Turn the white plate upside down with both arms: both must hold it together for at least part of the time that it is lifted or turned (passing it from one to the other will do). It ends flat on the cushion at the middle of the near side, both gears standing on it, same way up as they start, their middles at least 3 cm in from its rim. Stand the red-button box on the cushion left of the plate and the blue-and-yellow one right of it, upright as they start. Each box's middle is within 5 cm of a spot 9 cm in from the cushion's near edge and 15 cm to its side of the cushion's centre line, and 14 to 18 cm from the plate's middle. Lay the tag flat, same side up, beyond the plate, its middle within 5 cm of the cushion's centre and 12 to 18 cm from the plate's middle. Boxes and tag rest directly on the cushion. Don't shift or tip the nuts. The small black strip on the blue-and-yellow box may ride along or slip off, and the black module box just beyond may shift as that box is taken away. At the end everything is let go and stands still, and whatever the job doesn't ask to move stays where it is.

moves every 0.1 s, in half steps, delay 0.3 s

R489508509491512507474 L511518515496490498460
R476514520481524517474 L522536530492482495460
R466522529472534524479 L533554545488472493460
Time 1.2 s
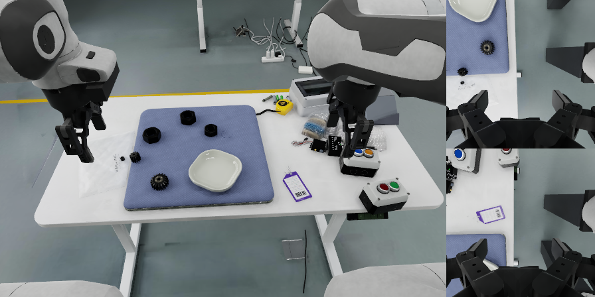C545 R555611362500600498506498400085e561529245 L432606357501600501502501400085e435530238

R463528537466540527488 L540564557485468491460
R465530543462542527500 L543568563483466491465
R462530545460542527500 L543568565481466491475
R462530545460542527500 L541568565483466491483
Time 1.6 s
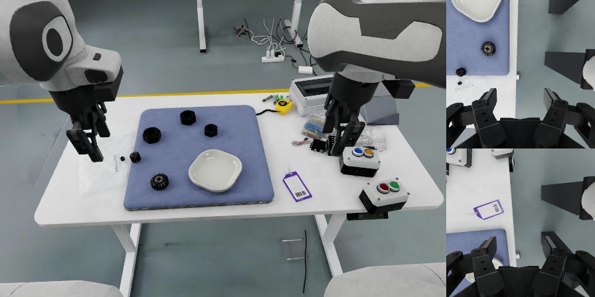C545 R550612364490599492495491400060e561527251 L435611360504600498511497401054e435528244

R460528545460542527500 L541566565483464491493
R461526543460542529500 L541566565483464491500
R463524543462542529500 L541564565483464491500
R463524543462542529500 L541564565483464491500
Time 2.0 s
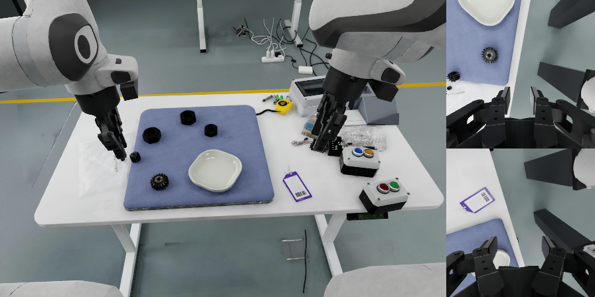C545 R545617369473594480478474406060e561523266 L441621368510599491526489404028e436523259

R463524543462542527500 L541566567483464491500
R461524543460542527500 L541566567483464491500
R461524543460542527500 L541566567483464493500
R460524545462542529500 L543568565484464493500
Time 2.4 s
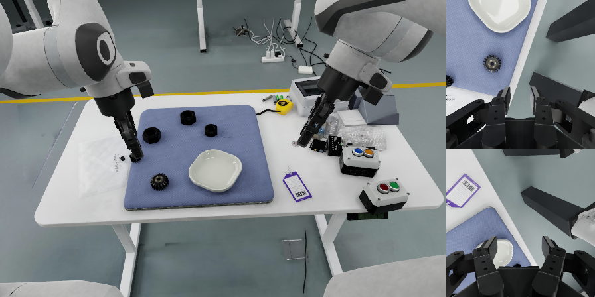C545 R539620374455585473465455418060e561522280 L447630375516598485540480411028e436522274

R462526545462540529500 L545568566485466491500
R465524543462540529500 L545568566485466491500
R465524543462540529500 L545568566483464491500
R463524543462540529500 L545568566483464491500
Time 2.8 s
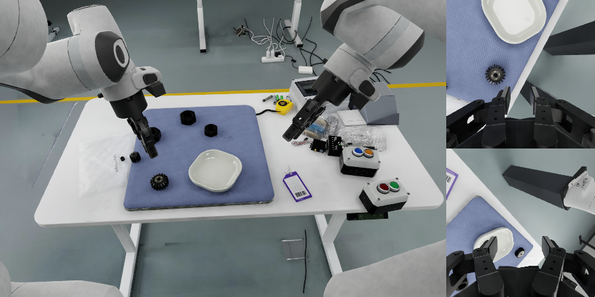C545 R533624380438573471457437435060e562522292 L452638383522596481553472420028e436523289

R463524543462540529500 L545568566483464491500
R463524543462540529500 L545568566485464491500
R465524543464540529500 L545568568485466491500
R467522542466536527500 L543566563484468493500
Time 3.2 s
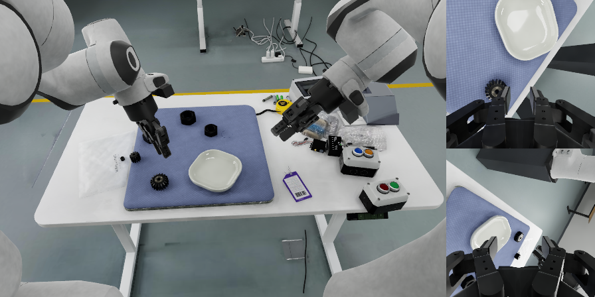C545 R527627385423558475456422456060e562525302 L458647391530593478563463432028e435526302

R471518538468532526500 L540558557486470493500
R476516530472528522500 L534552551488474493500
R484510523479520516500 L525536538492480495500
R489508517483516515500 L522528534492484495500
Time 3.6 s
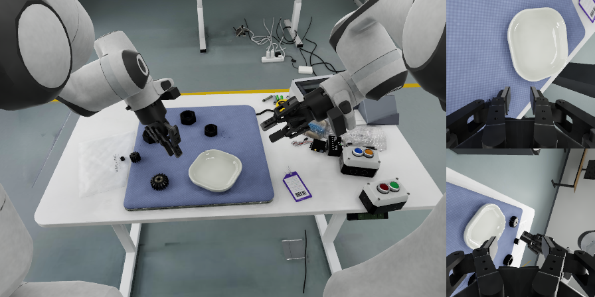C545 R521631391412544483460411476060e562527309 L463656398537590477571457445028e436531313

R489504515485514513500 L520524530494484498500
R489504513485514513500 L520522528494486498500
R489504511485512513500 L520522524494486498500
R489506509485512511500 L518522521494486496500
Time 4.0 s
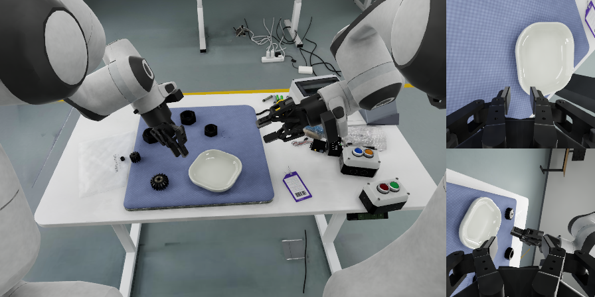C545 R519632394408538488464408486060e562529313 L465660402540588476574453452028e436535320

R489506507487512511500 L518522521494488496500
R489508507487512511500 L516522521496488498500
R490506503489510511500 L515520519496488498500
R492506499489506509500 L513514515498490498500
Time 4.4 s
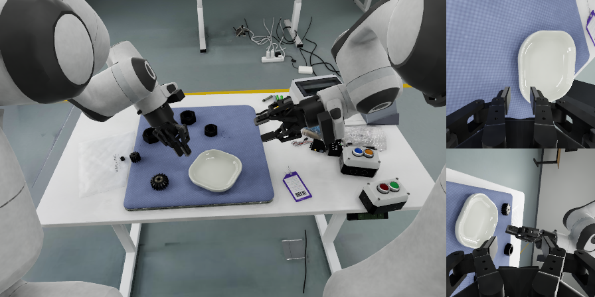C545 R518633396406534492467406492060e563529315 L467662404542587476576451456028e436537322

R494504498491504507500 L511510513498492498500
R496502498494502506500 L509508511498494498500
R496500498494502506500 L509506509
R496500498494502506500 L509506509
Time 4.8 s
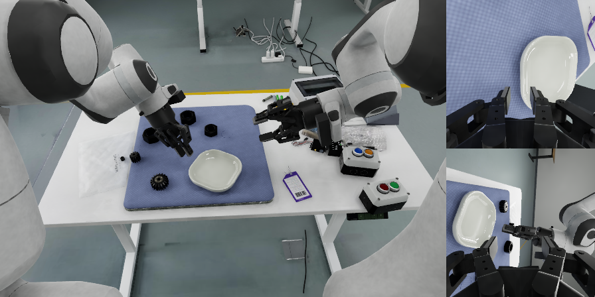C545 R517634397405531493469405496060e563530316 L468664406544587477576451458028e436538324

R496502498496502504500 L508506507
R498502500 L504506504
L502504502
hold
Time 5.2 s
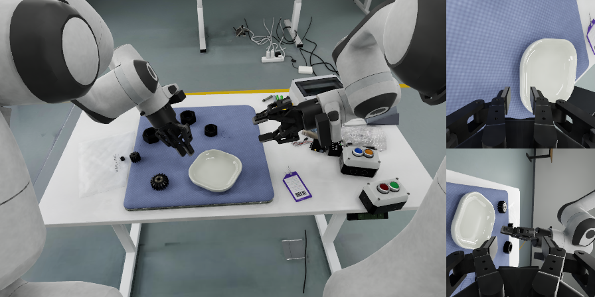C545 R517633397405530494470405498060e563530316 L469664406544587477577450460028e436539325

hold
hold
hold
L510514495
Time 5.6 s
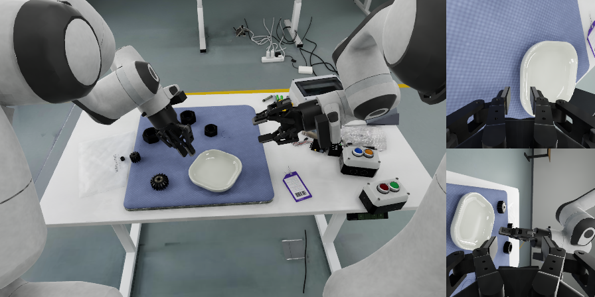C545 R517634397405529494471404499060e563530317 L469665407545586477577450461028e436540326

L523532492
L527544488
L527552482
L521546482
L515538481
L511526485
L507518486
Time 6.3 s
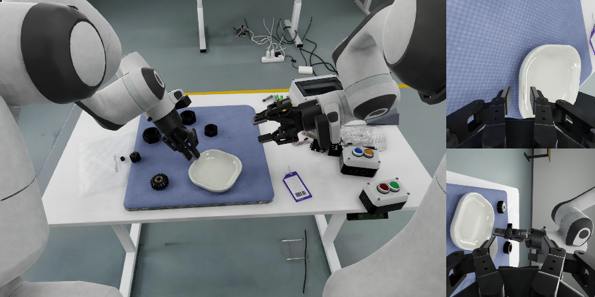C545 R517634397405529494471404499060e563530317 L473671406545586477577449461028e436541328

L505512488
L505510488
L505510488
L505510488
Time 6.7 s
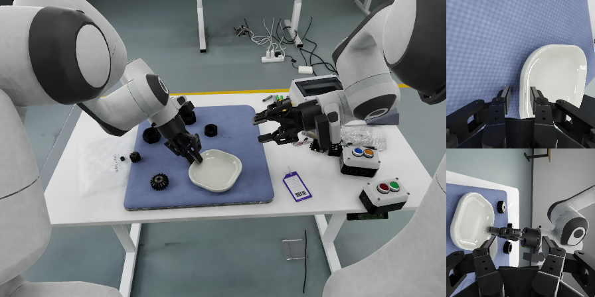C545 R517634397405529494471404499060e563530317 L474674406545586477577449462028e437543329

L505510488502504502472
L503510488502504502472
L503508486500504502476
L503508484500504500485
L495508488500504502491
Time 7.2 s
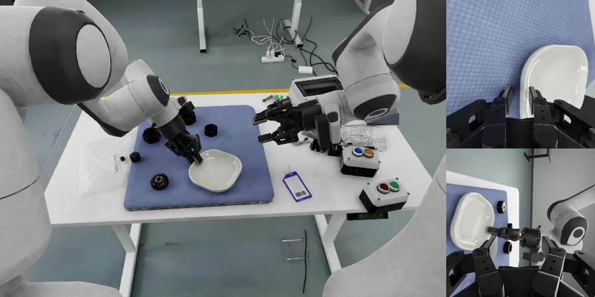C545 R517634397405529494471404499060e563530317 L474674406545587478577450461015e437543329

L493508487500502500491
L493506489500502500491
L493506489
L493506489
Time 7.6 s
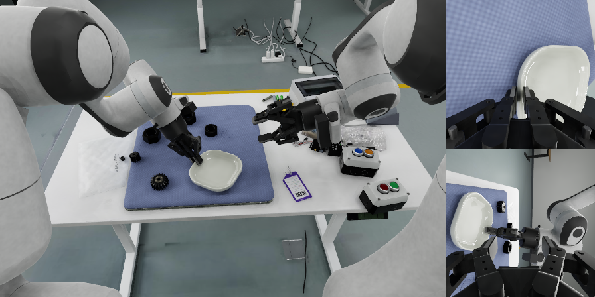C545 R517633397405529494471404498060e563530317 L476674406545587478577450461009e438543329

L493504489
L493504489
L493490489
L493474489
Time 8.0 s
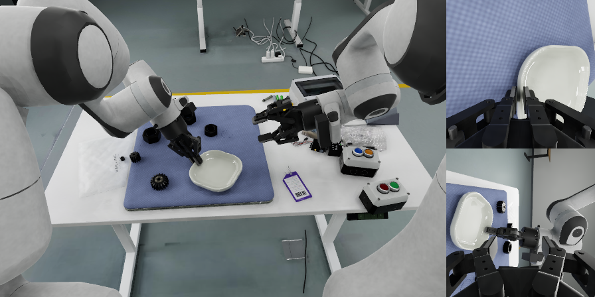C545 R517633397405529494471404498060e563530317 L476674406545586478577450461009e438542329

R494504498 L493444489498490500491
R488506499 L491416489498478496491
R484506499 L491404491496472496491
R480508498 L483388485496464494491
R478510498 L478376478496460494491
R478512500 L476382476499462492491
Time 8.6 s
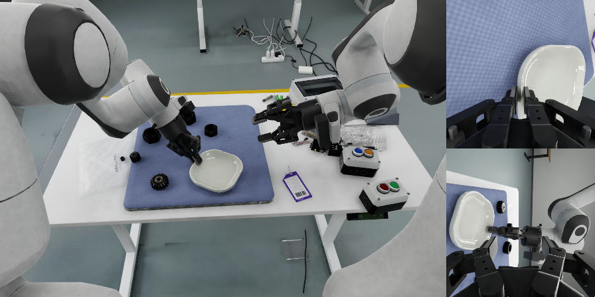C545 R516633396405529493471404498060e563530317 L475671404547586480579449465009e437539325

R476514500 L470380468499460492491
R476514500 L469386464497462492491
R476516500 L469392464497462492491
R482514499 L478412472498472494491
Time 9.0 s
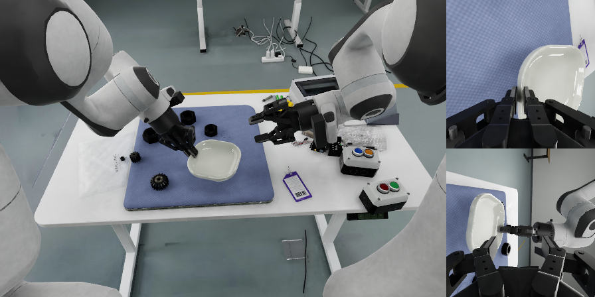C545 R514633396404529493471404498060e562530317 L472659402552584488582446479009e436533316

R482514499 L482420477498476494491
R484514501 L485428481498478494491
R484514501 L487432485498478494491
R484514501 L487434489498480494491
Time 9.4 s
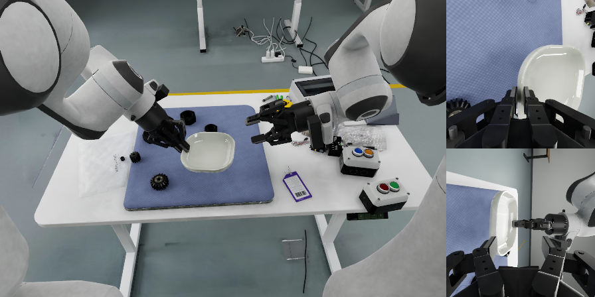C545 R512634396404529493471404498060e562530317 L468650397555583495583444491009e435527305

R486514501 L488436493498482496491
R486514501 L490440495500484496491
R488514501 L492440497500486496491
R486514501 L492442497500486494491
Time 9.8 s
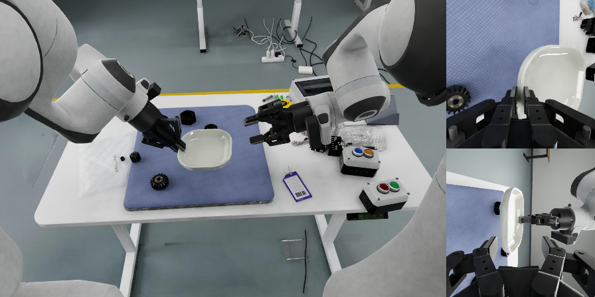C545 R511634396404529493471404499060e562530317 L466646394557582499582443498009e435525299

R486514501 L492444497500486494491
R488514501 L494448502500488496491
R490512501 L496452504500490496491
R490512501 L500456506500492496491
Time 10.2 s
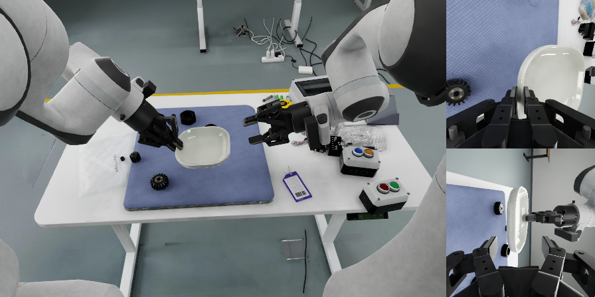C545 R510634396404529493471404499060e561530317 L465644393557582501582443502009e435524295

R492512501 L499458508500494496491
R496508502 L499460508500494496491
R500506502 L499460510500494496491
R502504502 L501464508
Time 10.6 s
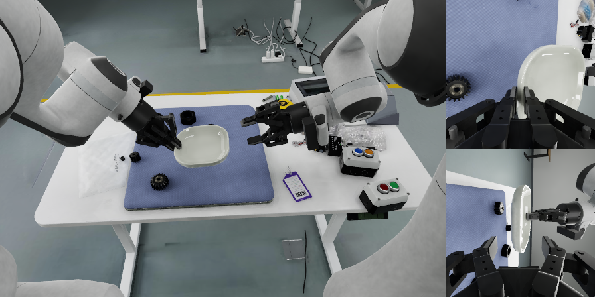C545 R509635396405529494471404499060e561530317 L465643392557582502582443503009e435523293

R504502502 L502472504
R504502502 L504482502
L504494500
L504502502
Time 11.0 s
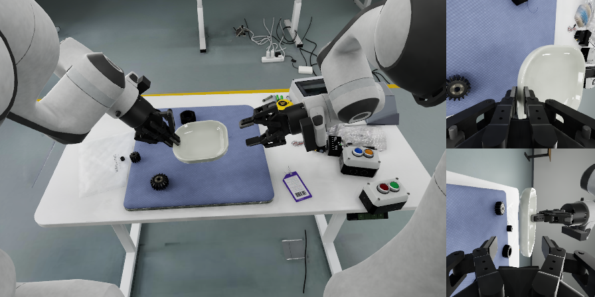C545 R508636396405530494470404499060e561531317 L464639393558581505581442505009e435523291

L504504502
L504506504
L502506506
L502506506
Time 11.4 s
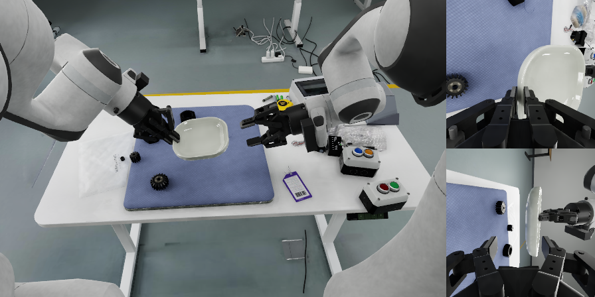C545 R509636396405530494470405499060e561531317 L464637392559581504581441505009e435523289

L500506506
L500504504
hold
hold
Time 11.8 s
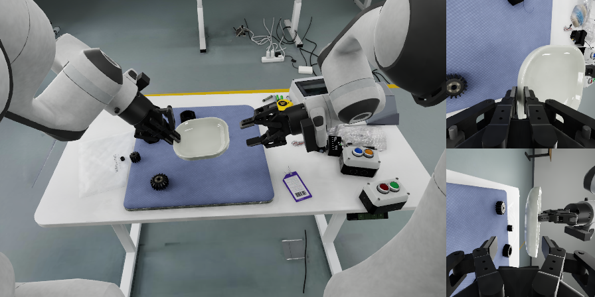C545 R509636396405530494470405498060e561531317 L465637393559581504581441505009e435523290

hold
hold
hold
R498482494499500490500
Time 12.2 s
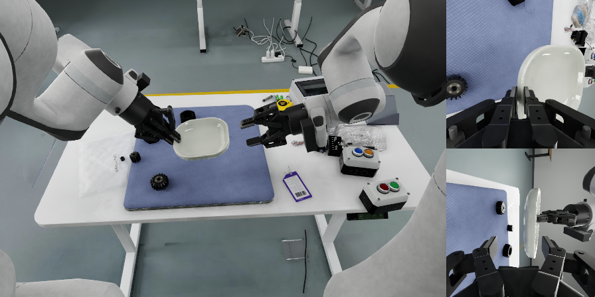C545 R509636396405530494470405498060e560530316 L465638393559581504581441505009e435523291

R499466488498500480500
R495468486498500480500
R491474483495500482500
R477492480495502488500
R464512477495502490500
R458524477495502492500
R452524478495504492500
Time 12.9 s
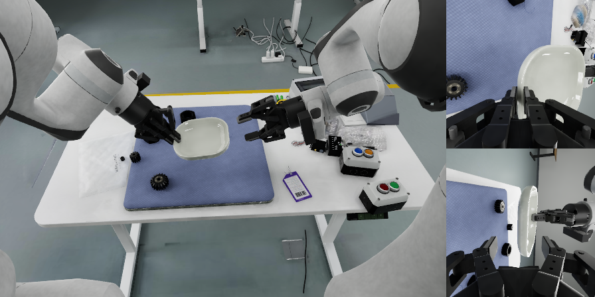C545 R507632397406534494466406497060e559529314 L465638393559581504581441505009e435523291

R459520485496504494500
R467518487496504494500
R477514490496504496500
R484514493496504496500
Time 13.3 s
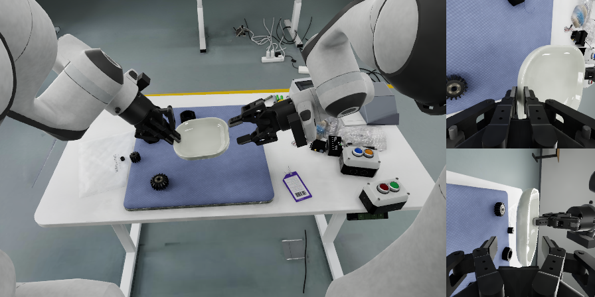C545 R500635395407536493464407498060e558529313 L465638393559581504581441505009e435523291

R490512493496504496500
R496510494496504496500
R496508494498504496500
R498506494498504496500
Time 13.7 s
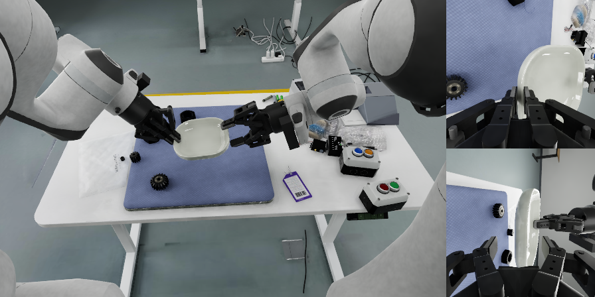C545 R497636395407536493464407498060e557529314 L465638393559581504581441505009e435523291

R498506494498504496460
R498506494498504494460
R499504492498502496460
R498498494498502498460
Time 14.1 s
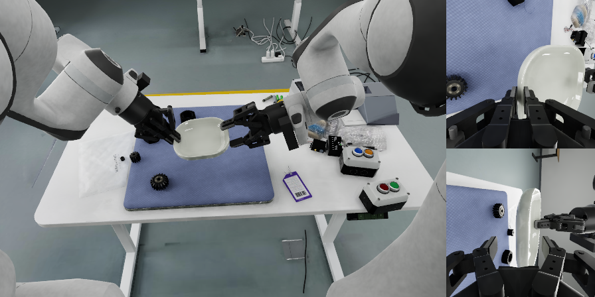C545 R497636395407536493464407498056e557529314 L465638393559581504581441505009e435523291

R502494494498502498464
R504494496498502498473
R506498496498502498483
R506498498498500500484
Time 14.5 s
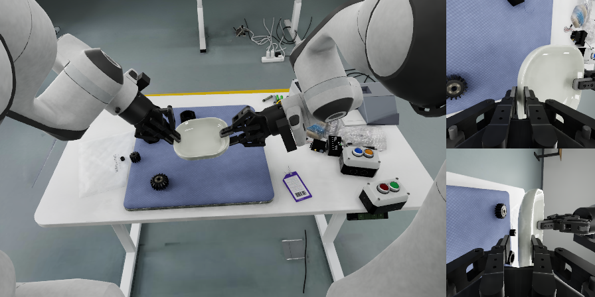C545 R496637394407537493463407499017e556529314 L465638393559581504581441505009e435523291

R506498498498500500484
R504498498498500500484
R504498498
R504498498 L496500502
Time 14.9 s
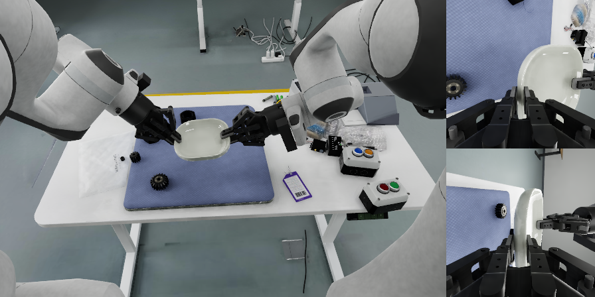C545 R496637394408538494462408499016e556528313 L465638393559581504581441505009e435523291

L496500502
L496500502
L496500502
L496500502
L496502502500500500540
L496502502500500500540
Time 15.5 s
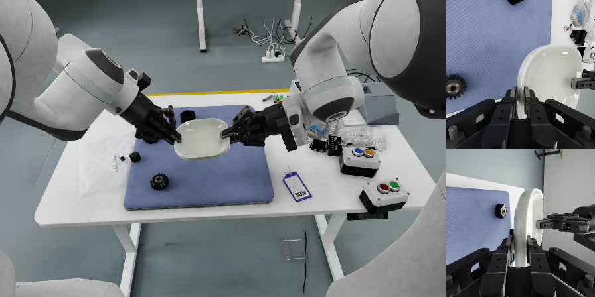C545 R496637394408538494462408500016e557528312 L465638393559581504581441505009e435523290

L496502502500500500540
R496496502 L502504498498500500533
R488492503 L506508496498502500524
R486492501504496502490 L508508495498502500516
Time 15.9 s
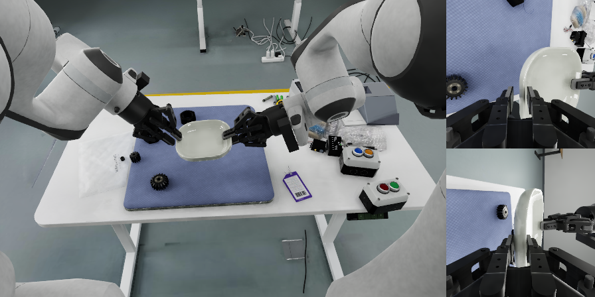C545 R498638393408539494461408502016e557528312 L464637394559581505581441505028e435523290

R488492501504498502490 L508508495498502500507
R488492503 L508508497
R492494503 L506508496
R494496506 L504508498
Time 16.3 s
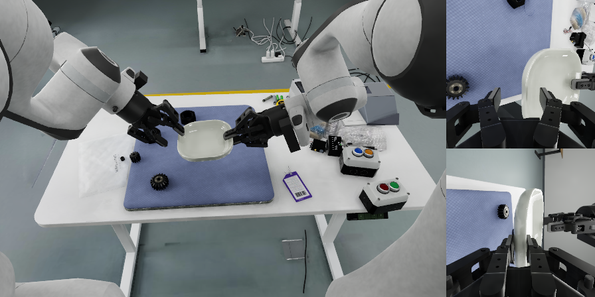C545 R498638393408539494461408502016e557528312 L464637393559581505580441505053e435523290

R498498506 L502506500
R500500504
R500502504
hold
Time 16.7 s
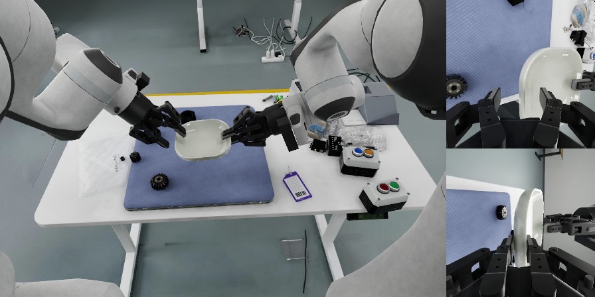C545 R497637393408539493461408500016e557528312 L465638393559581504580441505053e435523290

L482474501
L464450499
R502504500 L452434498
R502504500 L438442493503514508500
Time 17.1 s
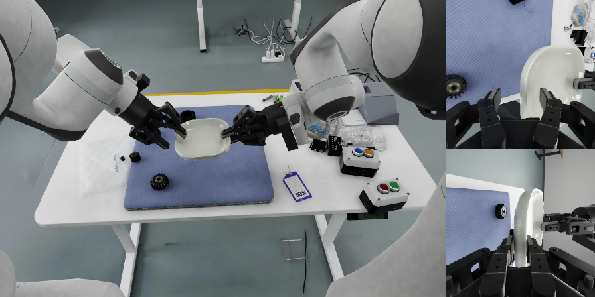C545 R496636394408538494462408500016e557528312 L465638393559581503580441505053e435523290

R502504500 L431458487507526517500
R502504500542482503490 L431476485510536523500
R500502500584464506490 L431488483512542525500
R500502500614452509490 L435504483512544525500
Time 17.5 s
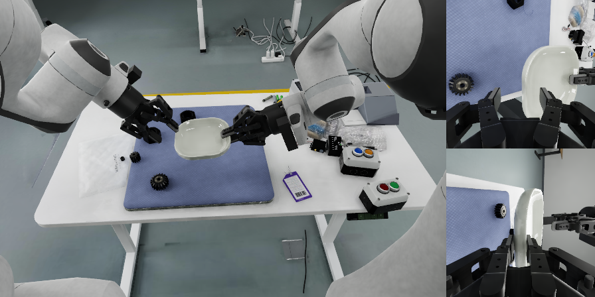C545 R497636394408538494462408500016e557528312 L458631393557582502582443500053e434522287

R500500500628446510490 L437516483512544525500
R500500500636444510490 L451530484512546525500
R500498502638444510490 L463544487512546525500
R502498502640442511490 L477556490512546527520
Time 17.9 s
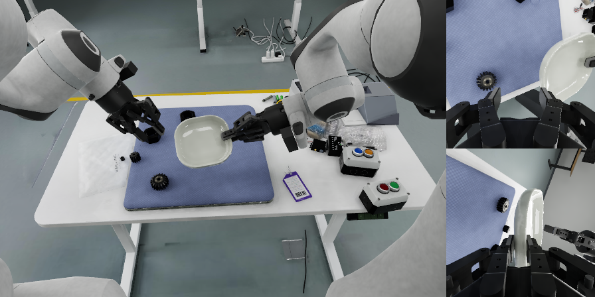C545 R497637394408538494470419449016e557528312 L449632390546589497587455479053e434522286

R502498502640442509490 L490566495514546527520
R502498500640442509486 L500570498516546527517
R502500502640442509489 L504570500516546527508
R502500502640442509489 L504568500516546527500
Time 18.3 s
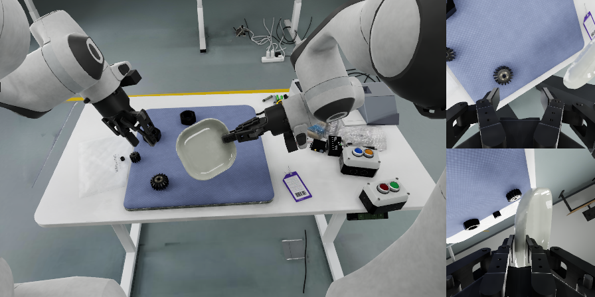C545 R496637394408538494496473404011e557528312 L445638388534594492584466457065e434523288

R502500502640442509489 L504568500518546527500
R502500502632446508490 L502562502516542527500
R502500502618452507490 L502554502516538523500
R502500502598460505490 L500544504515532519500
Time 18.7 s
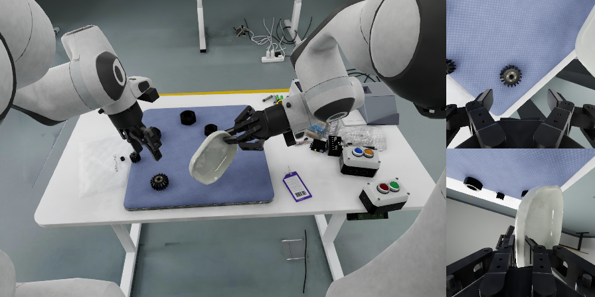C545 R496637394408538494524544413011e557528312 L447648387520598492575480437073e435523291

R502500502566472503490 L498530506511522513500
R502500502552478502490 L496524506509520511500
R502500502546480501490 L496520506509518511500
R502500502546480501490 L498520506509518511500
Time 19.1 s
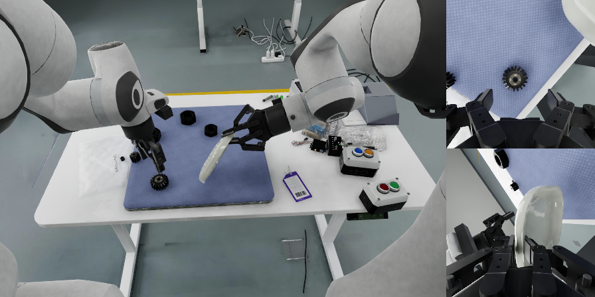C545 R496637394408538494536582455011e557528313 L448656386509599494565490425073e436524294

R502500502546480501490 L500520506509516511500
R502500502544482501490 L502522506509516511500
R502500502544482501490 L502522506509516511500
R504500502532486500490 L500516506510512507500
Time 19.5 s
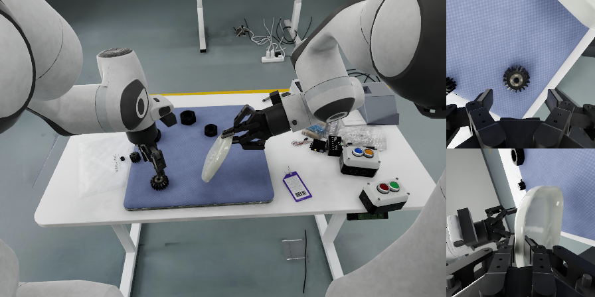C545 R496637394408538494538590479011e557528313 L448658386504600496559494419073e437524296

R504500502520492500490 L499510508508506505500
R504500502510496499490 L497506508506502502500
L497502508506502502500
L497502508506502502500
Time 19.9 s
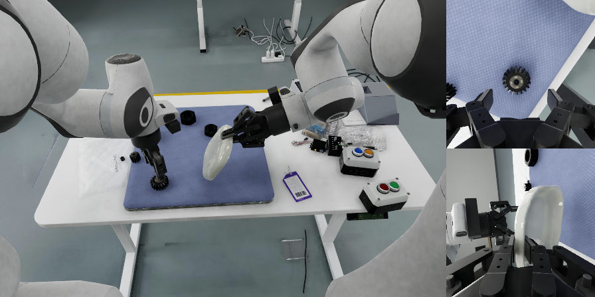C545 R496637394407538494538593498011e557528313 L448661386501600497554497416073e437525297

L497502508506502502500
L498502506
hold
hold
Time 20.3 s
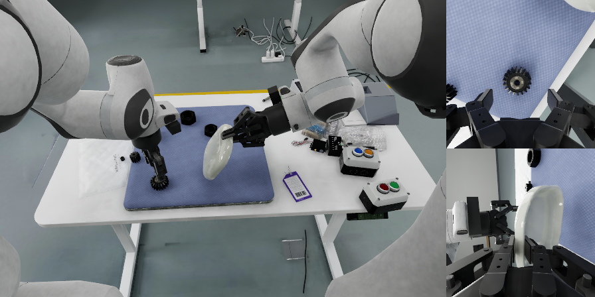C545 R496637394407537494537593500011e557528313 L448661387501600499553499415073e437525297

hold
hold
hold
hold
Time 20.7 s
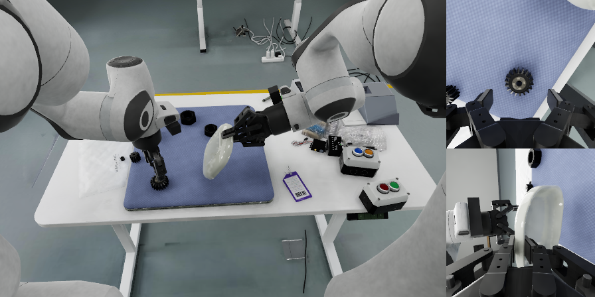C545 R497636394407537494537593501011e557528313 L448661387500600500552500415073e437525297

hold
hold
hold
R474510496498498506490 L500530502
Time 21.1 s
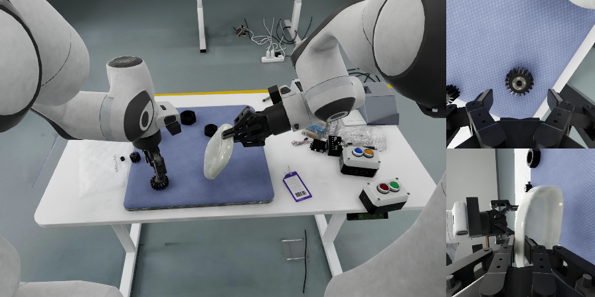C545 R497637394408538494538592501011e557528313 L448661387500600500553500415073e437525297

R448522494497496510490 L502560504
R446524496497496512490 L502564502
R428532499499496516490 L502566502
R420538502498498520490 L500558504
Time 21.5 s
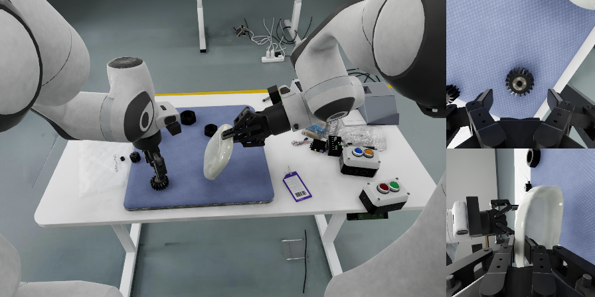C545 R495637393408538493538593501011e557529314 L448663387500600501553501415073e437525299

R435530505499500518490 L498536506
R427532505499498518490 L498528506
R421534506500498520490 L497522508
R437524507501498518490 L497514508
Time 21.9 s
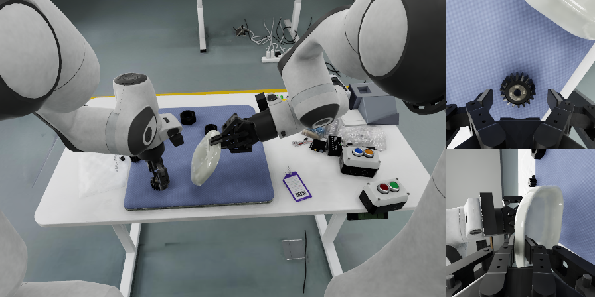C545 R486642391406533490533594501011e555532319 L448673386500600500553500415073e437528306

R455526507499498514490 L497512508
R477528508499500512490 L497510508
R489524509499502510490 L497506508
R491520509501504510490 L499504508
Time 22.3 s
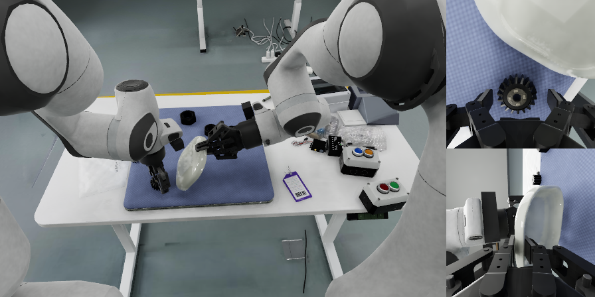C545 R477646391405528488528596501011e553535324 L448675386500600500553500415073e436529309

R493512508501504508490 L499502508
R495508508499502508490 L499500508
R500498506502506506536 L497500508500500500460
R504490506502508506536 L497500508500500500460
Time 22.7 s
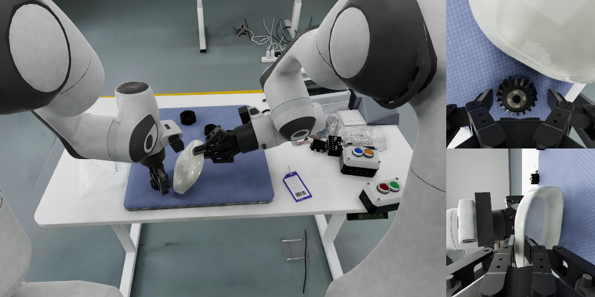C545 R477649391404527488527596501011e552537327 L448676386500600500553500415073e436529309

R506482506502510506534 L497500508500500500460
R510476505502512506525 L499500508500500500460
R528500502502510494516 L502502504500500500460
R544528499503508484507 L502502502500500500460
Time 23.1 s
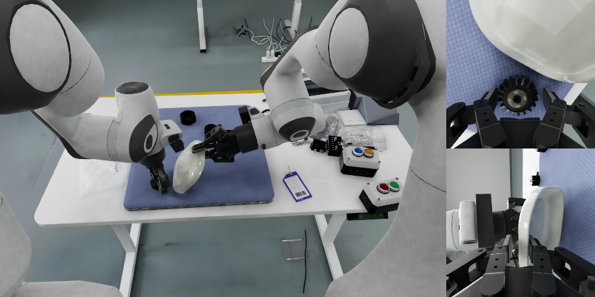C545 R476648392404526489526596501031e552537327 L448676387500600500553500415051e436529309

R554558496504508472500 L502472502500500500460
R559576490503504466500 L502442502500500500460
R547566486502502472500 L500432500
R535570485502500472500 L500406496
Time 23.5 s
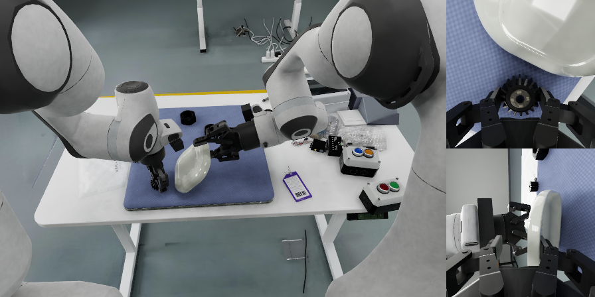C545 R480650395405531493531595502047e553537327 L448676387500600500553500415049e437529309

R529578486500500470500 L501388490
R521574486500500472500 L503396486
R515566485500500478500 L505420484
R511558487497500482500 L506446480
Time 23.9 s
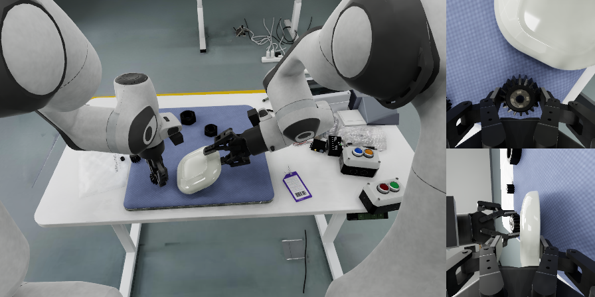C545 R486659395411545495544590503047e552537327 L447669389499600501553501415049e437528305

R521544488497498488500 L506470478
R531532490497498490500 L506480478
R539524493498500494500 L508484479
R542518495 L508484479
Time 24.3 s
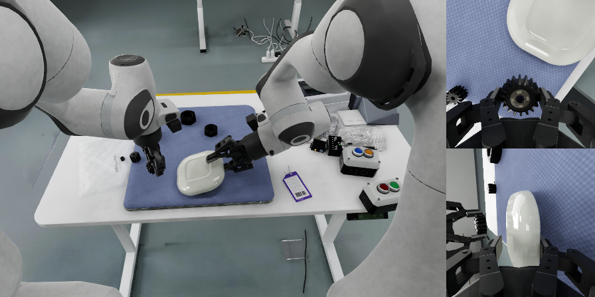C545 R487666394415552495552585504047e551538328 L447661390498600502554503416049e437525299

R541516493 L505482482
R537514491 L501484486
R533512488 L499488490
R525510486 L496494494
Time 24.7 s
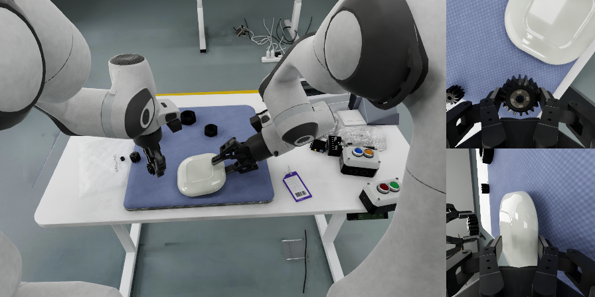C545 R492668395416554496554584504047e552538328 L448660389500600500554500416049e437525298

R523508484 L496500498
R523508482 L496502502
R525508482 L498504504
R527506482 L500504504
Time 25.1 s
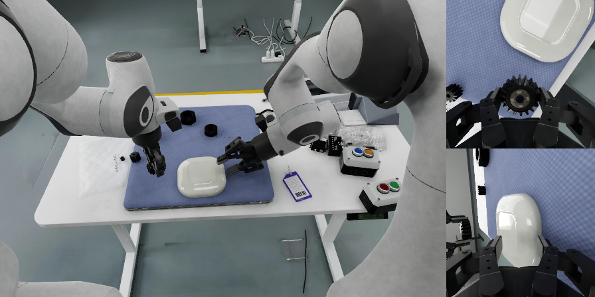C545 R495668396417555496555583504047e552538328 L448658387500600500553500415049e437524295

R521506482 L502504504
R517506481 L502504504
R511506481 L502504504
R509506481 L502504504
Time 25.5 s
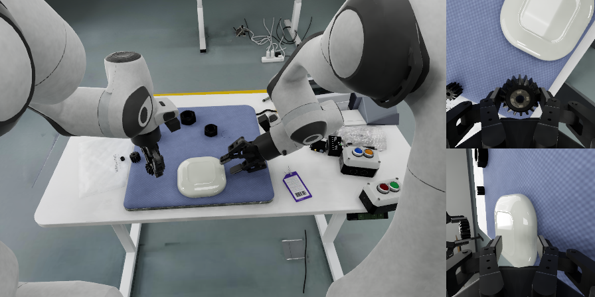C545 R498668396417555496555583504047e553538328 L448658387500600500553500415049e437524295

R509506481 L500504504
R509506481 L500504504
R509506483 L500502504
R505506486 L502502506
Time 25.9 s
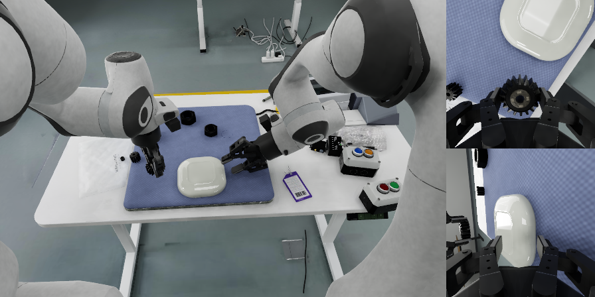C545 R498668396417555496555583504047e553538328 L448659387500600500553500415049e437524295

R501504492 L502500506
R498500498 L502500506
L500500506
L500500504
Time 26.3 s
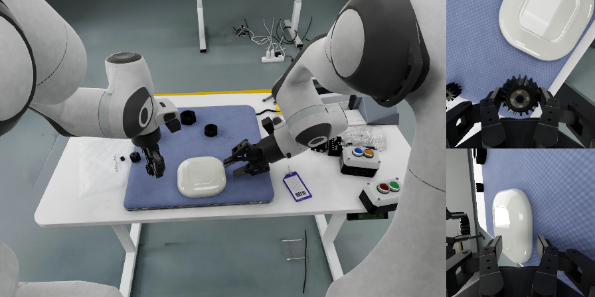C545 R500669394416554495554584503047e554538328 L448659387500600500553500415049e437524295

hold
hold
hold
hold
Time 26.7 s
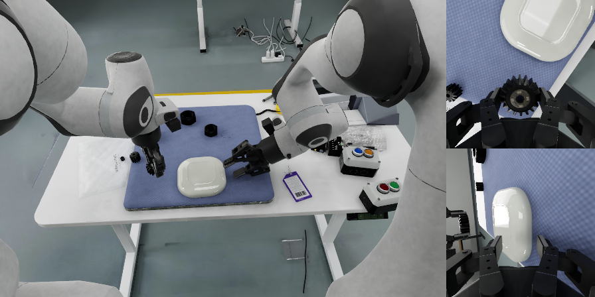C545 R499669393416554495554584503047e554538328 L448659387500600500553500415049e437524295

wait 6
R508492503501498492500 L529500508
R516480501501496486500 L557500516
R520476502501496482500 L573500522
R526470502502498478500 L588502525
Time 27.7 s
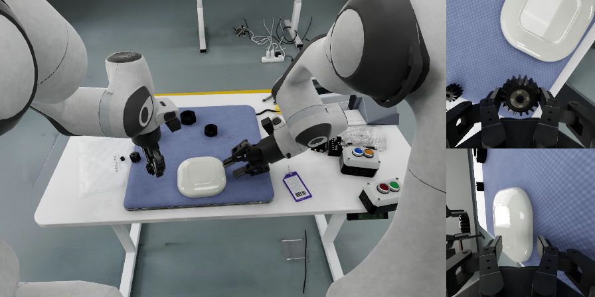C545 R499669394416554495554584504047e553537327 L448659387500600500553500415049e437524296

R528468500502498476500 L596504527
R529474494502500478500 L584506524
R533478488502500476500 L584506524
R539484485502500474500 L584508526
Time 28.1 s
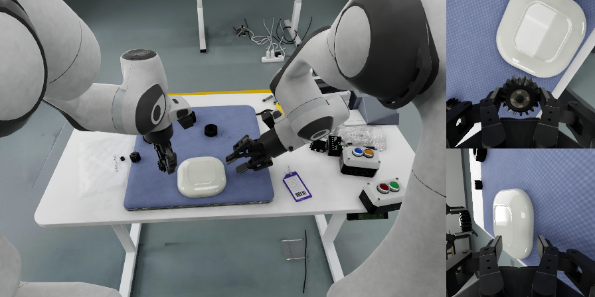C545 R502665395421561493560579508047e553535324 L459659391501600501552500415049e439525299

R539488483500500476500 L574506524496498506490
R545490483502498474500 L573524522496498506490
R552492482502498472500 L569544519496498506490
R541496483502500478500 L549542514496498506490
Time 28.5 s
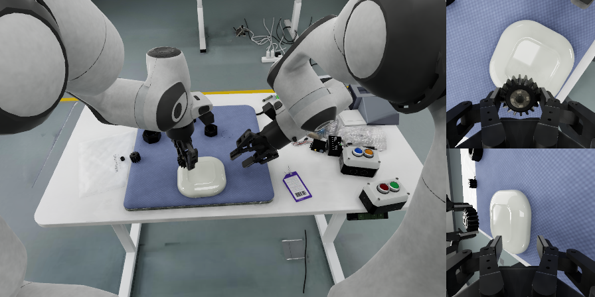C545 R507661395428569493568573511047e554532319 L472659394502600502553500415049e441527304

R543496483502500476500 L529540510496498506490
R550500482502500472500 L513534509
R558502480504498468525 L504528506
R560502480504498468525 L502526506
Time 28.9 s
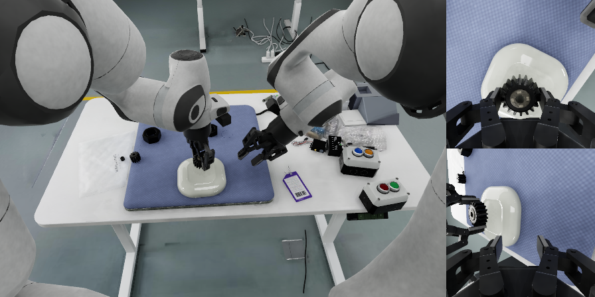C545 R513659394435576492574565514047e554529314 L481665396502600500553499415049e444530310

R562502479504498468521 L500520504
R562502479504498468512 L500518504
R564502479506498468500 L498510504
R562504481506498468500 L498506504
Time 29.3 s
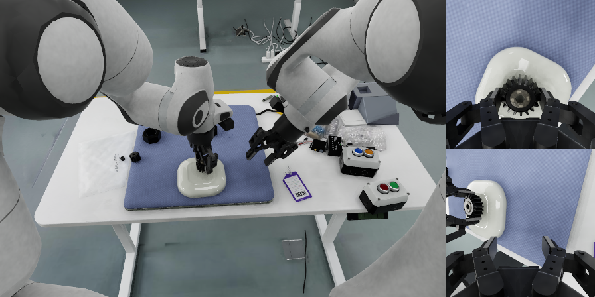C545 R521660393447584492582553519069e555528310 L481669396501600499553498415049e444532314

R562506481506498468500 L498502504
R559508482506498468500 L498500504
R559512482506498468500 L498500504504498504524
R559514484508498469500 L498502504504498504524
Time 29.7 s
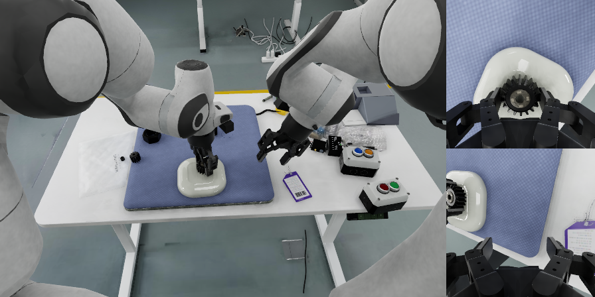C545 R530660392461592493589540523072e556526306 L481670396501600499553498415049e444533315

R557520486508498469500 L500502504502498502524
R555524486508498469500 L500502500500500502517
R547528490508498473500 L492474499500500502508
R539530491506498474500 L484446499
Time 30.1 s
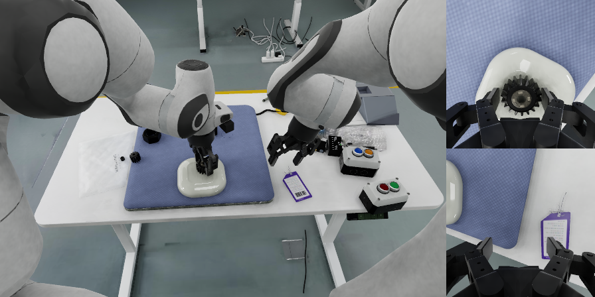C545 R539661391475597495593525527072e556525304 L481670397500600500553500415065e444533315

R533530494506500478500 L478422498
R530532496506500478500 L450428500
R528534498506500478500 L426444502
R528538500506500478500 L406466503494502500500
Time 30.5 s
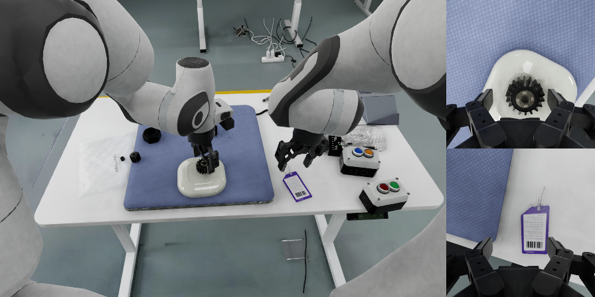C545 R546664390488599496594512531072e557525304 L481666399500600502554502416073e444532313

R520534500505500484500 L424486496492504497500
R510528501505502492500 L424496494492504495480
R504520500 L426498492492504495480
R502516502 L418498496492506495483
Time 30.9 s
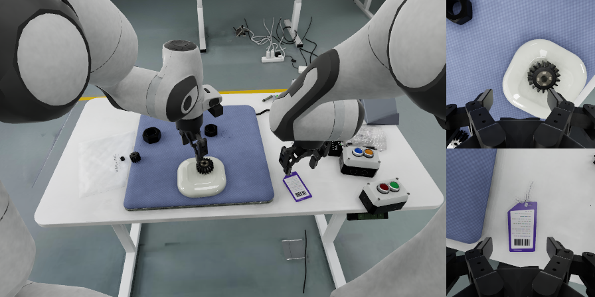C545 R550667389498600498594502533072e557525305 L469659403498600503555504417073e441530309

R502514502 L436498491492506495492
R502514500 L434498493492504495500
R502514498 L432496495492504493500
R500510498 L424496500492504493500
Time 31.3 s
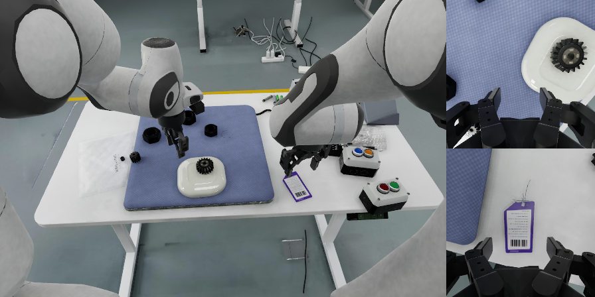C545 R550668390499600499595501533072e556526306 L457659406497600503555504417053e439529309

R500506500 L440496497492506493500
L436496501492506493500
L435498505492506493500
L433498509492504493500
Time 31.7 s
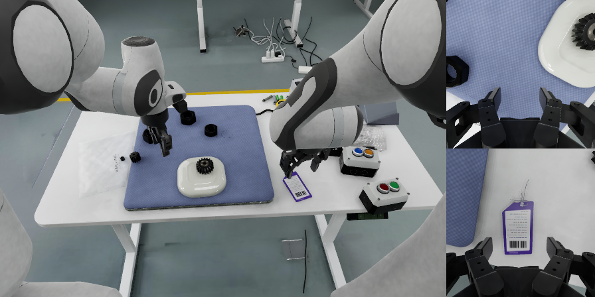C545 R550670389500600500595500532072e556526307 L446659408497600503555504417052e436530310

L443502508492504493500
L453508506492504493500
L464512503492506493500
L472514502493506491500
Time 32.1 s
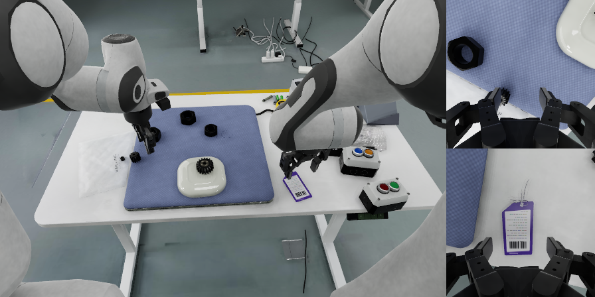C545 R550670389500600500595500531072e556526307 L435658410497600503555504417052e434530310

L476512500493506491500
L480510500495504492500
L484510501495504492500
L488508499495504492500
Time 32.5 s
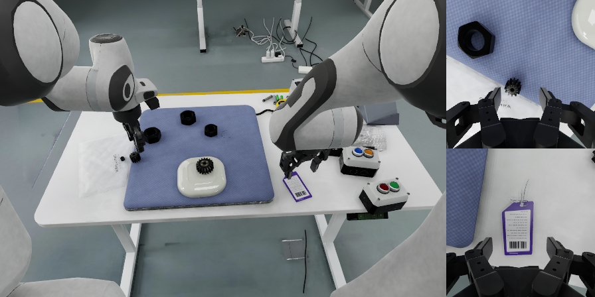C545 R550670389500600500595500531072e556526307 L429660411497600502555504417052e432531312

L490508499494506494500
L488508499494506494500
L490508499494504494500
L494506498495504492500
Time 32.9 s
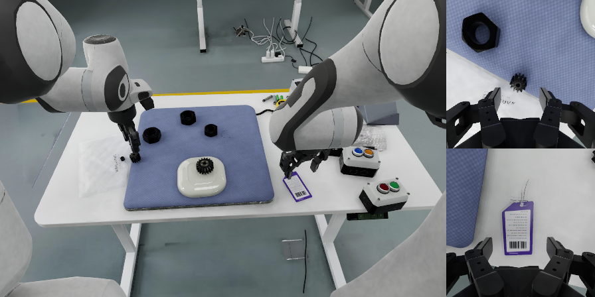C545 R550670389500600500595500531072e556526307 L426660412497600502555504417052e431531313

L498504496495504492500
L502504494495506492500
L505502492495506492500
L507502492495504492500
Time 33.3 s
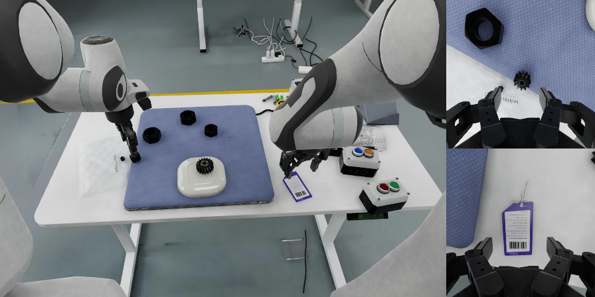C545 R550670390500600500595500531072e556526307 L424661413497600502555503417052e431532314

L504502494496504494500
L504502496
L504500498
L504500498
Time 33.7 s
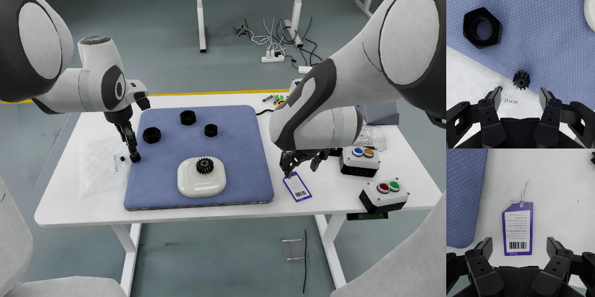C545 R550670390500600500595500531072e556526307 L424661412499600501554501416052e431532315

hold
hold
hold
hold
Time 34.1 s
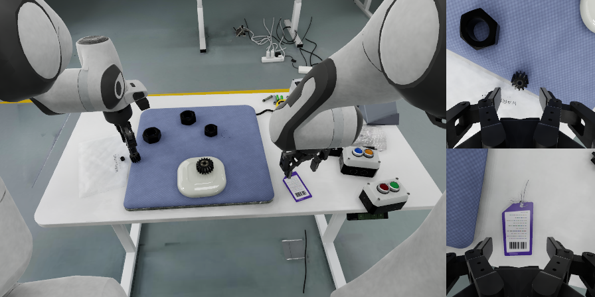C545 R550670390500600500595500531072e556526307 L424661412500600500553500415052e430532315

hold
R498524498 L502522500
R498544498 L502540502
R498560498 L504552502
R498558500 L502546506
R498558502 L501542510
R498554504 L501534514
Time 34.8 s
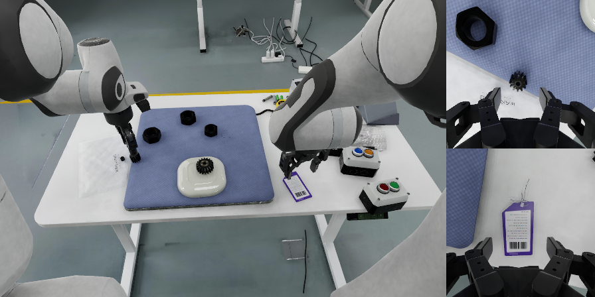C545 R550672389500600500595500532072e556527309 L425664411500600498553498415052e430533316

R498548506 L501530514
R497544508 L501526514
R499540508 L501524514
R499538510 L501522512
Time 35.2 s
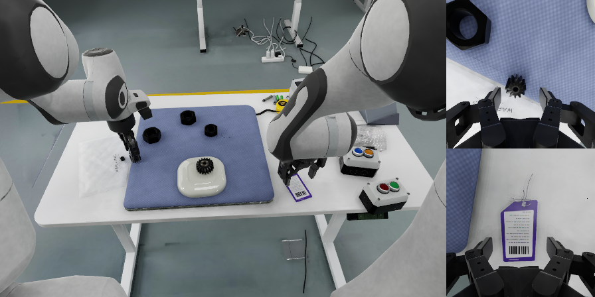C545 R550678388501600499595500532072e554529314 L425670411501600498553497415052e430535320

R501536510 L501522512
R501536510 L501520512506500502500
R503532510 L501518512506500502500
R503526510 L501512512506500502500
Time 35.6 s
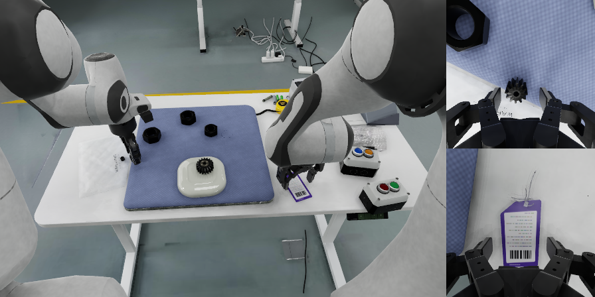C545 R549682388501600499595500532072e554531317 L425673411501600498553497415052e429537321

R503522512 L501508512506500502500
R503518512 L501504512506500502500
R503516510 L501504512506500502500
R503514510 L501504508
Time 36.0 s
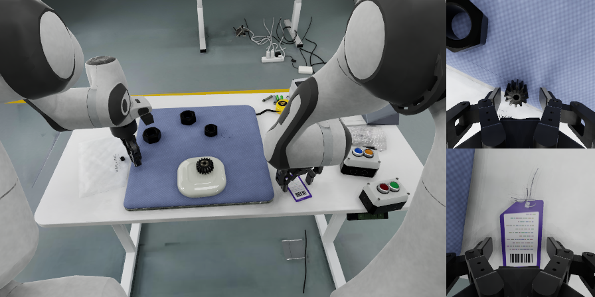C545 R549684388501600499595500532072e553532318 L425675411501600497553497415052e429537323

R503514510 L500504504
R505514508
R504512506 L496500498
R502508504 L494500498
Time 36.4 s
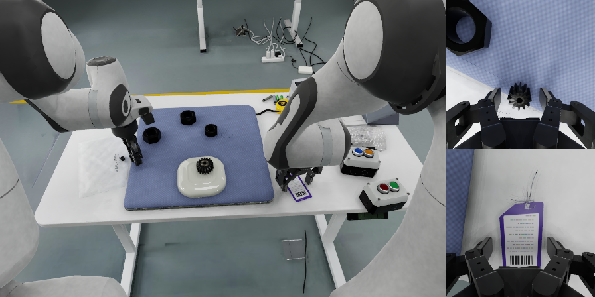C545 R549684389500600500595500531072e553532319 L426675413501600500553499415052e429538323

R500502502 L494498498
L496498498
hold
hold
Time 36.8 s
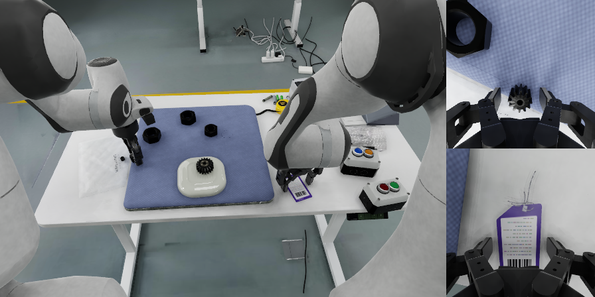C545 R550685389499600500595501531072e553533320 L425676413501600500553500415052e429538323

hold
hold
hold
hold
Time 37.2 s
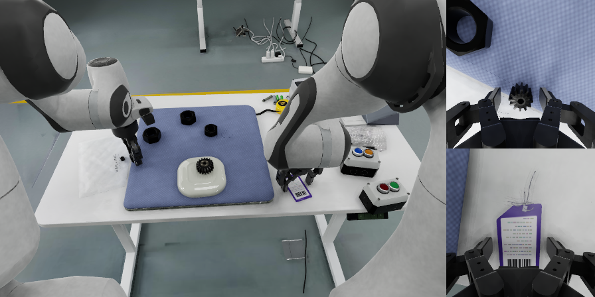C545 R550685389499600500595501531072e553533320 L425676413500600500553500415052e430538323

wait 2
R500500502500498498460 L500498498500500500460
R500498502500498498460 L500498498500500500460
R500500500500500500460 L500500500500500500460
R500500500500500500460 L500500500500500500460
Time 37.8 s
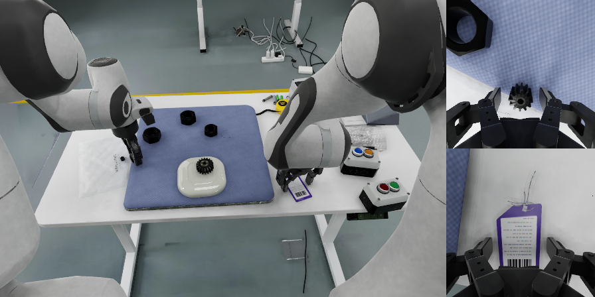C545 R550685389499600500595501531068e553533320 L425676413500600500553500415049e430538323

R500516496498500500460 L500500500500500500470
R500514498500500500460 L500500500500500500470
R500514498500500500460e497506512 L500500500500500500470
R498518494498498498490 L500500498
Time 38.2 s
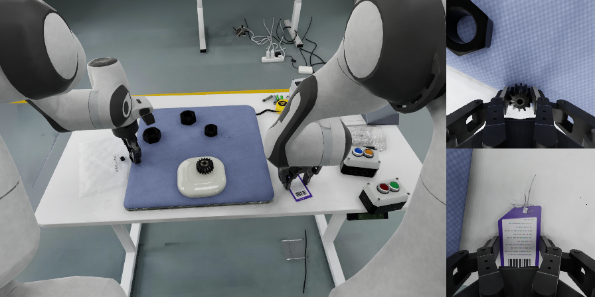C545 R550684390499600501595501531053e554532320 L425676413500600500553500415030e430538323

R499524490
R499524490
R499524490
R499498490
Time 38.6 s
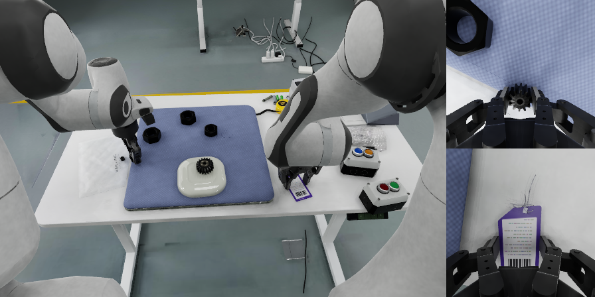C545 R550684390499600501595501531053e554531318 L425676413500600500553500415030e430537323

R499474490
R499432490 L502464498
R499392490 L502428498
R499396488 L502416498
R499416484 L502418494
R502448478 L503434490
R502476472494502496490 L503454488
R502488470494502494490 L505470486
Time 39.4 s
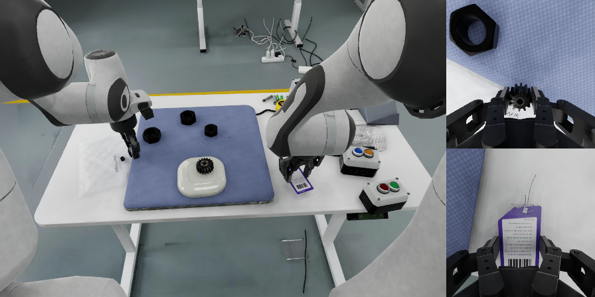C545 R549673392498600502594501533053e555529313 L425667414500600502553502415030e430535319

R500490474496502496490 L505476488
R499490484 L505476488
R501490492 L505474490
R502492498 L505474492
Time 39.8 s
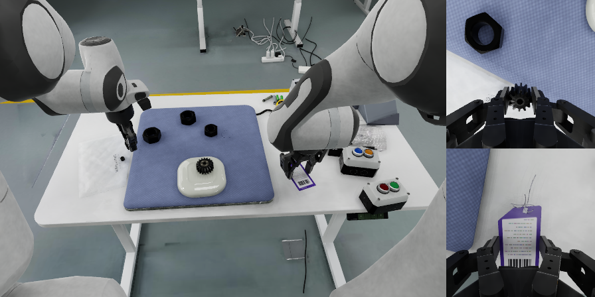C545 R549672390500600500594500533053e556527309 L425662414499600502553502415030e431533315

R502496502 L505478492
L507484492
L507488492
R500504502 L507492492
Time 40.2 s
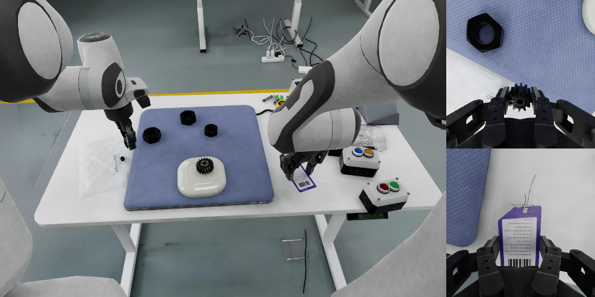C545 R549670389500600500595500532053e556526307 L425659413499600502553502415030e431532314

R500504502 L507492492
R500504502 L507492492
R500504502 L506492496
R500504502 L506494498
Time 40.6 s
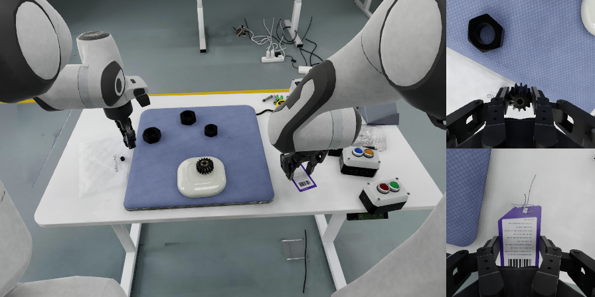C545 R549670389500600500595500532053e556526307 L425659413499600502553502415030e431531313

R500504502 L504496502
R500504502 L504498504
R500504502 L504500504
R500504502 L504502504
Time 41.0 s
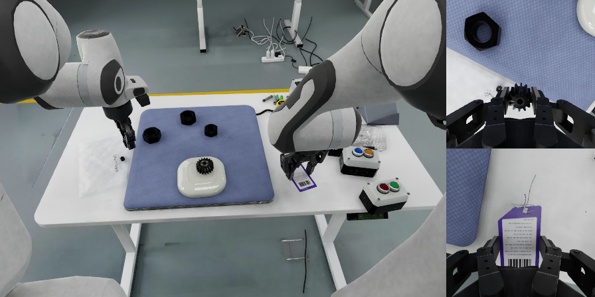C545 R549670389500600500595500532053e556526307 L425658412499600500553501415030e431531313

L502502504
L500502504
R500500504 L498502504
R500500504 L498502504
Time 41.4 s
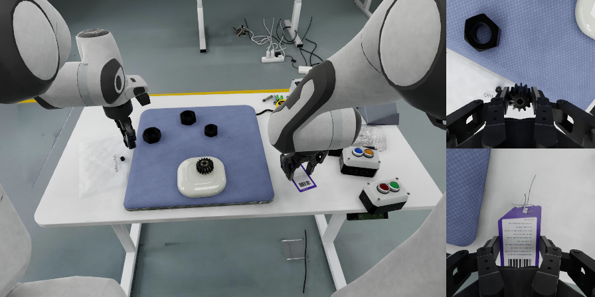C545 R549670388500600500595500532053e556526307 L425658412500600500554500416030e431531313

R500498506 L498504502
R500498506 L498504502
R500498506 L498504502
R500500504 L498504502
L498504502
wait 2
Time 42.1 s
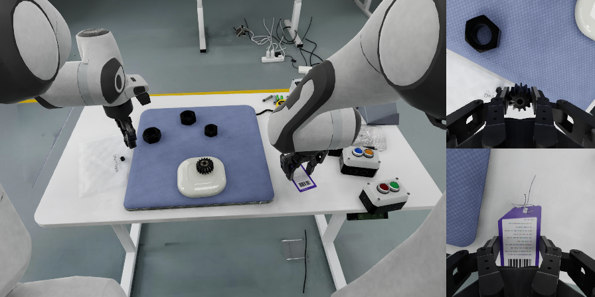C545 R549670389500600500595500532053e556526307 L426658412500600500554500416029e431531313

hold
hold
hold
hold
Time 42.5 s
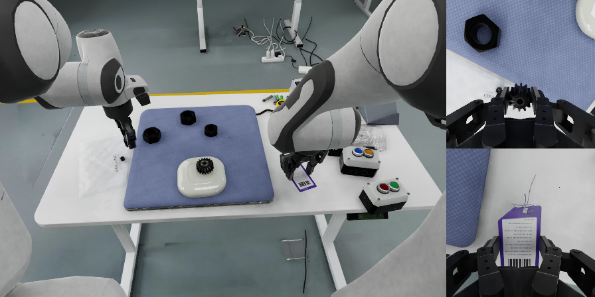C545 R549670389500600500595500532053e556526307 L425658413500600500553500415029e431531313

R500500500500510500490 L527500486
R500500500500520500490 L554500472
R500500500500524500490 L567500463
R498498502500528500490 L580500450
R498498502500532500490 L585496442
R496498502500530500490 L574492443504494502490
R496498502500532500490 L575490441506494502490
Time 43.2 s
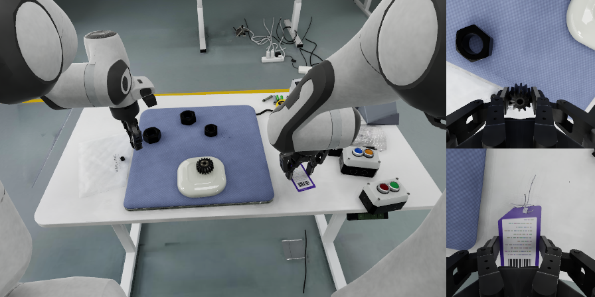C545 R549670389500600500597500524053e556526307 L433659411501600498551498414029e432531313

R492498501500534500490 L575490441506492502490
R492498501500532500490 L568492445506492502490
R488496501500532500490 L572494445508492503490
R486496503498532500490 L576494444508494503490
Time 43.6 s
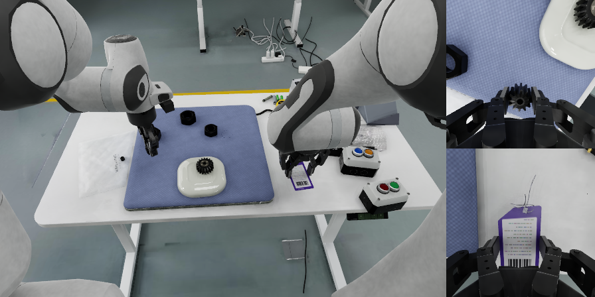C545 R549670389500600500600500509053e556526307 L445659404501600497551497414029e435529309

R486496503498530500490 L568494447508494503490
R484496503498530500490 L570496445506494502490
R484496501498532500490 L572496445508492503490
R484494501498530500490 L566496449508492503490
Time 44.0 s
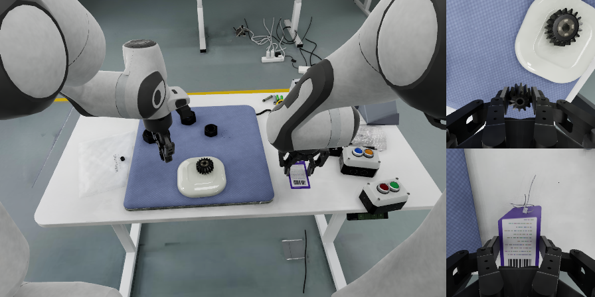C545 R548670390500600500600500495053e555526307 L457659398501600497551497414029e438528306

R482494501498534500490 L564516451508494503490
R478492502496538500490 L560534452508494503490
R482492501496530500490 L539534463508494503490
R478490504496532500490 L520534475506494502490
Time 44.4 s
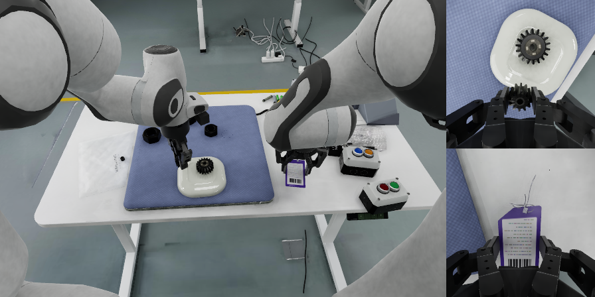C545 R546669391500600501598500480053e555526307 L468660392501600497551497414029e441527304

R475490506496536500490 L503532488506494502490
R471488508496542500490 L496532498506494502490
R467486510496544500490 L494532500508496503490
R463486511496546500490 L494530500508496503490
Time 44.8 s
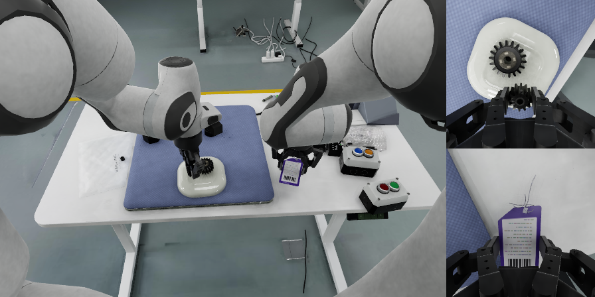C545 R544668393500600501594500465053e554527308 L474664387501600497552497414029e442527304

R461484511496546500490 L492526499506496504490
R459482513496546500490 L492518499506496504490
R457482515496546500490 L490510501508496505490
R453480516496546500490 L492506503508496505490
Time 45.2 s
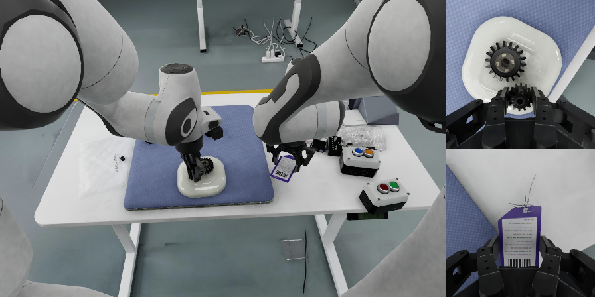C545 R539666395500600501584501446053e553527308 L474668387502600497552497414029e442528306

R450480518496546502490 L492506501508496505490
R446480520496546502490 L492506501508496505523
R444480520496548502490 L494506498506496502523
R438482521496548502490 L496504496504498502523
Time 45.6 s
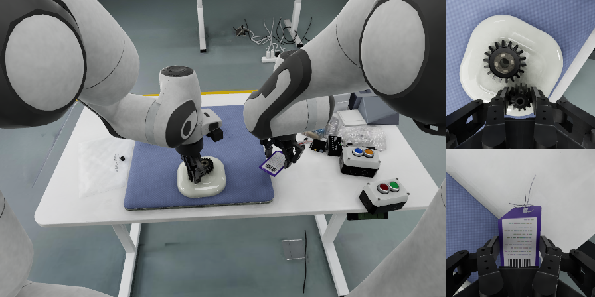C545 R532663398500600501570501429053e551527308 L474669387501600498552497415029e442529307

R432484523496548502490 L496504494502498502516
R434486523496542502490 L496470496500500500507
R438490521494538502490 L494438498
R444492520494534502490 L490408497
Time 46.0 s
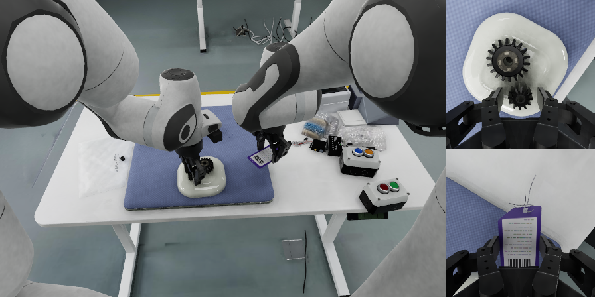C545 R525661402500600502553502415053e549528310 L473670387500600500553500415053e442528306

R459494513494526502490 L490416493
R459496513496526502490 L465426485
R455496513496528502490 L439442479
R447494514496530502490 L416452474492502497500
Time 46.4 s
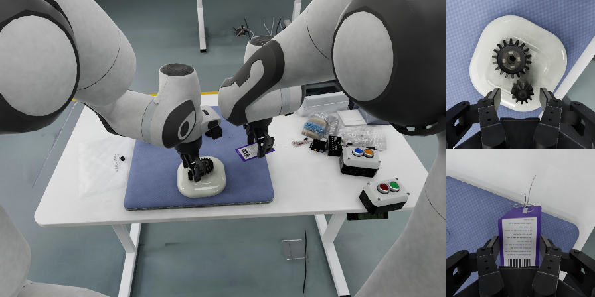C545 R517659406500600502539501408053e546529312 L473663388499600502554502416053e442527302

R455494511494524502490 L432466473492502497500
R451496512494524502490 L430472471494504498500
R449496514496526502490 L430474469494506496500
R444498518496530502490 L418476468494506496500
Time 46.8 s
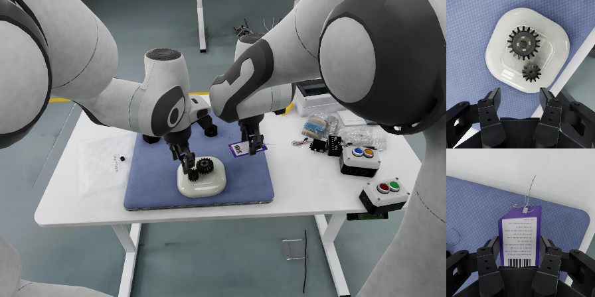C545 R512659408500600502529502404053e544531315 L463656388498600502555503417053e440524295

R453498512496524502490 L434478471494504496500
R451498514496524502490 L430476471494504496500
R446496518496526502490 L428474470494506494500
R440496522496530502490 L418474470494506494500
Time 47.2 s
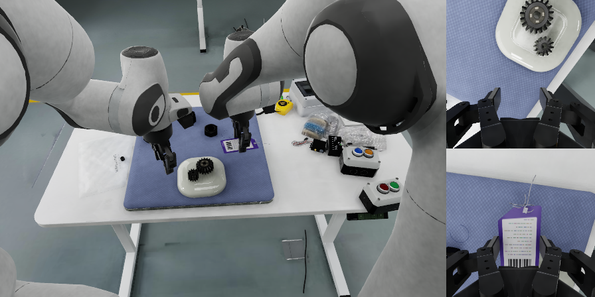C545 R505659411500600502518502402053e541533317 L452654386497600503555504417053e438523291

R451494516494524502490 L434476473494506494500
R446496518494524502490 L432476473494504494500
R444496522496526502490 L432476473494506494500
R436496525496530502490 L422476472494506494500
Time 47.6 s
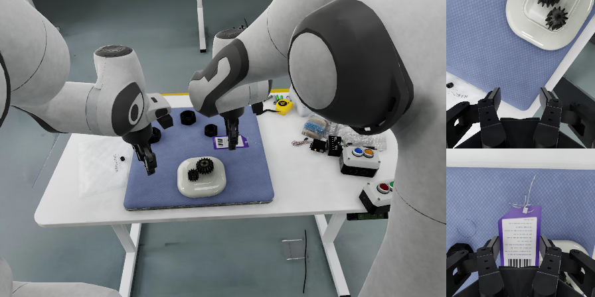C545 R499659414500600502507502400053e538535320 L440653384497600502555503417053e436522287

R446496518496524502490 L438478473494506496500
R444496520496524502490 L434478473494506496500
R442494524496526500490 L430476473494506496500
R434494527496528500490 L418476472496506496500
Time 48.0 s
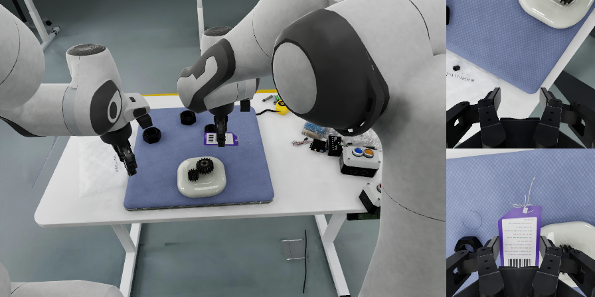C545 R491659418500600502496502400053e534538322 L428651382498600502555503417053e434522284

R446492522496524500490 L434478475496506496500
R442496526496522500490 L430478475496506496500
R440498528496524500490 L428476474494508498500
R433498533496524500490 L418476474494508498500
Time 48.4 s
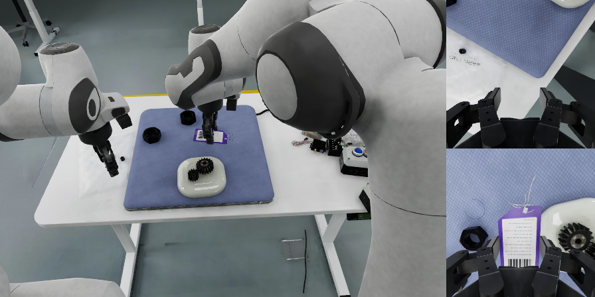C545 R483660421500600501485501401053e530542325 L417649381498600502556503417053e433522282

R444496528498520500490 L434476477494508498500
R448512526498514500490 L427474480496508498500
R450526524498510500490 L423472482496508498500
R452536524496506500490 L417472482496508498500
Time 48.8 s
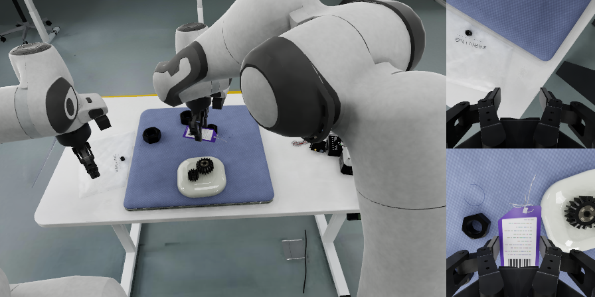C545 R475660425500600501476501403053e526547329 L406648378499600502556502417053e431522280

R458532519 L429474485494508498500
R469534514 L437476485494508496500
R479532508 L447478488494508496500
R486528503 L453480490494508496500
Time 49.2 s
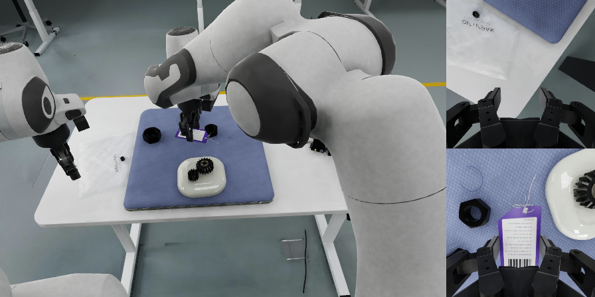C545 R469666428500600501474501403053e522553332 L395646376498600502556503417053e430522280

R488522503 L456484493494508498500
R488516503 L462486493494508498500
R488510505 L468488494494508498500
R488508505e500508506 L472490494494508496500
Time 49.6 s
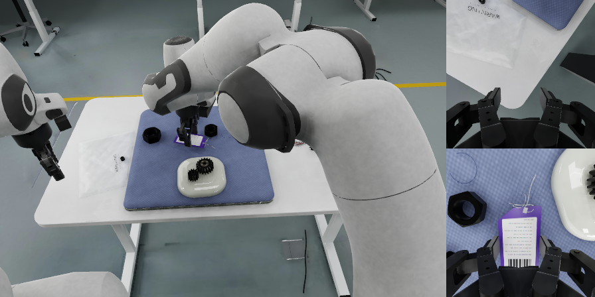C545 R468672428501600499474499403053e520557335 L388644375498600503556503417053e429522279

R488506505 L474490496494508496500
R488506505 L474490496492508495500
R491508507 L474490496492506495500
R493504510 L480492498494506496500
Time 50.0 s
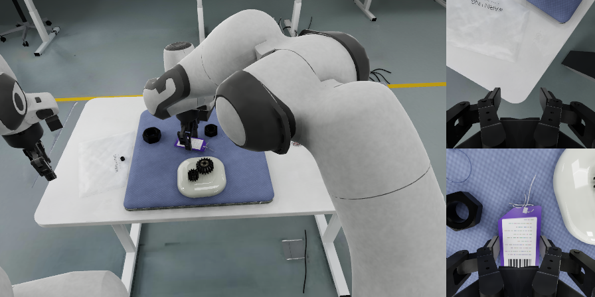C545 R468675428501600498474499404053e519559336 L384644374498600503556503417053e428522279

R493498510 L484492499494506496500
R493498510 L490494497494508496500
R493498510 L494494498494508496500
R493498510 L494494500494508496500
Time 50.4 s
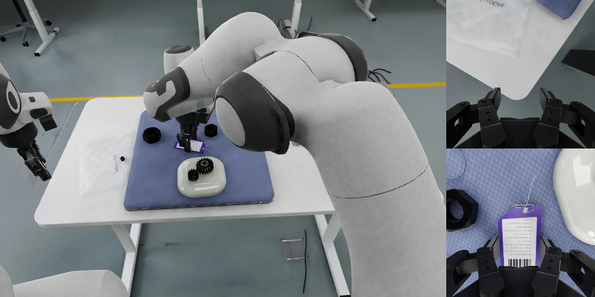C545 R468677428500600498473498404053e519560336 L382643374498600503556503417053e428522279

R493498510 L494494500494508496500
R493498508 L494494500496506498500
R496498506 L498496502
R498498504 L502498502
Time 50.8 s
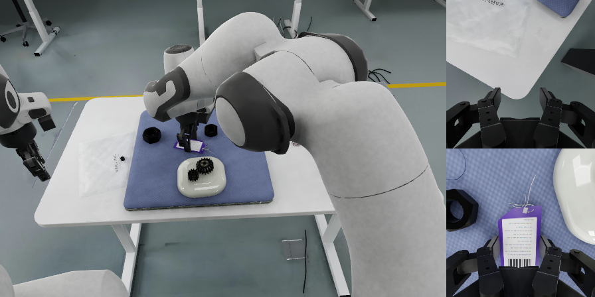C545 R467677428500600499473499404053e519560336 L381643373499600501555502416053e428522280

L506500502
L508500503
L506500502
hold
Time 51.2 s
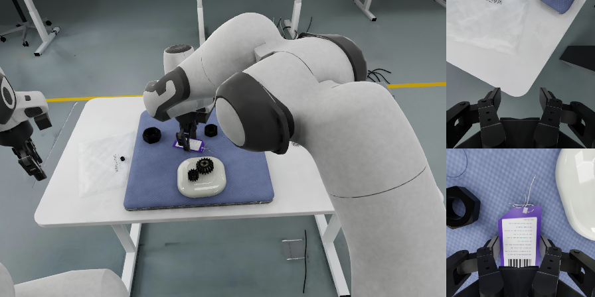C545 R467677429499600499472499404053e519560336 L380642373499600500553500415053e428522281

hold
hold
hold
hold
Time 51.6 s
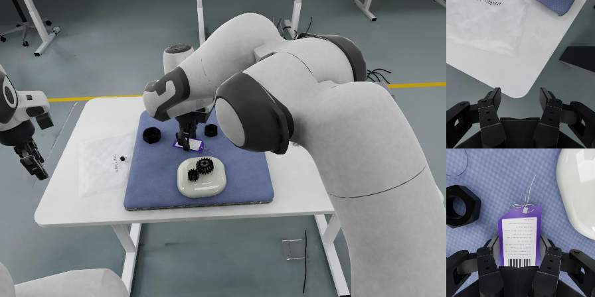C545 R467677429499600500472499404053e519560336 L381643374499600500553500415053e428522281

hold
R500498498500500500520
R500498498500500500520
R500498498500500500520
R500498498500500500512
hold
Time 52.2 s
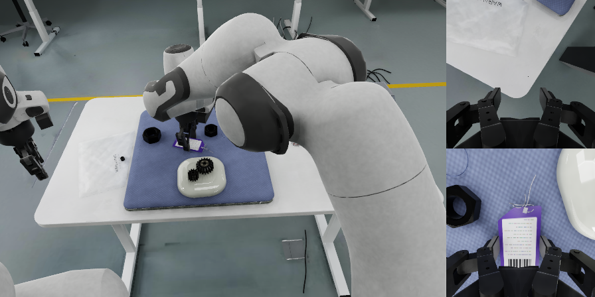C545 R467677429500600500472499404060e519560336 L381643374500600500553500415053e428522281

hold
hold
hold
hold
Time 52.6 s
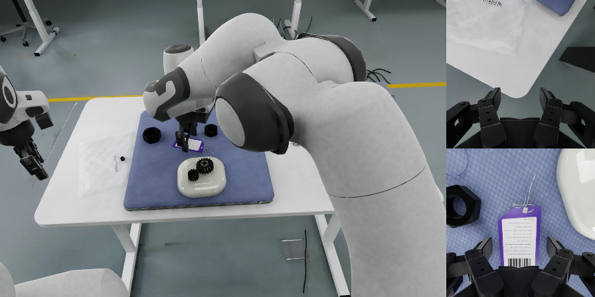C545 R467677429500600500472499404072e520560336 L381643374500600500553500415053e428522281

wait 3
R502466498
R502432498
R502402496
R505384492
R507376488496500498513
R509376489496500498513
R509416489496500496509
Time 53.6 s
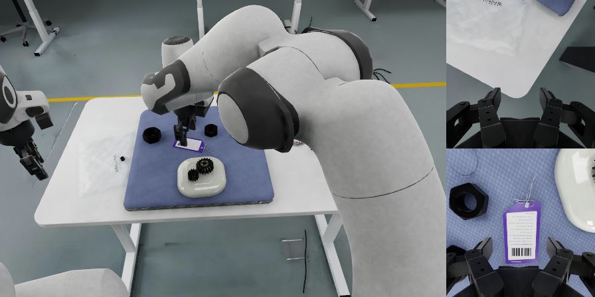C545 R466666430498600501472501404072e521556334 L381643374500600500553500415053e428522281

R511454491
R511488491
R509506493
R509510493
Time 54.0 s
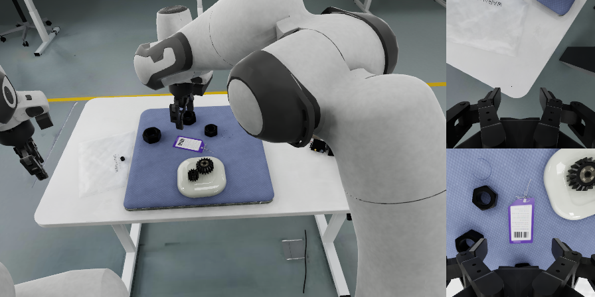C545 R466650430498600502473501404085e524550331 L381643374500600500553500415053e428522281

R506508496
R504506500
hold
hold
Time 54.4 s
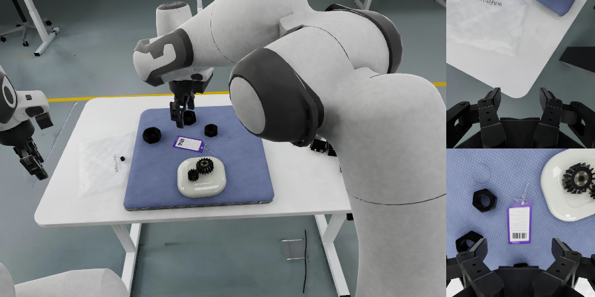C545 R467651429499600500472500404085e524550330 L381642374499600500553500415053e428522281

R494498502
R496498502
R496498502
hold
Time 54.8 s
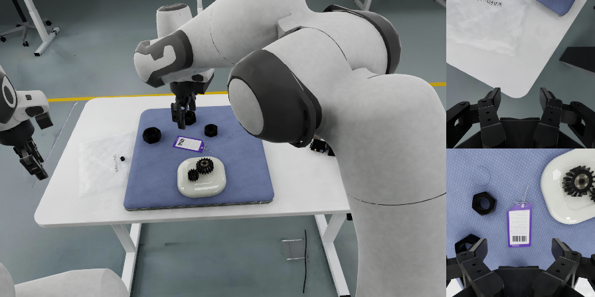C545 R467651429500600500472500404085e524550330 L381642374499600500553500415053e428522281

hold
hold
hold
R514502505e506498502
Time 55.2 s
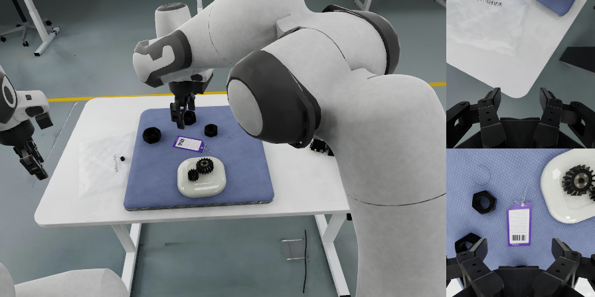C545 R467651429500600500473500404085e524550330 L381642374499600500553500415053e428522281

R551502518e522492506
R610504534500498502500e543482509
R679508548e571470511
R749512549500490502500e598456507
R699506527500490504500e582456498
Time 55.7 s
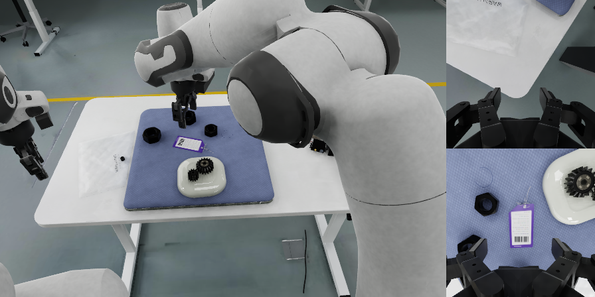C545 R471651431501600500471500404085e526550331 L381643373500600500553500415053e428522281

R724502507502488504500e595446485
R746502485504486504500e605438470
R792504460504482504500e620428455
R724502455504486504500e594438455
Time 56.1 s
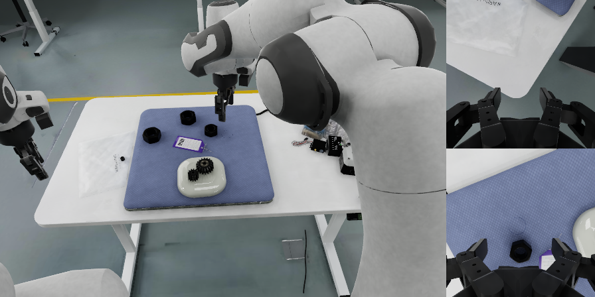C545 R505654441502600498472498404085e537547334 L381642373500600500553500415053e428522281

R734502429504484504500e597438443
R730504405506482504500e593436431
R744508378506480504500e594434419
R676504395506484504500e572446429
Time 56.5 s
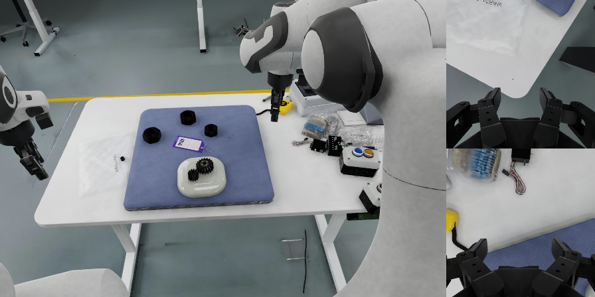C545 R546656440502600497475497403085e551542333 L381642374499600500553500415053e428522280

R663502384506484502500e564448423
R637502380508482503500e552452420
R626504375508482501500e546454419
R607502382508484501500e536460422
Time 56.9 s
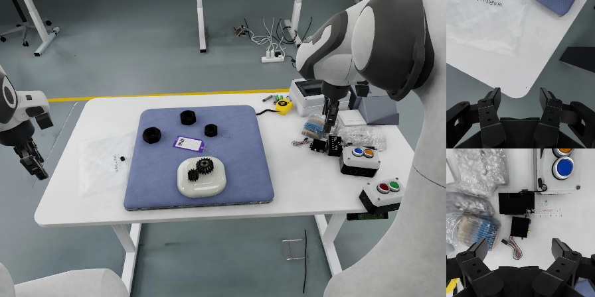C545 R582659427500600496479497402085e563537327 L381642374499600500553501415053e428522280

R569498407506486500500e523466436
R525494440506488500500e510474451
R494492467508490501500
R481492483508490499500
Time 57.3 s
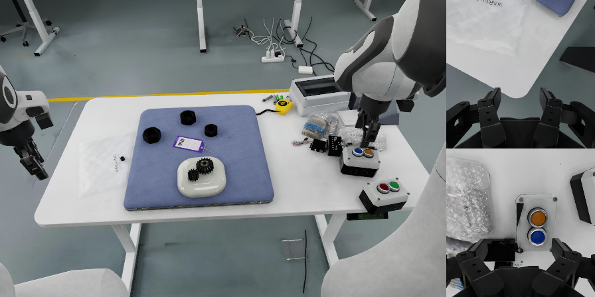C545 R602660412500600497483497402085e569533321 L381642374499600500553501415053e428522280

R481494485506490498500
R487496485506492498500
R491496483506492498500
R493496481504494500500
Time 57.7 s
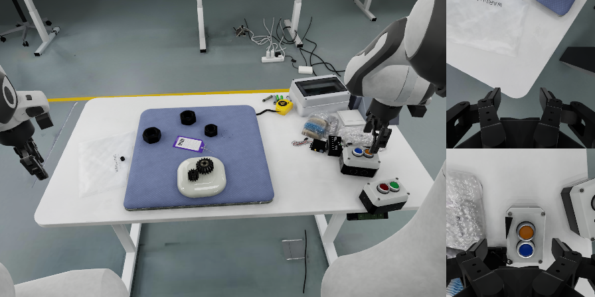C545 R603660410499600497484497401085e570532318 L381642374499600500553501415053e428522280

R497496484
R499498488
R500500496
hold
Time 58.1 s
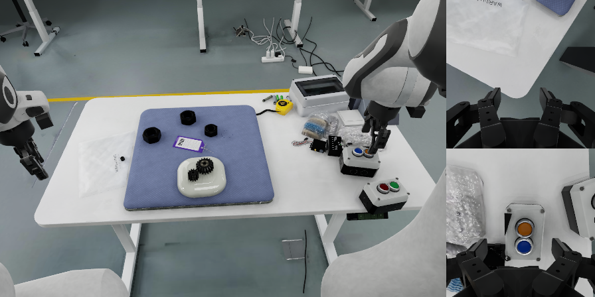C545 R602659408500600499487499401085e570531316 L381642374499600500553501415053e428522280

R500504504
R500504504
R502504504
R502504504
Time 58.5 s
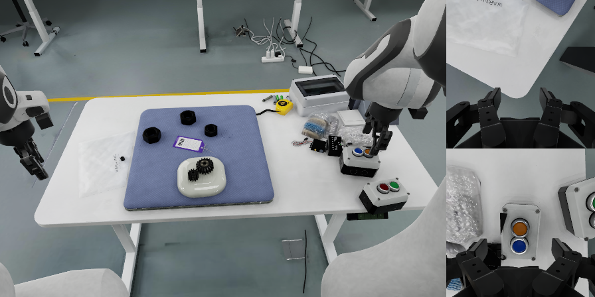C545 R602659407500600500488500401085e570531316 L381642374499600500553501415053e428522280

R502504504
R502504504
R502504504
R502504504
R498532502500504500500
R496560500500510500500
R494580500500510500500
R494588498500508500500
R492580499500508500500
R492566503500508500500
R492548503502508502500
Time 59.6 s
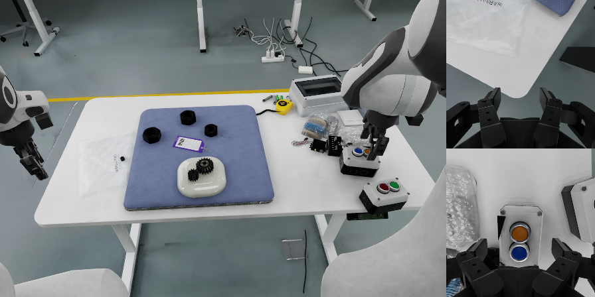C545 R602668407500600499487499401085e571533320 L381642374499600500553501415053e428522280

R492534505502506502500
R491522507502506502500
R493516508502506502500
R493508508502506502500
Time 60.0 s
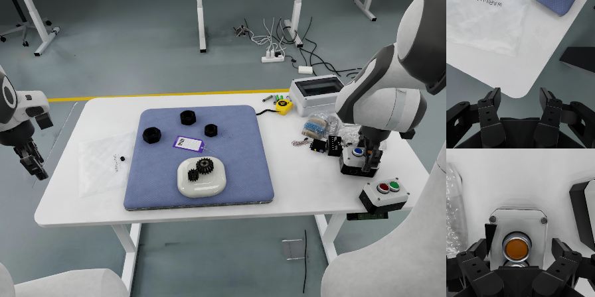C545 R602677406501600499487499401085e572536325 L381642374499600500553501415053e428522280

R493504508502508502500
R493500508502508502500
R493500508502508502500
R493500508502506502460
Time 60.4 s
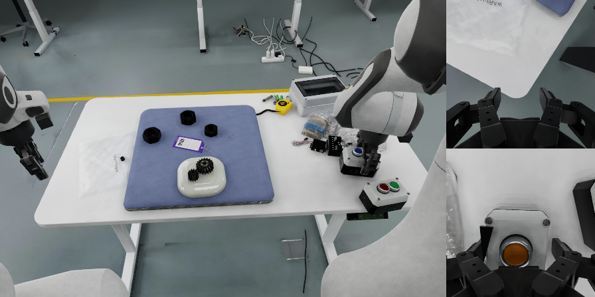C545 R602679406501600499487499401085e572538326 L381642374499600500553501415053e428522280

R493500508502506502460
R495500508502506502460
R496500504502504502460
R498500504500502500460
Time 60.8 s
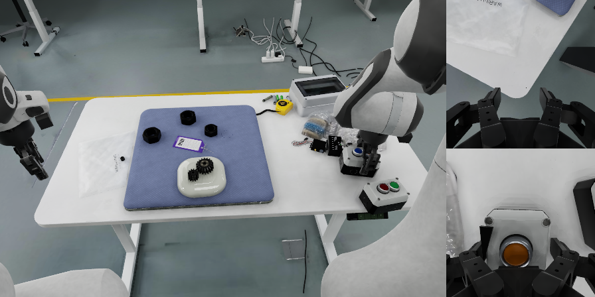C545 R601679407501600499486499401071e572538327 L381642374499600500553501415053e428522280

R498502504500502500460
hold
hold
hold
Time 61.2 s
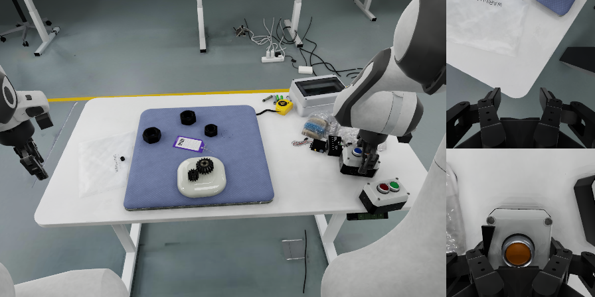C545 R601679407500600500484500401070e572538327 L381642374499600500553501415053e428522280

hold
R498476502
R500452500
R500404500
R500360496
R501370490
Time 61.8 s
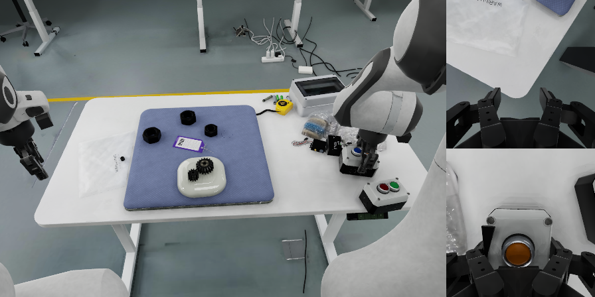C545 R601679408500600500483500401070e572537326 L381642374499600500553501415053e428522280

R501396484
R504436476
R504468472
R504482472
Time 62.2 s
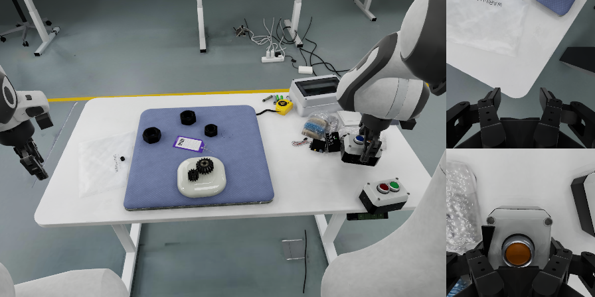C545 R601665411499600501483501401070e571534321 L381642374499600500553501415053e428522280

R504484472
R506482476
R503482482
R501484488
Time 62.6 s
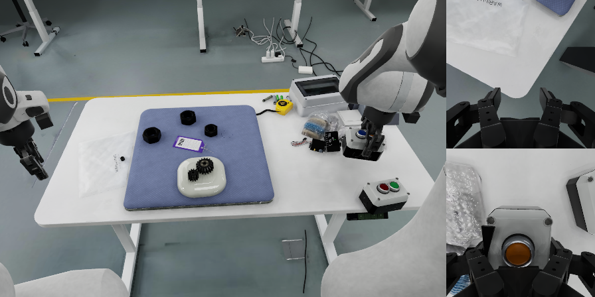C545 R600663409499600500483500401070e570532318 L381642374499600500553501415053e428522280

R498490494
R500496498
hold
R502506502
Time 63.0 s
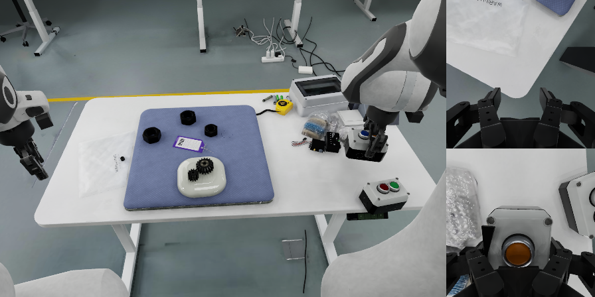C545 R601661407500600500483500401070e570531316 L381642374499600500553501415053e428522280

R502506502
R502506504
R502504504
R502504504
R502504504
R502504504
R502504504
R477500490
R450494476
R427490460500498500490
R409486459502494500490
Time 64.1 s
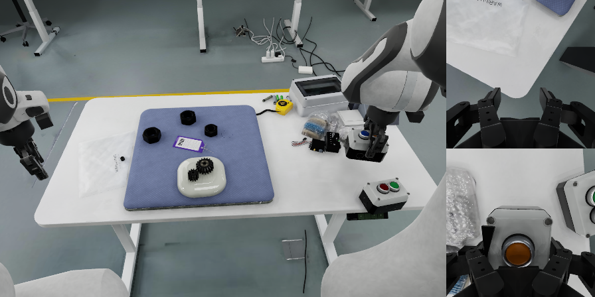C545 R600661407500600499483499401070e569530315 L381642374499600500553501415053e428522280

R399482460504492500490
R398480466506492500490
R398482474506492500490
R399486478506492498490
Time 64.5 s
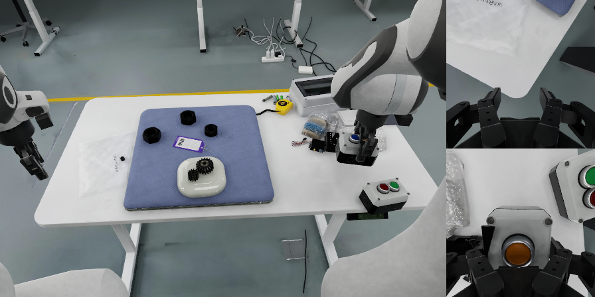C545 R590662403500600497486497401070e566529313 L381642374499600500553501415053e428522280

R401488484506492498490
R401490486506492498490
R401492488506490500490
R403492489506490500490
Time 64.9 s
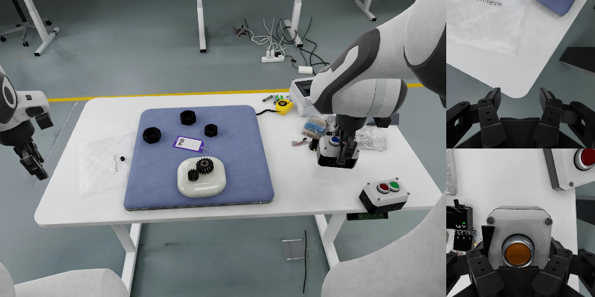C545 R574661400500600497490497401070e563527309 L381642374499600500553501415053e428522280

R403492489506492500490
R403492489506492500490
R403492489506492500490
R403492489506492500490
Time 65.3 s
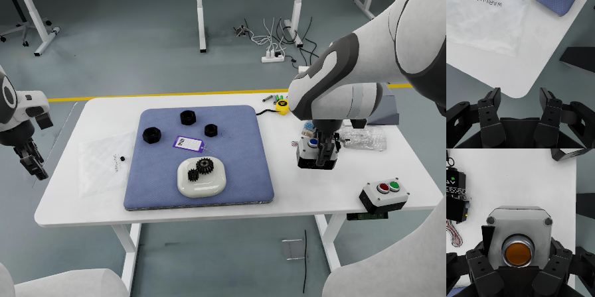C545 R559661399500600497495497400070e560526308 L381642374499600500553501415053e428522280

R402494491506492500490
R404494491506492500490
R404496493506490500490
R404496495506490500490
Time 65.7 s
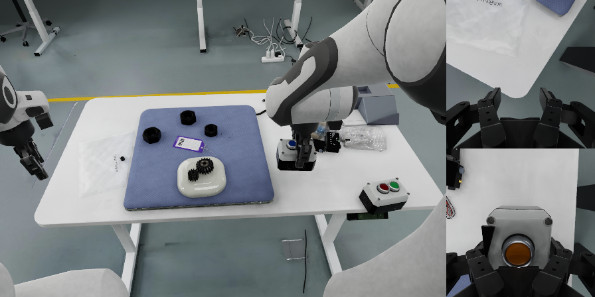C545 R544661398500600497499497400070e557526307 L381642374499600500553501415053e428522280

R402498497504492500490
R408516499504494500490
R411536503
R427544509
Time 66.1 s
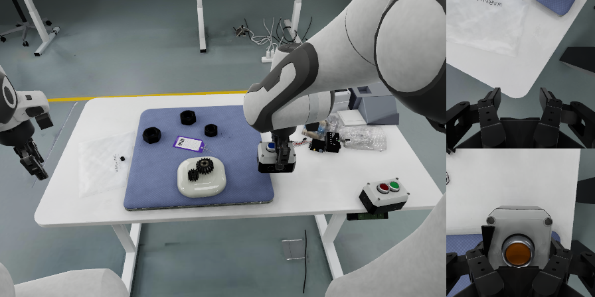C545 R530661396500600498504498400070e554527308 L381642374499600500553501415053e428522280

R451546512
R473544516
R487536517
R491532517
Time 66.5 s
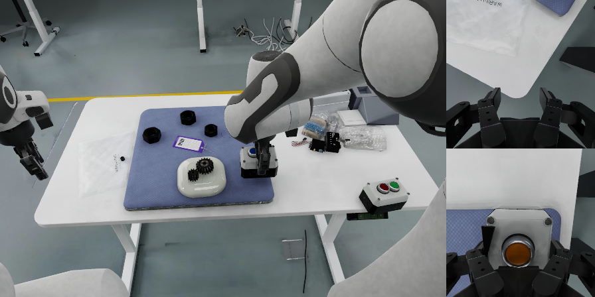C545 R519665394501600499506498400070e551528310 L381642374499600500553501415053e428522280

R493524517
R493518516
R495510516
R495506516
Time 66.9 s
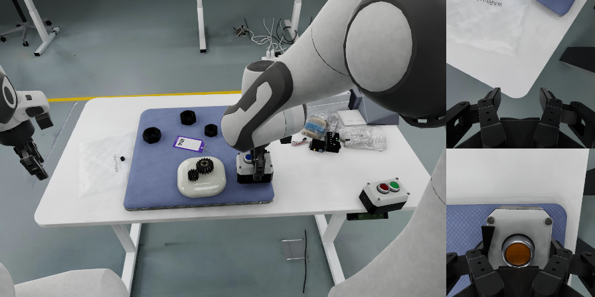C545 R518671394501600498506498400070e550530314 L381642374499600500553501415053e428522280

R497502516
R497502516
R497502514504500502515
R497502514504500502515
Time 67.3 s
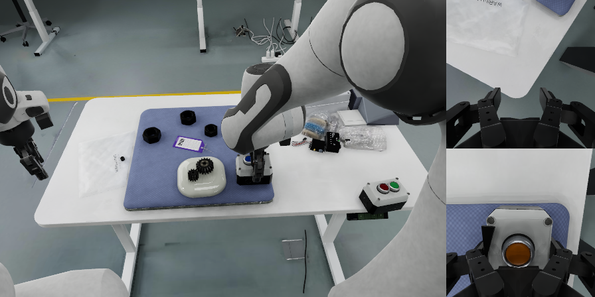C545 R518672394501600498506498400070e550531316 L381642374499600500553501415053e428522280

R497502512504500502515
R499504508502500502508
R502506502
R502508498
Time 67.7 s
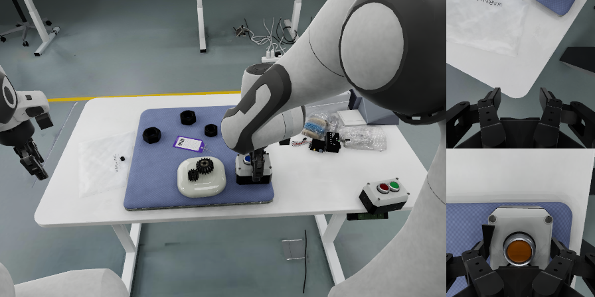C545 R517671396500600500506500400085e550531316 L381642374499600500553501415053e428522280

R500506498
hold
hold
R496498498
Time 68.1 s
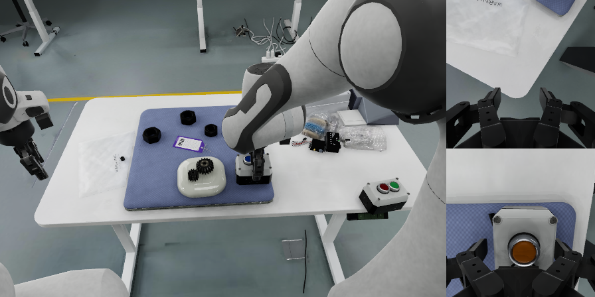C545 R518672396500600500505500400085e550531317 L381642374499600500553501415053e428522280

hold
R498448498
R500400500
R502356496
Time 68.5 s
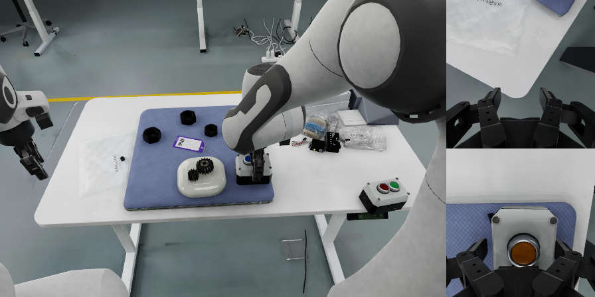C545 R517672396500600500506500400085e550531316 L381642374499600500553501415053e428522280

R505324490
R503360484
R504410476
R502460472
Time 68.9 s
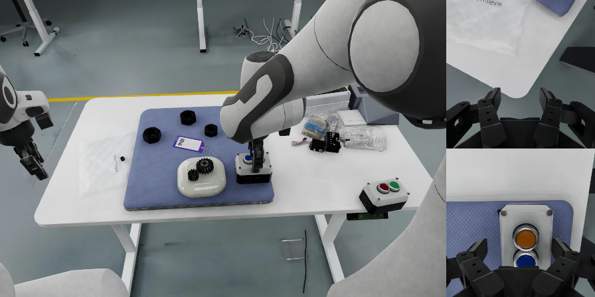C545 R517659399500600501505501400085e551528310 L381642374499600500553501415053e428522280

R502492472492498501500
R502502474492498501500
R502502476492498501500
R502500480
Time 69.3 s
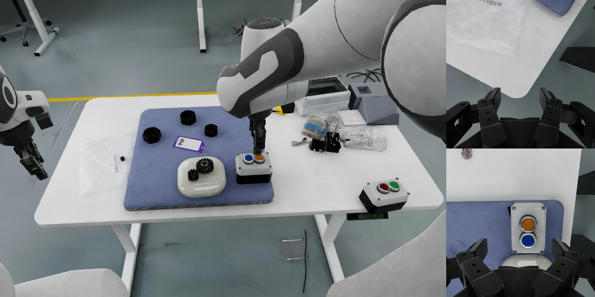C545 R517647399501600503506503400085e552525302 L381642374499600500553501415053e428522280

R501498486
R501494492
R500494496
R500492496
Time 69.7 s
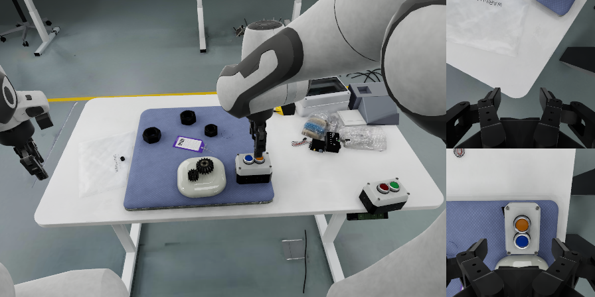C545 R517649397500600499506499400085e552525301 L381642374499600500553501415053e428522280

R500494498
R500496498
hold
hold
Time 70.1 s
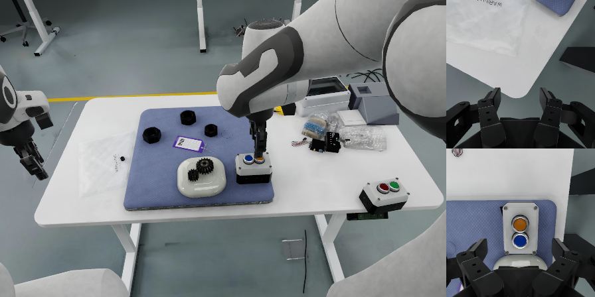C545 R517648396500600499506499400085e552525301 L381642374499600500553501415053e428522280

hold
hold
hold
R510502503e502500500
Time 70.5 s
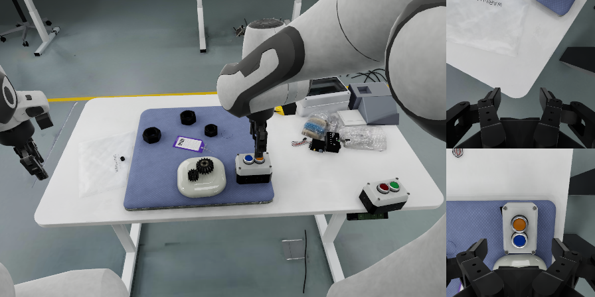C545 R517648396500600500506499400085e552524300 L381642374499600500553501415053e428522280

R539506509e506500500
R583512514500498500500e514498499
R637518518502496500500e522498498
R685522516502494500500e531496494
R718526507504492500500e537496491
R735528490504492500500e539496487
R741528468504490500500e540496481
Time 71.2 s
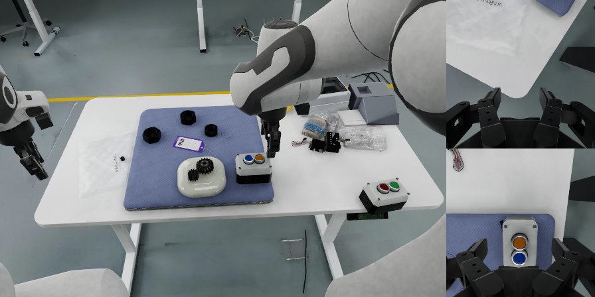C545 R533650397501600498508498400085e555524300 L381642374499600500553501415053e428522280

R735528448506490500500e538494477
R720528430506488500500e536494473
R699526419506488500500e530494470
R673522415506490498500e526496472
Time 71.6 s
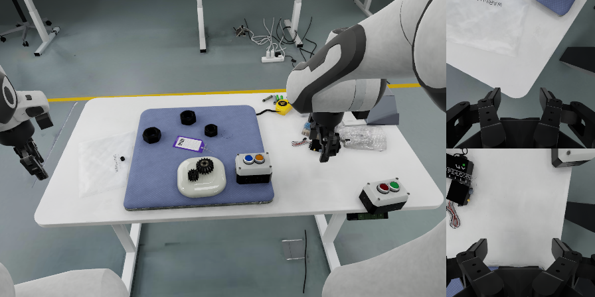C545 R570654394500600497512497401085e561524299 L381642374499600500553501415053e428522280

R641518418506490498500e520496473
R607514432506492498500e514496477
R570508455506492498500e507498483
R538504479506494496500e503498490
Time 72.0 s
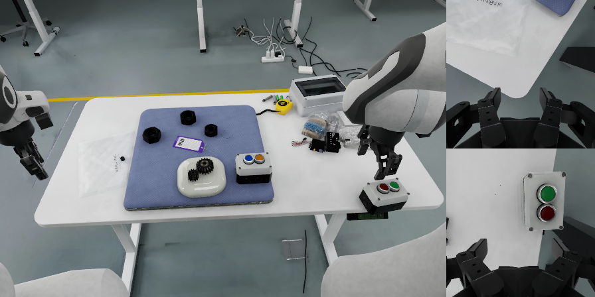C545 R599658380499600497516498401085e566523296 L381642374499600500553501415053e428522280

R516502497506496496500
R504500506504498496500
R501500508
R503500508
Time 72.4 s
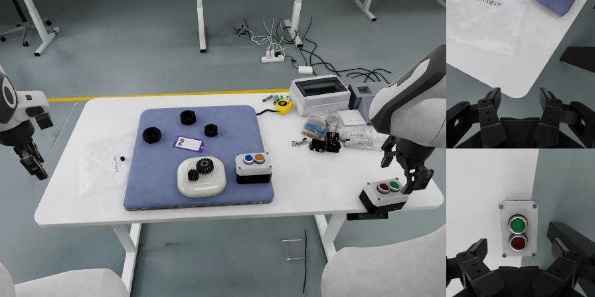C545 R607659374499600498518498402085e567523293 L381642374499600500553501415053e428522280

R506500506
R508500505
R506502502
R504502500
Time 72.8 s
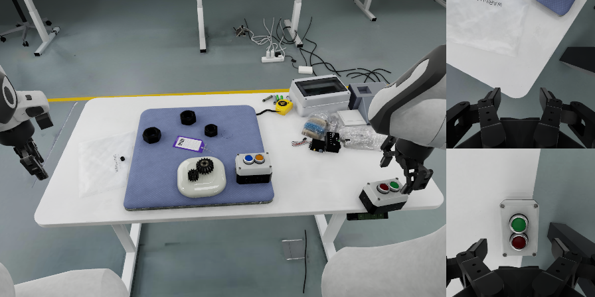C545 R607659375499600499519499402085e567523293 L381642374499600500553501415053e428522280

hold
hold
hold
R502530500
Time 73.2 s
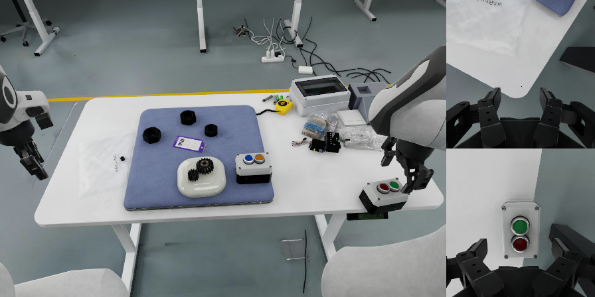C545 R607659375500600500519500402085e567523293 L381642374499600500553501415053e428522280

R504558498
R502580498
R504592500
R504588502
R504578506
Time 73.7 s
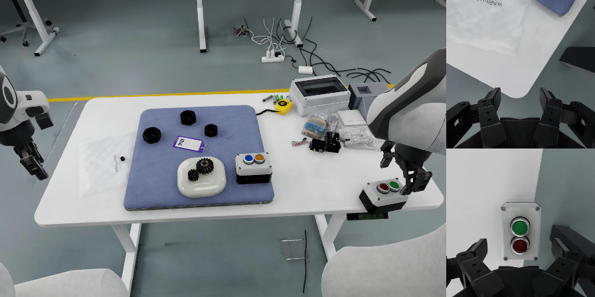C545 R607663374501600501519501402085e568524296 L381642374499600500553501415053e428522280

R503562508
R503548510
R505536510
R505528512
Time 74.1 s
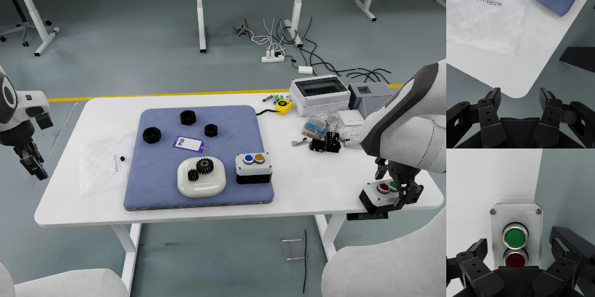C545 R607674373501600500519500402085e571526304 L381642374499600500553501415053e428522280

R505520512
R505514512
R505512514
R507510515
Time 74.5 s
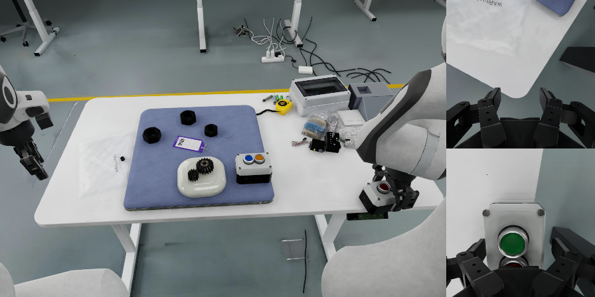C545 R607678373501600500519499402085e572527308 L381642374499600500553501415053e428522280

R507510513500498502460
R507510513500498502460
R505510510500500502460
R503508508500500502460
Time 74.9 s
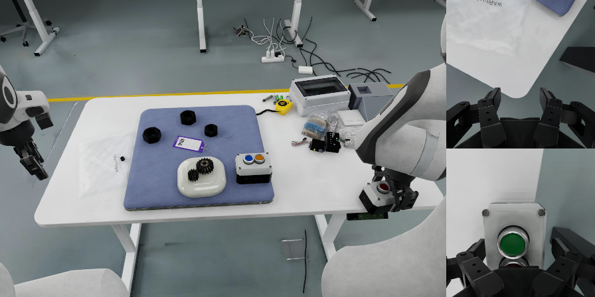C545 R607678373501600500519500402081e572528308 L381642374499600500553501415053e428522280

R502510504498500502460
R500510500498500502460
R500510498498500502460
R498510498
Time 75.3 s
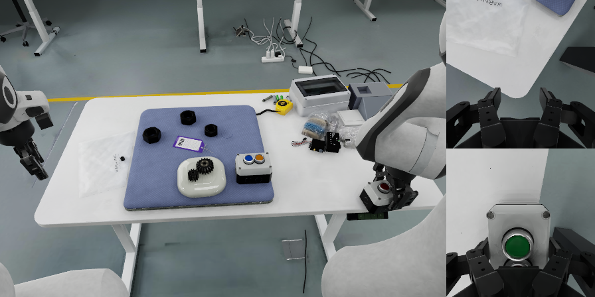C545 R608678375501600501519501402070e573528309 L381642374499600500553501415053e428522280

R498510496
R498510496
R498510496
R498484496
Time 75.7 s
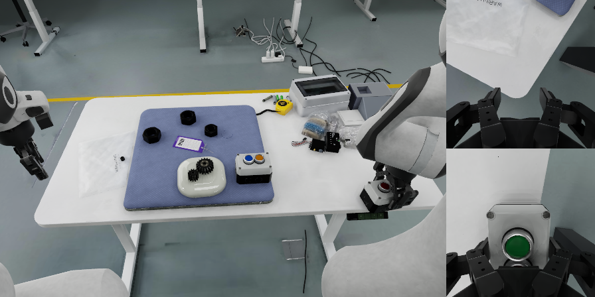C545 R608678375500600501519501402070e573528309 L381642374499600500553501415053e428522280

R498460496
R498422496
R498386496
R498354494
R499336490
R499332484
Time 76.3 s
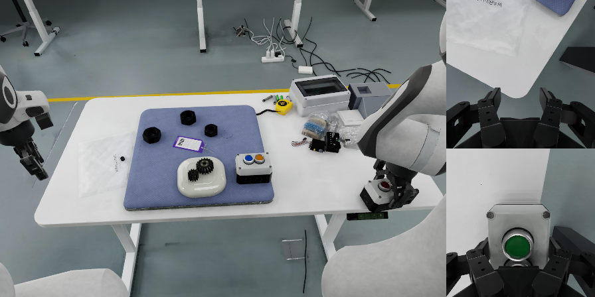C545 R608675376499600499519500402070e571527306 L381642374499600500553501415053e428522281

R500336478
R500378476
R500420474498504494490
R500456474496504496490
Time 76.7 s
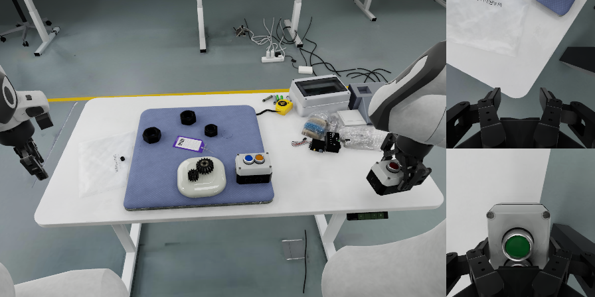C545 R608655378498600500521501402070e567523294 L381642374499600500553501415053e428522281

R500478474496504496490
R500484476496506496490
R500482478496506496490
R500482480498504496490
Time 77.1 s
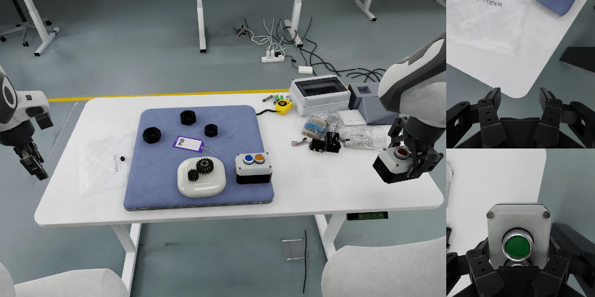C545 R608647377498600501522502402070e564522286 L381642374499600500553501415053e428522281

R497482484
R497488490
R494494494
R496500498
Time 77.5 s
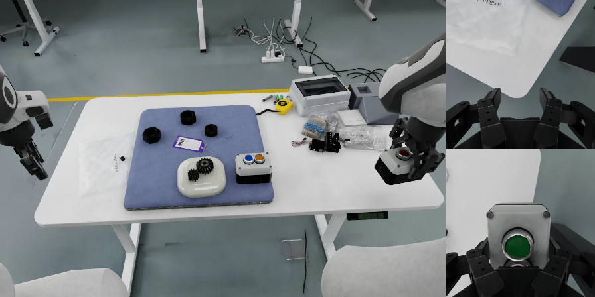C545 R608646375500600499520499402070e564522285 L381642374499600500553501415053e428522281

R496502502
R498504504
R500504506
R500502506
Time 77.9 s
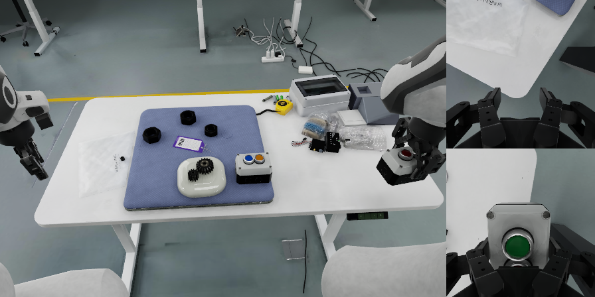C545 R608644374500600500519500402070e563521282 L381642374499600500553501415053e428522281

R502502506
R502502506
R502502504
R504502504
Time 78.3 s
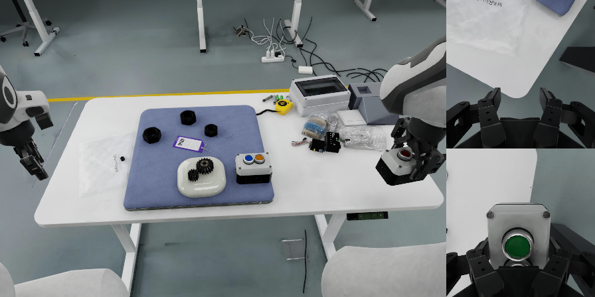C545 R607644374500600500520500402070e563522282 L381642374499600500553501415053e428522281

R504502504
R499502510e503500510
R486500527e505500518
R464498551498502498490e506502531
R438494582e506504547
R406494607498504496490e505506563
R374494627e500508578
R339496638496504496490e491512592
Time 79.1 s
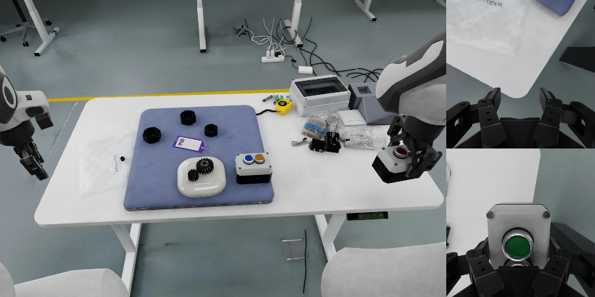C545 R604644379501600500519500402070e563522285 L381642374499600500553501415053e428522281

R305498642496504496490e482518601
R271502637496506498490e472522608
R240508625496506498490e460528609
R313508586496504500490e468524584
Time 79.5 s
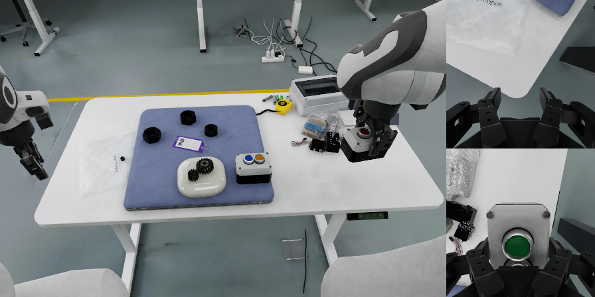C545 R581642397503600501517501401070e561523293 L381642374499600500553501415053e428522281

R294512571496506500490e456528581
R269512555498508500490e442534580
R222514539498508500490e424540578
R285512526e439532560
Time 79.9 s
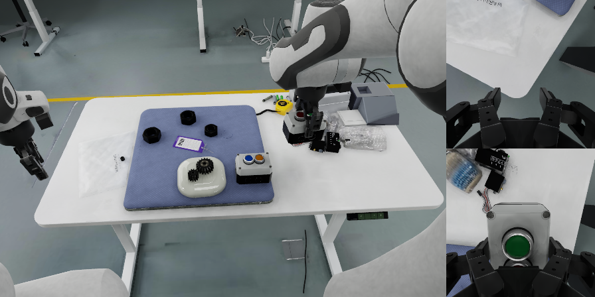C545 R544643411503600502516501401070e555526305 L381642374499600500553501415053e428522281

R267516504498504500490e430538557
R261518484498508500490e424542550
R234518460498508502490e412546546
R300514465496506502490e433538535
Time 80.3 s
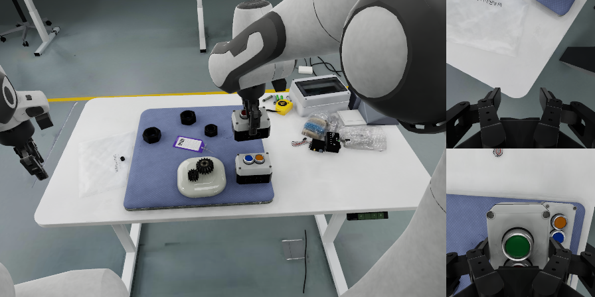C545 R506645414503600502513502401070e546530313 L381642374499600500553501415053e428522281

R301516449496506502490e430540529
R316516442496506502490e432540523
R315514432496508502490e430542519
R325514425496506504490e433540513
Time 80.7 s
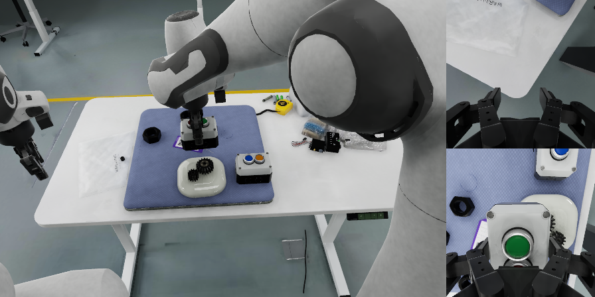C545 R470647406502600502510502401070e534535317 L381642374499600500553501415053e428522281

R357512433496504502490e443534510
R407508457496504502490e461526509
R455502487e481518511
R486498505
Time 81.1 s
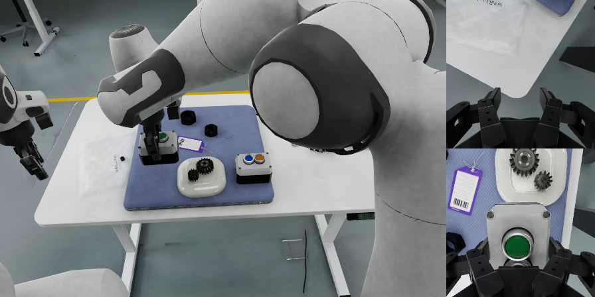C545 R444650393500600502508502400070e526539318 L381642374499600500553501415053e428522281

R501494512
R503494510
R501494508
R501494508
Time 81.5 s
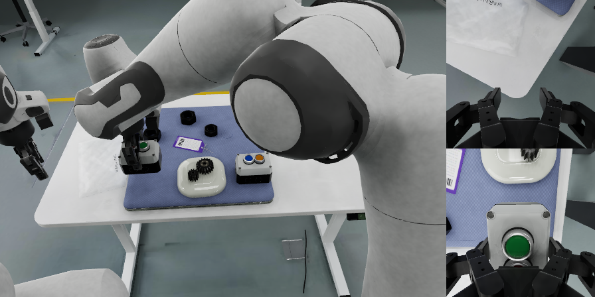C545 R438651390500600501507501400070e522541318 L381642374499600500553501415053e428522281

R500496506
R498498504
hold
R496502496
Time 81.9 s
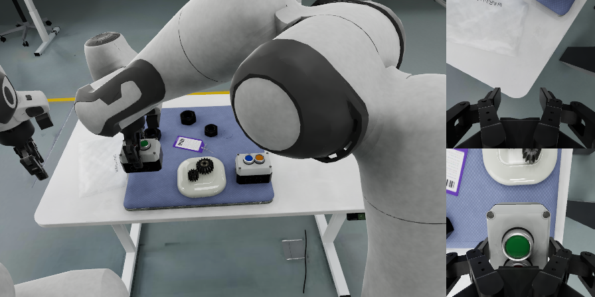C545 R439650391500600501506501400070e522542318 L381642374499600500553501415053e428522281

R496502496
hold
hold
hold
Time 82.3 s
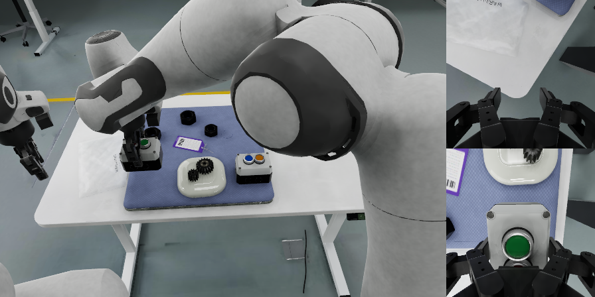C545 R438650391500600500506500400070e522542319 L381642374499600500553501415053e428522281

hold
R502528500
R502558500
R502572500
R500584502
R500584504
R500574504
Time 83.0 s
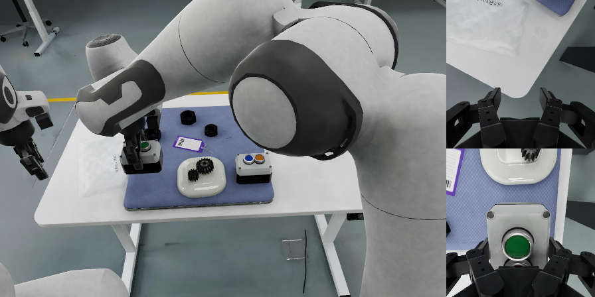C545 R438655390501600499506499400070e521544320 L381642374499600500553501415053e428522281

R502564504
R502548504
R504536504
R504526506
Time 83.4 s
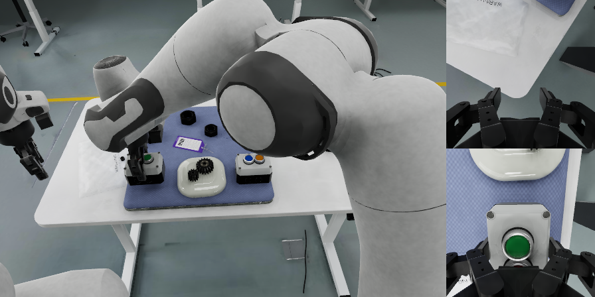C545 R438667390501600498506498400070e518548324 L381642374499600500553501415053e428522281

R504520506
R504514506
R504512504
R506512504
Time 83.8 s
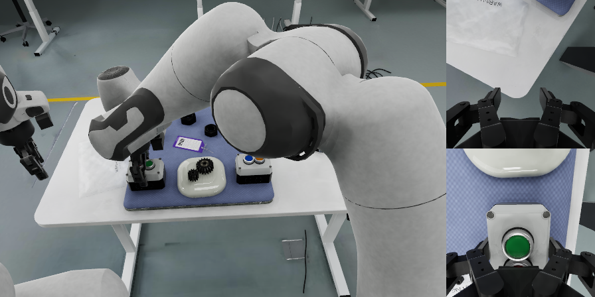C545 R438671390501600498507497400070e517550325 L381642374499600500553501415053e428522281

R506512504
R506512504504500500515
R506512504504500500515
R506512504504502500515
R506510500504502500509
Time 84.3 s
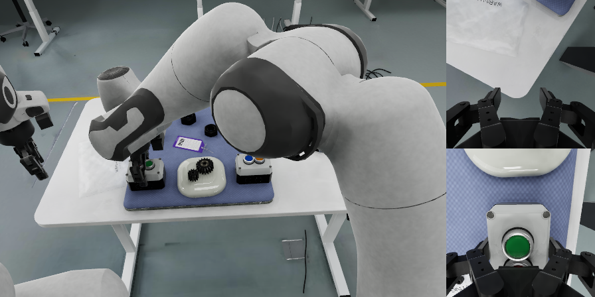C545 R437671391500600498507498400070e517550325 L381642374499600500553501415053e428522281

R504506496
R502502494
R498498494
R498496496
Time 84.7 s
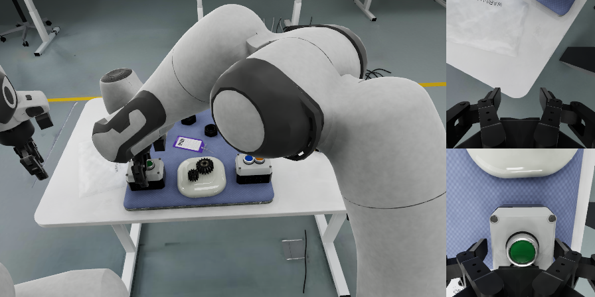C545 R438673392500600500506500400085e517550325 L381642374499600500553501415053e428522281

R500494498
R502494500
R502494502
R502446502
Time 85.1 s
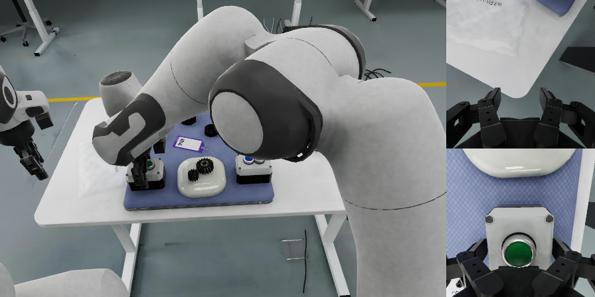C545 R438673391500600500506500400085e517550325 L381642374499600500553501415053e428522281

R502398500
R502356498
R505330492
R505372490
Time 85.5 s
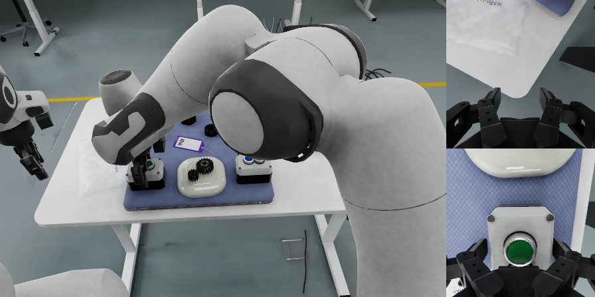C545 R438669392499600501506501400085e518548323 L381642374499600500553501415053e428522281

R503424486494498500500
R499476484492498499500
R497506482490498499500
R497514482488498499500
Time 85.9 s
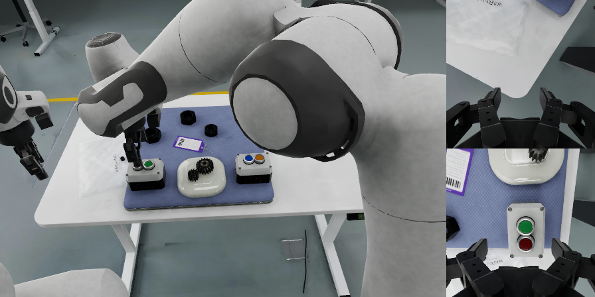C545 R438647393500600504506504400085e522542318 L381642374499600500553501415053e428522281

R495512484490498499500
R493508489492498501500
R494504496494498502500
R496500502
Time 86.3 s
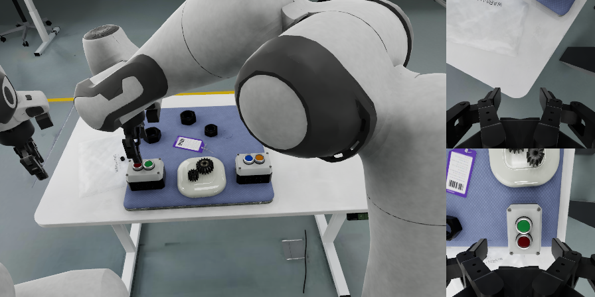C545 R439647391501600502505502400085e523540317 L381642374499600500553501415053e428522281

R497496508
R497496508
R498498506
hold
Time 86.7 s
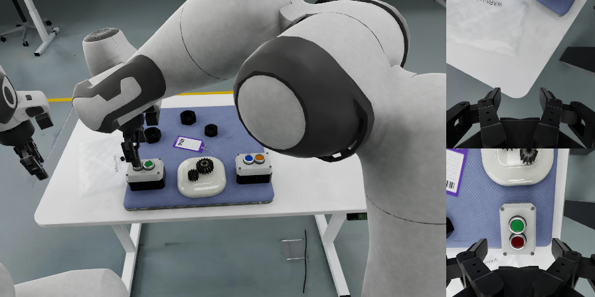C545 R439648390500600500506500400085e523541318 L381642374499600500553501415053e428522281

hold
hold
hold
hold
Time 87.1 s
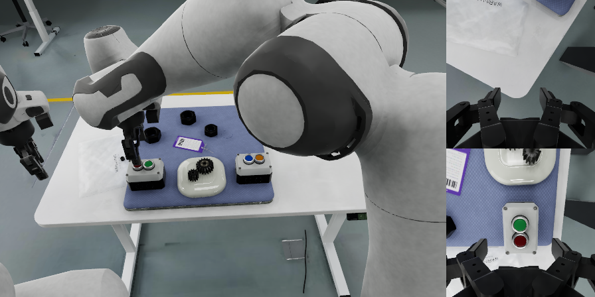C545 R438648391500600500506500400085e523541318 L381642374499600500553501415053e428522281

hold
hold
hold
hold
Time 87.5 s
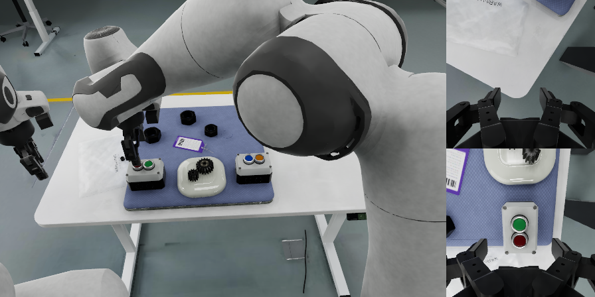C545 R438648391500600499506499400085e523541319 L381642374499600500553501415053e428522281

hold
hold
hold
hold
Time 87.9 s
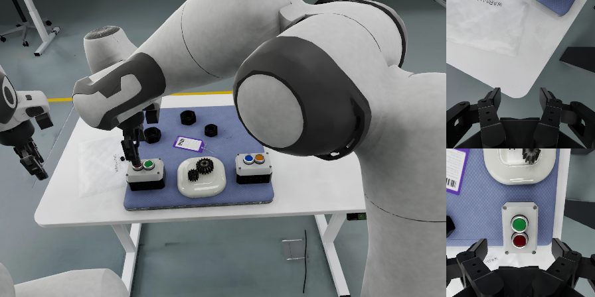C545 R438648391500600499506499400085e523541319 L381642374499600500553501415053e428522281

hold
hold
hold
hold
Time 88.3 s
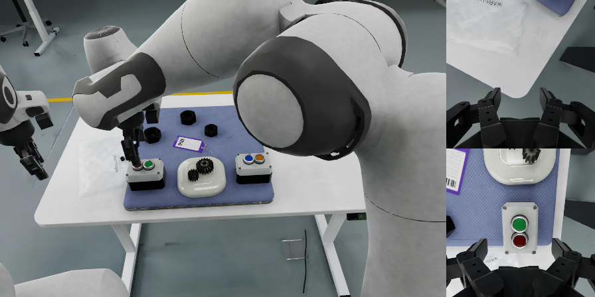C545 R438648391500600499506499400085e523541319 L381642374499600500553501415053e428522281

done
